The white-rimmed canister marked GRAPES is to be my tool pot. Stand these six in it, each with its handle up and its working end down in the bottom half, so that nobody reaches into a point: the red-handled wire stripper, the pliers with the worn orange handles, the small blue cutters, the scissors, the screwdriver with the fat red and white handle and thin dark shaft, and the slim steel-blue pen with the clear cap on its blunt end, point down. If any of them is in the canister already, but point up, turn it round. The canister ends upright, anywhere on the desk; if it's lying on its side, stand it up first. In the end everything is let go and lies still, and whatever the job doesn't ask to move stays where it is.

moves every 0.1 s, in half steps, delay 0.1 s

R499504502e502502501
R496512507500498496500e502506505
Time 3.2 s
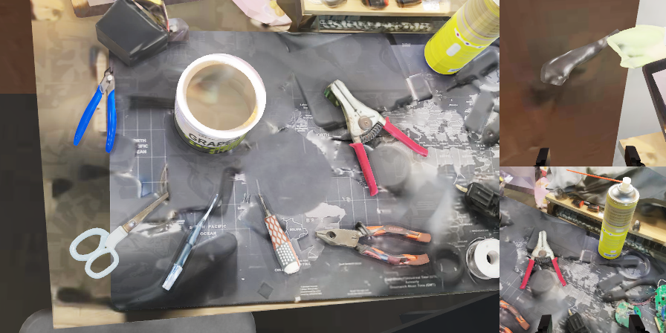C573 R630656289455555570584499554070e615628176 L437693353511528595599499489071e430686210

R491524516501494489500e503512511
R483536527503488486500e506518517
R477544538503486481500e509522525
R470550545505482478500e510526531
R459550553508476473500e512528536
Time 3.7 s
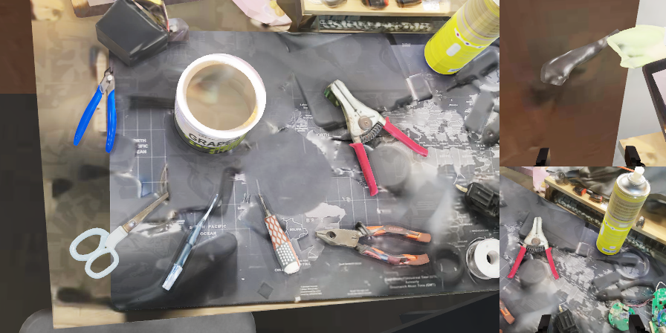C573 R628665294458560568579488560070e616632179 L437693353511528595599499489071e430686210

R450550562510474469500e512530541
R440546567514468467500e513530546
R431540572516462463500e513528551
R424532577520458459500e515526556
R412522577524454456500e514522558
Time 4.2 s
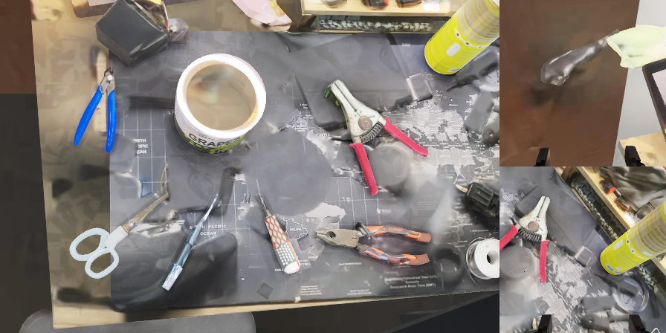C573 R616679309460566563552459575070e619638190 L437693353511528595599499489071e430686210

R403514572526450457500e513516560
R394504567529446456500e514510562
R392500559530442453500e513504564
R389496548530438453500e511498563
R391496536529438452500e512492561
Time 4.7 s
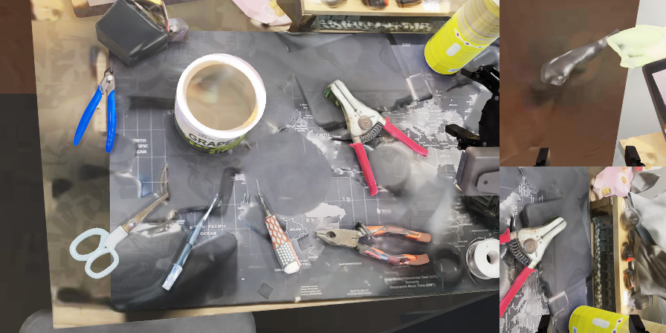C573 R595683325460568561499433574070e622642203 L437693353511528595599499489071e430686210

R396496523529436452500e511486559
R402500508526434453500e510482553
R416506495522436453500e510476549
R433512486519438453500e510472544
R452518476516440454500e509468537
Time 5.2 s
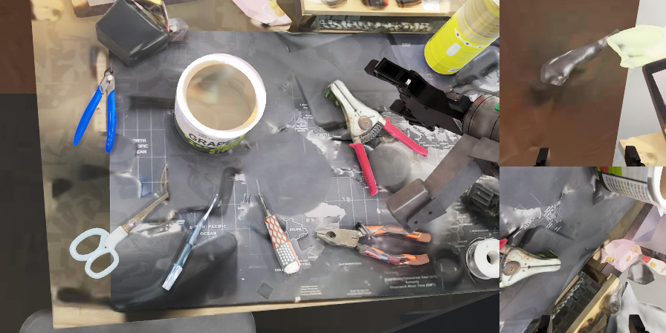C573 R570685328458574552430437533070e625638217 L437693353511528595599499489071e430686210

R469524469512446454500e509468530
R485526465506450455500e506468526
R501526464503454458500e506468522
R518524467502460460500e505468516
R527522467501466462500e506470510
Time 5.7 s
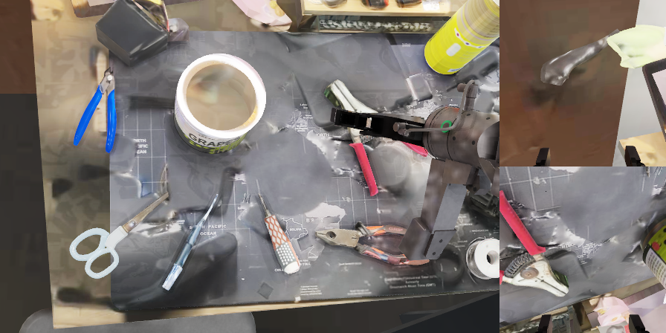C573 R566693320469586540405470491070e626630224 L437693353511528595599499489071e430686210

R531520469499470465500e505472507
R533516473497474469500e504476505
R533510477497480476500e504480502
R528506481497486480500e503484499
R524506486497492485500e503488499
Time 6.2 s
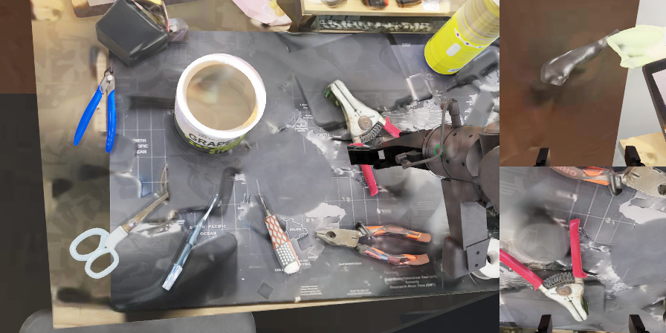C573 R574698313485593533405495469070e627625226 L437693353511528595599499489071e430686210

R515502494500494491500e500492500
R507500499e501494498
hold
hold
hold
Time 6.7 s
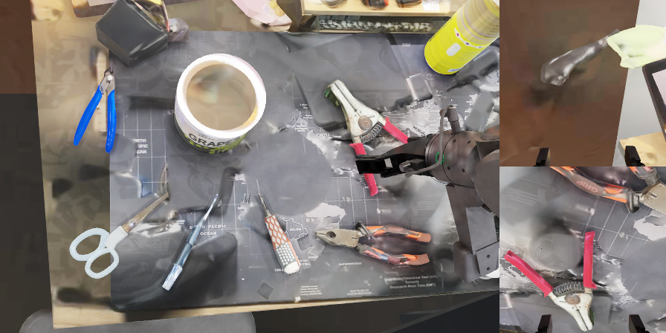C573 R576699311489594531406500465070e627623225 L437693353511528595599499489071e430686210

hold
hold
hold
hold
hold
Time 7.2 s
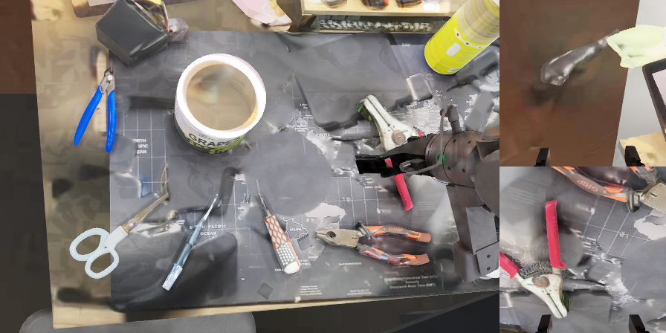C573 R576698311489594532406501465070e627623225 L437693353511528595599499489071e430686210

hold
R510506494500500500469
R519512490500502500469
R527518485496502498479
R525520484
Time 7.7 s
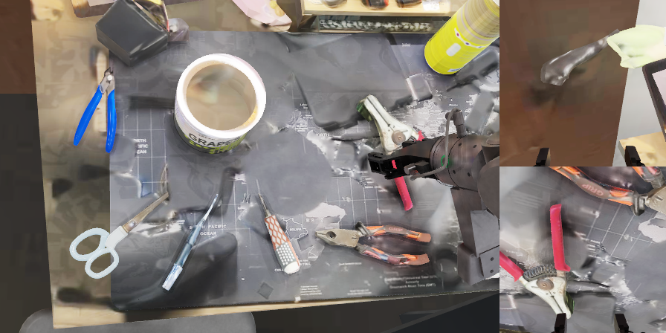C573 R578699310489594532406500466042e628620224 L437693353511528595599499489071e430686210

R519514490
R520516488
R522518489
R528522486
R528522486
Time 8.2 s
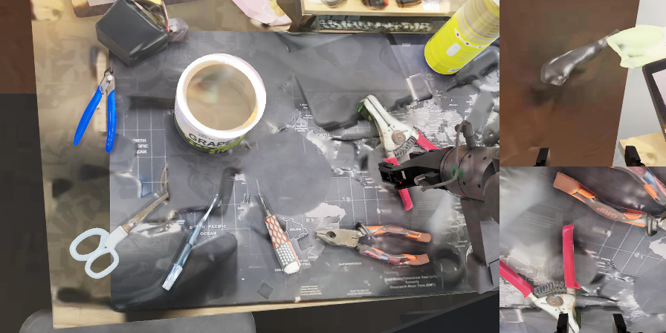C573 R583703308489594532406500466040e628614222 L437693353511528595599499489071e430686210

R520516488
R516518491
R513520493
R516524493
R513522493
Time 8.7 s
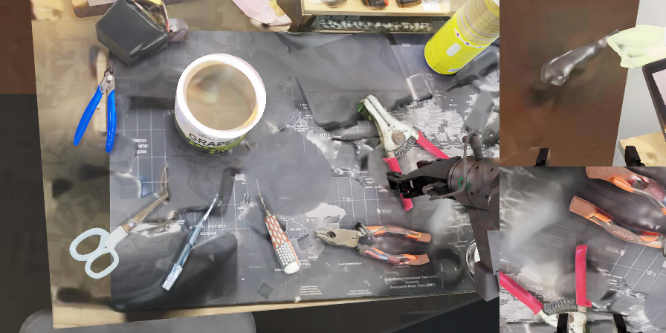C573 R587707306489594532406501466040e628611222 L437693353511528595599499489071e430686210

R512520495
R509518496
R506518497500502500500
R501518498
R501518498
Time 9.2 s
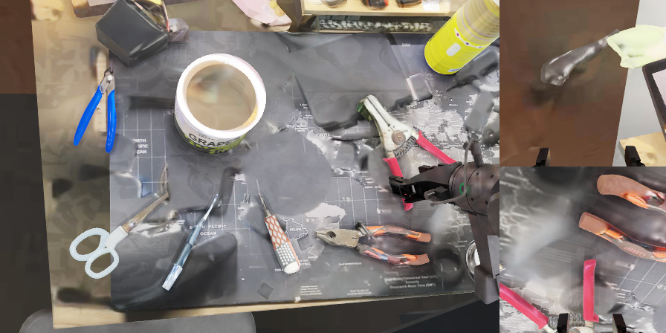C573 R589711306489594532406501466040e628612222 L437693353511528595599499489071e430686210

R500516500
R500514500
R500514500
R502514501
R500512500
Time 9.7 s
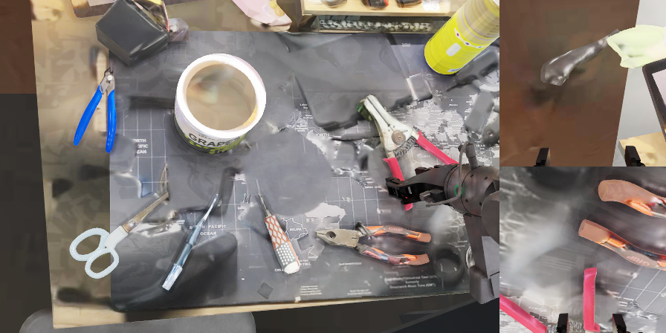C573 R589714306489594532406501466040e628614222 L437693353511528595599499489071e430686210

R500512500
R501512498
R501514498
R500514500
R498512499
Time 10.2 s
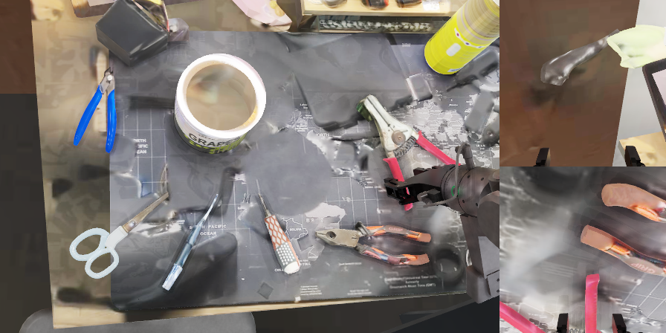C573 R589716306490594532406501466040e628616223 L437693353511528595599499489071e430686210

R498510499
R500510500
R500508500498502499460
R499506497498502499460
R498504499499502502473
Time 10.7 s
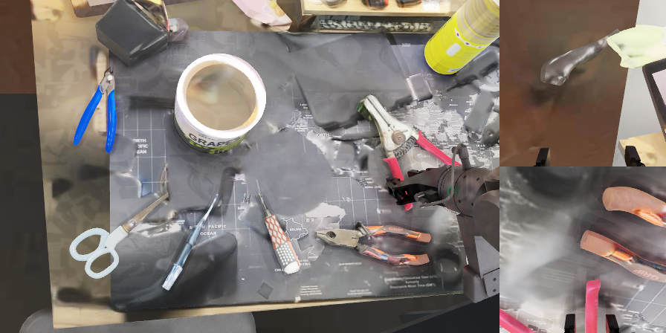C573 R589717306490594531406501467020e628617223 L437693353511528595599499489071e430686210

R500502500500500500487
R500502500500500500487
R500502500500500500487
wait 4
R500492500
R500480500
R500470500501504503490
R501462507502508505490
R502462508502510505490
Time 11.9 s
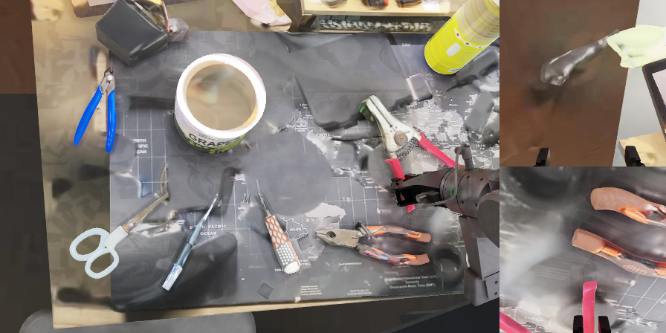C573 R588715305489595530405499469013e628615222 L437693353511528595599499489071e430686210

R502468508503508504490
R500468509503510506490
R495466509501516510490
R497464510501518510490
R496470507502514508490
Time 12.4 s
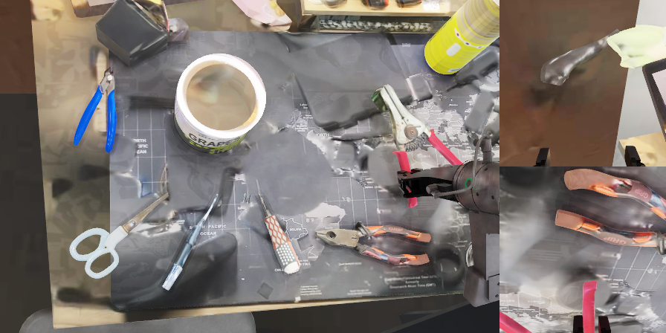C573 R587708306485594532402491480013e628609221 L437693353511528595599499489071e430686210

R493472508502514508490
R490472506501516510490
R488468509503516511490
R492474507502514508490
R489476508500514509490
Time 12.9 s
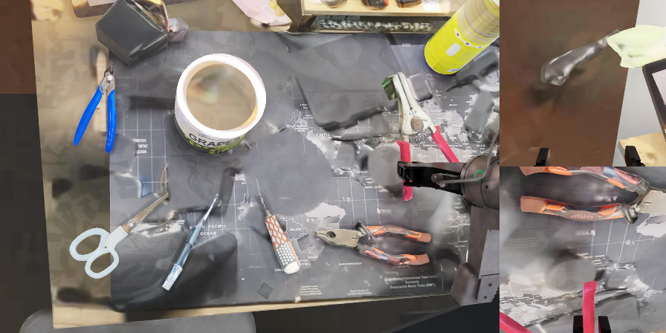C573 R585702307481592535402483492013e628604220 L437693353511528595599499489071e430686210

R486474508499516511490
R484470512500516512490
R487472511502514508490
R487474511500514509490
R483472511499516511490
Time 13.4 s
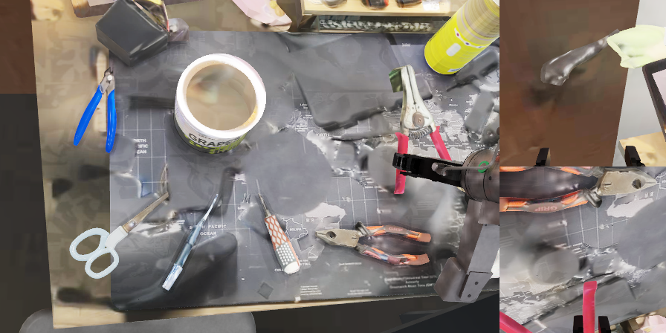C573 R581697308478591536404473507013e628602219 L437693353511528595599499489071e430686210

R480470512498516512490
R483474511499512511490
R483474511500512509490
R480474512499516511490
R475472512498516512490
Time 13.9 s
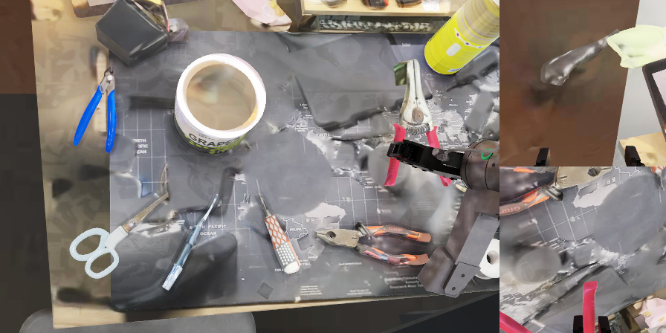C573 R577692309474590536409465522013e628602219 L437693353511528595599499489071e430686210

R480476512499512511490
R480474512499512511490
R478474511496516511490
R475472512495516513490
R478476511498512512490
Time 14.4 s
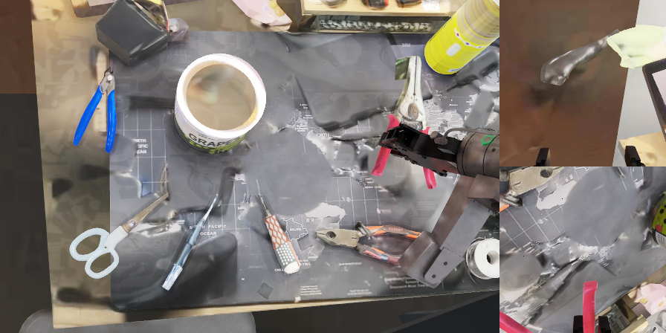C573 R573688311471589536416459534013e628604219 L437693353511528595599499489071e430686210

R480476512499512511490
R481474510494514511490
R474470511492514514490
R479474513496510511490
R482476513498512512490
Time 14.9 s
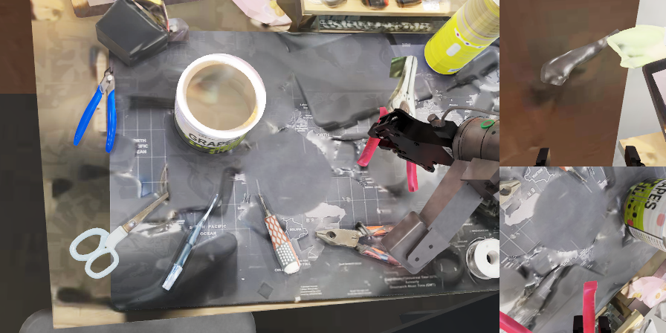C573 R568683312466588534426453547013e628607220 L437693353511528595599499489071e430686210

R480474512495514513490
R478472511493514512490
R479474513496512511490
R480476512496512511490
R478476511495514513490
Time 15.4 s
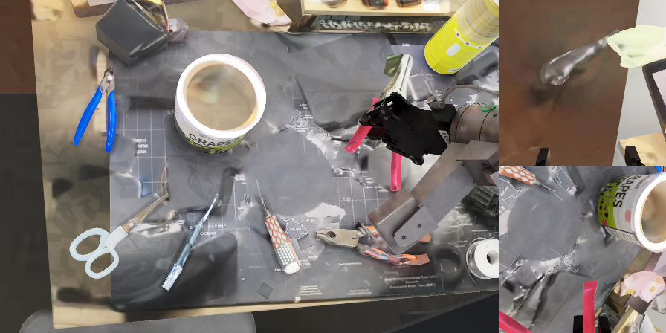C573 R563679313461586533438449560013e628612222 L437693353511528595599499489071e430686210

R475472512494514515490
R478476511496510511490
R480474512494510511490
R476474510491512513490
R474470513491512516490
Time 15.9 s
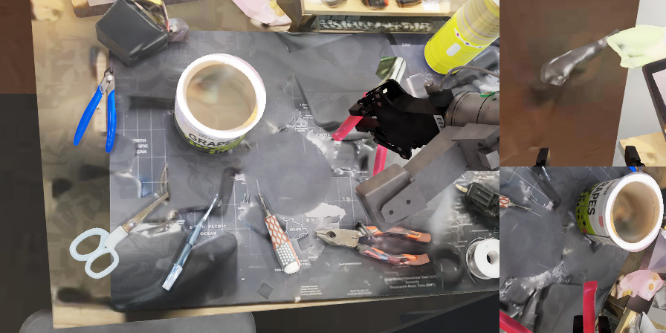C573 R558675315457585531450449570013e628618224 L437693353511528595599499489071e430686210

R478474511495510513490
R480474512495510513490
R476474510492510514490
R474470513492512514490
R478474511493510512490
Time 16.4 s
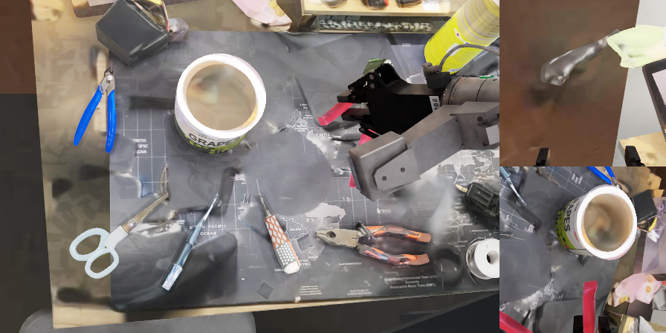C573 R553671316451582529464451579013e627625228 L437693353511528595599499489071e430686210

R478474511493510512490
R478474511492510514490e496506516
R474470511491512516490e496502516
R483476511494510511490
R479476509493508512490
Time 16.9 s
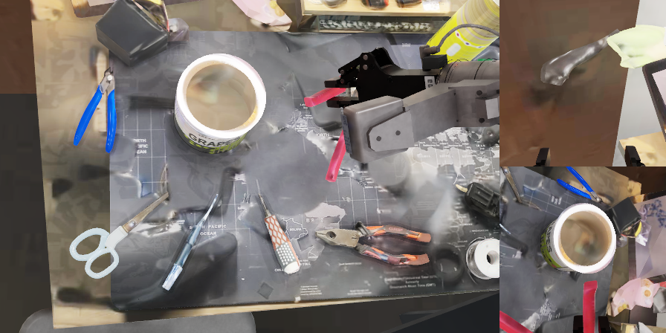C573 R548666318445579527478454586013e625628232 L437693353511528595599499489071e430686210

R477478508490510515490
R474476511490510515490
R479478509493508512490
R477478508492506514490e497492514
R476476510490508515490e498490517
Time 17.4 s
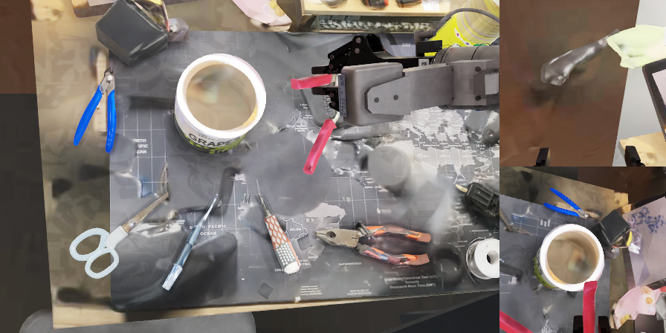C573 R542662320438575525490461591013e624632236 L437693353511528595599499489071e430686210

R480474512489510512490
R480476512493508512490
R477478508492508514490
R478478511490510515490
R475474512489508517490
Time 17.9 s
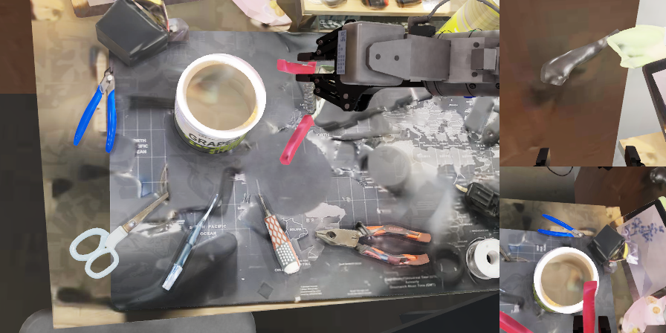C573 R537658321433570523502470595013e622632239 L437693353511528595599499489071e430686210

R478476511492506514490e497494514
R478476511493508512490e498492512
R482480513489510512490
R476478514490510515490
R476480510491508513490
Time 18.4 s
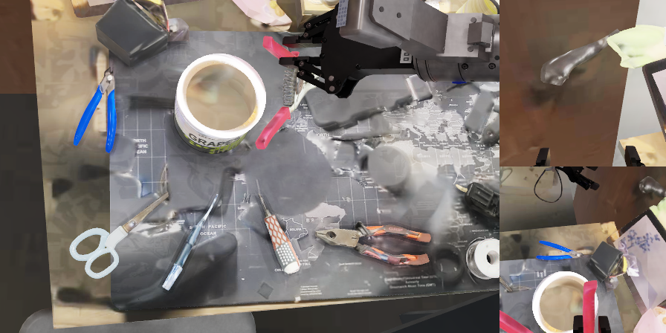C573 R532654324427564522512481597013e621633243 L437693353511528595599499489071e430686210

R476480510491506513490
R474478513490506515490
R473476515490508518490e491504516
R478478511492506514490e494500511
R482490513491506513490
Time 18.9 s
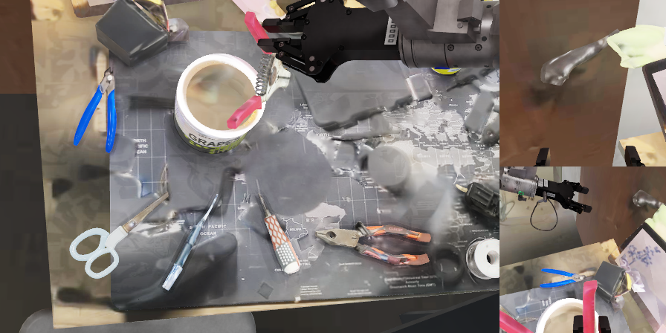C573 R526651326421557521521493598013e618636246 L437693353511528595599499489071e430686210

R475490516489506517490
R475492516487506516490
R479492513491506513490
R482494513493506512490
R483496511493504512490
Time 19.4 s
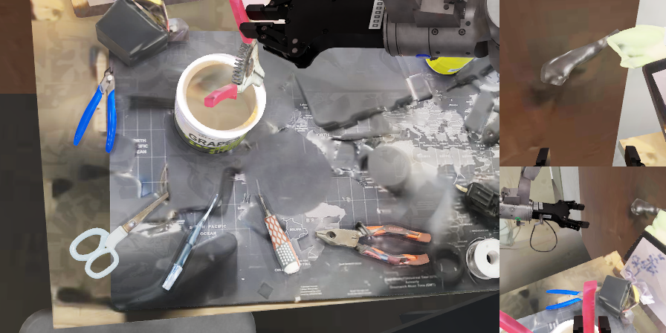C573 R521650330416551520526505596013e615639249 L437693353511528595599499489071e430686210

R484498512492504511490
R487498511492504511490
R487496511494504511490
R488496509495504509490
R490496506496502507490
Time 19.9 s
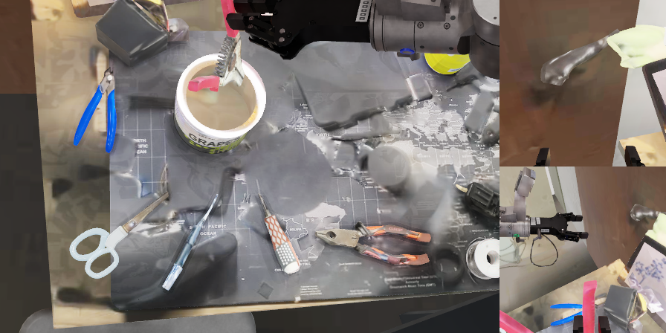C573 R518651332413545520529514595013e613642251 L437693353511528595599499489071e430686210

R493496505495502509490
R493496505494504511490
R493498505494504511490
R493500505494504511490
R492500507494504511490
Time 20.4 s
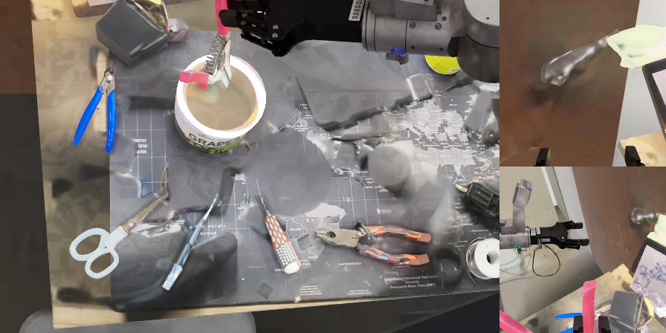C573 R516652333411541520531520593013e611645251 L437693353511528595599499489071e430686210

R493498505494504511490
R493496505495502509490
R496498503495502509490
R497500501492504510490
R499502502492504510490
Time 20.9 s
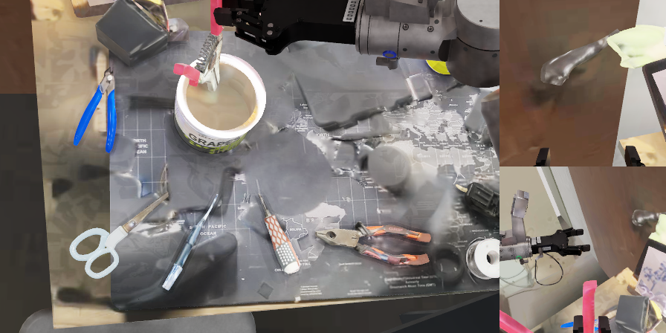C573 R515654334409537521532528591013e610647250 L437693353511528595599499489071e430686210

R499500502495502509490
R499496502
R497492501
R497490501
R497488501
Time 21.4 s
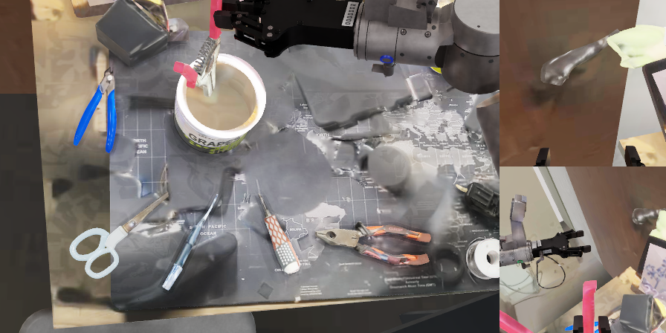C573 R515656335408534521533533588013e610649249 L437693353511528595599499489071e430686210

R497488501
R497488501
R499488502
R499488502
R500492500
R500492500
R500492500
R498494499
R498494499
R500496500
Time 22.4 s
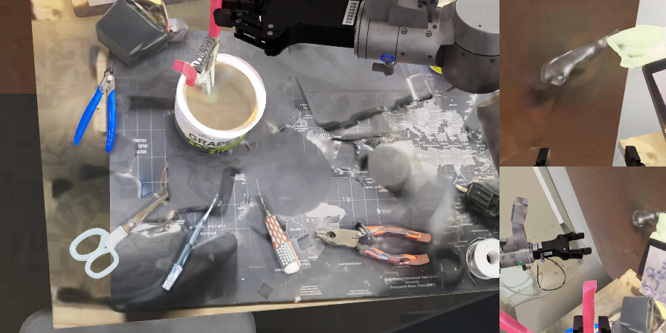C573 R515655335408533522533533589013e610649249 L437693353511528595599499489071e430686210

R500496500
R500496500
R500496500
R500496500
R500496500
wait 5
R500512500
R500524500
R500536500
R499540497
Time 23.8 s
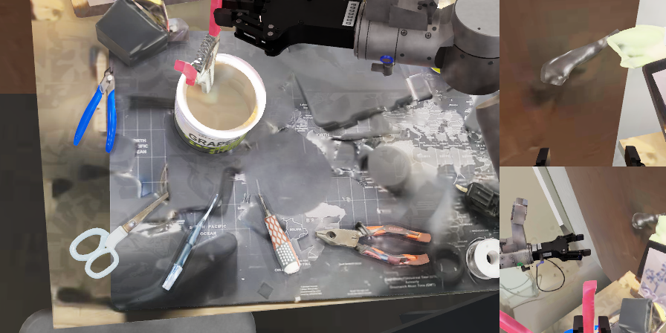C573 R515656335408532522532532589013e610649249 L437693353511528595599499489071e430686210

R497528496
R497530496
R496532498
R497540496
R497538496
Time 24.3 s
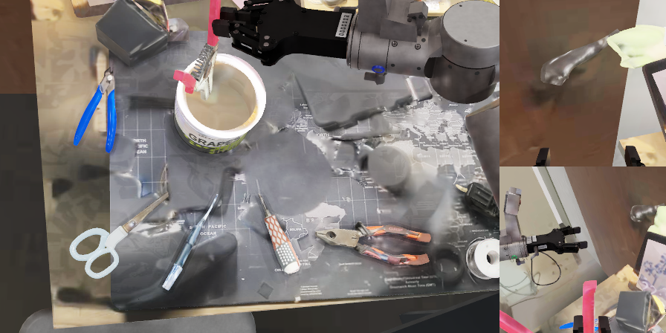C573 R515662335408532522533532589013e610651248 L437693353511528595599499489071e430686210

R497528496
R497528496
R496530498
R497534496
R497530496
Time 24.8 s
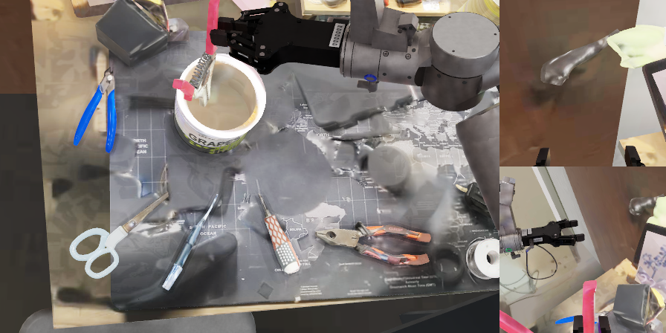C573 R515668335408532522533532589013e609652247 L437693353511528595599499489071e430686210

R497524496499500497490
R497522496
R496522498
R496524498
R497522496
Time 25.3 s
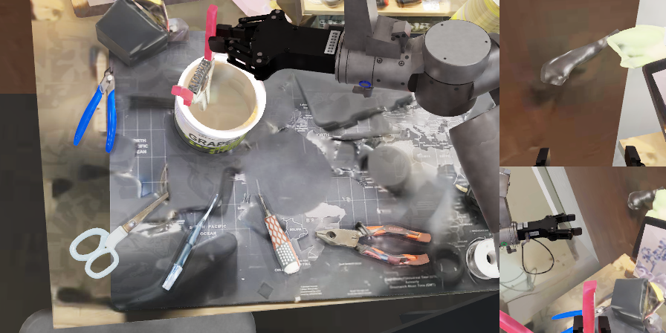C573 R515672335408533522533532589013e609653247 L437693353511528595599499489071e430686210

R497520496
R497520496
R497516496
R496516495
R496516495
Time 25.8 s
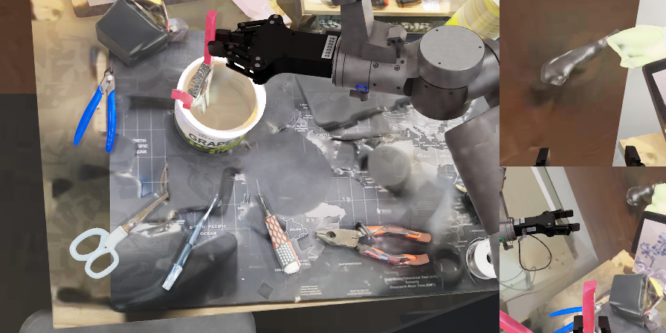C573 R515675335408533522533532589013e608654246 L437693353511528595599499489071e430686210

R497518496
R497518496
R497518496
R497518496
R497518496
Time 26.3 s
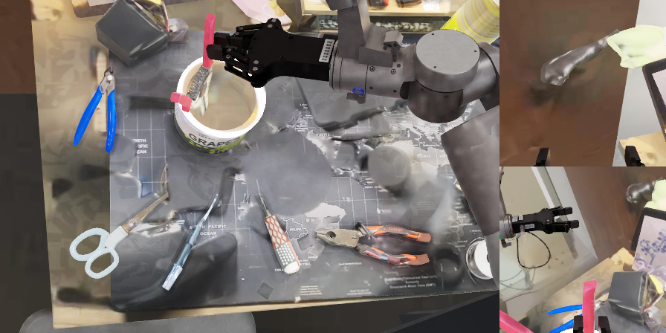C573 R515678335408533522533532589013e608654246 L437693353511528595599499489071e430686210

R497516496
R496516495
R497514496
R497510496
R497508496
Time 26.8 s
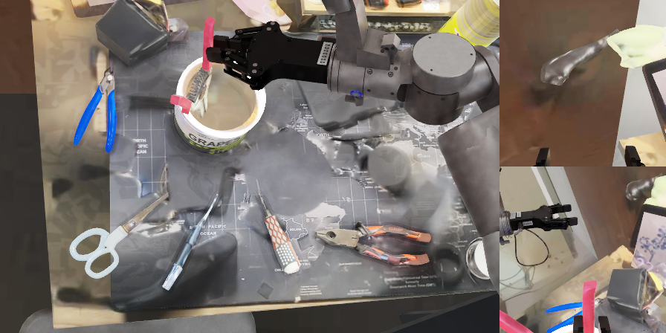C573 R515679335408533522533532589013e607655246 L437693353511528595599499489071e430686210

R496508495
R496508495
R497508496
R497506496
R497506496
R496506495
R496506495
R497506496
R497506496
R497508496
R497506496500500500514
R496506495500500500513
R497506496498500499511
R497508496
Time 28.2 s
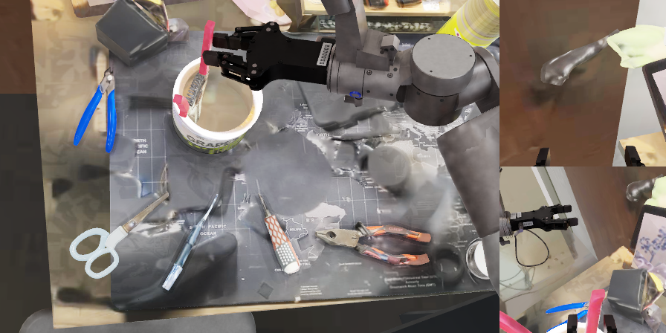C573 R515680335408533522533532589024e607655246 L437693353511528595599499489071e430686210

R499508497
R499508497
R499508497
R510504494
R520500493
R522498494
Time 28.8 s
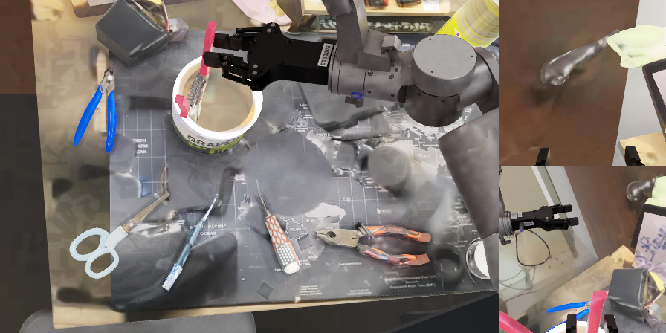C573 R515679335408533522533532589025e608655246 L437693353511528595599499489071e430686210

R523496492
R525494491
R530494491
R527494492
R525496491
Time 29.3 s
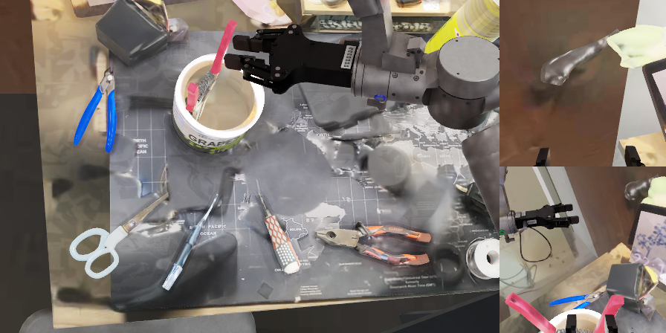C573 R522677333408533522533532589025e611652243 L437693353511528595599499489071e430686210

R526498489500498496500
R528500486501498494500
R528502486499500493500
R528502483499498493500
R528502483499498493500
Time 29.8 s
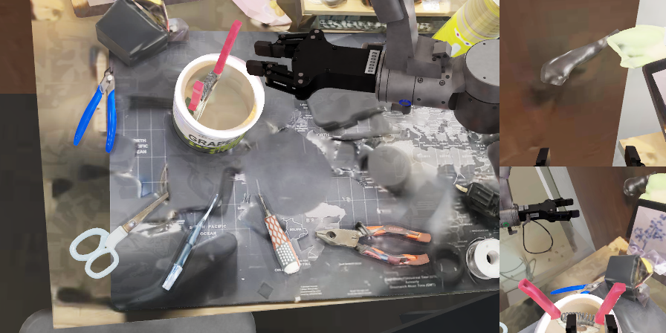C573 R528675330409535521533531589025e615648240 L437693353511528595599499489071e430686210

R529502484499500493500
R525504484498500495500
R523508483499498493540
R524512481500496488540
R527512480501496487533
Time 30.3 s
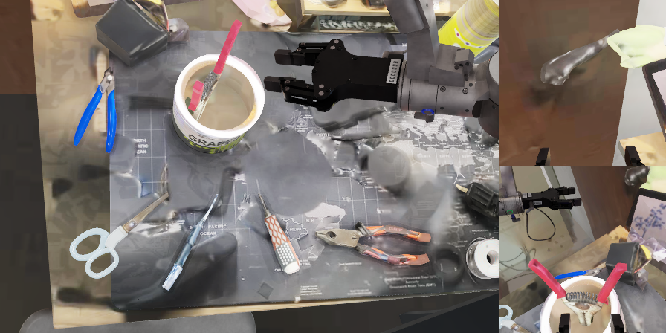C573 R534675327411540520533529590046e619644237 L437693353511528595599499489071e430686210

R525512479498498487514
R526514478498498487500
R526514478500496488500
R528514479500496488500
R518512487499498490500
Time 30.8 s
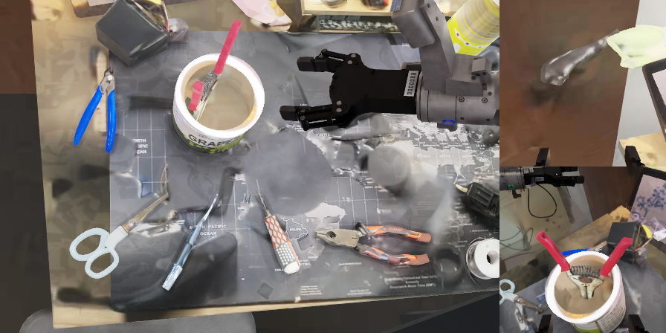C573 R540676322414548517533526591069e622639234 L437693353511528595599499489071e430686210

R517512486499498490500
R520512481499498490500
R526514478500498488500
R526516478500496488500
R525514479500496488500
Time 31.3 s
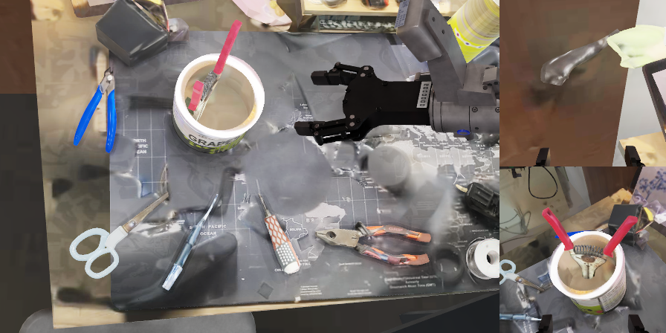C573 R544678318418555516533523592069e624634231 L437693353511528595599499489071e430686210

R525514479500498488500
R526516478499498486500
R519512486499498490500
R518512485499498490500
R522514480499498490500
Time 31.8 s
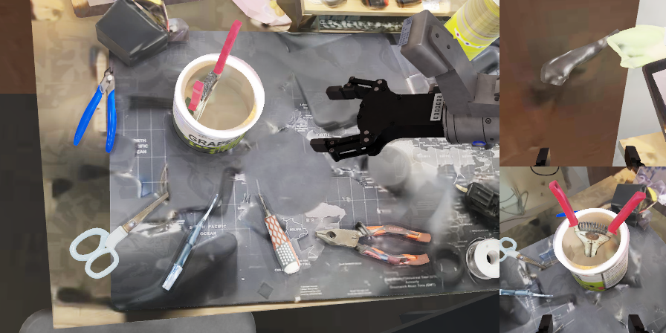C573 R549680314422561514532520592069e626629229 L437693353511528595599499489071e430686210

R526516478500496488500
R526516478500496488500
R524516477498496487500
R527518476498498487500
R527518476498498487500
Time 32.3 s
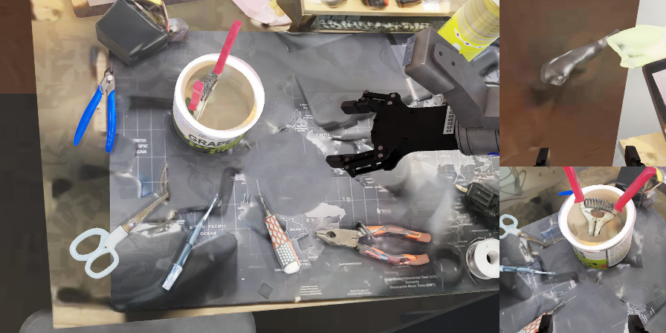C573 R554681310427567512531517593069e627624226 L437693353511528595599499489071e430686210

R519514483499498490500
R518514485499498490500
R521514479499498490500
R526516478500498488500
R526516478498498487500
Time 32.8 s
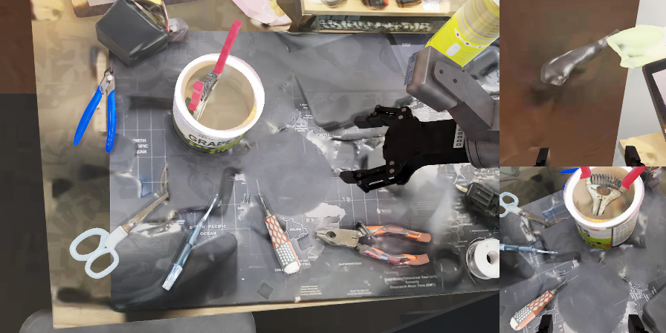C573 R559683306432573511531515594069e628618224 L437693353511528595599499489071e430686210

R527516476498496487500
R527516476498496487500
R525516475498496487500
R517514482498498492500
R519514483499498493500
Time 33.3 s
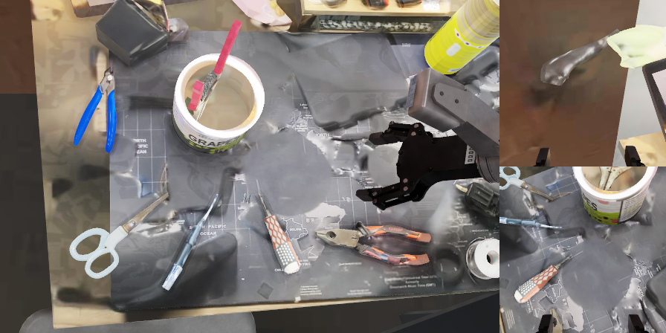C573 R565685301439579508529512595069e628611221 L437693353511528595599499489071e430686210

R524516481500498488500
R526516478498498487500
R526514478498498487500
R527516476500498488500
R527516476500498488500
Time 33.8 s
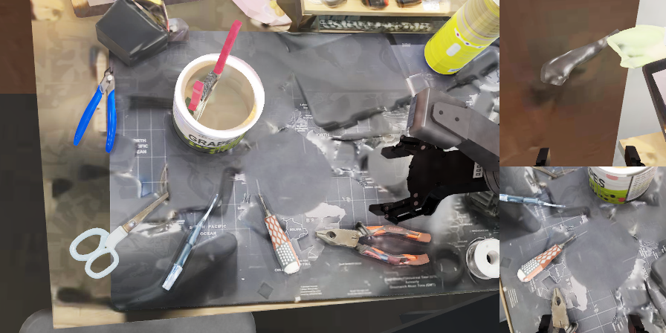C573 R570688297446584507528510596069e628606219 L437693353511528595599499489071e430686210

R527516476498498487500
R520512484499498490500
R519512483499498490500
R522514480499496490500
R526516478500496488500
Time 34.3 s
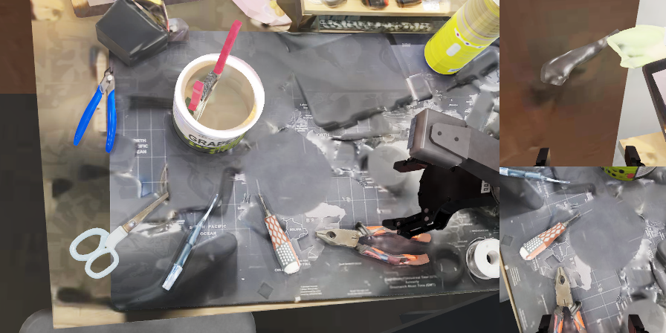C573 R574690293452588506526508596069e627600217 L437693353511528595599499489071e430686210

R527516476500498488500
R527514476498498487500
R526514478498498487500
R523514479500498488500
R520512481500498491500
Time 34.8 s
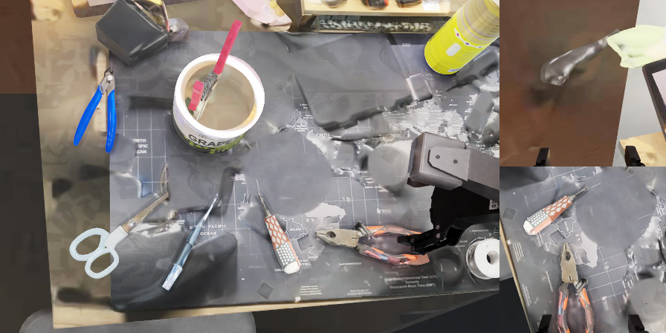C573 R580692289460592505524505597069e626595216 L437693353511528595599499489071e430686210

R519512483499498490500
R519512486499498490500e501502494
R517512486499498490500e501504494
R511510488499498490500
R511510488500496491500
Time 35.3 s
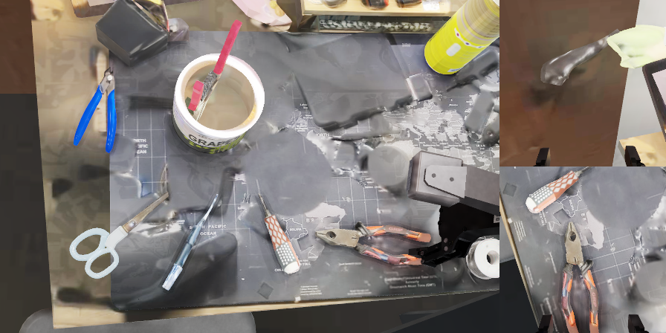C573 R584694285468595504523503597069e626593214 L437693353511528595599499489071e430686210

R510508490499498493500
R513508489499498493500
R513508489499498493500
R512508491499498493500e501508494
R510510490499500493500e504510493
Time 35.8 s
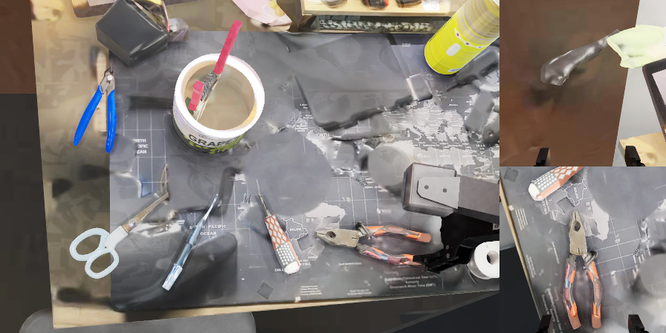C573 R586695283473596504520502598069e626592213 L437693353511528595599499489071e430686210

R504506493
R505508496500498496500
R506512497499498493500
R505512496499498493500
R502512496498498495500
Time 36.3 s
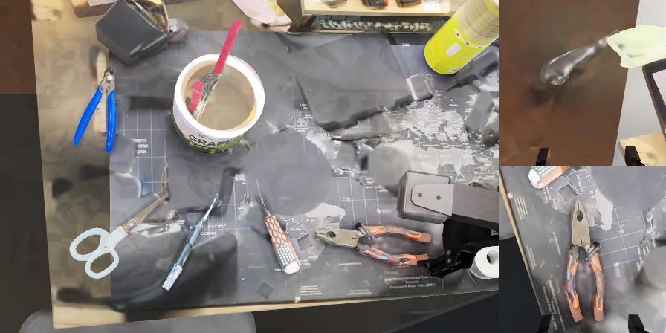C573 R587697282477597504520501598069e626594213 L437693353511528595599499489071e430686210

R502512496498498495500
R501514494498498495500
R503512495498498495500
R501508498
R501504498
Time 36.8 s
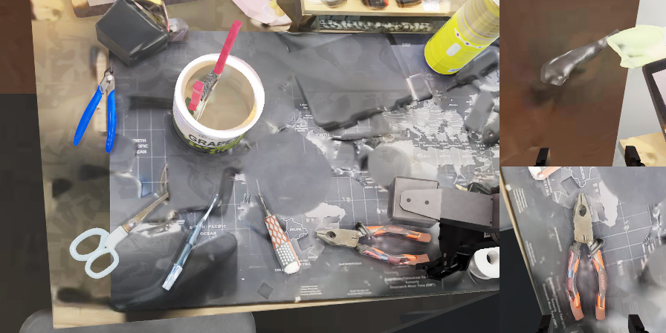C573 R588699282481598503518501598069e626595214 L437693353511528595599499489071e430686210

R502504496
R502504496
R502504496
R502504496
R502504496
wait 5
R497512501
R496524500
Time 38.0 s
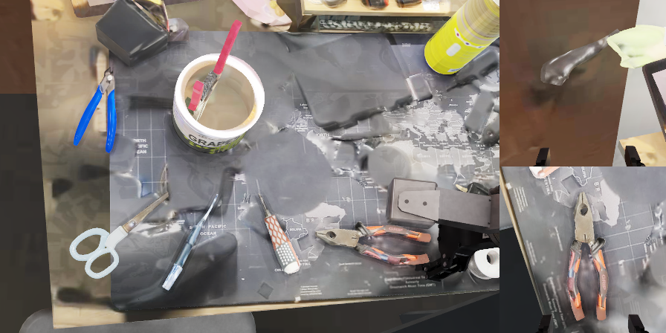C573 R588700282482598502518501598069e627596215 L437693353511528595599499489071e430686210

R494530499
R496530500
R497520501
R498518499
R499522502
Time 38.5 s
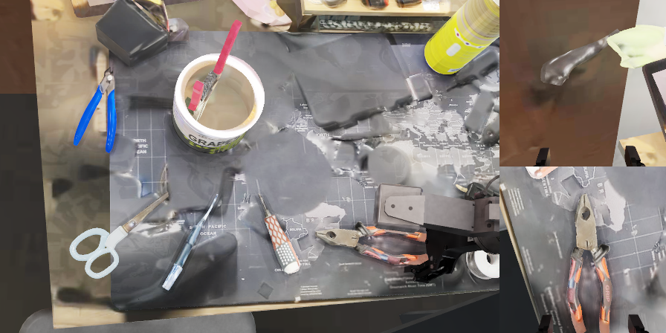C573 R586706281482598502518501598069e627599217 L437693353511528595599499489071e430686210

R498524499
R497522501
R500520500
R497518501
R500510500
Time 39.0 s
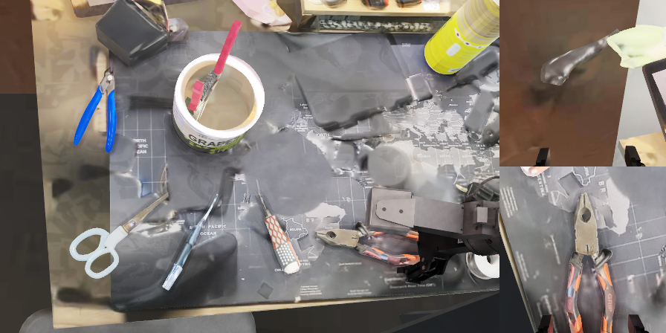C573 R586711282482598502518501598069e628603218 L437693353511528595599499489071e430686210

R500510500
R502512501
R500512500
R499512502
R499510502
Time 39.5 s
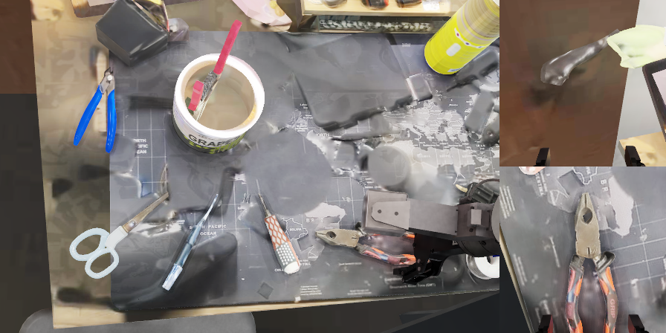C573 R586714281482598502518501598069e628605219 L437693353511528595599499489071e430686210

R500510500501500498500
R502510501
R498508499
R498508499
R502510501
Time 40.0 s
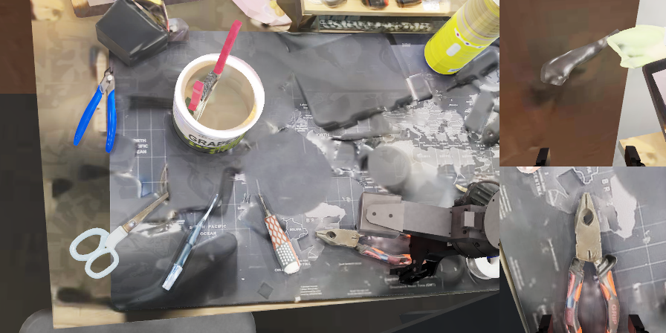C573 R585716282483598503518500598069e628606220 L437693353511528595599499489071e430686210

R502512501
R501512503
R500508500
R500506500
R502506501
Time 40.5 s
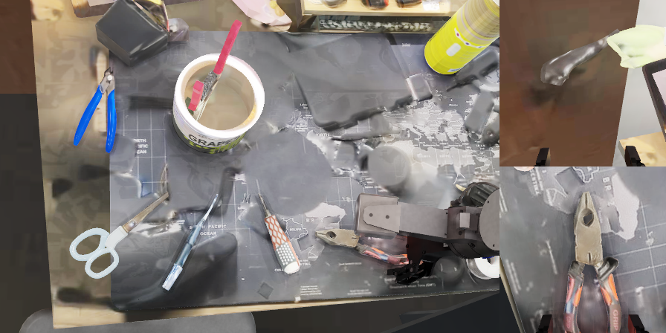C573 R585718282483598503518500598069e628608220 L437693353511528595599499489071e430686210

R502506501500500500460
R502504501500500500460
R500500500500500500460
R500500500499500502460
R500500500499500502460
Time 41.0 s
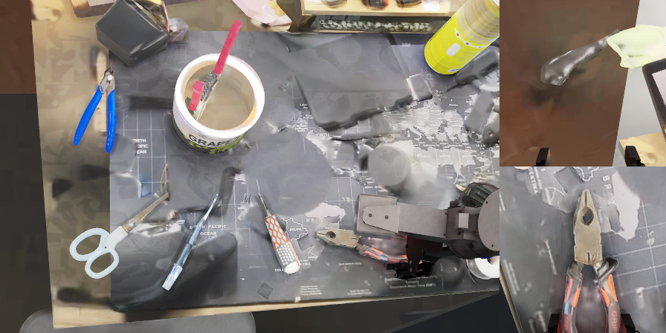C573 R585719282483598503518500598054e628609220 L437693353511528595599499489071e430686210

R500500500500500500460
hold
hold
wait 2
R500488500
R500476500
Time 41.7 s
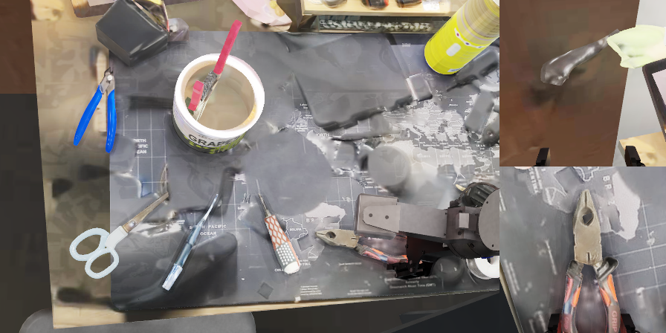C573 R585719282483598503517500598055e628608220 L437693353511528595599499489071e430686210

R501478503
R502474508504498500490
R501468507505494498490
R501464510506492497490
R500464509507492499490
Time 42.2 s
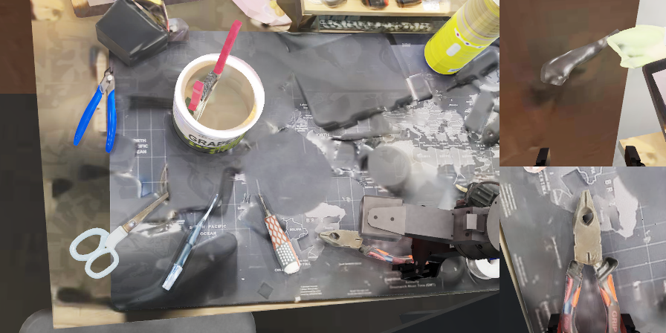C573 R585713281483599503515499599055e628604219 L437693353511528595599499489071e430686210

R501472507505494498490
R502474513508492498490
R501470519511488497490
R504466523512486495490
R503468524512486495490
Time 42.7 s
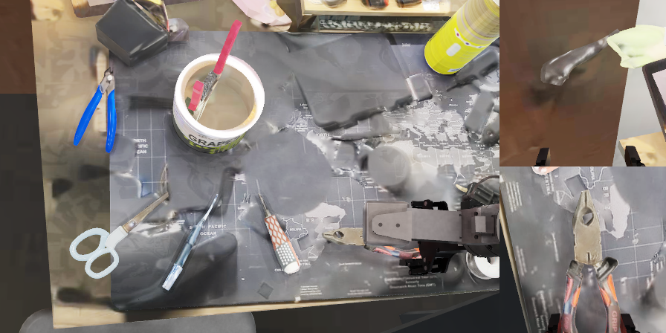C573 R585707283485599508507493600055e627599217 L437693353511528595599499489071e430686210

R500476516509490496490
R500478521511490497490
R502476526511486497490
R501474530512486495490
R501474530512486495490
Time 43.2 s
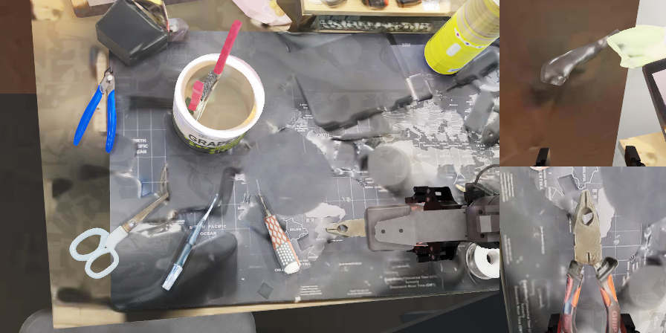C573 R585703287486598514497486599055e627597216 L437693353511528595599499489071e430686210

R501480523511490497490
R503480524509490496490
R501480528511486497490
R501478532513486498490
R502478533512488495490
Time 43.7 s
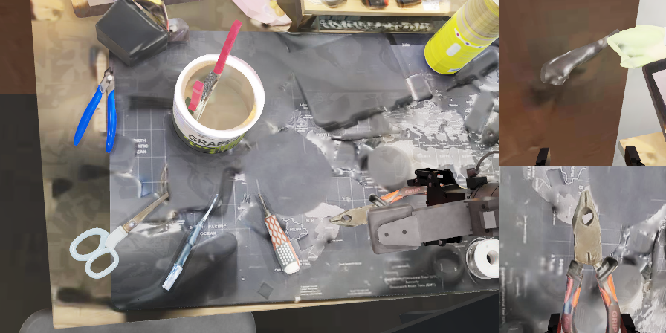C573 R586699293488597521484477596055e627596215 L437693353511528595599499489071e430686210

R503480527509490496490e502510496
R499482527511488497490
R500484530511488497490
R501482532511486497490
R500480534511486497490
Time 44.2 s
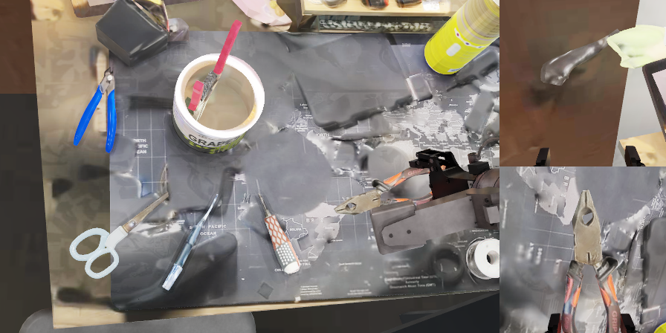C573 R586695299489595528473470591055e627598215 L437693353511528595599499489071e430686210

R501484528511490497490
R501484528511490497490
R501482530511488497490
R501480535511486497490
R501480535514486496490
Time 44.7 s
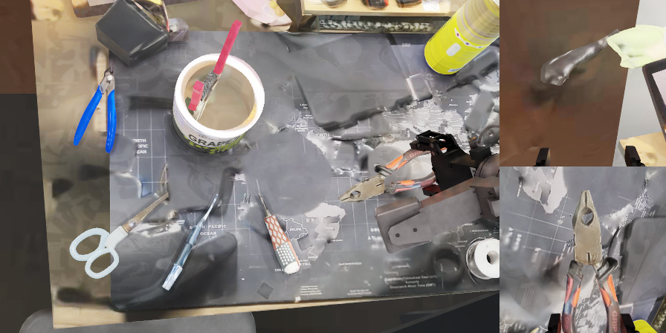C573 R586692305489593534462465585055e627599216 L437693353511528595599499489071e430686210

R501484528511490497490
R499484527508490498490
R501482532511488497490
R501480535514488496490
R500480534514486496490
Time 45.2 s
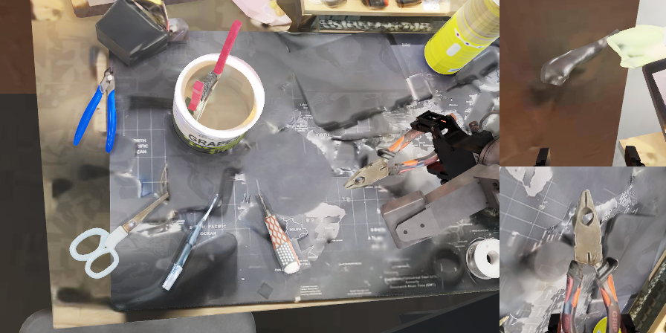C573 R586690312488591540451459577055e628601217 L437693353511528595599499489071e430686210

R499484527510490499490
R499484527508490498490
R499480531511488497490
R497478535514486496490
R497478535514486496490
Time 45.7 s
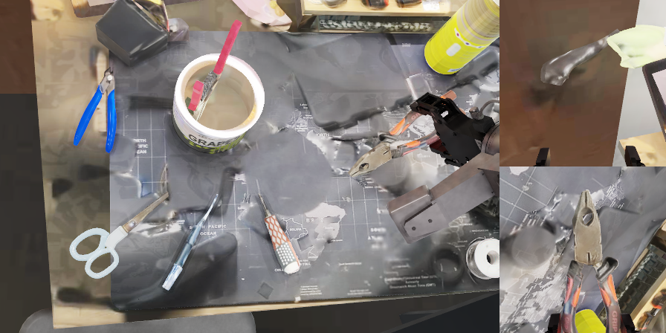C573 R586687318486588546442455568055e628603218 L437693353511528595599499489071e430686210

R496482528510490499490
R494480527510490499490
R491478529511488497490
R489476533512488495490
R489476533514486496490
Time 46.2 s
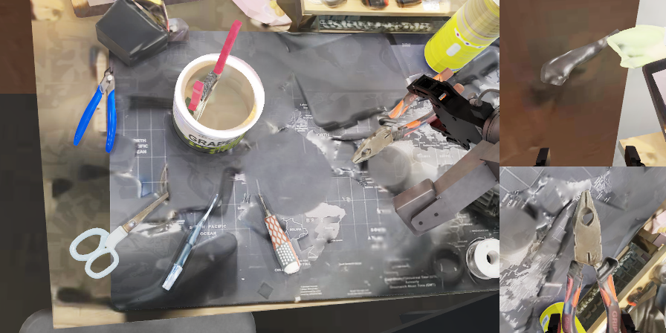C573 R585684324483584551433452557055e628606219 L437693353511528595599499489071e430686210

R494480524510490499490
R492480523510490499490
R488478525511488497490
R483474527514486496490
R483474527514486496490
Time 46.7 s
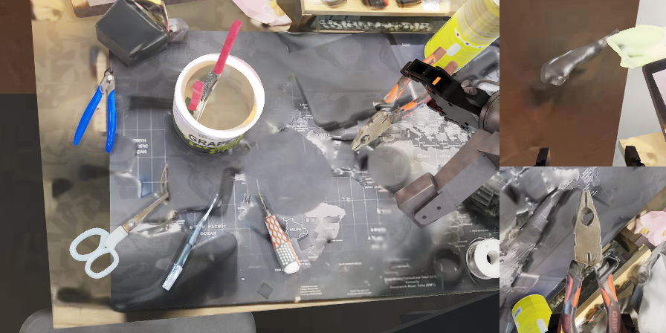C573 R582681329480581556426450545055e628609220 L437693353511528595599499489071e430686210

R487478523510490499490
R485478519510490499490
R482476520511488497490
R476474519513486498490
R475474521513486498490
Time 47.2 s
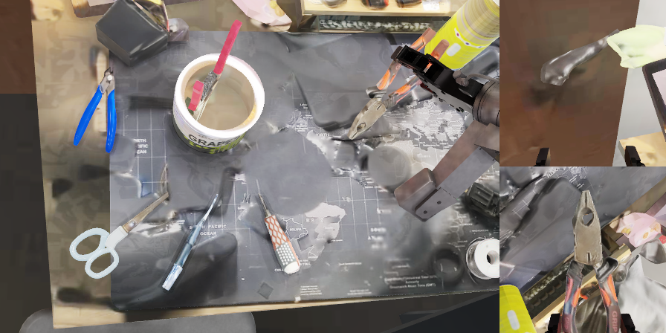C573 R578677333476577560420450533055e629612222 L437693353511528595599499489071e430686210

R482478515511490497490
R479478513510490499490
R475478512511488497490
R471476511513486498490
R471476511513486498490
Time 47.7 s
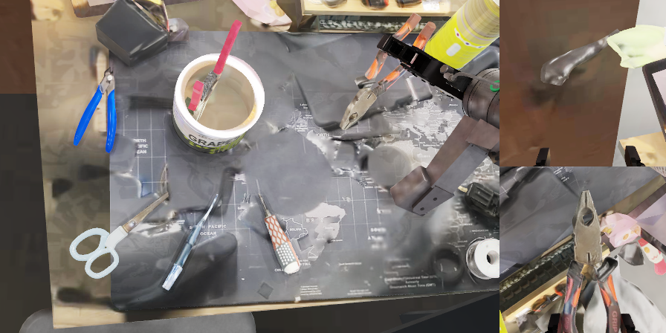C573 R573674335472572563416450520055e628615223 L437693353511528595599499489071e430686210

R479480509511488497490
R476480507511488497490
R474478506511488497490
R468476505511486497490
R469476506513486498490
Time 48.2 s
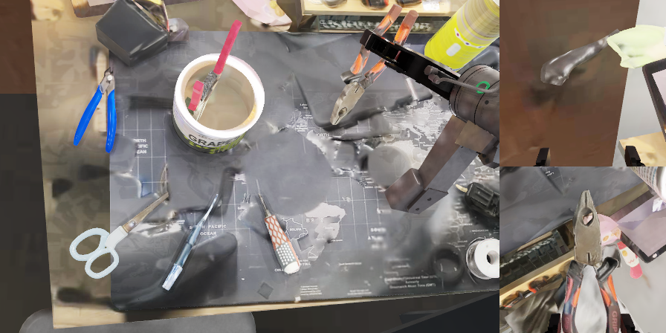C573 R567671337468568565412452506055e628617224 L437693353511528595599499489071e430686210

R477480505510490499490
R477484504508490498490
R474482502511486497490
R468478501513486498490
R470480500512486495490
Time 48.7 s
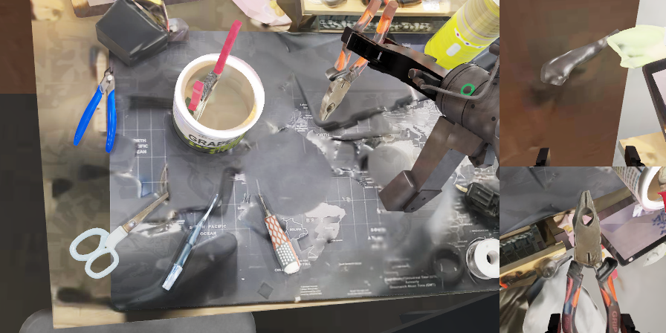C573 R560668337462564567411455493055e628618224 L437693353511528595599499489071e430686210

R477484501511488497490
R477482501510490499490
R476484498511488497490
R470484497511486497490
R471486495511486497490
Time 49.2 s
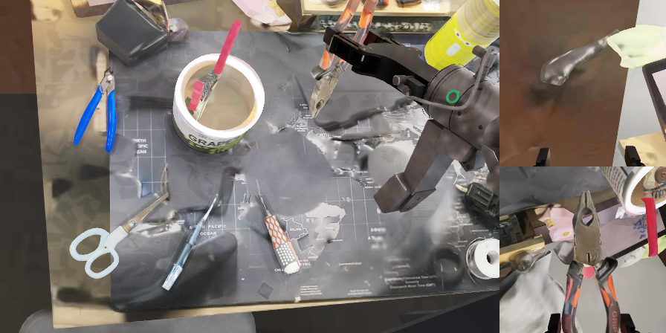C573 R554666336457560568411460479055e628619225 L437693353511528595599499489071e430686210

R474488497508490498490
R476488498508490498490
R474486497511488497490
R471484495511486497490
R470484497511486497490
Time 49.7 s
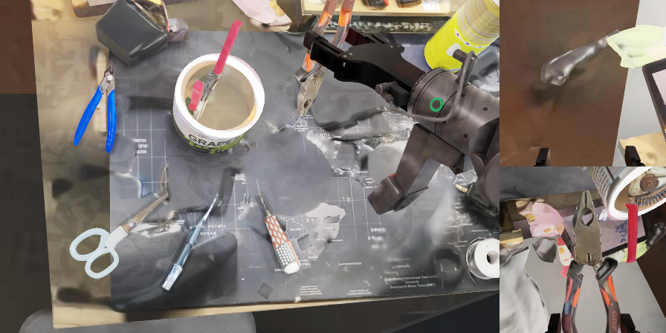C573 R548664335452556567413465467055e628621226 L437693353511528595599499489071e430686210

R476486498510488499490
R476486498510488499490
R474486497511488497490
R471484495511486497490
R469484494511486497490
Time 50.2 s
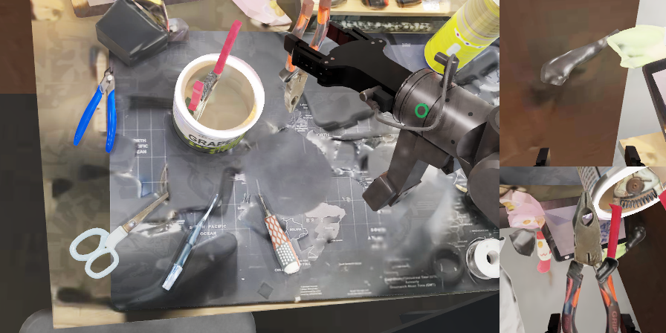C573 R541662334446552566416471454055e627623227 L437693353511528595599499489071e430686210

R476486498508490498490
R476486498508490498490
R474484497511488497490
R470484497511486497490
R468484496511486497490
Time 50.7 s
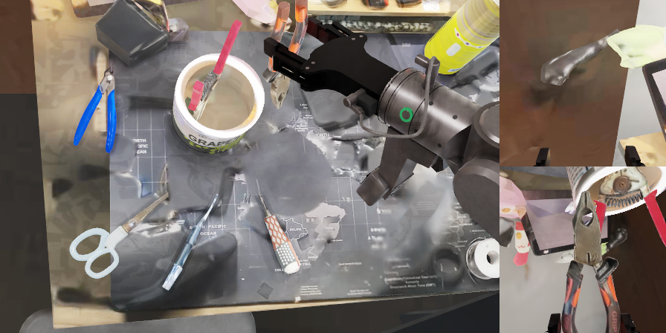C573 R535660332440549564421478443055e626627229 L437693353511528595599499489071e430686210

R476486498510490499490
R480488498508490498490
R479486497508490498490
R478486499510490499490
R479488500510490499490
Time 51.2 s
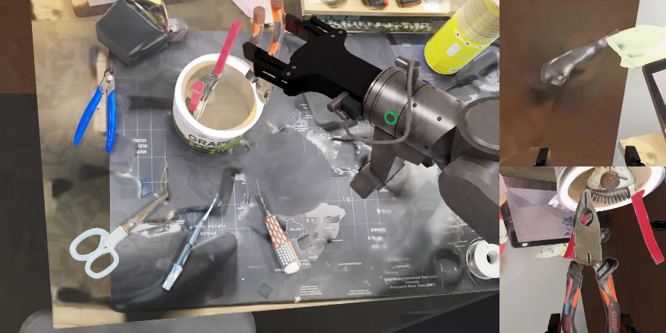C573 R529658331436546561426485434055e625630231 L437693353511528595599499489071e430686210

R480488498507492499490
R484486500505494498490
R487488499505494498490
R486490501507492499490
R487492502508492498490
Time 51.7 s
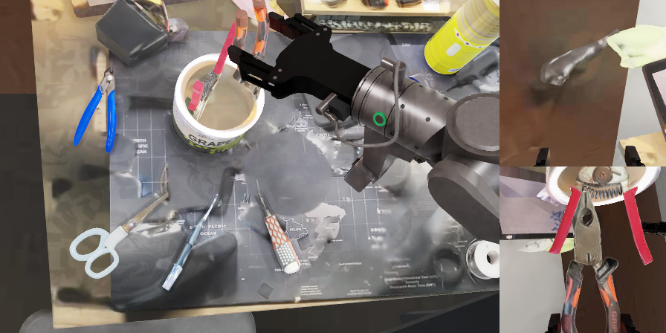C573 R525657330433545559431489429055e624632233 L437693353511528595599499489071e430686210

R489492503507494499490
R492490502507494499490
R492492502507494499490
R492490502507494499490
R490492501505492498490
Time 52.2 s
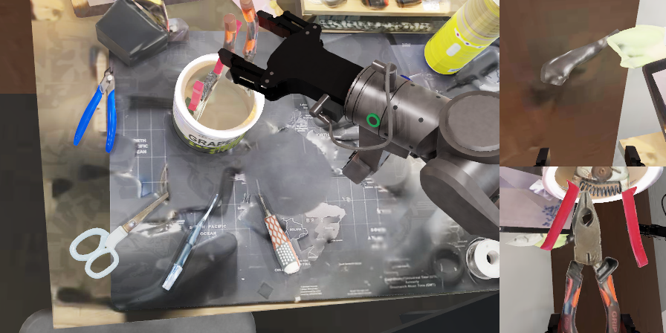C573 R522657330429543556436495423055e624633234 L437693353511528595599499489071e430686210

R492492502505494498490
R494492503505496498490
R495496504505494498490
R495498504507494499490
R497502505507494499490
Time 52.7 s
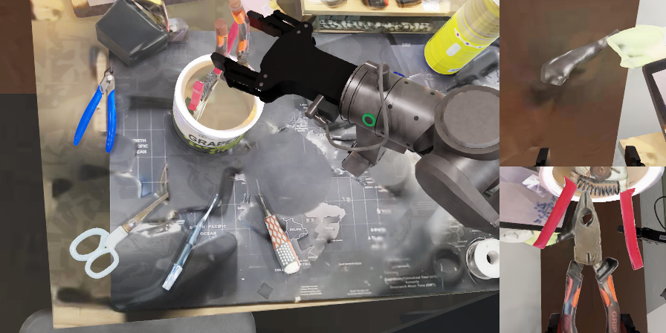C573 R520657329427542553441499419055e623634235 L437693353511528595599499489071e430686210

R497504501507492499490
hold
R503498504
R502496505
R502496505
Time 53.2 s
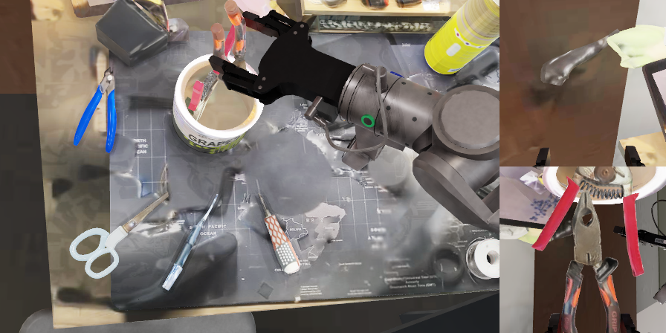C573 R519658329425541552444502417055e623634235 L437693353511528595599499489071e430686210

R501496503
R499494502
R499494502
R499494502
R499496502
R499496502
R499496502
R499496502
R502496501
hold
R507504492
R509510484
R513518480
R511514483
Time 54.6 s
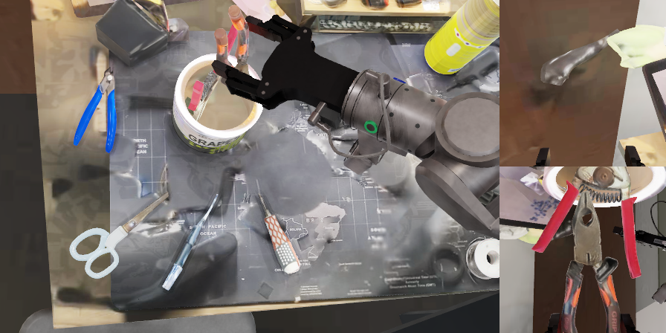C573 R520659328425540552444503417055e624633234 L437693353511528595599499489071e430686210

R507520492
R501526498
R502532501
R502526501
R502526501
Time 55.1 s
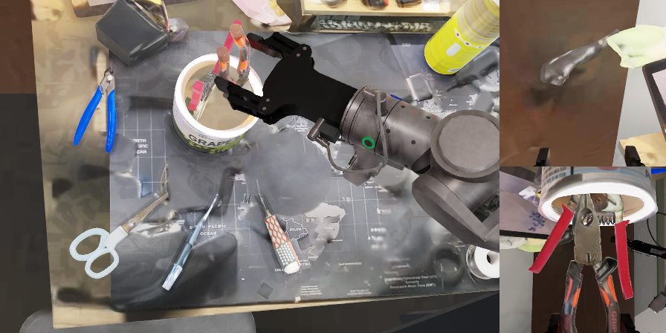C573 R521664326425541552444503417055e625632232 L437693353511528595599499489071e430686210

R501528503500502500490
R501530503
R500524500
R500522500
R501522503
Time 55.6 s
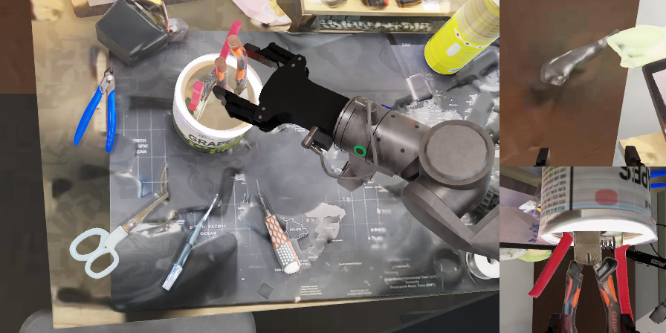C573 R521671326425541552444503417055e624633232 L437693353511528595599499489071e430686210

R501522503
R501520503
R500514500
R500512500
R499512502
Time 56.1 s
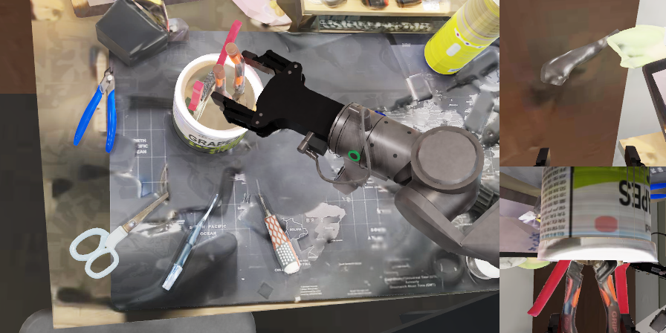C573 R521675326425541552444502417055e624635232 L437693353511528595599499489071e430686210

R501514503
R501512503
R501512503
R499510502
R500506500
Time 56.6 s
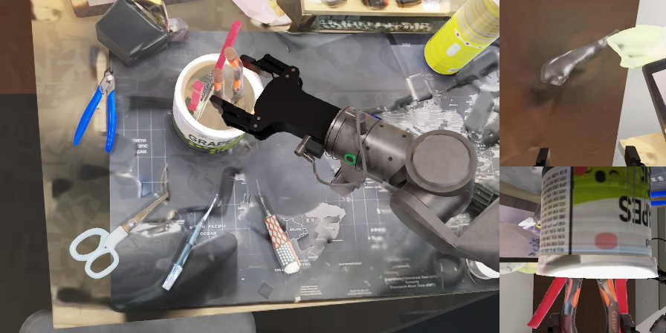C573 R521679326425541552444502417055e623636232 L437693353511528595599499489071e430686210

R502506501
R501508503
R501510503
R499510502
R501510503
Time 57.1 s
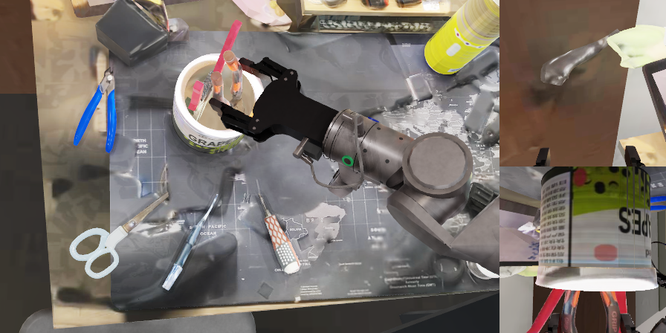C573 R521681326425541552444503417055e623637232 L437693353511528595599499489071e430686210

R500506500
R500506500
R499506502
R501506503
hold
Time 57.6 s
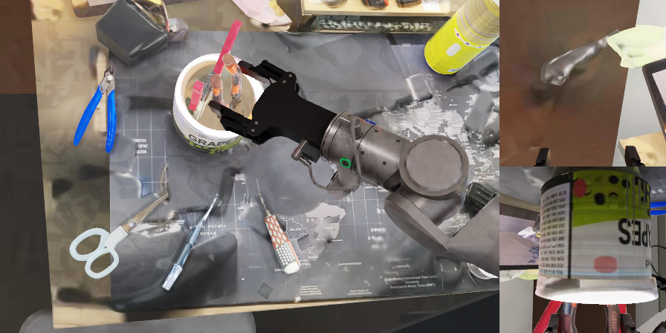C573 R521683326425541552444502417055e623637232 L437693353511528595599499489071e430686210

hold
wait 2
R497498505504502505490
R494496511506500510490
R493500512508500511490
R493502512508500511490
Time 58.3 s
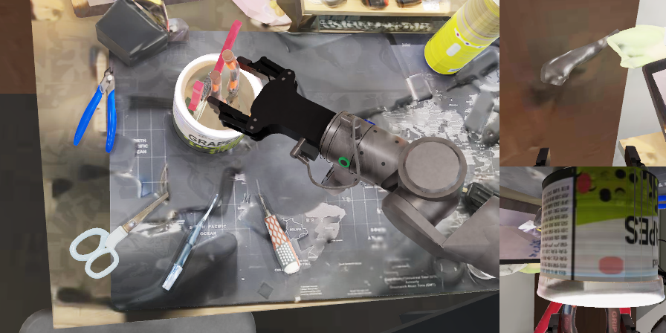C573 R520682327423535554443503418055e622639232 L437693353511528595599499489071e430686210

R494504506503500506516
R499504502499500502516
R500500500500500500514
hold
hold
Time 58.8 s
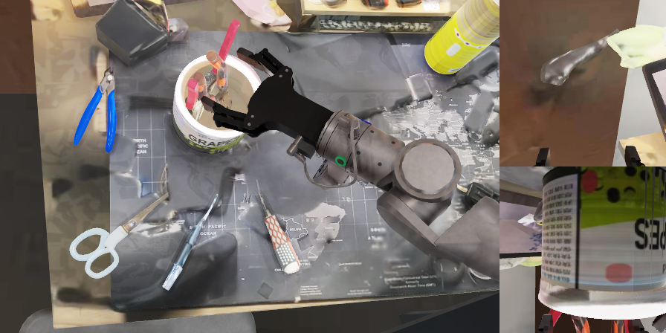C573 R520682329422531555443503418069e621641233 L437693353511528595599499489071e430686210

hold
hold
R506500497
R511496492
R518494487
R525492484
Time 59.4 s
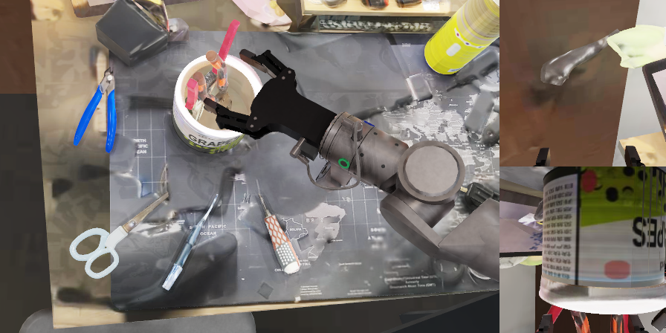C573 R521681328422531555443503418069e622639232 L437693353511528595599499489071e430686210

R520496488
R518496487495502497500
R520492484493502496500
R526490482492504493500
R521492487492504493500
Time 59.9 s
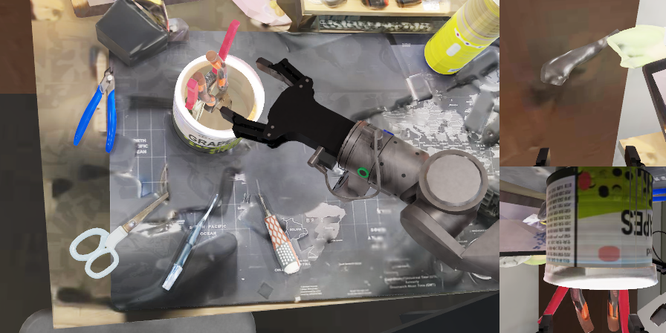C573 R526680324423534555442501418069e625632229 L437693353511528595599499489071e430686210

R519492486490504490481
R522490485486506488481
R522484485486506488487
R517488489490504490500
R514498487490506490500
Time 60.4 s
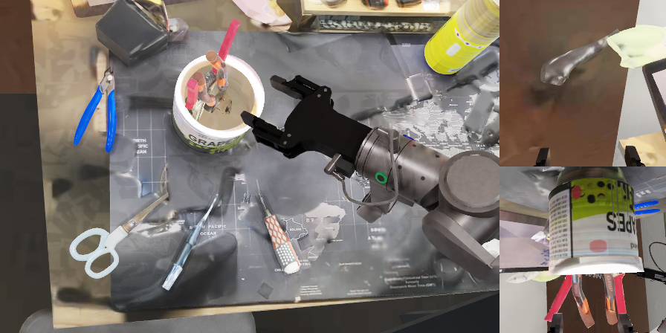C573 R531678320429547553439497421051e627624226 L437693353511528595599499489071e430686210

R512506482486508488500
R512508475484506487500
R510504482489504492500
R509508484489504492500
R511514481486506488500
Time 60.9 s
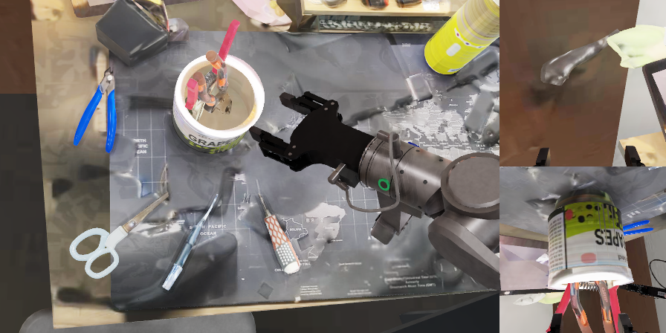C573 R534680316437559551434494425051e628620225 L437693353511528595599499489071e430686210

R510514478484506487500
R507508483490506490500
R504508484489506492500
R504514480485506490500
R504514480485506490500
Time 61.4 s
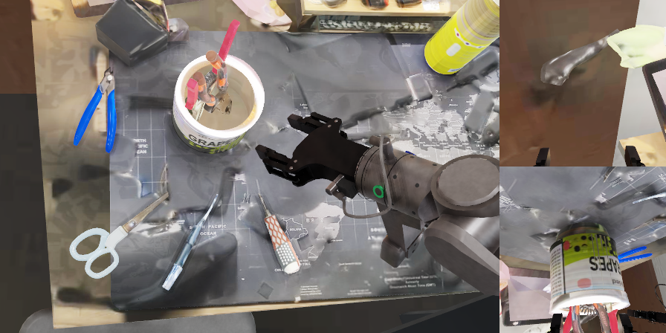C573 R537685311447572546429492430051e628621225 L437693353511528595599499489071e430686210

R502510483489504492500
R502510483489504492500
R503514481487504491500
R503514479485506490500
R501510485489504492500
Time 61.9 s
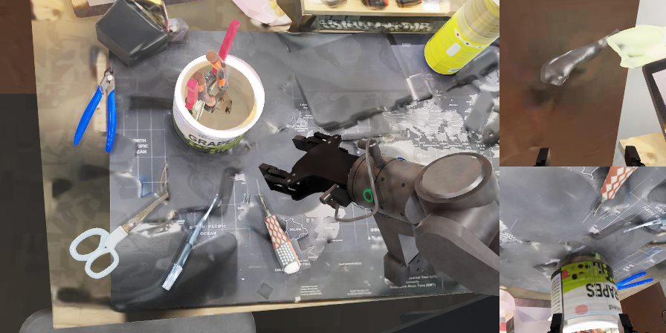C573 R539689305457582538424491435051e627625228 L437693353511528595599499489071e430686210

R500510484489504492500
R503514481485506490500
R503516479483506489500
R503512486489504492500
R501514485489504492500e493504521
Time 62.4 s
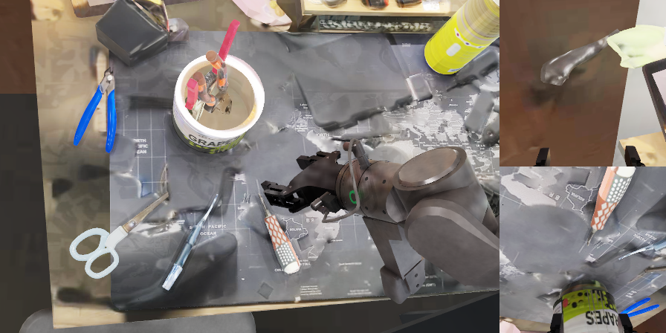C573 R541693301467590530420491440051e625631232 L437693353511528595599499489071e430686210

R506518481485506490500e493502526
R505516482486504488500
R503514486490504490500
R501512485489504492500
R503512486488504493500
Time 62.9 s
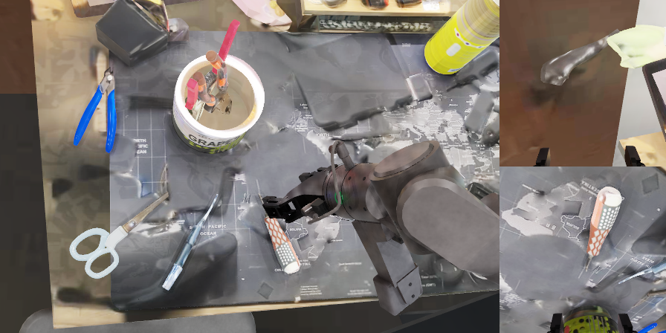C573 R542697296477595521417492446051e623633238 L437693353511528595599499489071e430686210

R504512489490504492500e495488522
R504512489492502493500e497484521
R505508491492502493500
R504506493492504493500
R501506494495502497500
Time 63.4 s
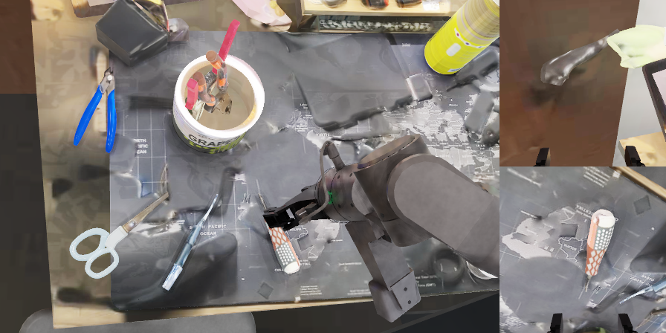C573 R543700293484598513414492449051e621631242 L437693353511528595599499489071e430686210

R501506494495502497500
R502508492492504493500e495480522
R499508493492504493500e494476528
R504504497493502492500
R504504497492502493500
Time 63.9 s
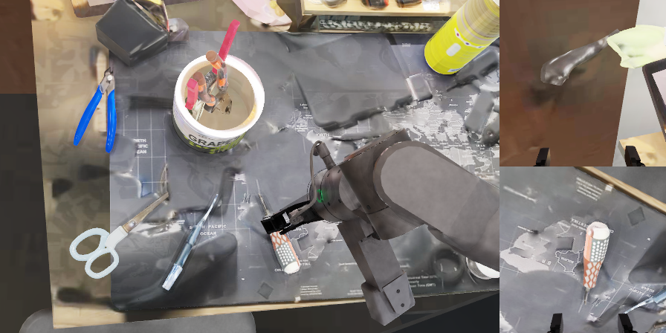C573 R544702291488599508413493452051e620629246 L437693353511528595599499489071e430686210

R501506494491502495500
R503508495492504493500e492478523
R501508494492504493500e493472526
R502504496492502493500
R502504496492502493500
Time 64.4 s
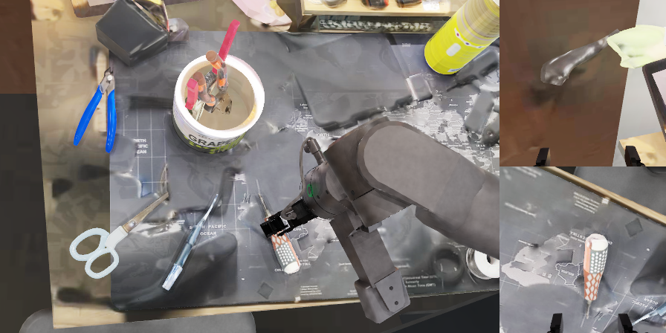C573 R544704289493600501411495455051e618626251 L437693353511528595599499489071e430686210

R502506496494502494500
R501504498e496482511
Re499482506
hold
hold
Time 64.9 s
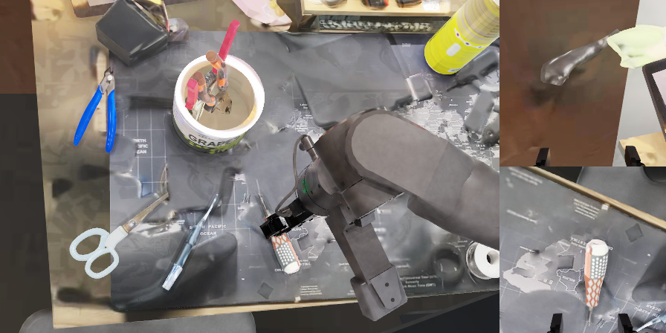C573 R545704288497600497410496456051e616623255 L437693353511528595599499489071e430686210

hold
hold
R502504488
R505506478
R508510468499502502500
R509510466e513480484
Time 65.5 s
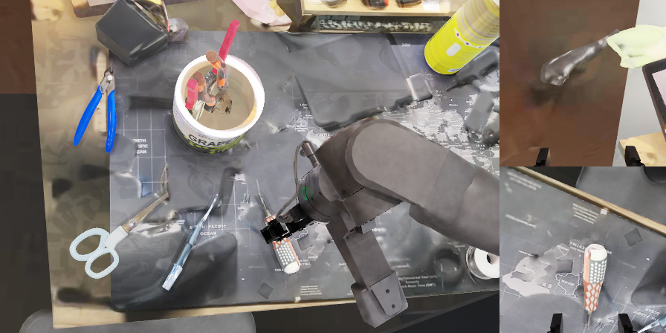C573 R545705287497600498410496456051e617623254 L437693353511528595599499489071e430686210

R508508473e509476491
R510510482
R507514483
R505518478498502499500
R504518480
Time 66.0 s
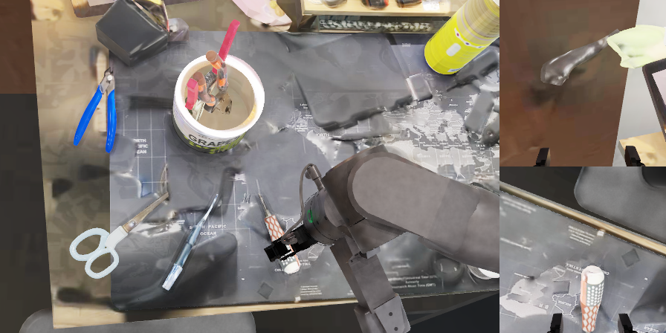C573 R547708281496600498410496457051e619621251 L437693353511528595599499489071e430686210

R505516482
R504514484e505490496
R502514488e502488501
R503512495500502500500
R499512497
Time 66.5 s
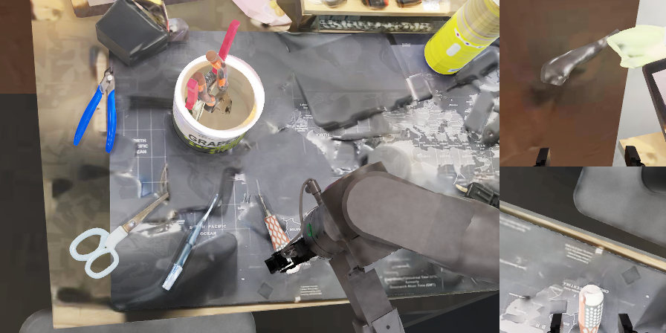C573 R547712278497600497409496458051e620621250 L437693353511528595599499489071e430686210

R500512496
R500514496
R500512496
R500512496
R500510496
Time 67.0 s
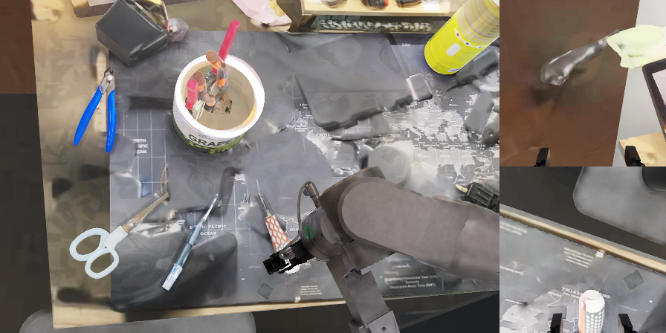C573 R547714278496600498409496458051e619621251 L437693353511528595599499489071e430686210

R500510496
R499512497
R499512497
R500512496e497494505
R502510496e498494504
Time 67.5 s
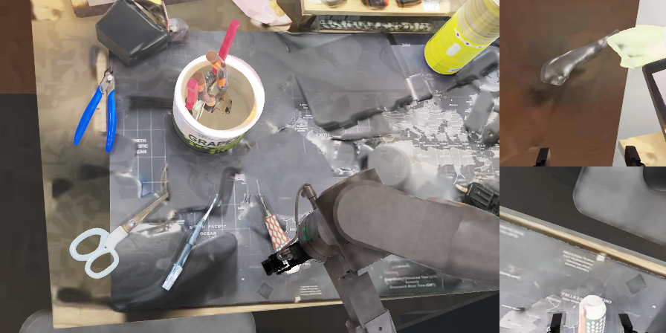C573 R547717278496600497409495458051e619622251 L437693353511528595599499489071e430686210

R502508501
R500508500
R499506497500500500460
R500504496499500502460
R499502497499500502461
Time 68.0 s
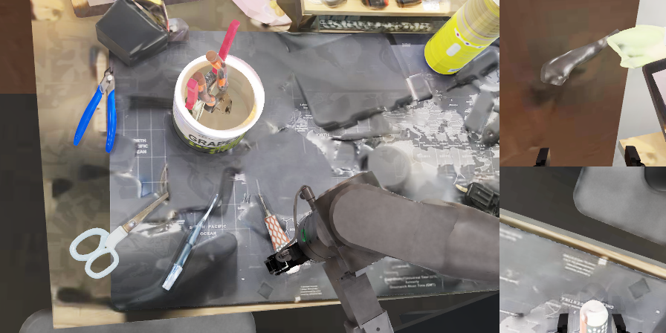C573 R547719278496600498409495458032e618622252 L437693353511528595599499489071e430686210

R502500496498502499476
R502500496498502499476
R501502498500500500476
hold
hold
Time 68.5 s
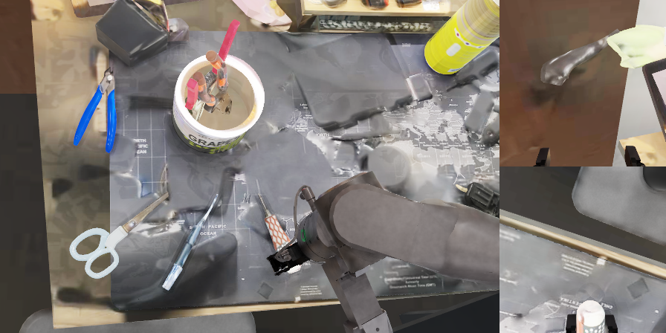C573 R547719278496600498409495459025e619622252 L437693353511528595599499489071e430686210

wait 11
R502490496
R502480496
R502472501497504501490
R500468504498508504490
R499466506497508505490
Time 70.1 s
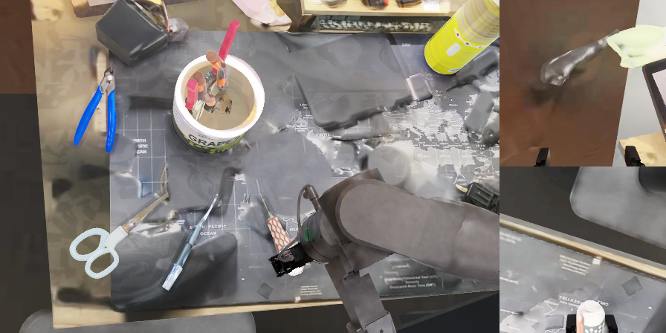C573 R547715277495600496408494461025e619620251 L437693353511528595599499489071e430686210

R500474504498506504490
R501474507497512505490
R498472504492516510490
R500468509494518511490
R500476509496514507490
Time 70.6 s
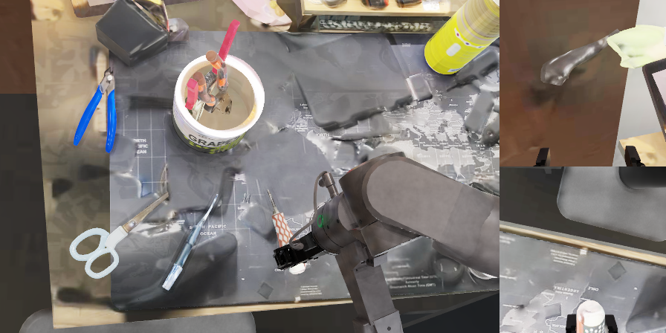C573 R547709277489599491405487470025e621618247 L437693353511528595599499489071e430686210

R499476511495514509490
R496472511492518510490
R497468514492520510490
R499476513496514507490
R499478513496514507490
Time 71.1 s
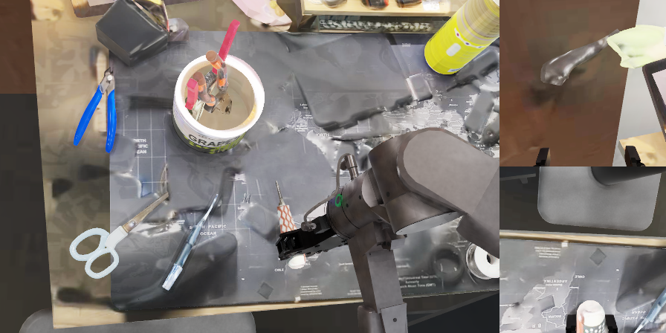C573 R545703278480597487404478484025e623617244 L437693353511528595599499489071e430686210

R495474513492518510490
R495470518492520510490
R499478515496514507490
R497478514494514506490
R492474514491516509490
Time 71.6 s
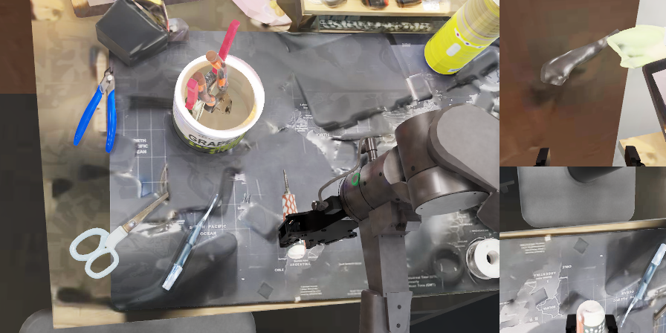C573 R544698280472595485404471498025e624616242 L437693353511528595599499489071e430686210

R494472519492518510490
R496478516494514506490
R497478514494514506490
R494476515492516510490
R492472518492518511490
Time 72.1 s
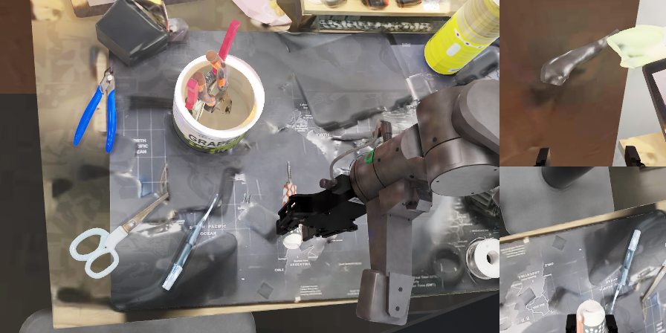C573 R542692283462590481408464515025e624615241 L437693353511528595599499489071e430686210

R496480516493514508490e501488498
R496480516494514506490e500486500
R492476514492516507490
R490472518490518510490
R495482513493512508490
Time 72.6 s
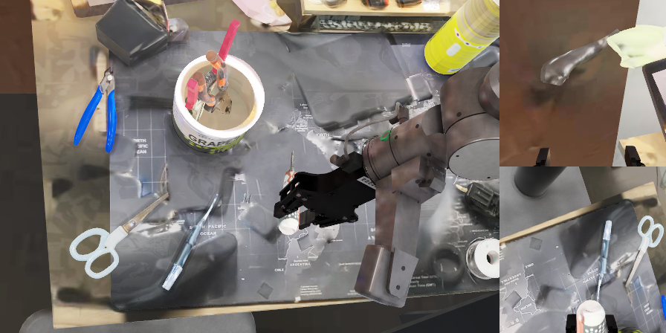C573 R540687286453586481413459529025e624613241 L437693353511528595599499489071e430686210

R496482511493512505490
R492476514489516508490
R492474518490518510490
R495482513493512508490
R493480512492512507490
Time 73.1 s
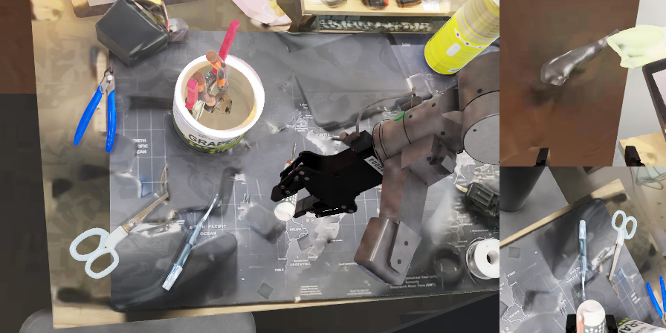C573 R538681289444580480422456545025e624613241 L437693353511528595599499489071e430686210

R491474516491516509490
R492474518490518510490
R494480515492512507490
R494480515492512507490
R490476515491514509490
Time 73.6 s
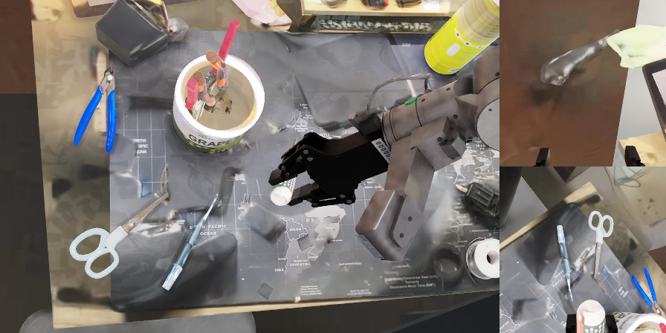C573 R536677292436574481432456558025e624613241 L437693353511528595599499489071e430686210

R489474519490518510490
R492478514493512508490
R494478515493512508490
R490476518488514509490
R491474520487516511490
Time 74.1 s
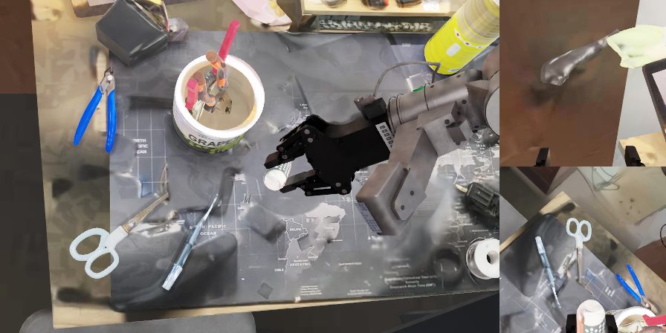C573 R533672296428568483443457570025e624612241 L437693353511528595599499489071e430686210

R492482514492512507490
R491482513492512507490
R489476517488514509490e498490504
R488474521487516511490e497490505
R491482516492510507490
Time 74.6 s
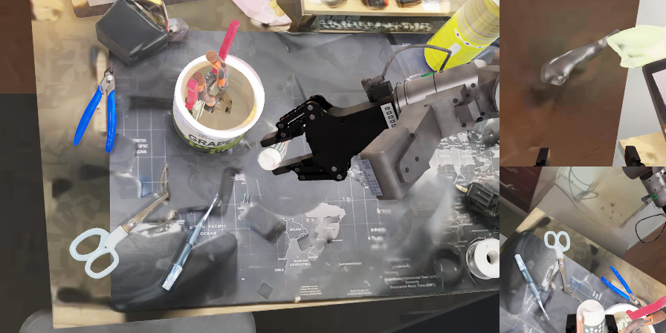C573 R531667299421560486456461581025e624612241 L437693353511528595599499489071e430686210

R490484515492510507490
R489482517488514509490
R487480520487516511490
R491486513489510508490
R491488513489510508490
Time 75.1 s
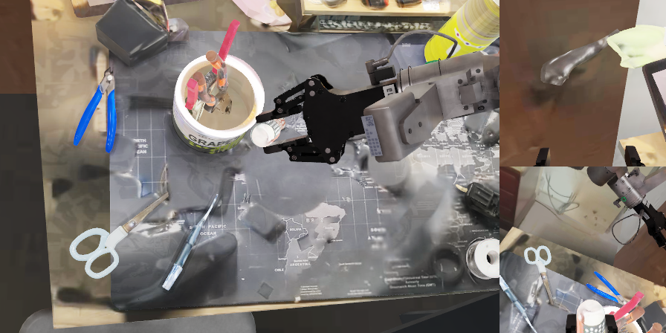C573 R528662304416554490467465588025e624611242 L437693353511528595599499489071e430686210

R486486517486512508490
R484484521485514510490
R488488514489508508490
R490492515489508508490
R487494520488512509490
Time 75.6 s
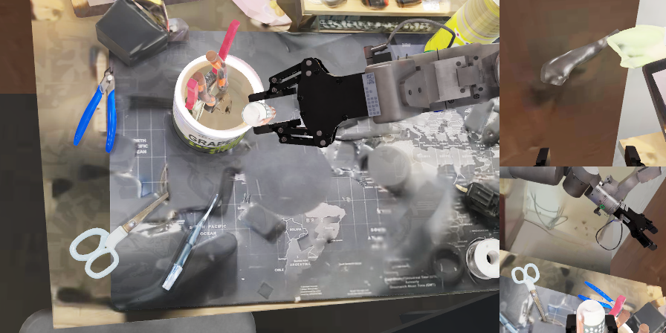C573 R525659308411546493479474594025e623611244 L437693353511528595599499489071e430686210

R484496521488512509490
R487496516488510509490
R488498514489508508490
R490500515489508508490
R488500514490506506490
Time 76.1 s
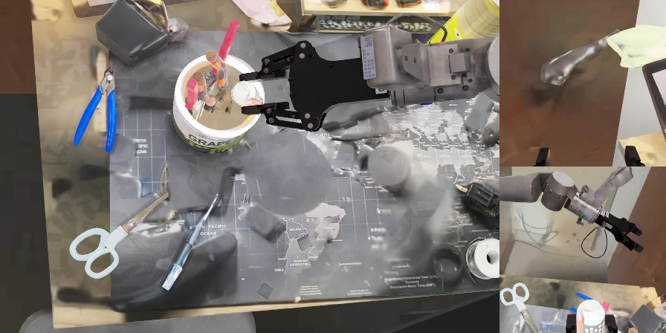C573 R522658312408539497489481598025e622612246 L437693353511528595599499489071e430686210

R492502511490506506490
R492500511493506505490
R492500510493506505490
R492498507493504505490
R493502508493504505490
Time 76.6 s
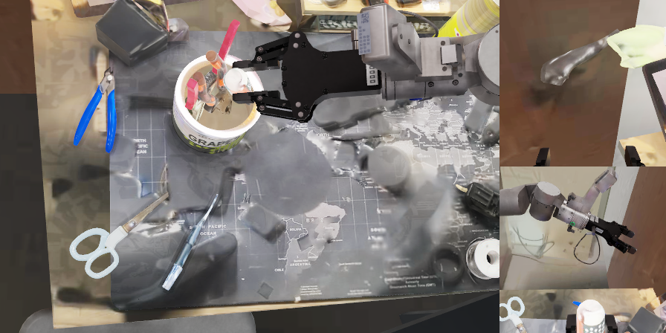C573 R520657316406534500496489599025e621612248 L437693353511528595599499489071e430686210

R493504508492506507490
R494506506492506507490
R494506506490506506490
R494504506490506506490
R494504506492506507490
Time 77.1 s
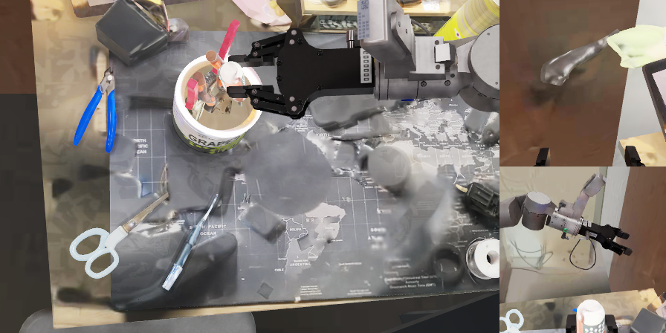C573 R519658318405530502501496600025e620613249 L437693353511528595599499489071e430686210

R495504504494504506490
R497506501494504503490
R497506501493504505490
R498508499492504507490
R498508499493504505490
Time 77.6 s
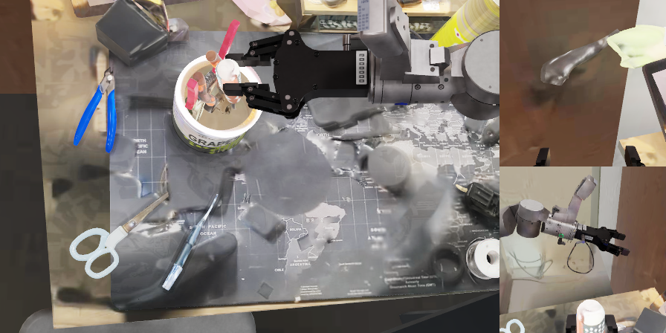C573 R518660318404526505505502600025e620614250 L437693353511528595599499489071e430686210

hold
hold
hold
hold
hold
hold
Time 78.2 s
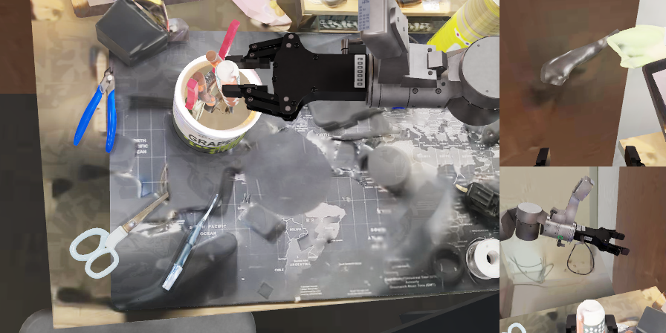C573 R518661318403525505507505600025e620615250 L437693353511528595599499489071e430686210

R500510500
R500524500
R500532500
R501532498
R503532499
R502532501
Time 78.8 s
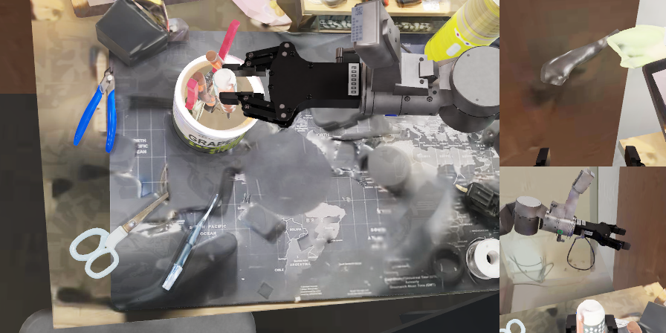C573 R518666318403524505507505600025e619616251 L437693353511528595599499489071e430686210

R500532500
R500532500
R500530500
R500528500
R500526500
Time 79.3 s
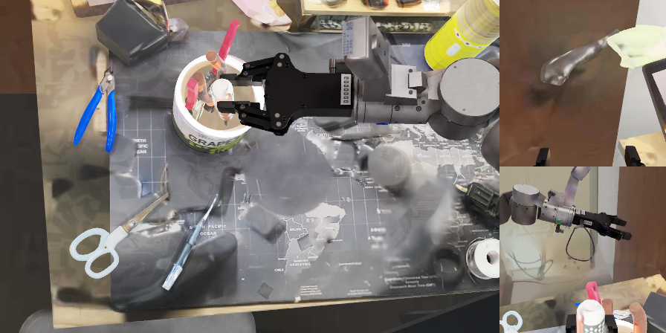C573 R518673318403524505507505600025e618618253 L437693353511528595599499489071e430686210

R502524501
R502518501
R500516500
R500516500
R500516500502500501490
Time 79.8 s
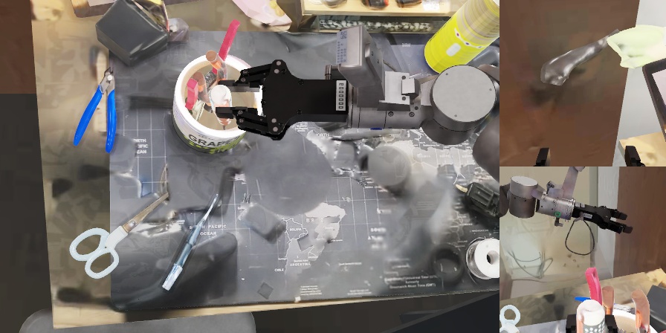C573 R518678318403524505507505600025e617620255 L437693353511528595599499489071e430686210

R500516500
R501516498
R500514500
R502510501
R502508501
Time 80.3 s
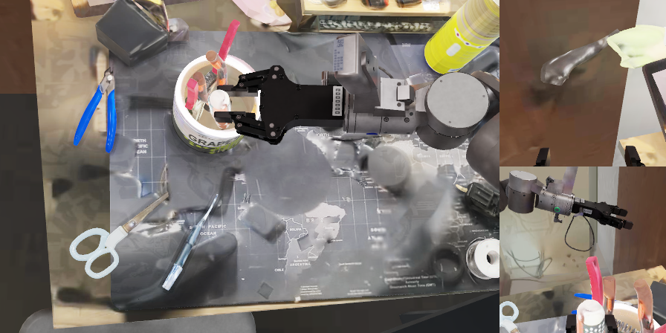C573 R518681318403523506507505600025e616621256 L437693353511528595599499489071e430686210

R502510501
R500512500
R500512500
R500512500
R500508500
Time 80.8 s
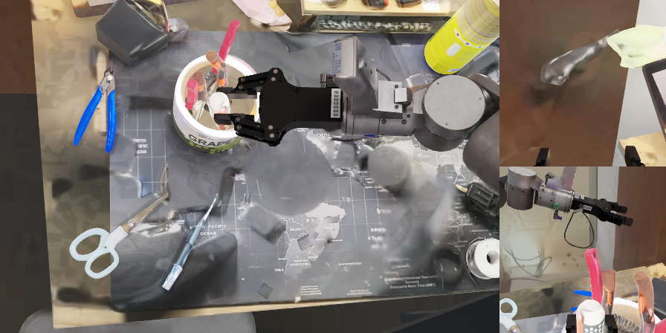C573 R518683318403523506507505600025e615622257 L437693353511528595599499489071e430686210

R500510500
R500510500
R500512500
R500506500
Re502508496
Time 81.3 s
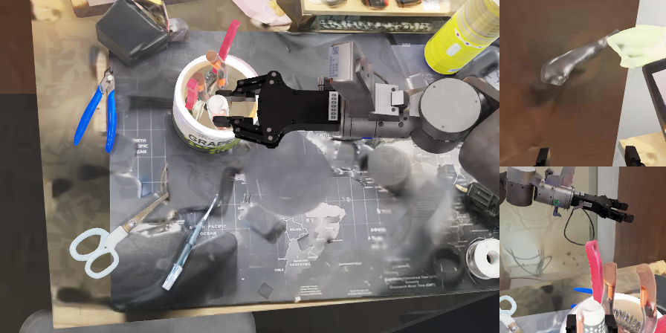C573 R518685318403523506507505600025e615623257 L437693353511528595599499489071e430686210

Re503508495
hold
hold
hold
hold
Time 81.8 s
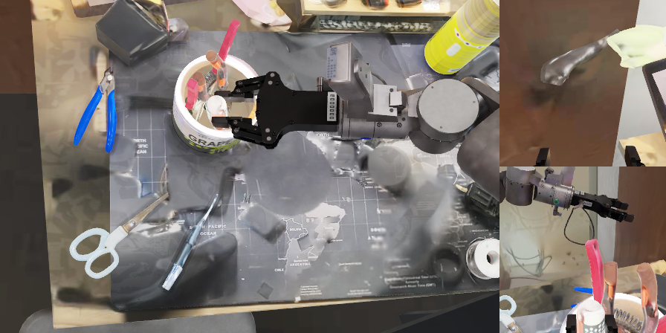C573 R517685318403524506507505600025e615624257 L437693353511528595599499489071e430686210

hold
hold
R502500501500500500514
R502500501500500500513
R502500501500500500511
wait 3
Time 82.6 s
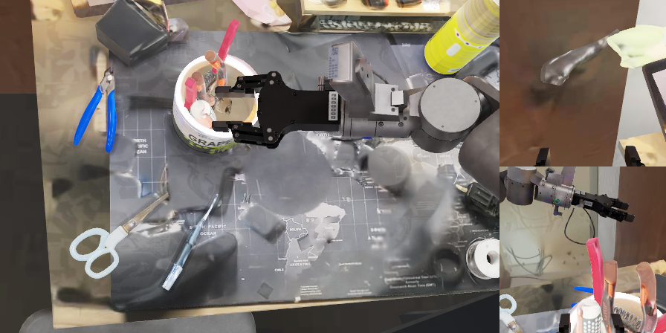C573 R518685318403524505507505600037e615624257 L437693353511528595599499489071e430686210

hold
R509498500
R519496499
R525492500
R527490501
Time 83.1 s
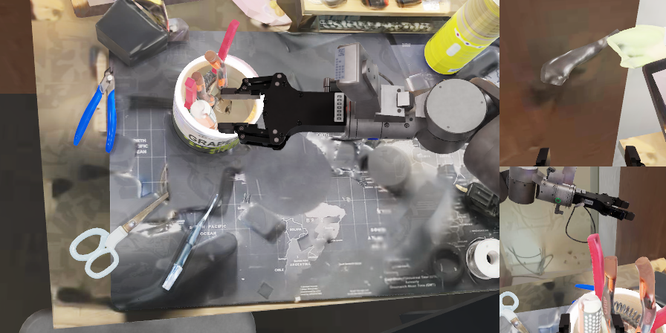C573 R520685317403524505506505600037e616623256 L437693353511528595599499489071e430686210

R529488502
R521492503
R520488502504498497500
R522486501505496496500
R527484501505496496500
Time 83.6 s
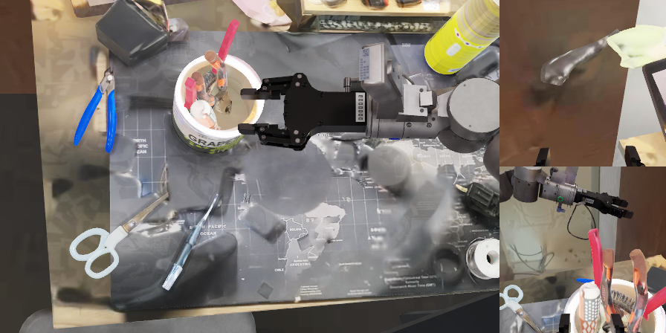C573 R526683317403525504505504600037e618622253 L437693353511528595599499489071e430686210

R527484501505496496500
R524486502505496496500
R516482495508494493533
R509480487509490491533
R505472482509488491523
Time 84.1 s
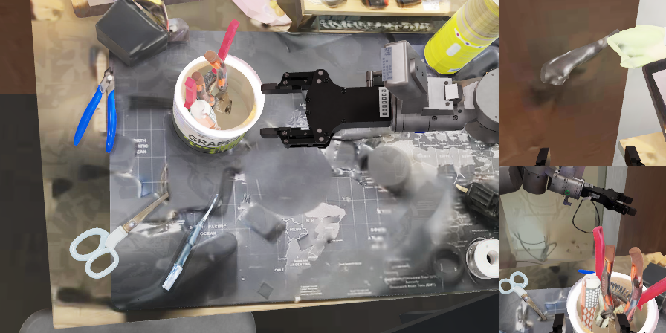C573 R532680316404529501500499600055e620620250 L437693353511528595599499489071e430686210

R505472482510490490506
R504474484509492491500
R500476484508490493500
R497478480508490490500
R495476479508490490500
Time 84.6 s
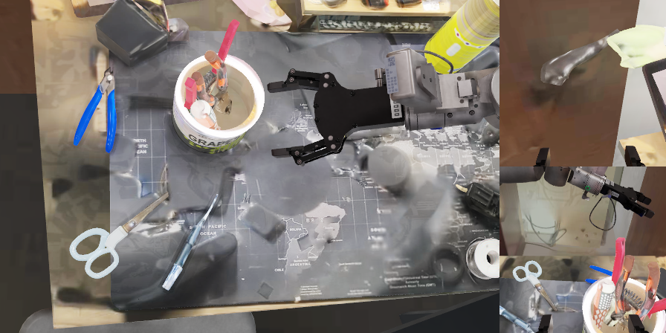C573 R533675311407538495491493599069e622617247 L437693353511528595599499489071e430686210

R494474478509488491500
R494478481509490491500
R490478481509490491500
R486478481509490491500
R481478480509488491500
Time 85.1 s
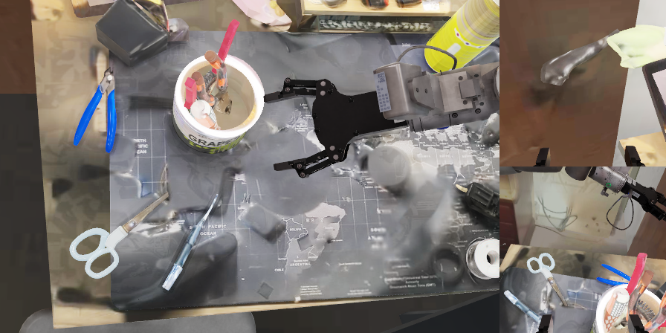C573 R532671306412546489482487598069e623614244 L437693353511528595599499489071e430686210

R483480481509488491500
R484482484509490491500
R477484487509490491500
R473488492509490491500
R467488493509488491500
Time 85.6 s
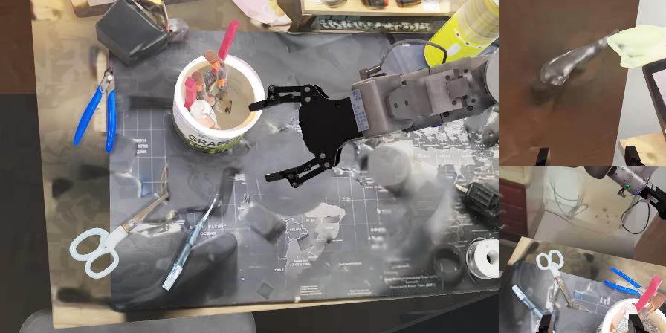C573 R528667302417554486472483594069e623612244 L437693353511528595599499489071e430686210

R467488493510488490500
R470490493509488491500
R470492497509488491500
R469496499509490491500
R466496500509488491500
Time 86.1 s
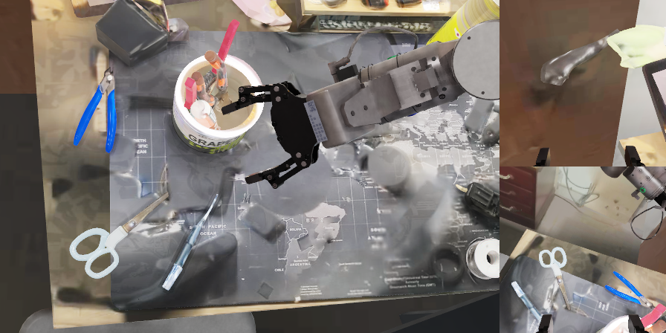C573 R521666301423561482462479590069e620610249 L437693353511528595599499489071e430686210

R466496500508488490500
R468496501508490490500
R470498501510490490500
R469500503510488490500
R467500502509486491500
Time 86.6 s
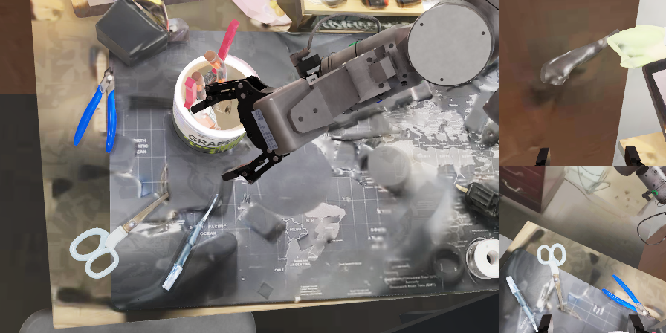C573 R514666301430569480453476585069e616607256 L437693353511528595599499489071e430686210

R468502505509488491500
R472502505508490490500
R471504507509490491500
R473506508510490490500
R470508509510488490500
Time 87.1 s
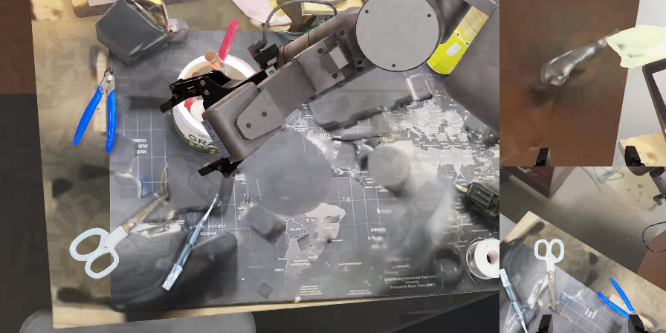C573 R508667303438576479443475578069e609604264 L437693353511528595599499489071e430686210

R470508509509488491500
R471508507508490490500
R475510509508490490500
R474512511510488490500
R475514512510488490500e459478525
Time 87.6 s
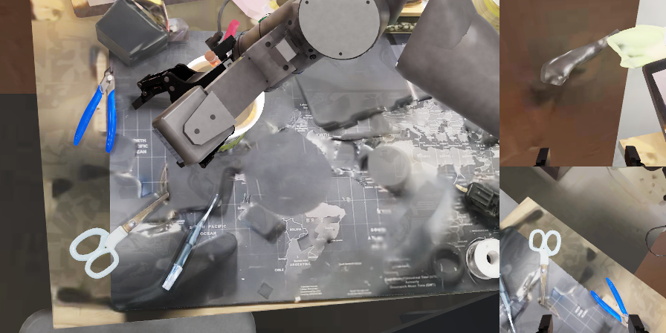C573 R501669305446582480435474571069e601602271 L437693353511528595599499489071e430686210

R475516509508488490500e457476524
R478516511508490490500
R480516512508490490500
R480518512508488489500
R480522512508488489500
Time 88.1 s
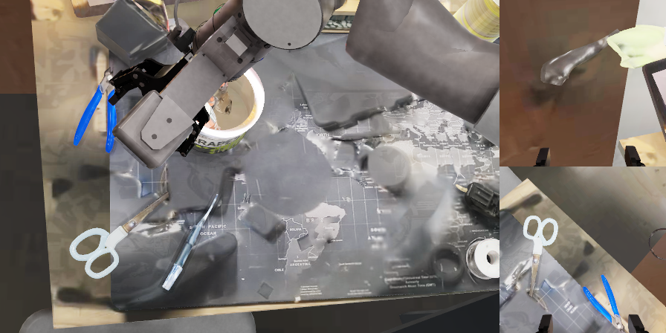C573 R496673308455587481426475563069e592598277 L437693353511528595599499489071e430686210

R481522510508488490500
R484522509508490490500
R485522510508490490500
R485524510508490490500e456484514
R484526512508488489500e454484513
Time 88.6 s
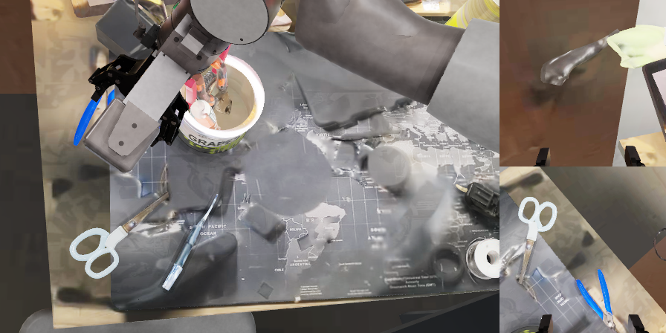C573 R492678311464592484419477554069e583597281 L437693353511528595599499489071e430686210

R485524515508488489500
R486520513508490490500
R487524511508490490500
R487526511508488489500
R487528511508488489500
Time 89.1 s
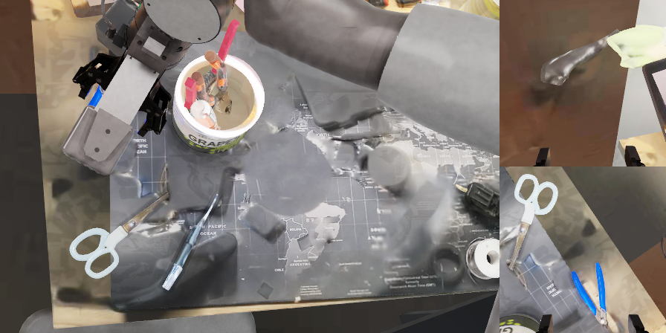C573 R489683315473596488413481545069e573596284 L437693353511528595599499489071e430686210

R487526511508488489500
R487524511508490490500e454490504
R485524510506490489500e452490504
R489522512508490490500
R489520512508490490500
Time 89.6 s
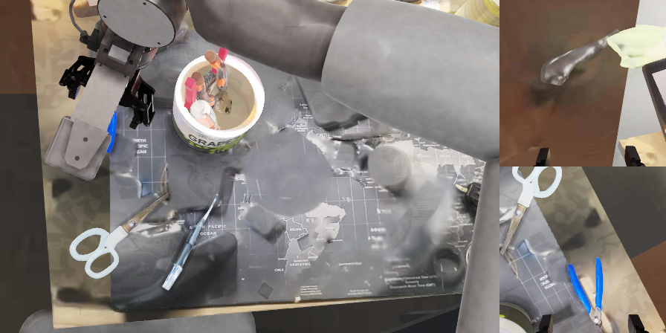C573 R486688318481598492408485537069e564595285 L437693353511528595599499489071e430686210

R491522509507492492500
R490520506507492492500
R491518504506492494500
R491514504503494495500
R495514504504494493500
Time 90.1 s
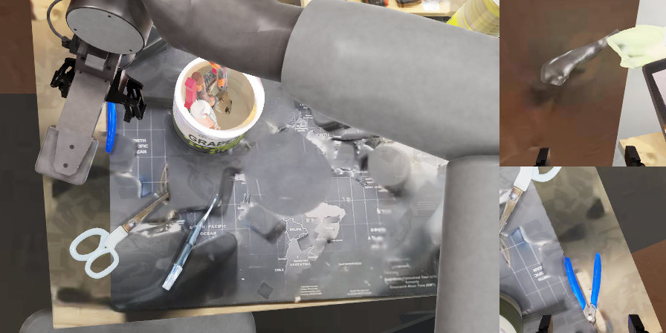C573 R483692321488599497405490530069e557596286 L437693353511528595599499489071e430686210

R496514503507492492500
R496514500506492494500
R495514502504494493500
R496514503504494493500
R497512501506492494500
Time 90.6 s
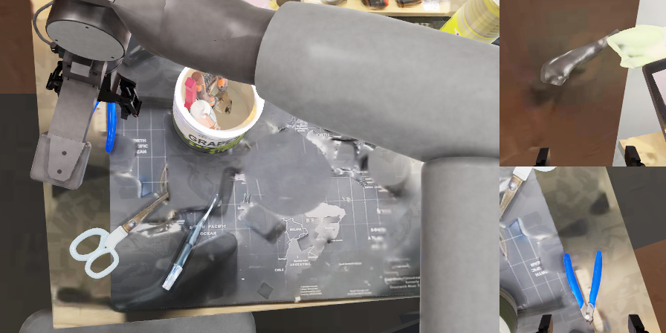C573 R482695322493600501403494525069e552597286 L437693353511528595599499489071e430686210

R497512501505494496500
R496512500503494495500
R496510500503494495500
R498510499503494495500e494514503
R501512498505494496500e496514503
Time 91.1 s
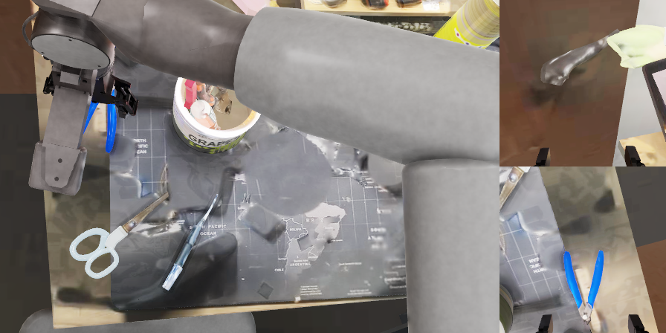C573 R481697322497600503402496521069e549598286 L437693353511528595599499489071e430686210

R496512495505494496500
R497510496503494495500
R497512496503494495500
R501508498
R501506498
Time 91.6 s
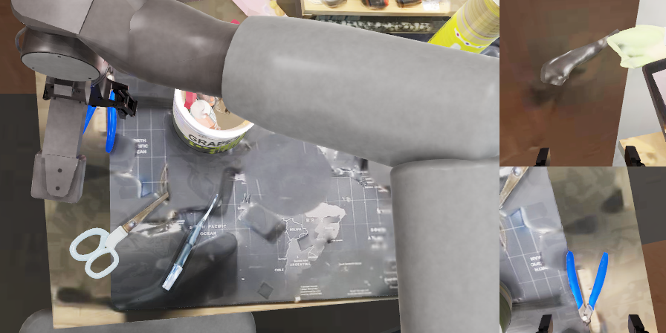C573 R481699322501600507401500516069e547599286 L437693353511528595599499489071e430686210

hold
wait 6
R498510495
R497520489
R498528483
R498528483
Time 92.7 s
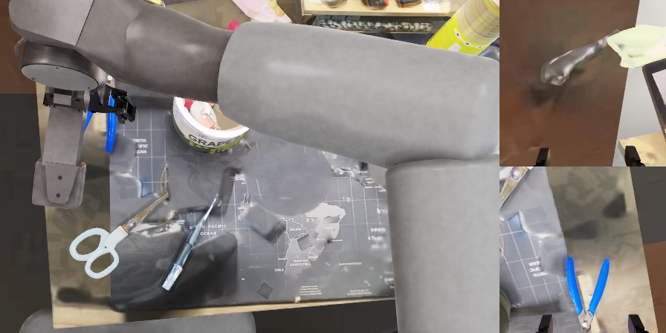C573 R481702321501600507401500515069e547600286 L437693353511528595599499489071e430686210

R498520487
R498520492e504528505
R498522495e506532506
R498524492
R499520497
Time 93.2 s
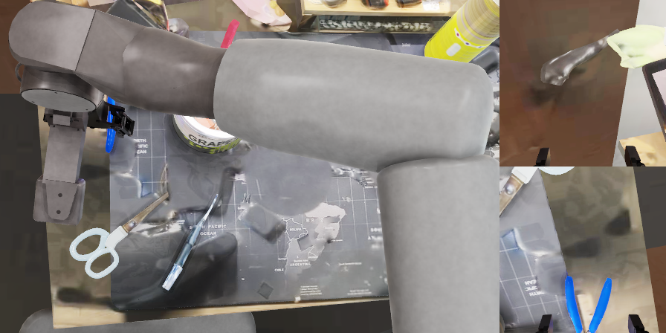C573 R480708318502600507401501514069e547605287 L437693353511528595599499489071e430686210

R500518500
R501518498
R501516498501502498500
R500514500e504524502
R499514502e508526502
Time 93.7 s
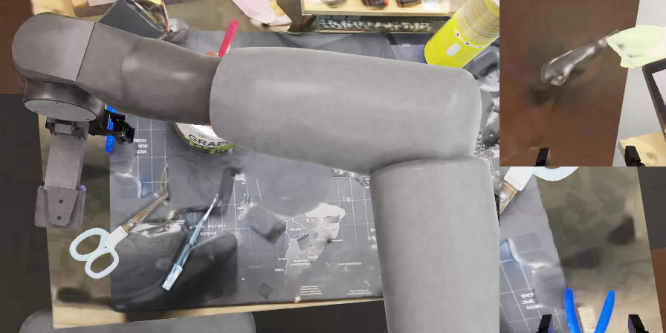C573 R481713318502600508401501515069e546608287 L437693353511528595599499489071e430686210

R498512499
R501510503
R503508504
R503508504
R503508504
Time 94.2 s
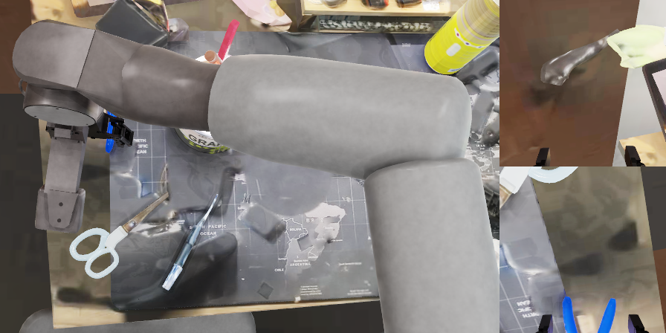C573 R480716317502600507401501515069e546612288 L437693353511528595599499489071e430686210

R503508504
R501510503
R499510502e504520500
R499510502e506522501
R499506497
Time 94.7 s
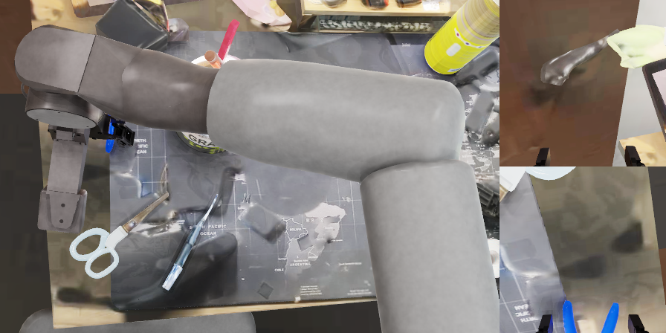C573 R480718318503600508401501515069e546614288 L437693353511528595599499489071e430686210

R504506502
R503506504
R503504504500500500460
R501500503500500500460
R501500503500500500460
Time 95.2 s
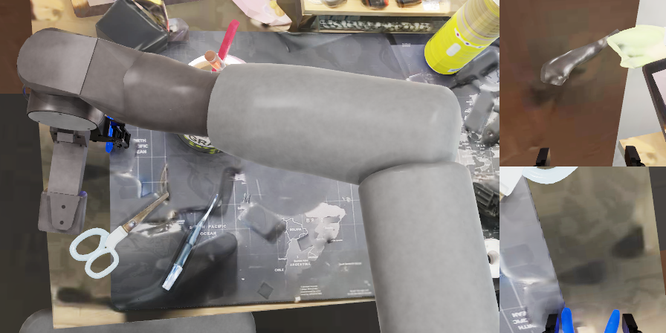C573 R480719318502600508401501515055e546617288 L437693353511528595599499489071e430686210

R501500503500502500460
R501500503500500500460
R501500503500500500460
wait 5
R500486500
R500474500
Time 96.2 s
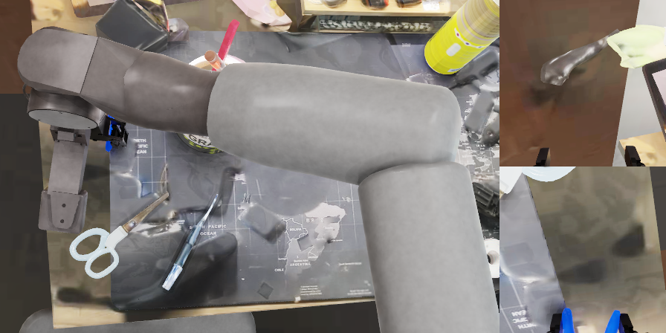C573 R480719318502600508401501515051e547616288 L437693353511528595599499489071e430686210

R500466500
R501476503
R500476500501504503490
R501472498498506504490
R500466500498506504490
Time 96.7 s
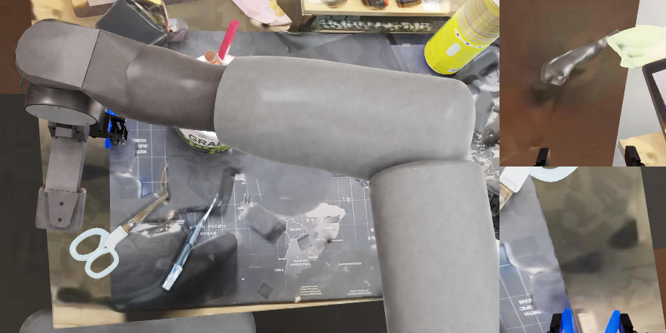C573 R481714318502600507401501516051e548613288 L437693353511528595599499489071e430686210

R500464500498506504490
R498464499497504505490
R500464500497504505490
R502476501
R501476498498506504490
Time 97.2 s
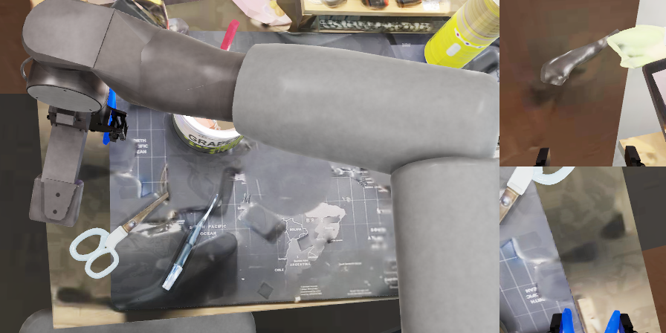C573 R481707317499600505402498520051e552610288 L437693353511528595599499489071e430686210

R501472494496510507490
R501466494495510509490
R501466494496510507490e520472497
R501464494496510507490e518470496
R504464497498510508490
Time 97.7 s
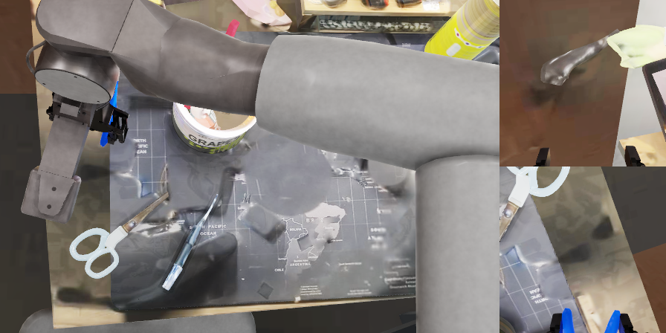C573 R480701315494600501404494527051e556607288 L437693353511528595599499489071e430686210

R503478499499506506490
R499478497497506505490
R499472493496508507490
R502464492495510509490e519472494
R500464491495510509490e519468494
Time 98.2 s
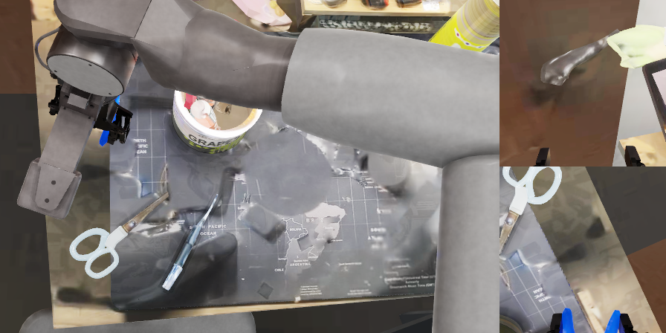C573 R481696314489599500406490533051e560604288 L437693353511528595599499489071e430686210

R505466496497510505490
R504468493496510507490
R500478496497506505490
R500476496497506505490
R500472491496508507490e517478494
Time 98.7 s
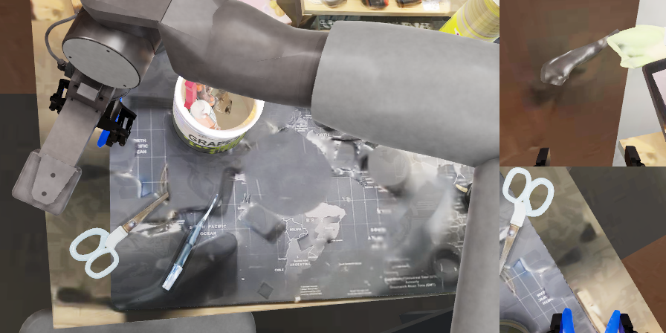C573 R481689312483598496410486541051e565599286 L437693353511528595599499489071e430686210

R503466490495510509490e521474491
R506468494496510507490
R504468493496510507490
R500466491495510509490
R498476495496506507490
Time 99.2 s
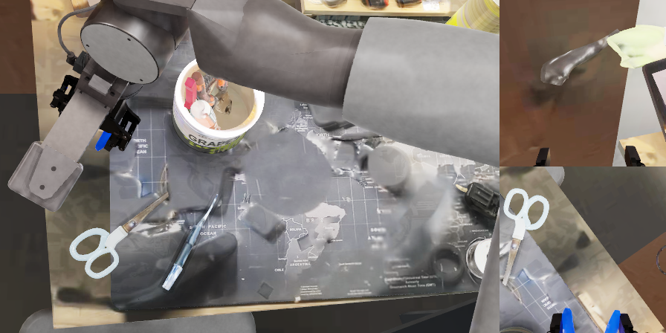C573 R482682309477597494415483549051e569595285 L437693353511528595599499489071e430686210

R500476496497506505490
R500472491496508507490e519482490
R501466489495510509490
R505466491496510507490
R503466490495510509490
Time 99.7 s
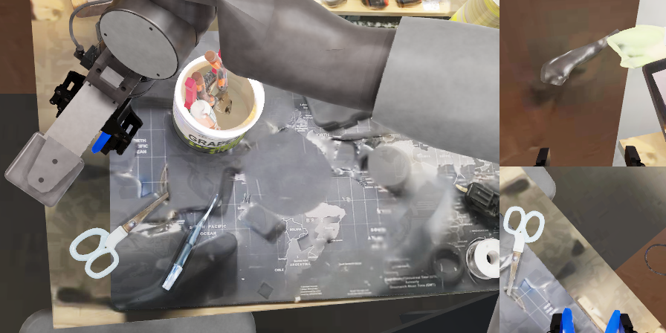C573 R482677307471595492420480556051e574593283 L437693353511528595599499489071e430686210

R500464491497508510490
R500478496499506506490
R499476493497506505490
R500472488495508509490
R501466489495508509490
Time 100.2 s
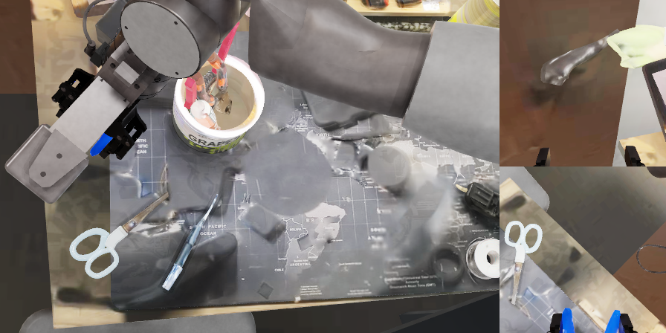C573 R482671305465593491425478562051e579592281 L437693353511528595599499489071e430686210

R503466490495508509490
R501464489495508509490
R501466489495510509490
R499476493497506505490
R501476494497506505490
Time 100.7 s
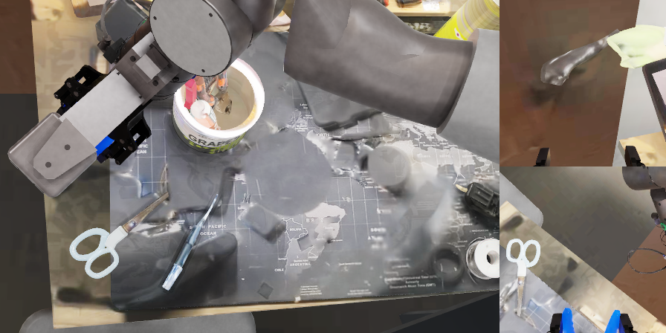C573 R483664302458590489431476568051e585591279 L437693353511528595599499489071e430686210

R503472490495508509490
R505466491494508511490
R505466491495508509490
R503466490495508509490
R504464489495508509490
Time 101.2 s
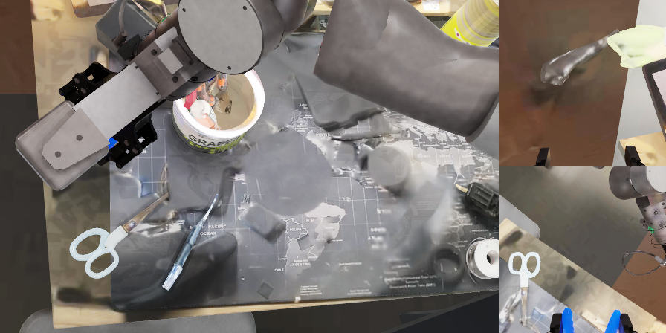C573 R483659300452587488437475573051e589592277 L437693353511528595599499489071e430686210

R503476495497506505490
R503476495499506506490
R507472492495508509490
R508466493495508509490
R509466496495508509490
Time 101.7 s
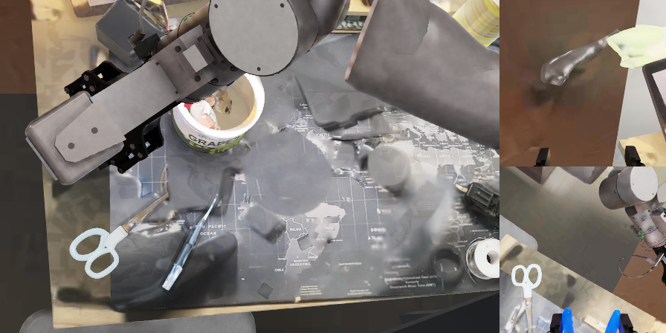C573 R485653298446583488444475579051e594592274 L437693353511528595599499489071e430686210

R508466493495508509490
R510466494495510509490
R506476494499506506490
R510480499498506508490
R518478501495506509490
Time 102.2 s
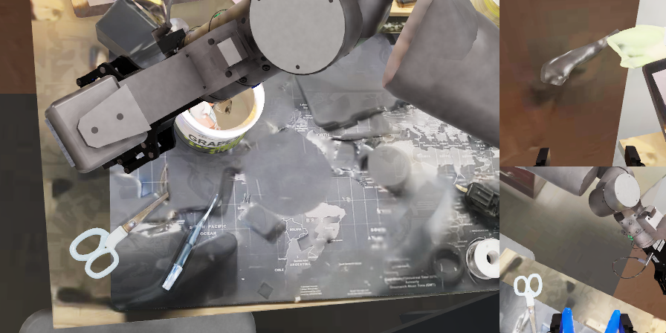C573 R487647297440579488450475583051e600593270 L437693353511528595599499489071e430686210

R523476504494508511490
R522476501492508510490
R522476501492508510490
R521478500495508509490
R520488504495508509490
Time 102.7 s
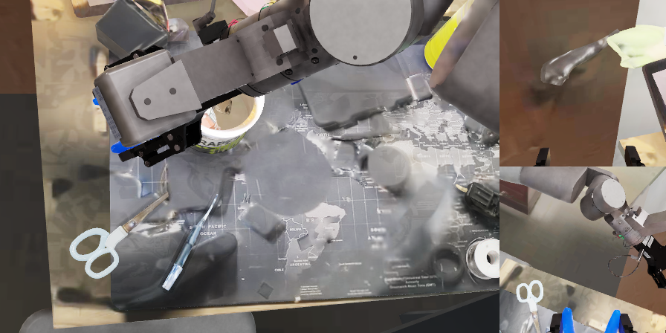C573 R492642298433574489458476588051e606595265 L437693353511528595599499489071e430686210

R522496510495508509490
R525500513492508510490
R526502514492508510490
R528504515492508510490
R527504513492508510490
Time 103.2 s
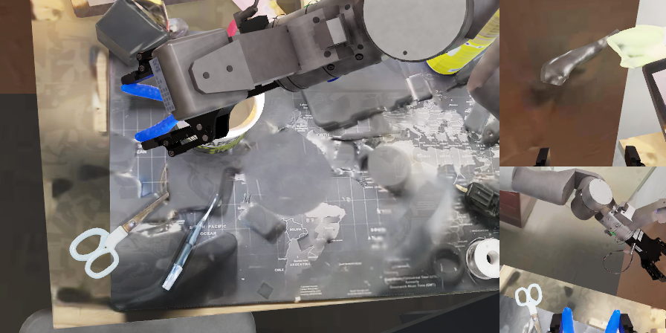C573 R497641301427568490466477591051e611599261 L437693353511528595599499489071e430686210

R525506513492508510490
R524510515492508510490
R523512517492508510490
R523512517492508510490
R523512517492508510490
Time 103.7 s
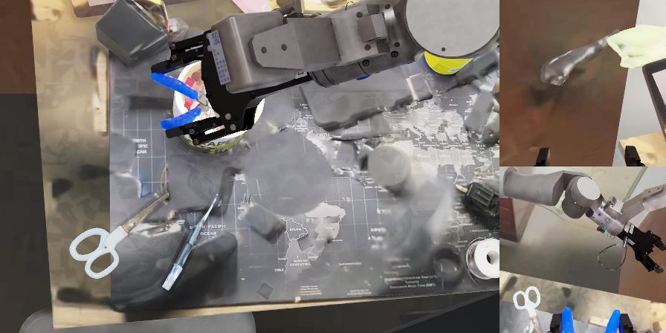C573 R503643304422561491474480594051e615603257 L437693353511528595599499489071e430686210

R523512517492508510490
R514508512495506504490
R514508512495506504490
R516510513495506509490e508522489
R523514517494508511490e512524486
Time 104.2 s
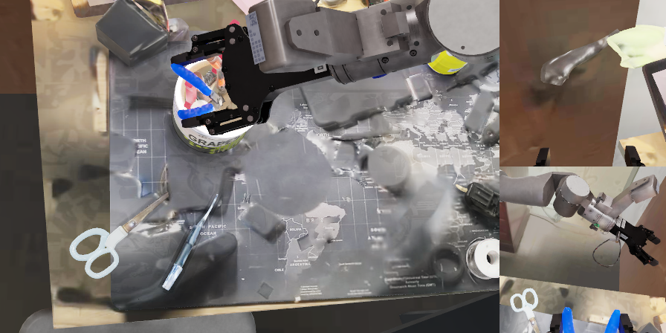C573 R507646308418556492480483596051e617606254 L437693353511528595599499489071e430686210

R523512517492508510490
R522510519492508510490
R523514517492508510490
R516510509494506506490
R513510509494506506490
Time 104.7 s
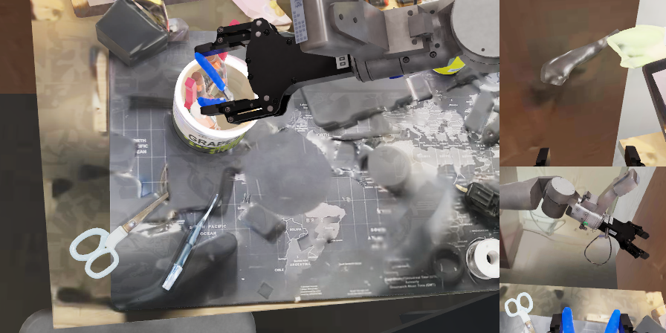C573 R512649312413549495487487598051e619610252 L437693353511528595599499489071e430686210

R516508513495506509490
R523514517492508510490
R523514517492508510490
R520514513493506508490
R517512511493506508490
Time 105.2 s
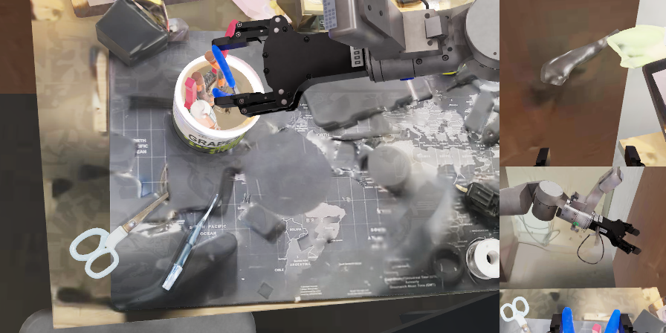C573 R515652316410543497493491599051e620612251 L437693353511528595599499489071e430686210

R515510510496504507490
R515510510495504509490
R514508508493506508490
R512510507493506508490
R510506508495506509490
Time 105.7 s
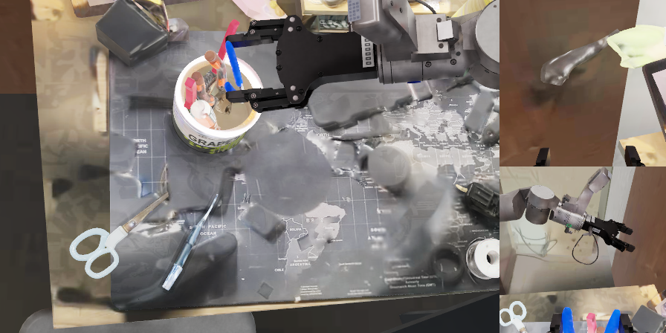C573 R519655318407537499497495600051e620614250 L437693353511528595599499489071e430686210

R510506508494504506490
R511506506495504504490
R509504505497504505490
R507504504497504505490
R508504507497504505490
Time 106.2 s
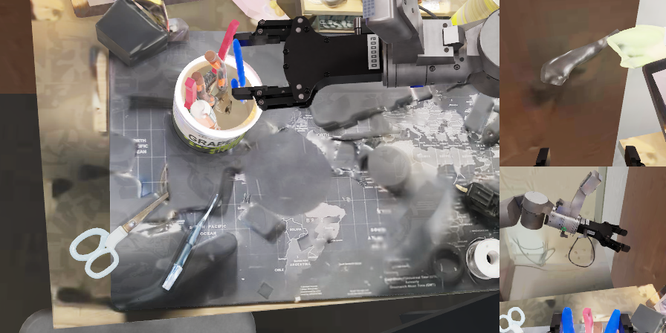C573 R520656320405532501501499600051e620615249 L437693353511528595599499489071e430686210

R506504506497504505490
R505506503497504505490
R505506503496504507490
R505508503494504506490
R505508503495504504490
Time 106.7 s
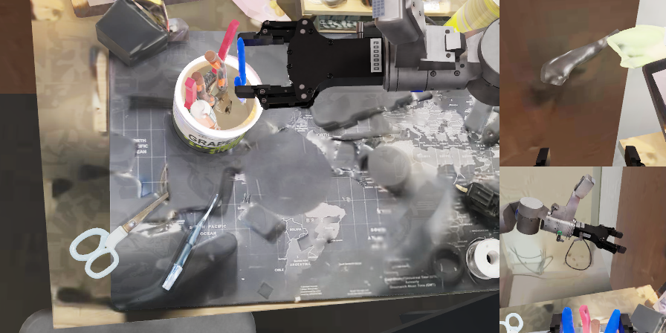C573 R521658321404528503504501600051e621616249 L437693353511528595599499489071e430686210

R504508502497504505490
R504506502497504505490
R504504502
hold
hold
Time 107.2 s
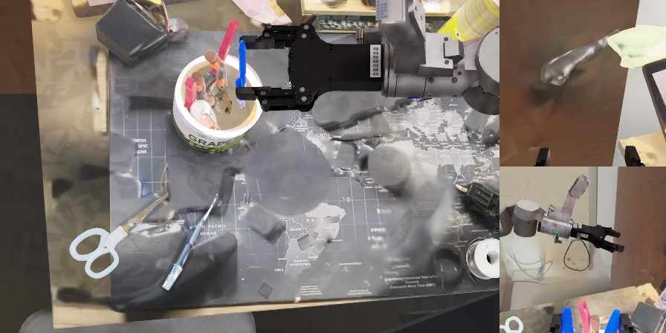C573 R522660321403525505506504600051e621617249 L437693353511528595599499489071e430686210

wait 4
R502510501
R503522504
R503532504
R499532502
R498534499
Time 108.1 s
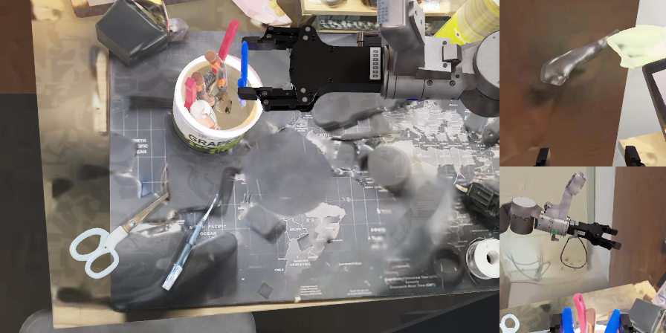C573 R523663322403524506507504600051e620618250 L437693353511528595599499489071e430686210

R498534499
R496534498
R496534498
R497532496
R499530497
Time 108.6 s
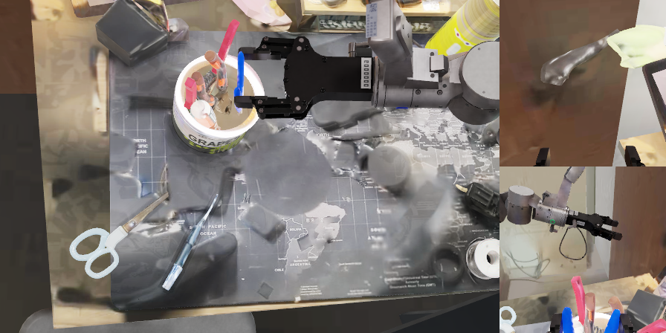C573 R523671322403524506507504600051e619620252 L437693353511528595599499489071e430686210

R498528499
R496526498
R496520498
R496518498499498502490
R498516499
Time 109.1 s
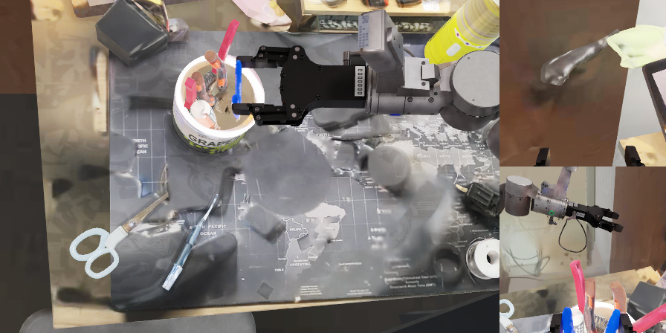C573 R523676322403524506507504600051e618622253 L437693353511528595599499489071e430686210

R497518496
R497516496
R497514496
R496512498
R496510498
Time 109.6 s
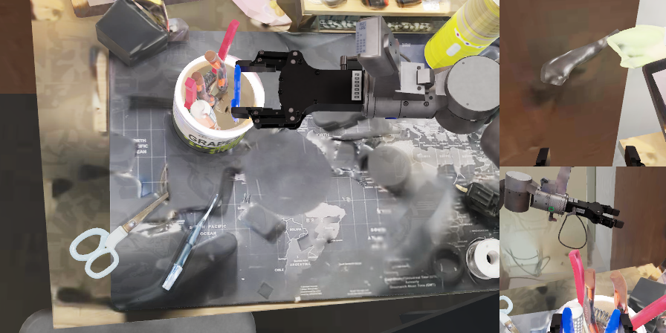C573 R523679322403524505507504600051e617624255 L437693353511528595599499489071e430686210

R496510498
R496512498
R497512496
R497512496
R496512498
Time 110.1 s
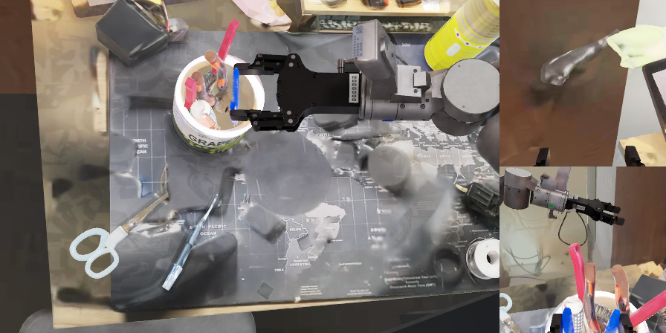C573 R523681322403524505506504600051e616625255 L437693353511528595599499489071e430686210

R496512498
R496512498
R496512498
R496512498
R498508499
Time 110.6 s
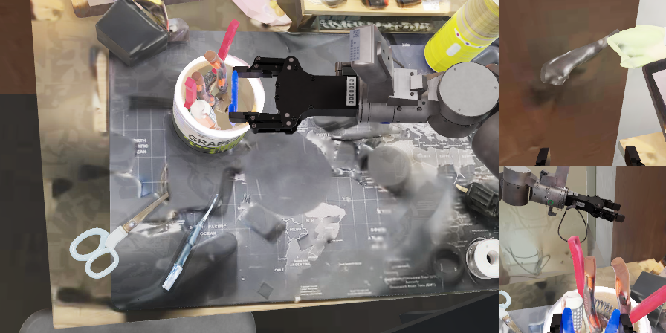C573 R523684322403524505507504600051e615625256 L437693353511528595599499489071e430686210

R498504499
R497502496
R497502496
R497502496
R497502496
R497502496
R497502496
R496500498
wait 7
R500500500500500500514
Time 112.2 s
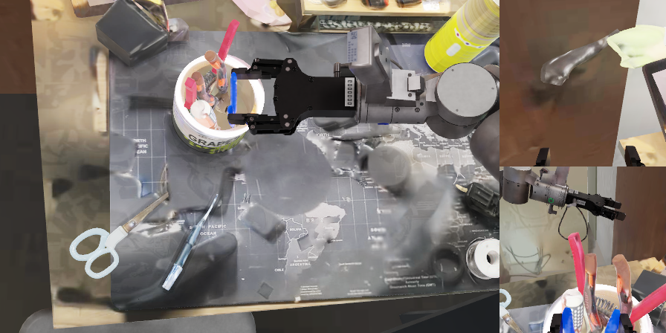C573 R523684322403524505506504600051e615626256 L437693353511528595599499489071e430686210

R500500500500500500513
R500500500500500500512
hold
hold
hold
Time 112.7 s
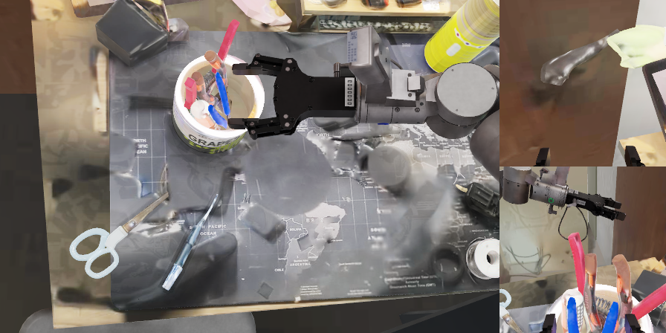C573 R523684322403524505506504600063e615626256 L437693353511528595599499489071e430686210

hold
R512498500
R523494499
R533492502
R535490503
R535488503
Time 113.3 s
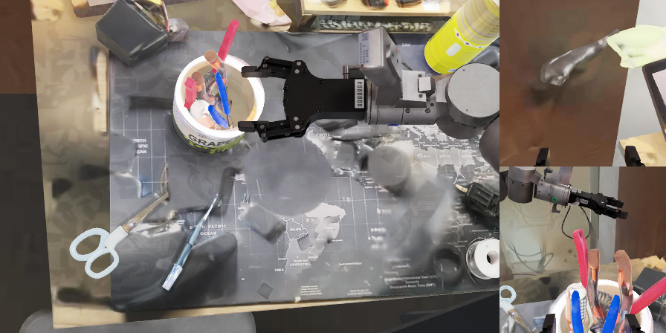C573 R526684321403524504505505600063e616625255 L437693353511528595599499489071e430686210

R534488505
R531486501504502497500
R530484496503500495500
R528484490503498495500
R528484490503498495500
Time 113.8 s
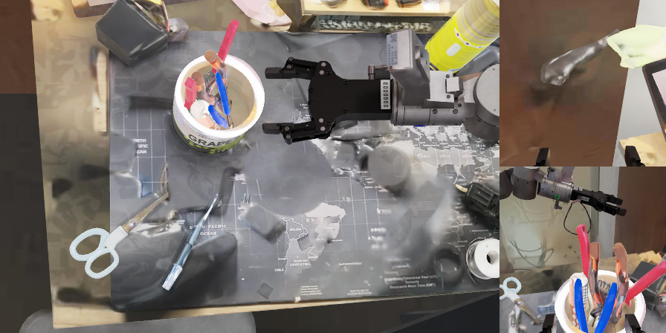C573 R532681320403526504505504600063e619623252 L437693353511528595599499489071e430686210

R528484490503498495500
R519486494
R509492487504498493507
R504496477504496489507
R505494475505496491500
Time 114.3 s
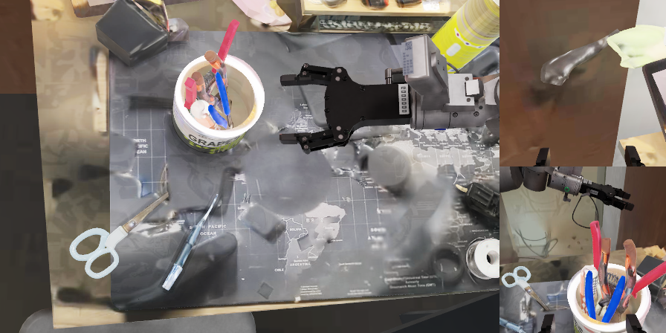C573 R537679316405532501501501600067e621621247 L437693353511528595599499489071e430686210

R506496473505496491500
R504498472504496489500
R503496474504496489500
R500496475503496490500
R498498474503496490500
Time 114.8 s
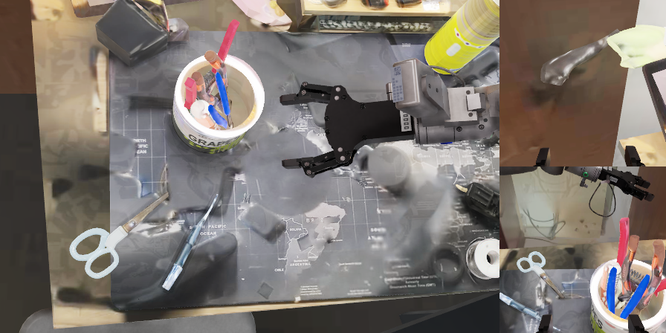C573 R537679309409541497496498600069e624618242 L437693353511528595599499489071e430686210

R497498473505496491500
R497498473505496491500
R497498473504496489500
R496498475504496489500
R492496477505496491500
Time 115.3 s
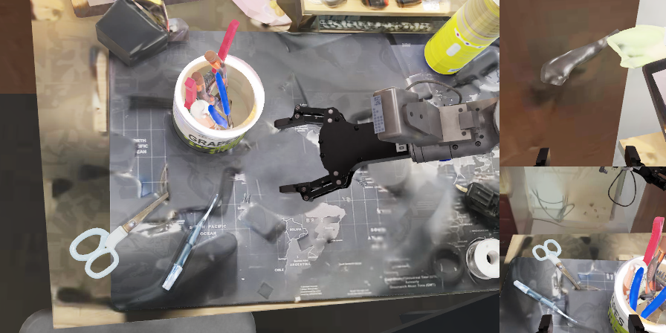C573 R536679301413550494491496600069e626617237 L437693353511528595599499489071e430686210

R487496477505496491500
R485496478506496489500
R485494478506496489500
R487494479505496491500
R487496479505496491500
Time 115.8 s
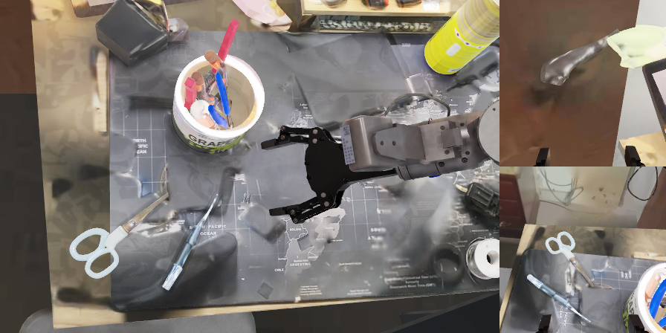C573 R532679295419558492486494599069e626616234 L437693353511528595599499489071e430686210

R485498482505496491500
R480496482506496489500
R480496482506494489500
R478496481505494491500
R478498481505494491500
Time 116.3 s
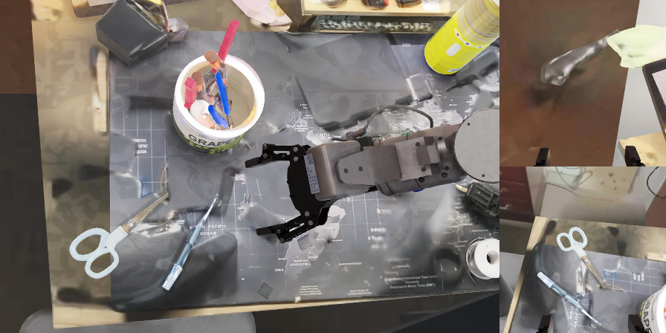C573 R528679289425565491481492598069e626615234 L437693353511528595599499489071e430686210

R478496481506494489500
R477496483506494489500
R475496484505494491500
R475498484505494491500
R474498486506494489500
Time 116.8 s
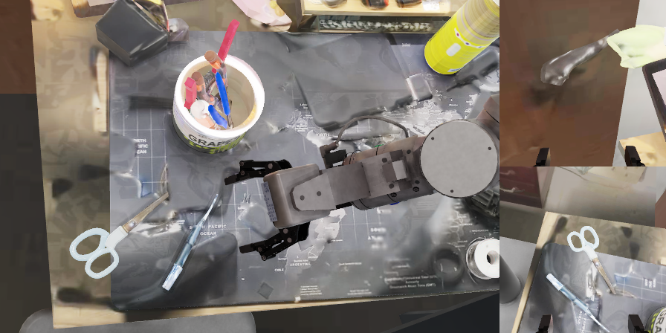C573 R523680284432572489475491596069e626615237 L437693353511528595599499489071e430686210

R474496486506494489500
R475496484505494491500
R474498486505494491500
R473500487506494489500
R473500487506494489500
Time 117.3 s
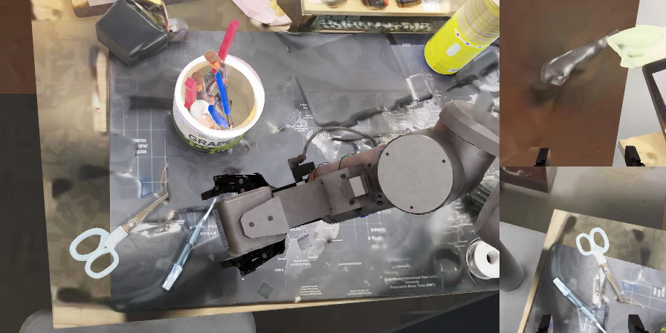C573 R517680280440579489470490595069e623614243 L437693353511528595599499489071e430686210

R473500487506492489500e482506536
R473500487506492489500e482508538
R472502485503494490500
R473506487503494490500
R471506491503494490500
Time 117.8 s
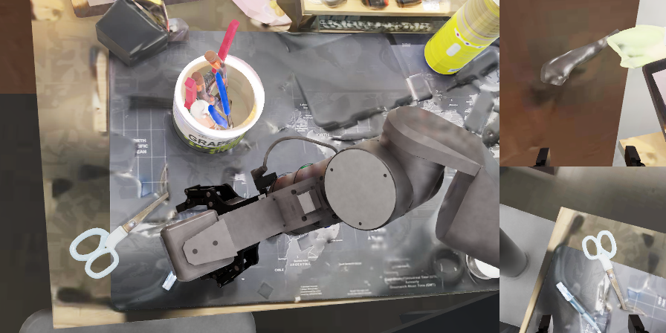C573 R511681277449585489464490593069e619614253 L437693353511528595599499489071e430686210

R469506494505494491500
R469506494505492491500
R471506495503494490500
R471506498505494491500
R472508501505494491500
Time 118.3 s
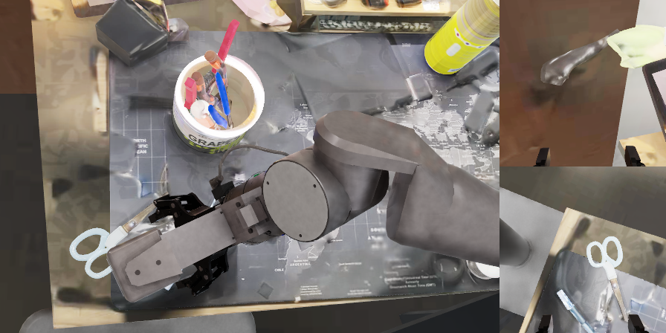C573 R505683275457590489458491590069e610613264 L437693353511528595599499489071e430686210

R472512505506494489500
R473514508506494489500
R473514508504494489500
R475516509504494489500
R476514507503494490500
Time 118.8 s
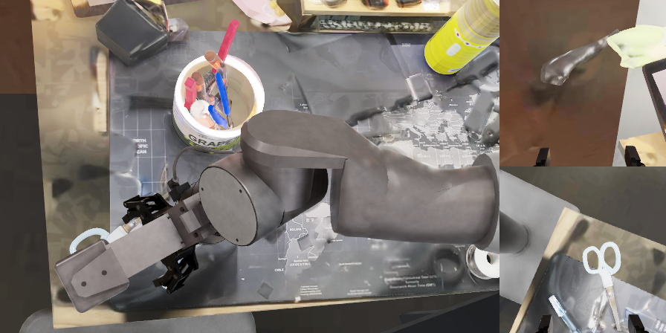C573 R498686276467594490452492588069e599611274 L437693353511528595599499489071e430686210

R479516509503496490500
R480518512504496489500
R480520512504494489500
R480518512503494490500
R483516511503496490500
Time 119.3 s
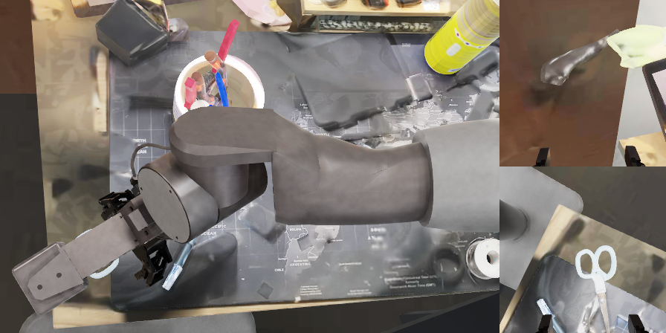C573 R493690278476597492447494585069e587610281 L437693353511528595599499489071e430686210

R484514509503496490500
R486514508504496493500
R488514509504496493500
R491514509503496490500
R492512507503496490500
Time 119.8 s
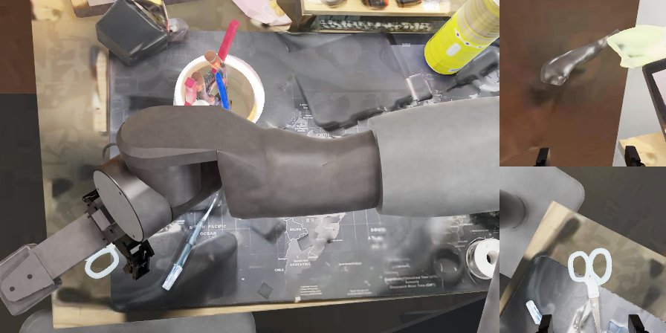C573 R489694279483598494444496582069e578609285 L437693353511528595599499489071e430686210

R492510507502496492500
R493510505502498492500
R493508505503498495500
R494508503503498495500
R494508506503498495500e473482503
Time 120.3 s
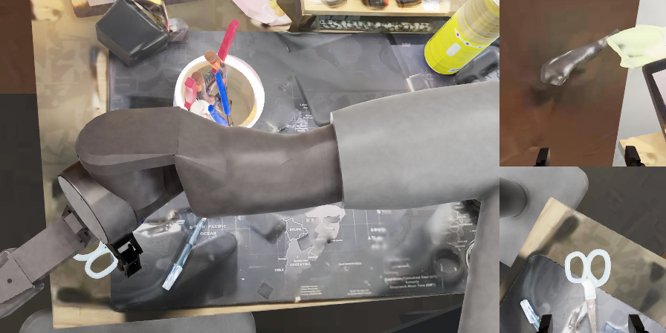C573 R487696280490599495441498581069e571607287 L437693353511528595599499489071e430686210

R494508506503498495500e471482502
R496506507503498495500
R496506503501498494500
R497508501501498494500
R496510503503498495500
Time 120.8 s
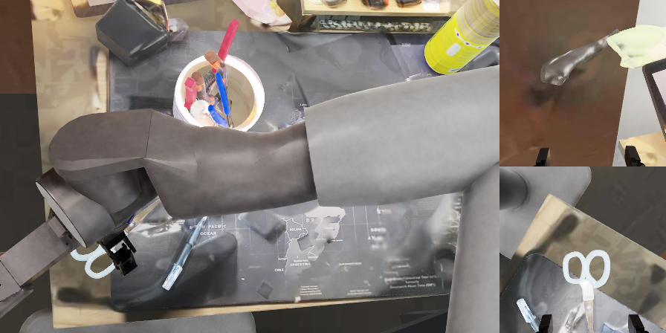C573 R486698281495600497439499579069e565605287 L437693353511528595599499489071e430686210

R499510502503498495500
R499510502501498494500
R499510502501498494500
R499506502
hold
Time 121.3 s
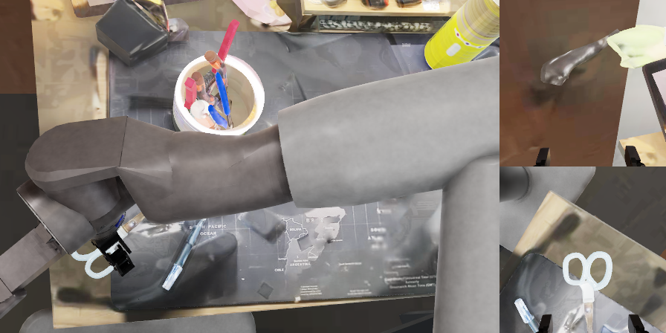C573 R486700280499600498437501578069e560604288 L437693353511528595599499489071e430686210

hold
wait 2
R496512500
R491522495
R488528489
R488528489
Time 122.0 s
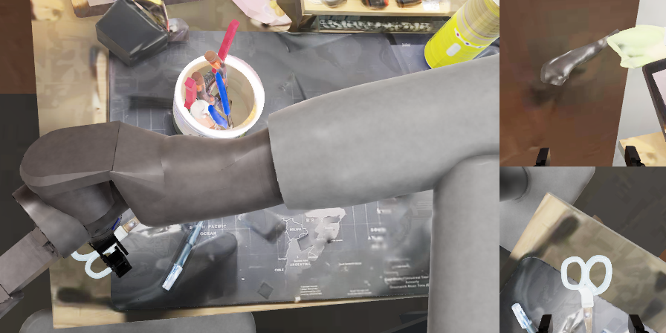C573 R485703280500600499438501578069e559606288 L437693353511528595599499489071e430686210

R491522491
R495522493
R494524494
R496526495
R496524495
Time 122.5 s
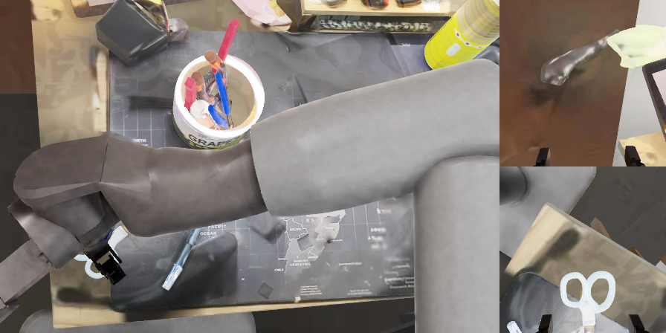C573 R483708279500600499437501578069e556610288 L437693353511528595599499489071e430686210

R496522495
R496518495
R497518496
R498516499
R499516497
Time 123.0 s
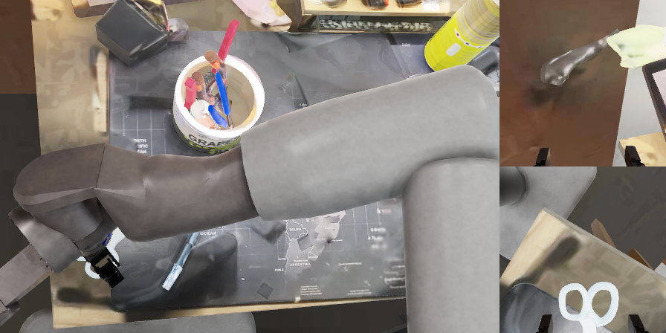C573 R483713278500600499438501578069e555613288 L437693353511528595599499489071e430686210

R496514498
R497512496
R498510499
R498512499
R498510499
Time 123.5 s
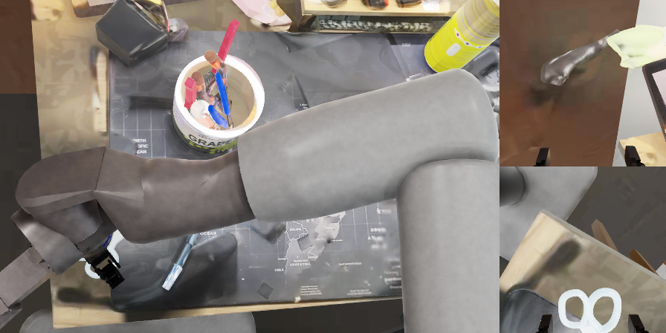C573 R483715278500600499438501578069e554615288 L437693353511528595599499489071e430686210

R497510496
R498512499
R498512499
R498512499
R496508498
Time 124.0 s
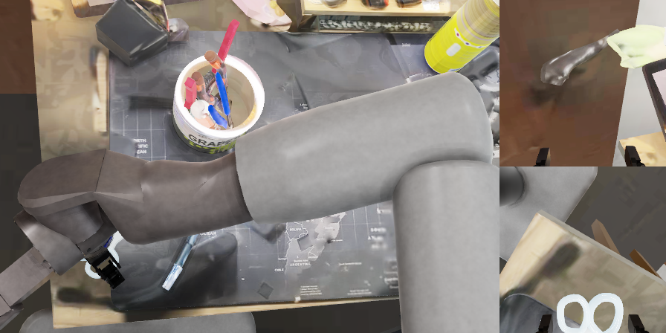C573 R483718278500600499438501578069e554616288 L437693353511528595599499489071e430686210

R499508497
R499510497
R499508497502500501460
R498504499502500501460
R498502499500500500460
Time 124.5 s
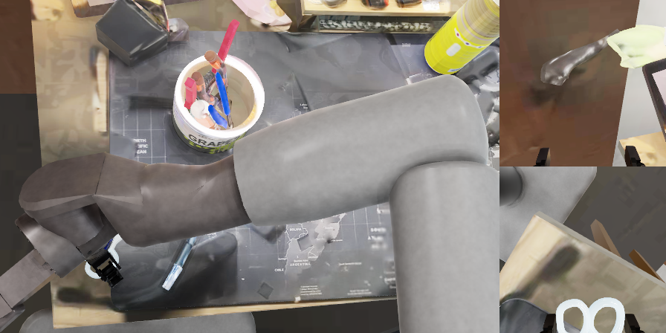C573 R483719278500600499438501578062e554618288 L437693353511528595599499489071e430686210

R498502499500500500460
R498502499499500502460
hold
hold
hold
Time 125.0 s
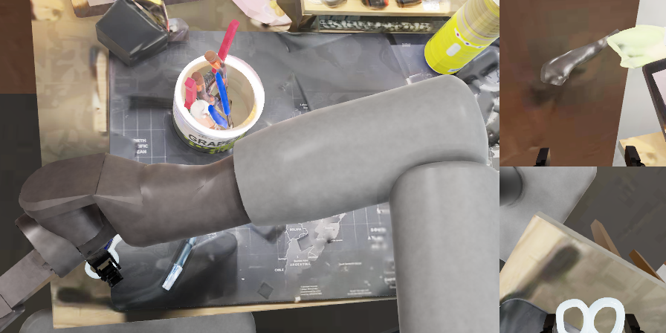C573 R483719278500600499438501578062e554617288 L437693353511528595599499489071e430686210

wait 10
R498490499
R498478499
R498468499
R499466502
R501466503496504503490
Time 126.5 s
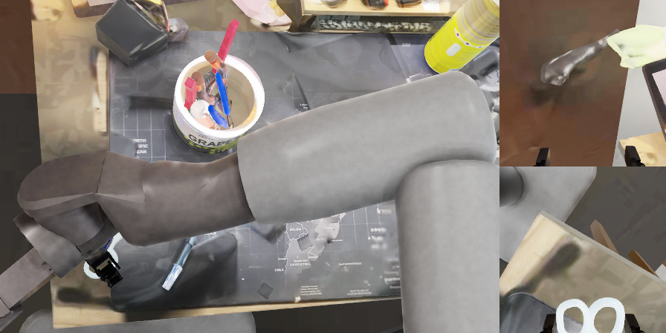C573 R482716278499600499437500578062e554616288 L437693353511528595599499489071e430686210

R501466503495506504490
R503466504497506505490
R502466501496504503490
R501468503496504503490
R501468507494506506490
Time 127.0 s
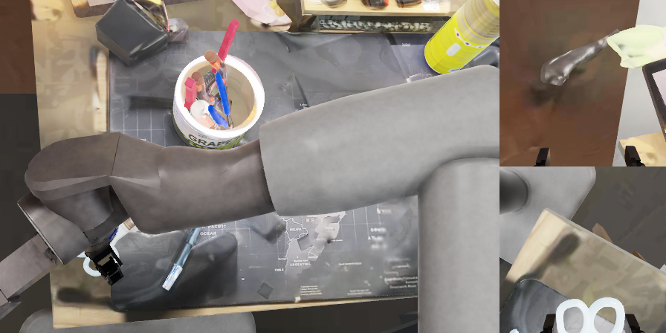C573 R483709278497600496440502580062e558612288 L437693353511528595599499489071e430686210

R505468507493508508490
R507468508493510508490
R506468506493510508490
R508468507492510507490
R508468507492508507490
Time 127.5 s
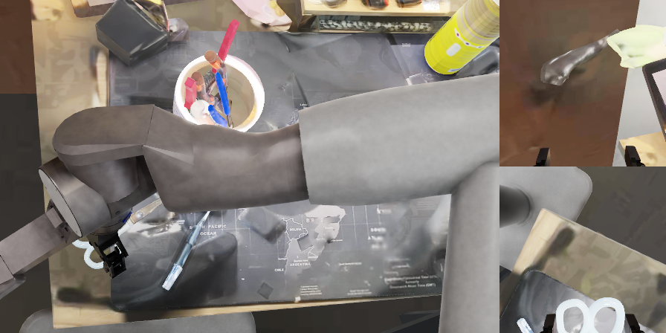C573 R484701280491599491446503584062e566610287 L437693353511528595599499489071e430686210

R506468510493508508490
R506470510495510509490
R509470509495510509490
R509470509495510509490
R508468511493510508490
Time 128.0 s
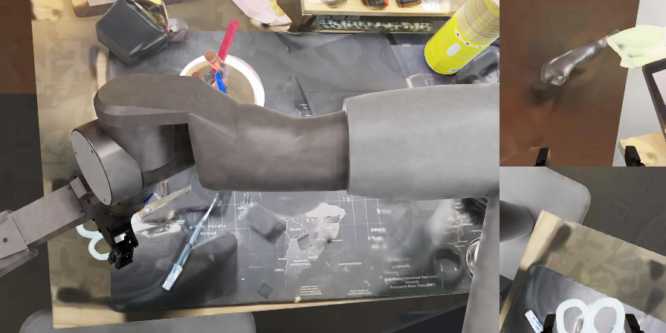C573 R487695282484598487453504588062e574609286 L437693353511528595599499489071e430686210

R509470509493508508490e531486490
R508470511495508509490
R510472515497510510490
R509470512494510511490
R509470512494510511490
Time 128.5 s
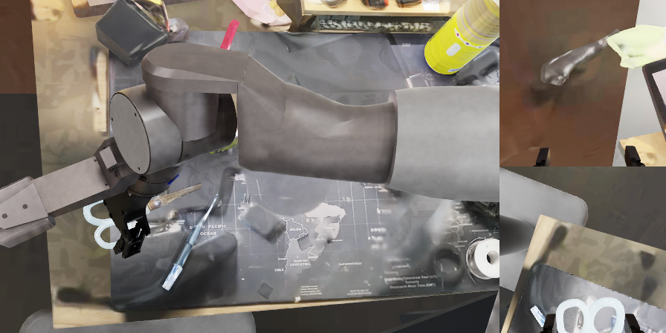C573 R489688284476596483460506591062e582608283 L437693353511528595599499489071e430686210

R510470510495508509490
R510470510495508509490
R508470511497508510490
R509470512497510510490
R510470510496510511490
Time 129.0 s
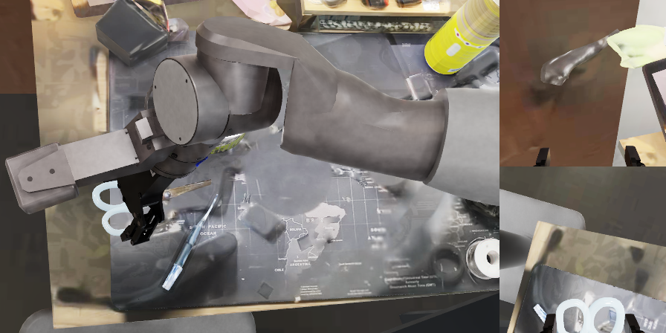C573 R491682287467593481466507594062e590608280 L437693353511528595599499489071e430686210

R509470512496508511490
R509470512497508510490
R510472510497508510490
R509470512499508511490
R509470512499510511490
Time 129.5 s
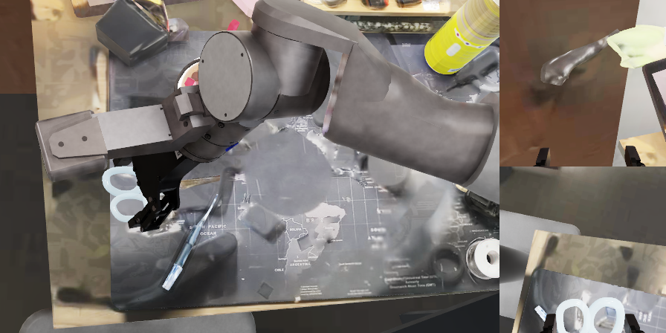C573 R494675289458589482473507596062e597609276 L437693353511528595599499489071e430686210

R510470510497510510490
R512472511496508511490
R512472511496508511490
R512474511497510510490
R510474510499508511490
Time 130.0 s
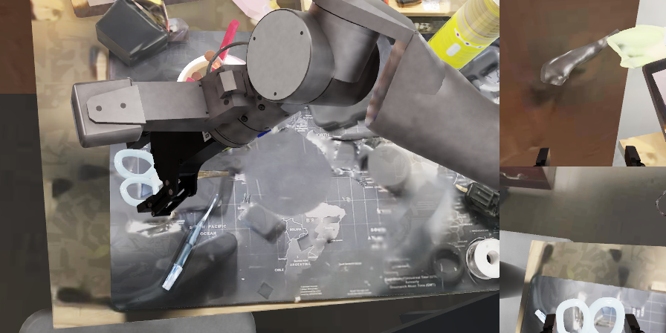C573 R497669292450585483480508598062e603609271 L437693353511528595599499489071e430686210

R509474512499508511490
R510472515499510511490
R510472515500510512490
R513472514500508512490
R512474511499508511490
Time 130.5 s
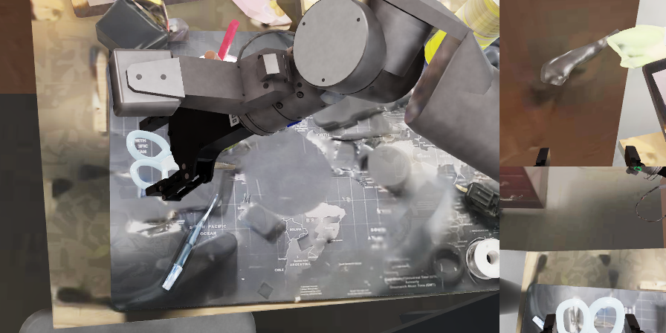C573 R499663296441580487487507599062e609610266 L437693353511528595599499489071e430686210

R513474514499508511490
R512476516500508512490
R514476517500510512490
R514476517499510511490
R513474514499508511490
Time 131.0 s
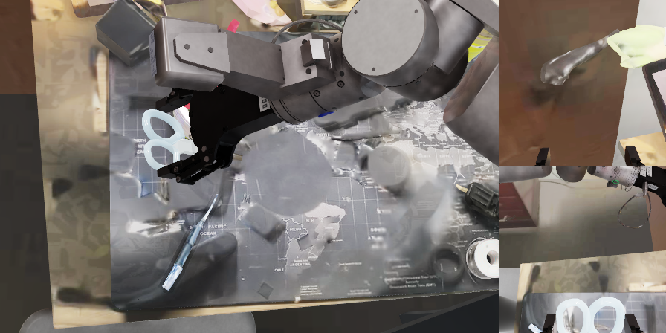C573 R502658299434575490493507600062e613611261 L437693353511528595599499489071e430686210

R512474516500508512490
R514478519500508512490
R516480520500510512490
R518480521500510512490
R516480520501510510490
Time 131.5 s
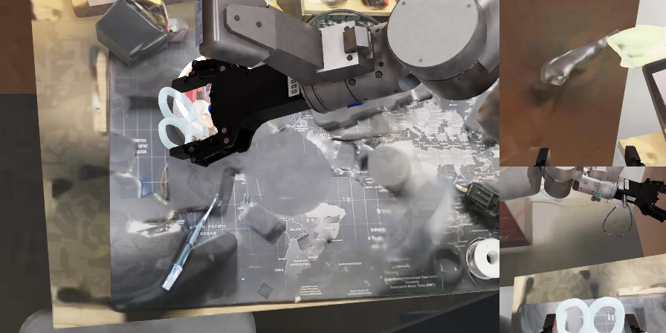C573 R505652303427568495499507600062e616612256 L437693353511528595599499489071e430686210

R515480522501508510490
R515480522500508512490
R517484523500510512490
R518490526502510513490
R518492526502508513490
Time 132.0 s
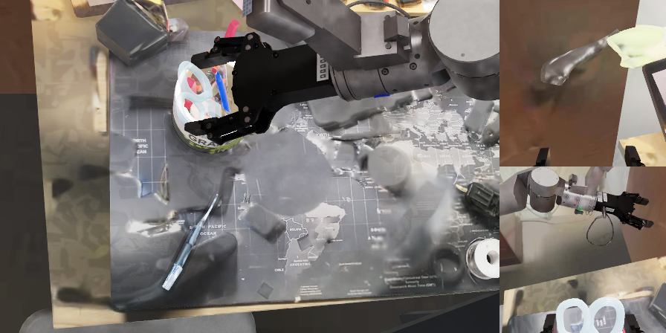C573 R509648308421561501506506600062e619613252 L437693353511528595599499489071e430686210

R520494527501510510490
R520494527501510510490
R516492525500508512490
R516500525500508512490
R515504527501510510490
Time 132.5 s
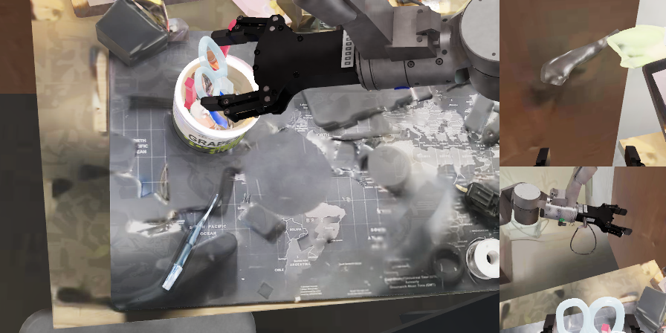C573 R513647314416553508512505599062e621615248 L437693353511528595599499489071e430686210

R518508526501510510490
R517510523501508510490
R515510522500508509490
R512508520501508507490
R511508517501506507490
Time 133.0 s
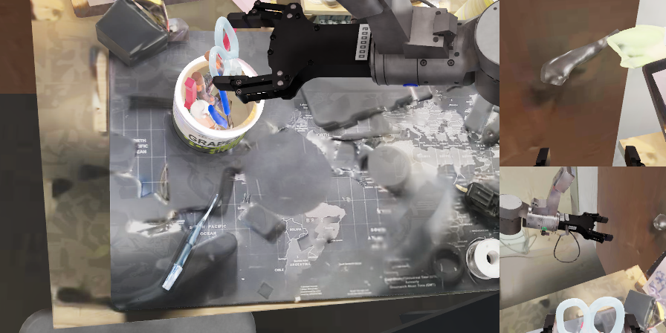C573 R516649321412545515519505598062e622617245 L437693353511528595599499489071e430686210

R512508516501506507490
R510508515502508508490
R509506512502508508490
R507508508501506507490
R507506508501506507490
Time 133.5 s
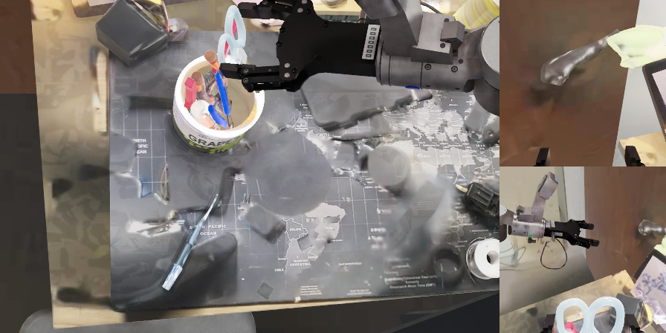C573 R518650324410539521525504597062e623618243 L437693353511528595599499489071e430686210

R507506508501506507490
R507506508499504506490
R507506508500504504490
R507504508502504505490
R505504507502504505490
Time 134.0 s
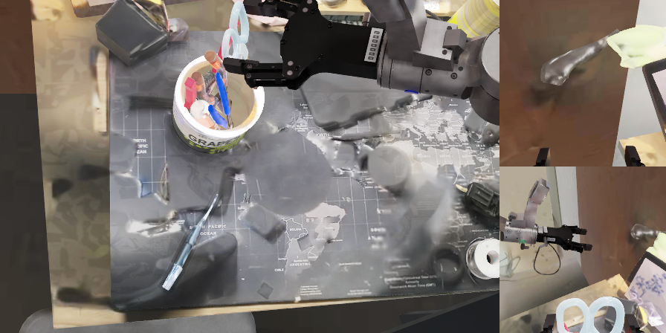C573 R520651326410535524528504596062e623619242 L437693353511528595599499489071e430686210

R504508505500504504490
R504508505500506504490
R504508502501506507490
R502510501501504507490
R502512501500504504490
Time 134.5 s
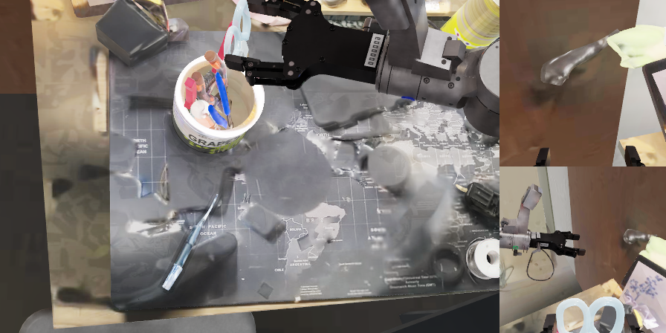C573 R520653328409530529531504595062e624619241 L437693353511528595599499489071e430686210

R502510501500504504490
R502504501
hold
hold
hold
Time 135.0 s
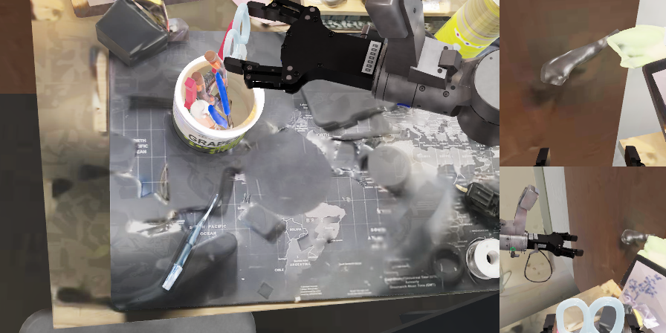C573 R520655328409528530533505594062e624620241 L437693353511528595599499489071e430686210

R500510500
R501522498
R501532498
R498532499
R498522499
R498522499
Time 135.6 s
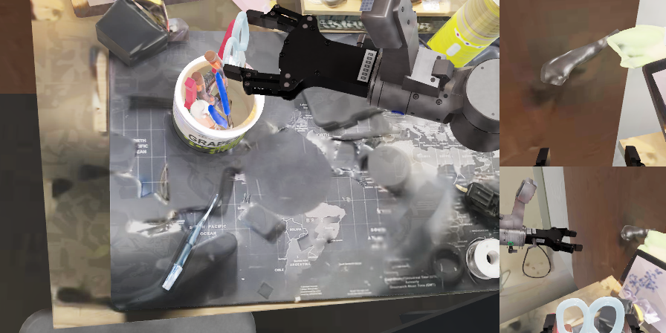C573 R521660328409527531533505594062e624621241 L437693353511528595599499489071e430686210

R498526499
R498532499
R498532499
R498522499
R498520499
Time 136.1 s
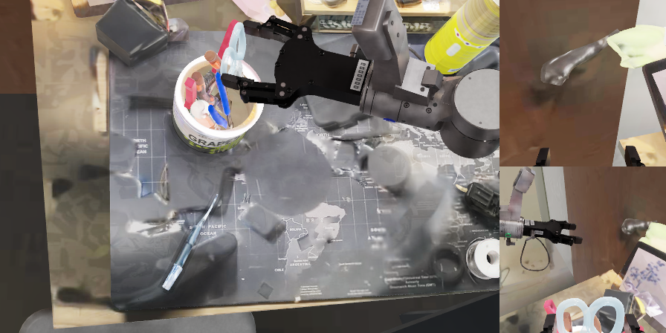C573 R521666328409527531533505594062e623622242 L437693353511528595599499489071e430686210

R498522499
R498526499
R498524499
R498518499
R498518499
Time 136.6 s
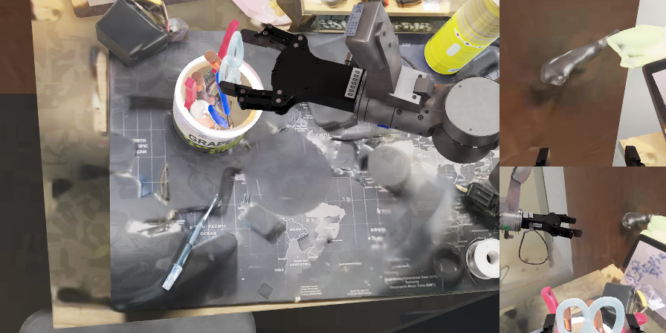C573 R521671328409527531533505594062e622624243 L437693353511528595599499489071e430686210

R498516499
R498516499
R497514501
R497514501
R498512499
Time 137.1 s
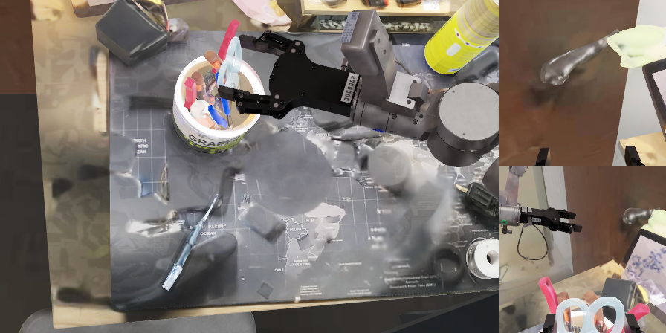C573 R521674328409528531533505594062e622625244 L437693353511528595599499489071e430686210

R498510499
R498510499
R498510499
R498512499
R498512499
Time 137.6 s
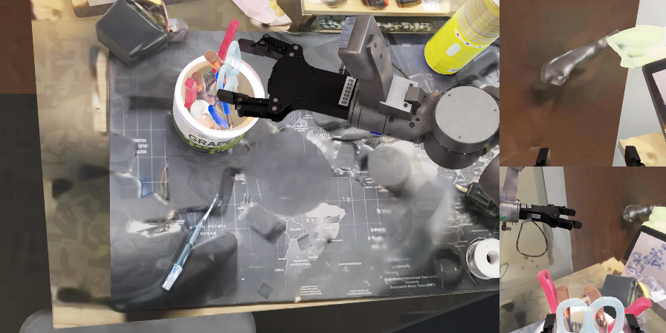C573 R521677328409528531533505594062e622625245 L437693353511528595599499489071e430686210

R496512498
R498510499
R498510499
R498510499
R496510498
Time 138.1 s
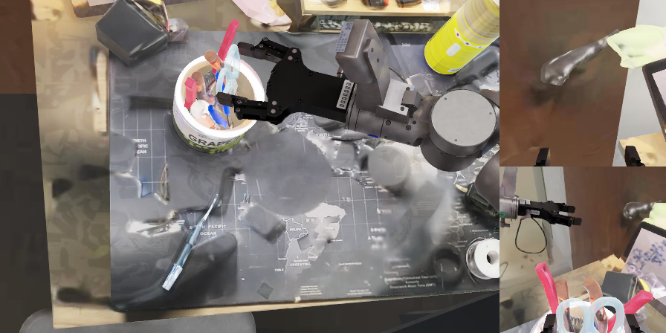C573 R521679327409528531533505594062e621626245 L437693353511528595599499489071e430686210

R497506501
R497504501
hold
hold
hold
R498500499500500500514
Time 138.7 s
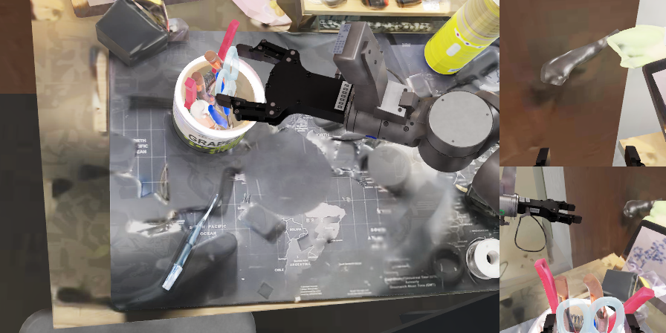C573 R521680328409528531533505594062e621626246 L437693353511528595599499489071e430686210

R498500499500500500509
R498500499500500500508
hold
hold
hold
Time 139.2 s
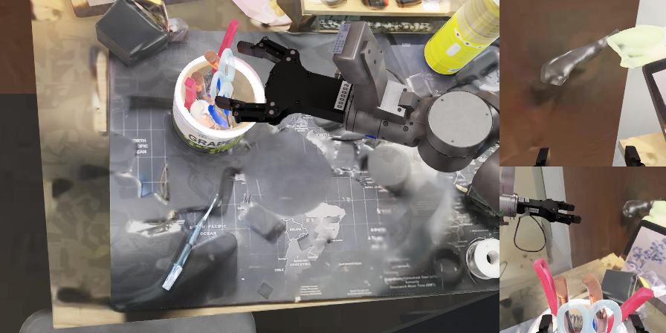C573 R521680328409528531533505594069e621626246 L437693353511528595599499489071e430686210

hold
R507498495
R516496493
R525494491
R529490493
R529490493
R526486494503498499500
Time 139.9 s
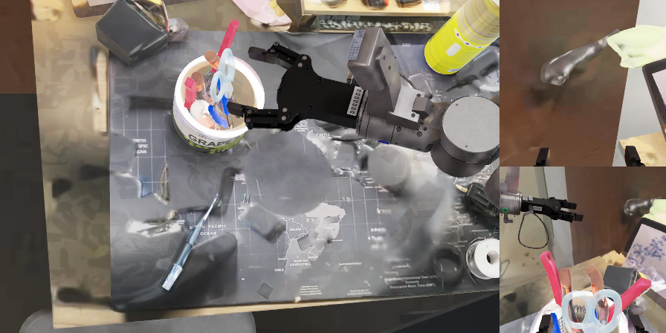C573 R525679326409528530533505594069e622625243 L437693353511528595599499489071e430686210

R527484492502496496500
R530484496503494495500
R530482496504494493500
R522488501503498495500
R515482497506496494470
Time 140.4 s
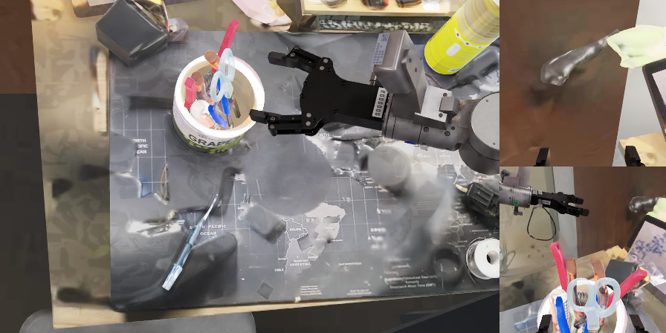C573 R531677323409531527529503596069e624623239 L437693353511528595599499489071e430686210

R513476489506490489470
R516470488507488488480
R515468490507488488500
R505472487507488488500
R496470486508490489500
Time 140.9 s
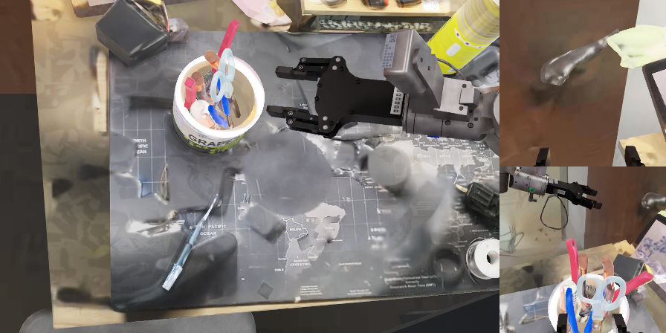C573 R534673320410538520521498598040e625621237 L437693353511528595599499489071e430686210

R491472484507490488500
R494472483507488488500
R496478491506492494500
R494482490506492494500
R492486482504490489500
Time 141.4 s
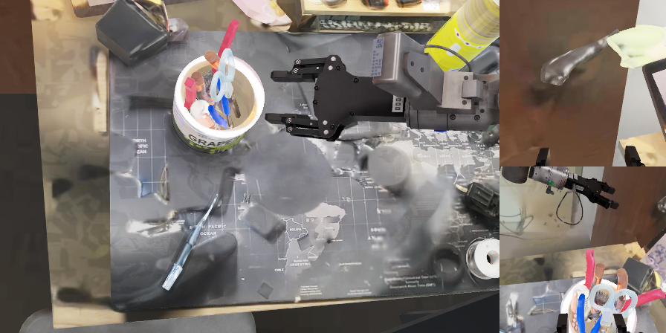C573 R532668316412545514511491599040e626619236 L437693353511528595599499489071e430686210

R487482477507488488500
R487482479507488488500
R492486486504492493500
R490486485506492494500
R487492479506490489500
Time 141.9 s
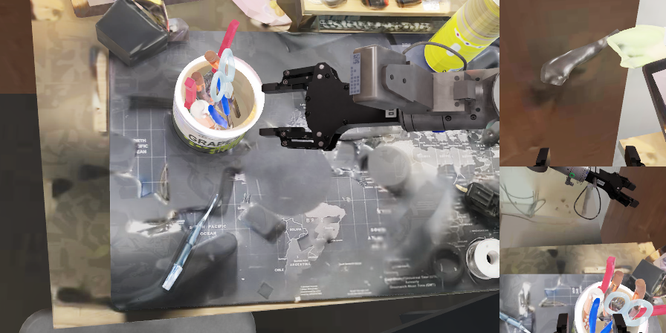C573 R529666311416553508501487599040e626618236 L437693353511528595599499489071e430686210

R484490475507488488500
R484488475507488488500
R488490484504492493500
R488492484504492493500
R488496480506490489500
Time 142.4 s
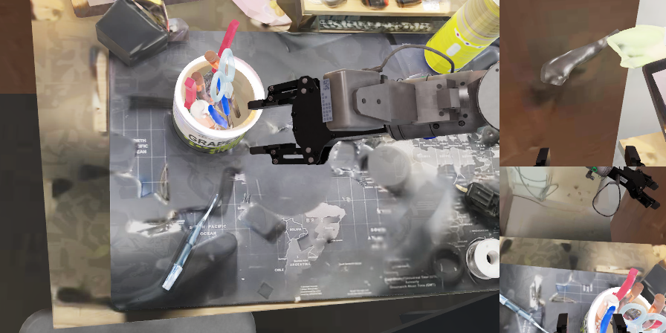C573 R526665305421561503491483598040e625617237 L437693353511528595599499489071e430686210

R483492472507486488500
R483492472506486489500
R488492484504492493500
R490496485505492491500
R487498479506490489500
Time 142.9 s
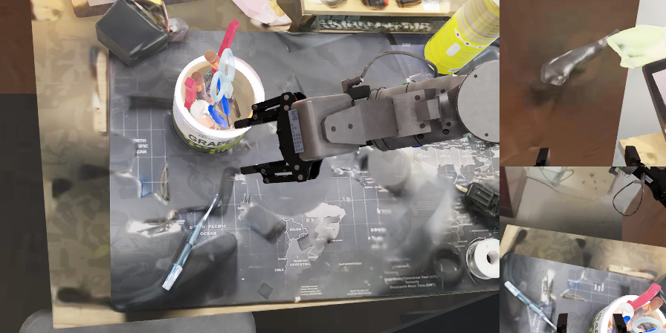C573 R523665300426568499481481596040e625616239 L437693353511528595599499489071e430686210

R483498472506486489500
R485498473507486488500
R488496484505492491500
R486498483504492493500
R488504480506490489500
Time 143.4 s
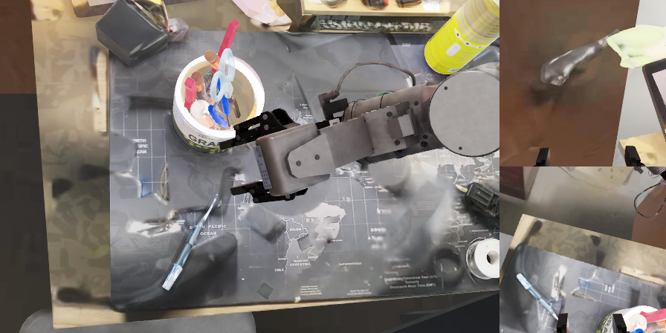C573 R520666294433574495470479593040e624616242 L437693353511528595599499489071e430686210

R486506476505486487500
R484508475504486489500
R489504483504492493500
R492510482505492491500
R492514482504490489500
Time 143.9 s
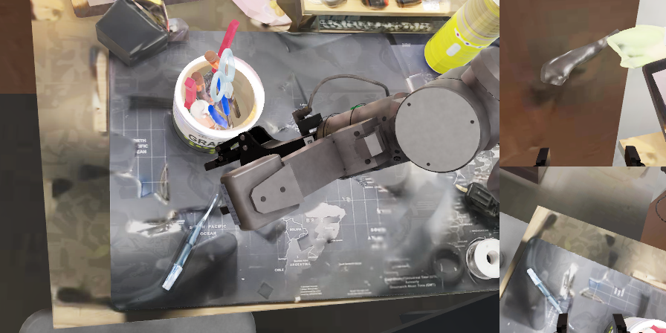C573 R517668290441580493460478589040e622615247 L437693353511528595599499489071e430686210

R487518477504486489500
R488518480505488487500
R493512484502492492500
R493512487502490492500
R495520488504490489500
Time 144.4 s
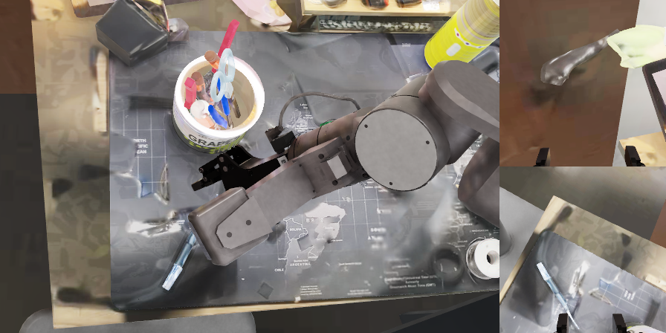C573 R515672285449585491450479584040e619615252 L437693353511528595599499489071e430686210

R491524484505488487500
R492524482505486487500
R495516488504492493500
R496516491504492493500
R497522494504490489500
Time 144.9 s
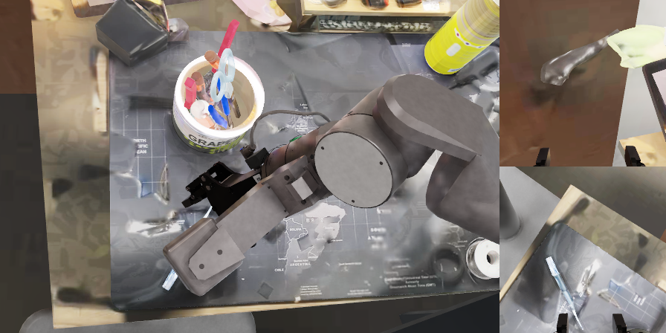C573 R514677283458590491441480579040e616614257 L437693353511528595599499489071e430686210

R495528488503488486500e476482530
R496528491505488487500e477478529
R497518496505492491500
R497516496504492493500
R497522494506490489500
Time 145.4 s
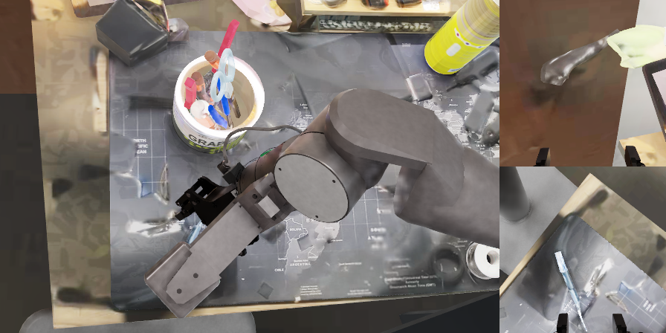C573 R513683281467594491433484572040e611612263 L437693353511528595599499489071e430686210

R496528491505488487500
R497528489502488488500
R498518495502492492500e478478520
R498518495502494492500e478474520
R499518497506492489500
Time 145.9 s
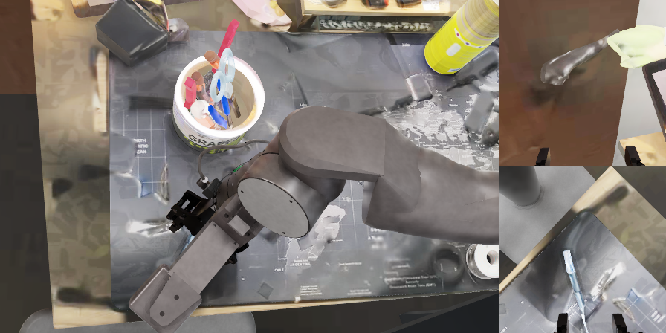C573 R512689279475596491426487566040e606610268 L437693353511528595599499489071e430686210

R499520497506492489500
R499518497505492491500
R499516497502494492500
R499514497502494492500e475480516
R499512497501496494500e479478513
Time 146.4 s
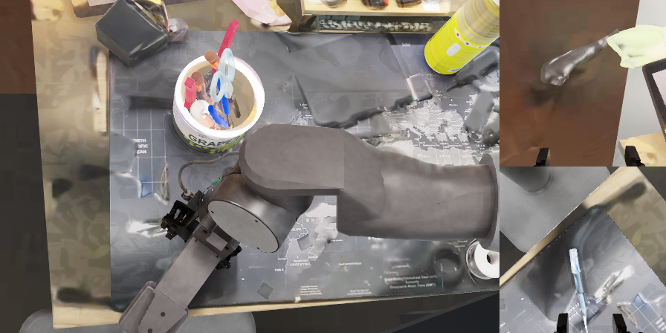C573 R511694277484598493420491560040e600608273 L437693353511528595599499489071e430686210

R500508500503494495500
R499510502504494493500
R499510502504494493500
R500508500502494492500
R502508501502496492500e475478512
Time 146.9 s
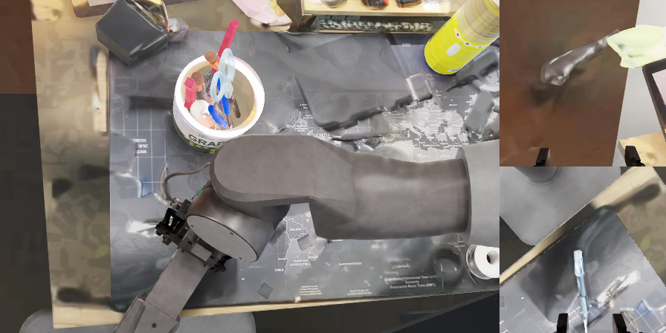C573 R511696277489599495417494555040e595605277 L437693353511528595599499489071e430686210

R502508501504496493500e474476511
R502508501504494493500
R500508500503494495500
R501506503
R502506501503498495500
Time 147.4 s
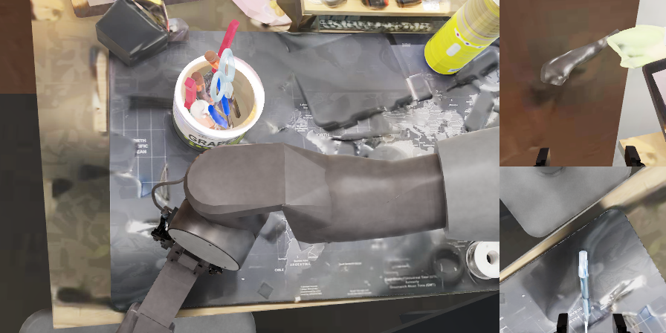C573 R511698276494600496414497551040e589602279 L437693353511528595599499489071e430686210

R500508500504496493500e475482509
R500508500502494492500e469480510
R501508503504494493500
R501506503
hold
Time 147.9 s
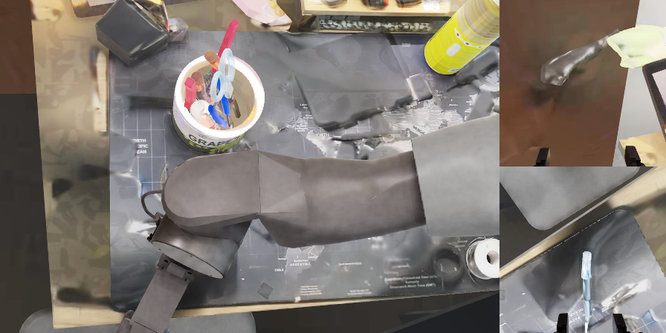C573 R511700276499600498412500547040e584599281 L437693353511528595599499489071e430686210

hold
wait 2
R497510496
R495520493
R494528485498498499500
R494528485
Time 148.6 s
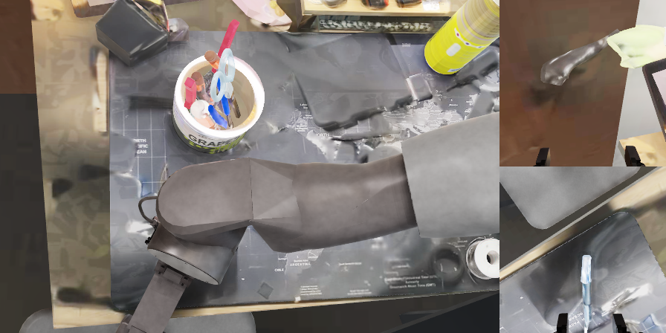C573 R510703275500600499412500547040e583601282 L437693353511528595599499489071e430686210

R497520489
R499520493
R498522495
R498524495498498499500
R498522495
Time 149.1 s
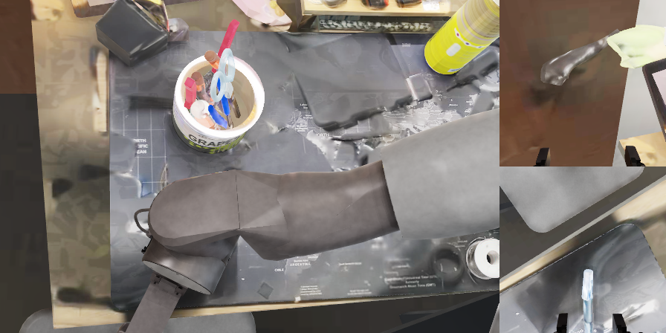C573 R509708273500600499411500546040e580604284 L437693353511528595599499489071e430686210

R498520495
R498518495
R499516497
R501516498501498498500
R501514498
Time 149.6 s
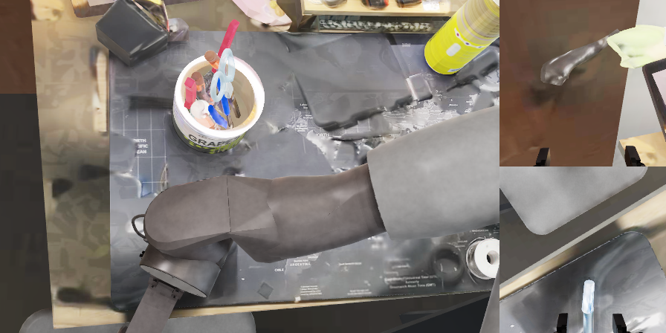C573 R509713273500600499411501545040e578606284 L437693353511528595599499489071e430686210

R501512498
R501512498
R501512498
R501510498
R500508500
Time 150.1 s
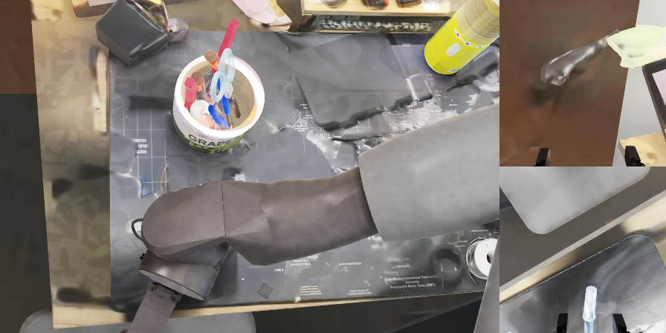C573 R509716273501600499411501545040e577608285 L437693353511528595599499489071e430686210

R501510498
R499510497
R501510498
R500510500
R501508498
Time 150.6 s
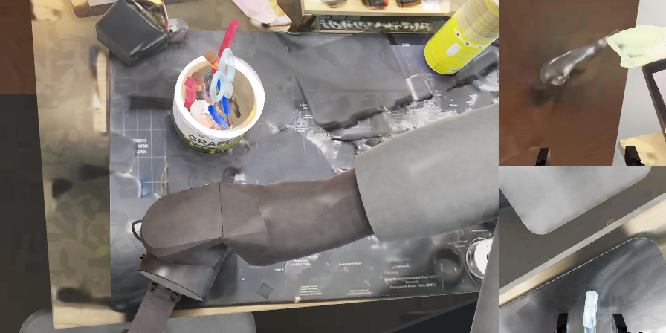C573 R509718273501600499411501545040e576609285 L437693353511528595599499489071e430686210

R499508497
R500510500
R500506500500500500460
R501502498500500500460
R499500497500498500472
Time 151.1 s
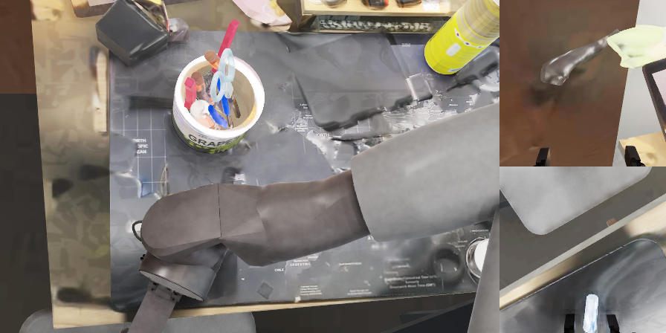C573 R509719273501600499411501545019e576610285 L437693353511528595599499489071e430686210

R499500497500498500490
R499500497497500501490
R499500497497500501490
hold
hold
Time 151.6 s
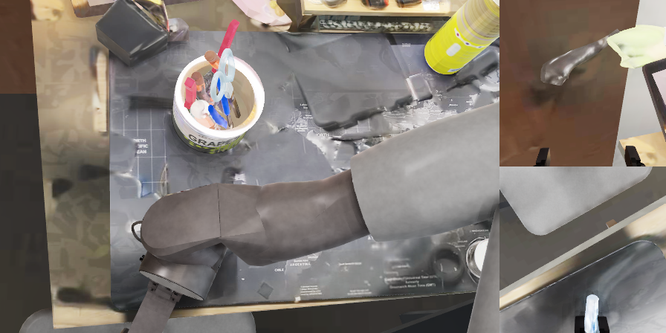C573 R509719273501600499410501544011e576610285 L437693353511528595599499489071e430686210

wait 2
R501488498
R501476498
R499468502500502500490
R498466504497506501490
R500466504495508502490
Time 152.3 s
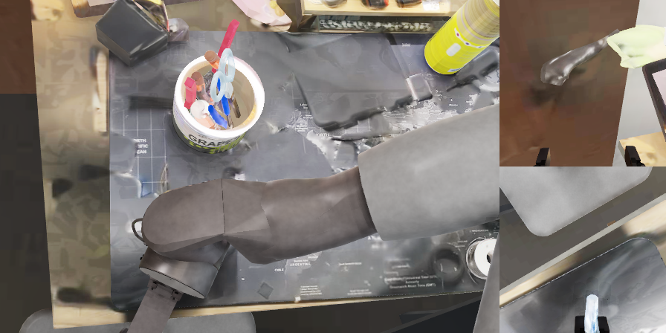C573 R509715272501600497411502546011e578608285 L437693353511528595599499489071e430686210

R500468504495508502490
R499468506495512502490
R499468506492514502490
R500468509490516501490
R500468512490516501490
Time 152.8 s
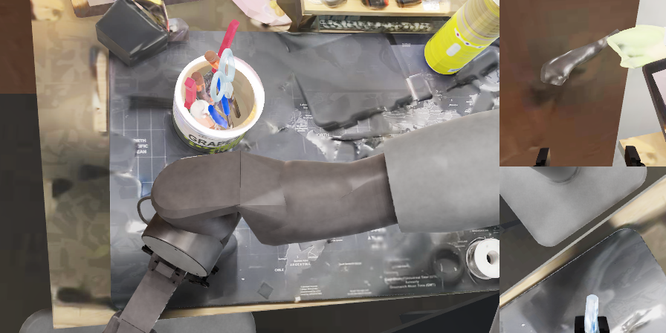C573 R509708272499599490416505554011e582606283 L437693353511528595599499489071e430686210

R499468515492516502490
R499470518491516504490
R499470518491516504490
R502470517492516502490
R502470517493516505490
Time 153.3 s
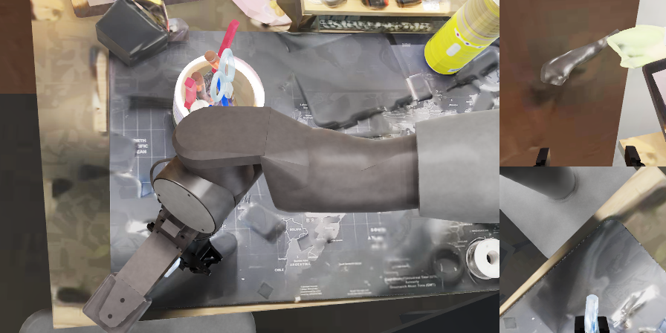C573 R509701275495598481424509565011e587605281 L437693353511528595599499489071e430686210

R501472519492516507490
R503472520492516507490e518482487
R500472521492516507490e516478488
R503474524494516506490
R504474523494516506490
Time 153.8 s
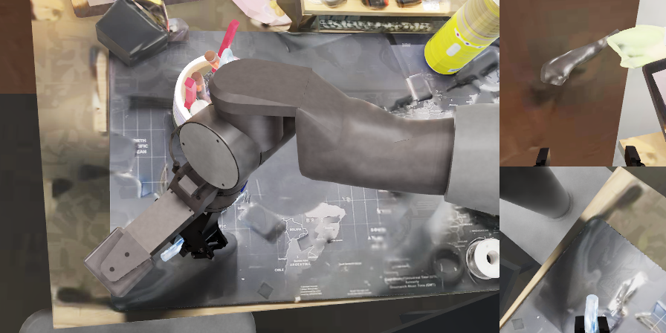C573 R509694278487596474433511574011e592603278 L437693353511528595599499489071e430686210

R503472520493516508490
R503472520493516508490
R502482513495510504490
R501482514497510505490e510484490
R500478516495512509490e517484486
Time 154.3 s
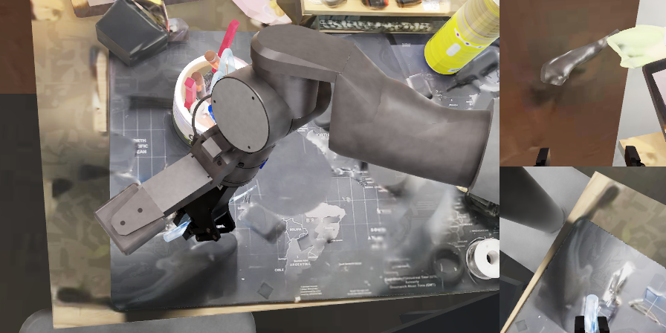C573 R510689282478593470442512581011e597602275 L437693353511528595599499489071e430686210

R505476523497516510490
R504476523496516511490
R502474522496516511490
R501472523496516511490
R502474522496516511490
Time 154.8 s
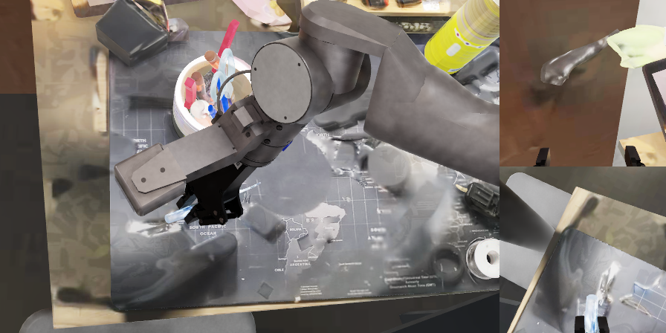C573 R510683286466589470452511587011e602602271 L437693353511528595599499489071e430686210

R502474522496516511490
R502474522498514512490
R502474522499514513490e521496479
R502476522499514513490
R505476521499514513490
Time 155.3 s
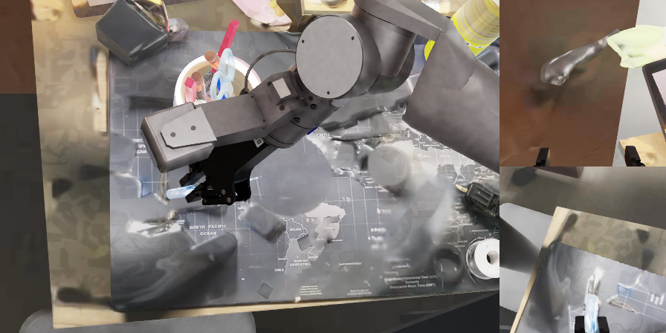C573 R510677291453583472462509592011e607603266 L437693353511528595599499489071e430686210

R505476521499514513490
R502474522499514513490
R502476522499514513490
R504476523499514513490
R505476521500514516490
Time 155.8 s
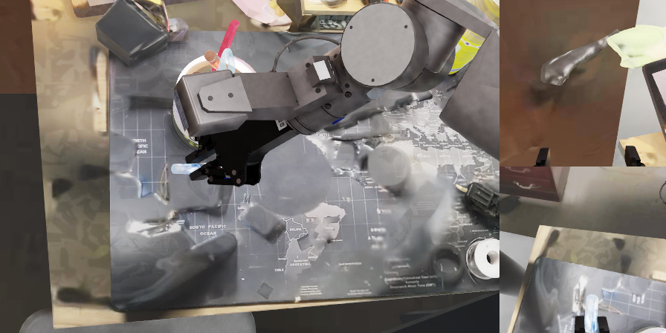C573 R511671296440577478472506596011e612604261 L437693353511528595599499489071e430686210

R504476523500514516490
R505478521501514514490
R503476520501512514490
R504476518501512514490
R505478521501512514490
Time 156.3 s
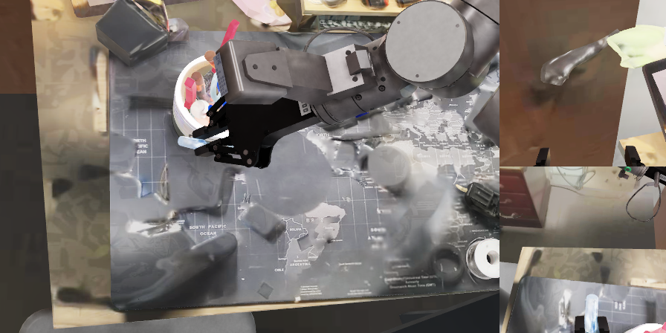C573 R511665301428568486483503599011e617607255 L437693353511528595599499489071e430686210

R505478521503512515490
R506478522503514515490
R507478520501514514490
R508478518501512514490
R507478520503512515490
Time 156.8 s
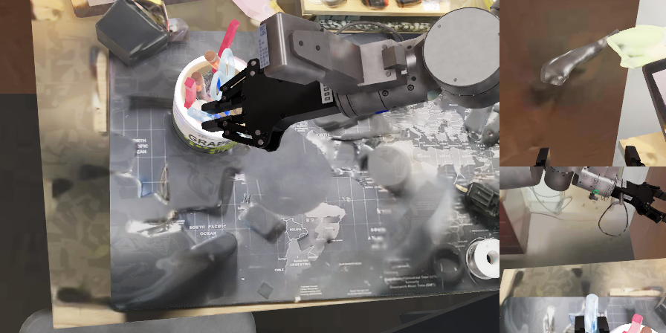C573 R513660307419558496494500600011e620609250 L437693353511528595599499489071e430686210

R507480520503512515490
R510482519504512514490
R513484521504512514490
R513486521503512515490
R513488521504510514490
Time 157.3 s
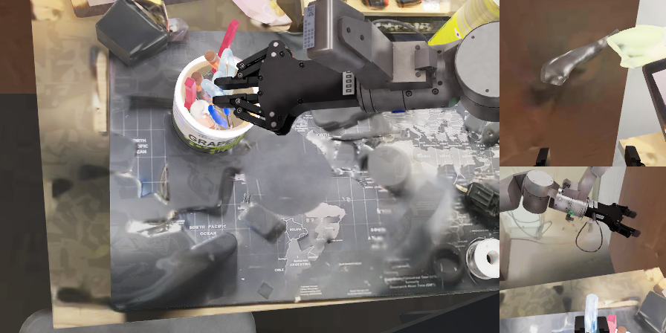C573 R515655312412547506505496600011e623611245 L437693353511528595599499489071e430686210

R510492515502506508490
R511496513502506508490
R512496516504508509490
R516500516501510510490
R514502512501508510490
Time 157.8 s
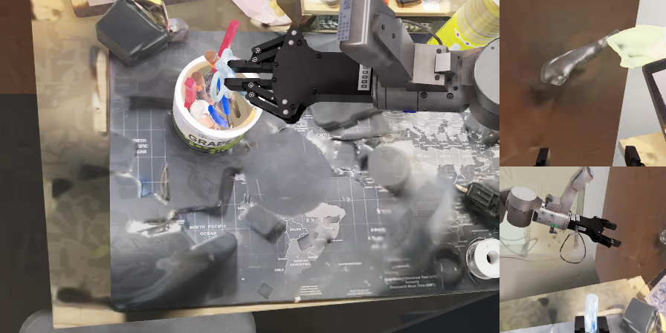C573 R518653316409538513512494599011e624613242 L437693353511528595599499489071e430686210

R514504512502508508490
R512502511502506505490
R509502509502504505490
R509502509501506507490
R510506508501508507490
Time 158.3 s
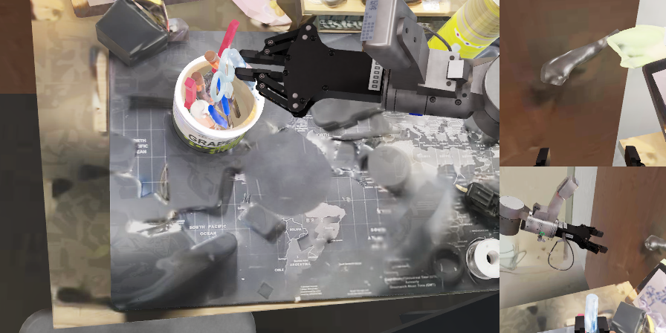C573 R520653319407533518517493598011e625614240 L437693353511528595599499489071e430686210

R508506507502506508490
R505506503502506508490
R506506506501506507490
R507506504501506507490
R508506507502506508490
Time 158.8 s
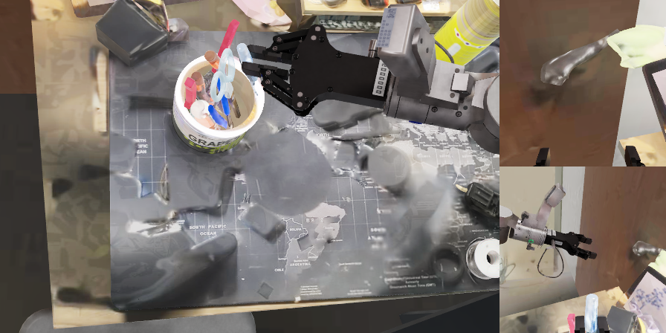C573 R522653321406525525524492597011e625615238 L437693353511528595599499489071e430686210

R507506504502506505490
R504510502500506504490
R501510498501504507490
R499512497501504507490
R500514500501506507490
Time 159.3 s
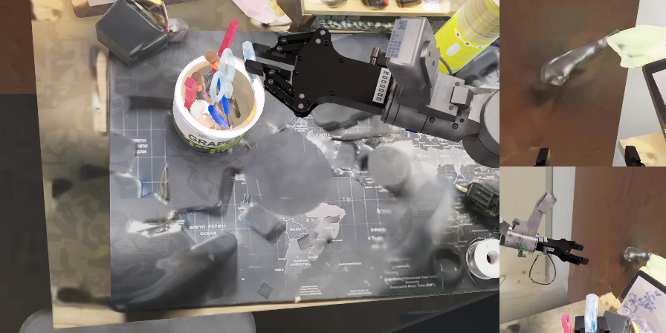C573 R523655322406519530529491595011e625616237 L437693353511528595599499489071e430686210

R501508498
R498506495
hold
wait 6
R500512500
R500524500
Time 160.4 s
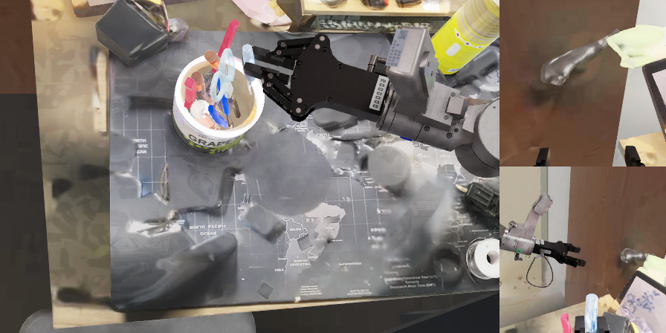C573 R523656322407516532531492595011e625616237 L437693353511528595599499489071e430686210

R500534500
R498534499
R498522499
R497522501
R499526502
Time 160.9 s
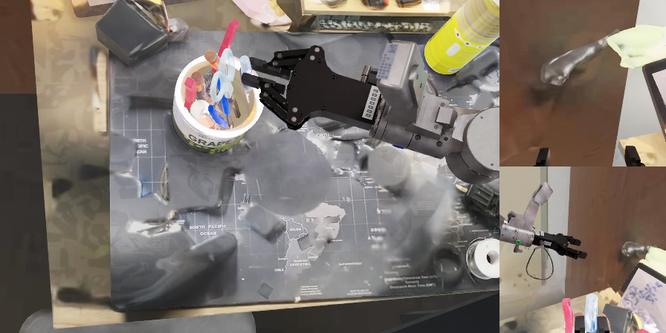C573 R523662322407516532531492595011e625617239 L437693353511528595599499489071e430686210

R498534499
R498532499
R498522499
R498522499
R497524501
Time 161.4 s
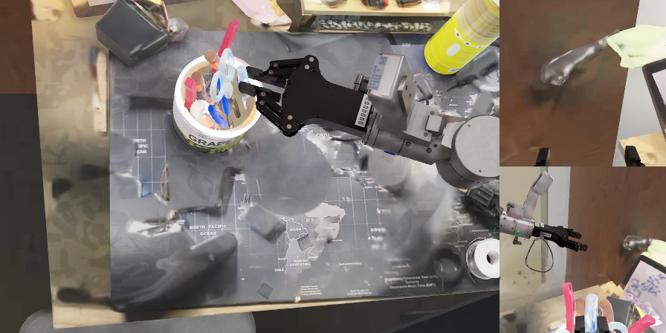C573 R523669322407516532531492595011e624618242 L437693353511528595599499489071e430686210

R497526501
R498524499
R498518499
R498518499
R499516502
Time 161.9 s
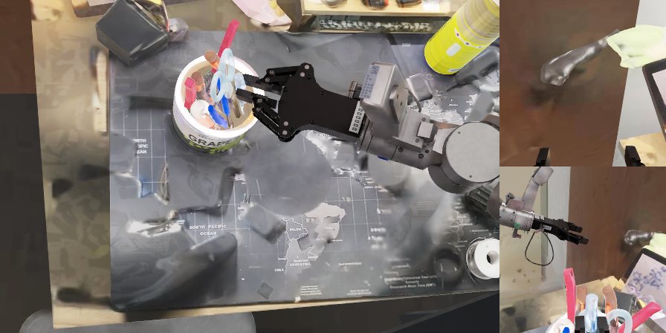C573 R523674322407516532531492595011e623620244 L437693353511528595599499489071e430686210

R497518501
R497516501
R498514499
R500512500
R498510499
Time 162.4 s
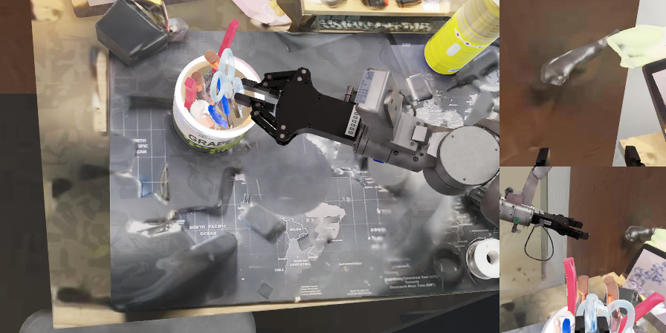C573 R523677322407516532531492595011e622621246 L437693353511528595599499489071e430686210

R497510501
R497510501
R497510501
R498510499
R498510499
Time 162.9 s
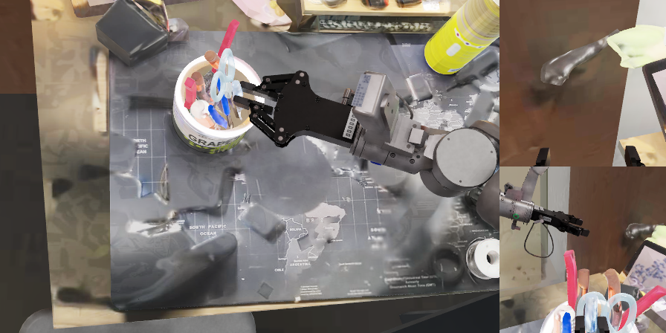C573 R523680322407516532531492595011e621622247 L437693353511528595599499489071e430686210

R499510502
R497510501
R498512499
R498512499
R497508501
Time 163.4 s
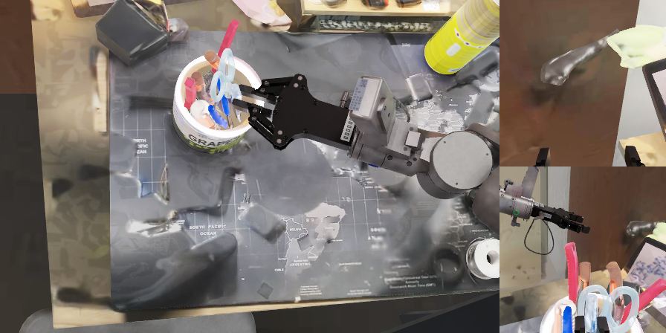C573 R523682321407516532531492595011e621622247 L437693353511528595599499489071e430686210

R497502501
hold
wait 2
R500500500502500501514
R500500500502500501513
R500502500500500500511
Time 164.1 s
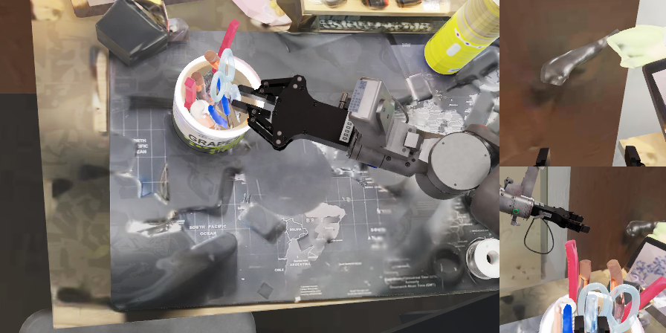C573 R523682322407516532531492595016e621623248 L437693353511528595599499489071e430686210

hold
hold
hold
hold
R509498496
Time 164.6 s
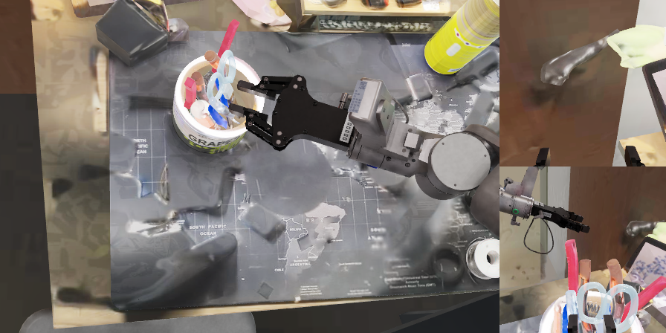C573 R523683322407516532531492595022e621623248 L437693353511528595599499489071e430686210

R520496493
R530494491
R523492495
R523490495
R524486493
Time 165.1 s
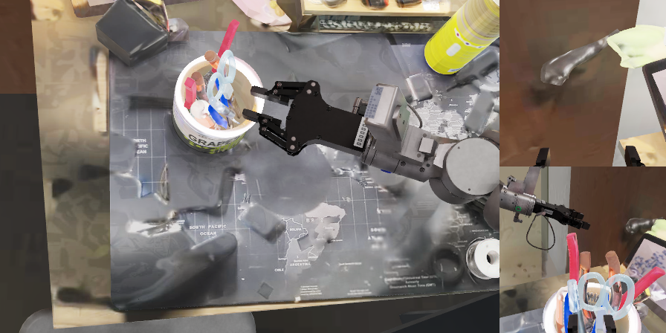C573 R527682320407516532531492595022e622622245 L437693353511528595599499489071e430686210

R529486493
R527486492
R528486490
R528484490
R526486494
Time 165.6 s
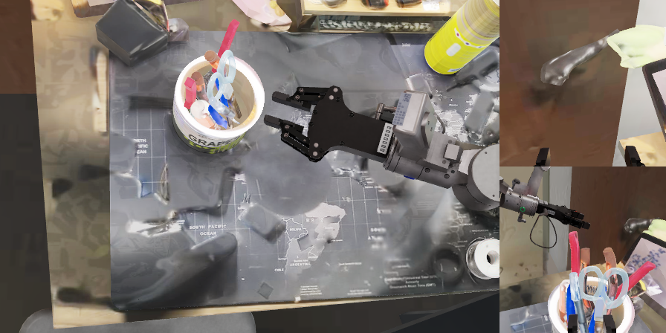C573 R534680317406516532531492595022e624620240 L437693353511528595599499489071e430686210

R523484495
R523482495
R526480494
R525478496
R525478496
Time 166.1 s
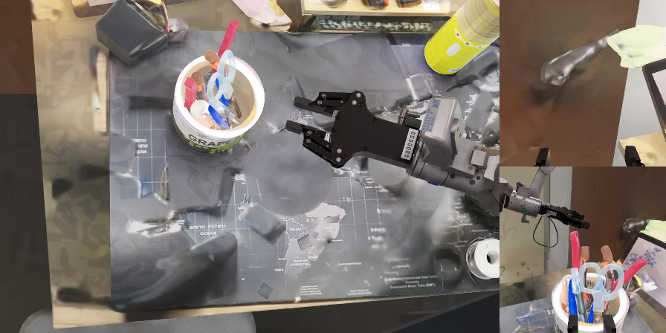C573 R540677315406516531531492595022e626619234 L437693353511528595599499489071e430686210

R525478496
R523480495
R523478496
R523478495
R525476496
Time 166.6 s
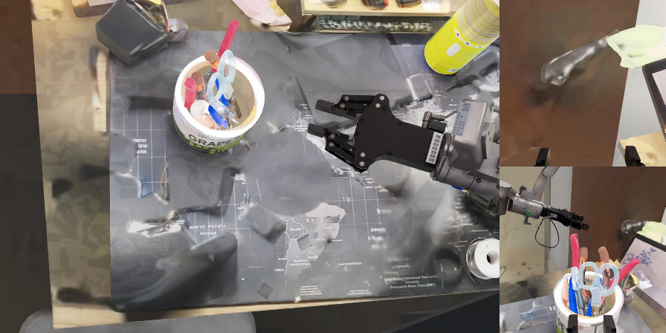C573 R545673313406516531531492595022e627617229 L437693353511528595599499489071e430686210

R520482497
R509488500
R502494501
R502494501
R502494501
R502494501
R501494503
R501494503
R500496500
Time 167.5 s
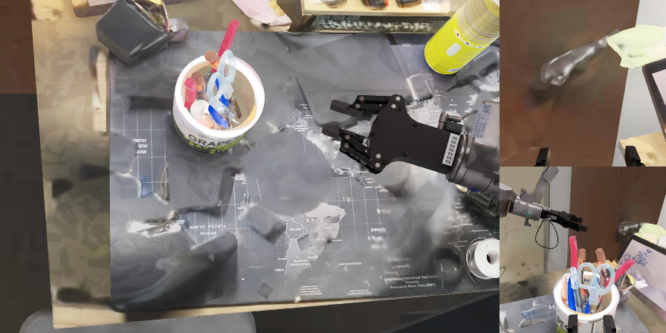C573 R548671312407516532531492595022e628617226 L437693353511528595599499489071e430686210

hold
hold
hold
hold
hold
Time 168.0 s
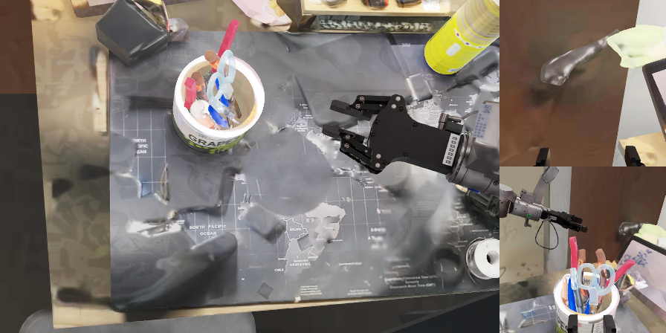C573 R548671312407516532531492595022e628617226 L437693353511528595599499489071e430686210

hold
hold
hold
hold
hold
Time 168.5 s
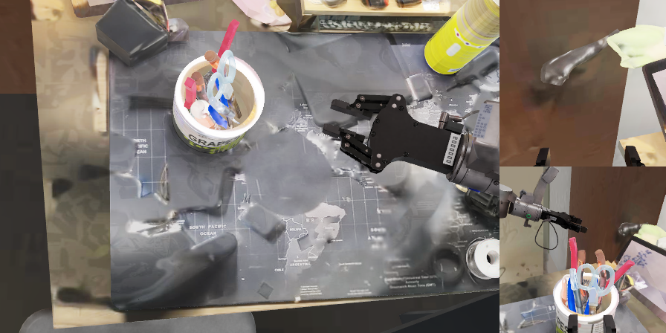C573 R548671312407516532531492595022e628617226 L437693353511528595599499489071e430686210

hold
hold
hold
hold
hold
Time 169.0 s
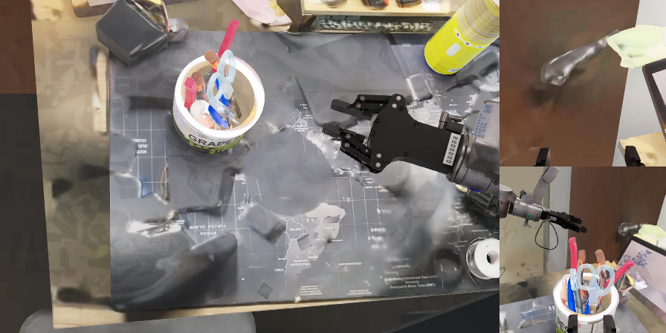C573 R548671312407516532531492595022e628617226 L437693353511528595599499489071e430686210

done
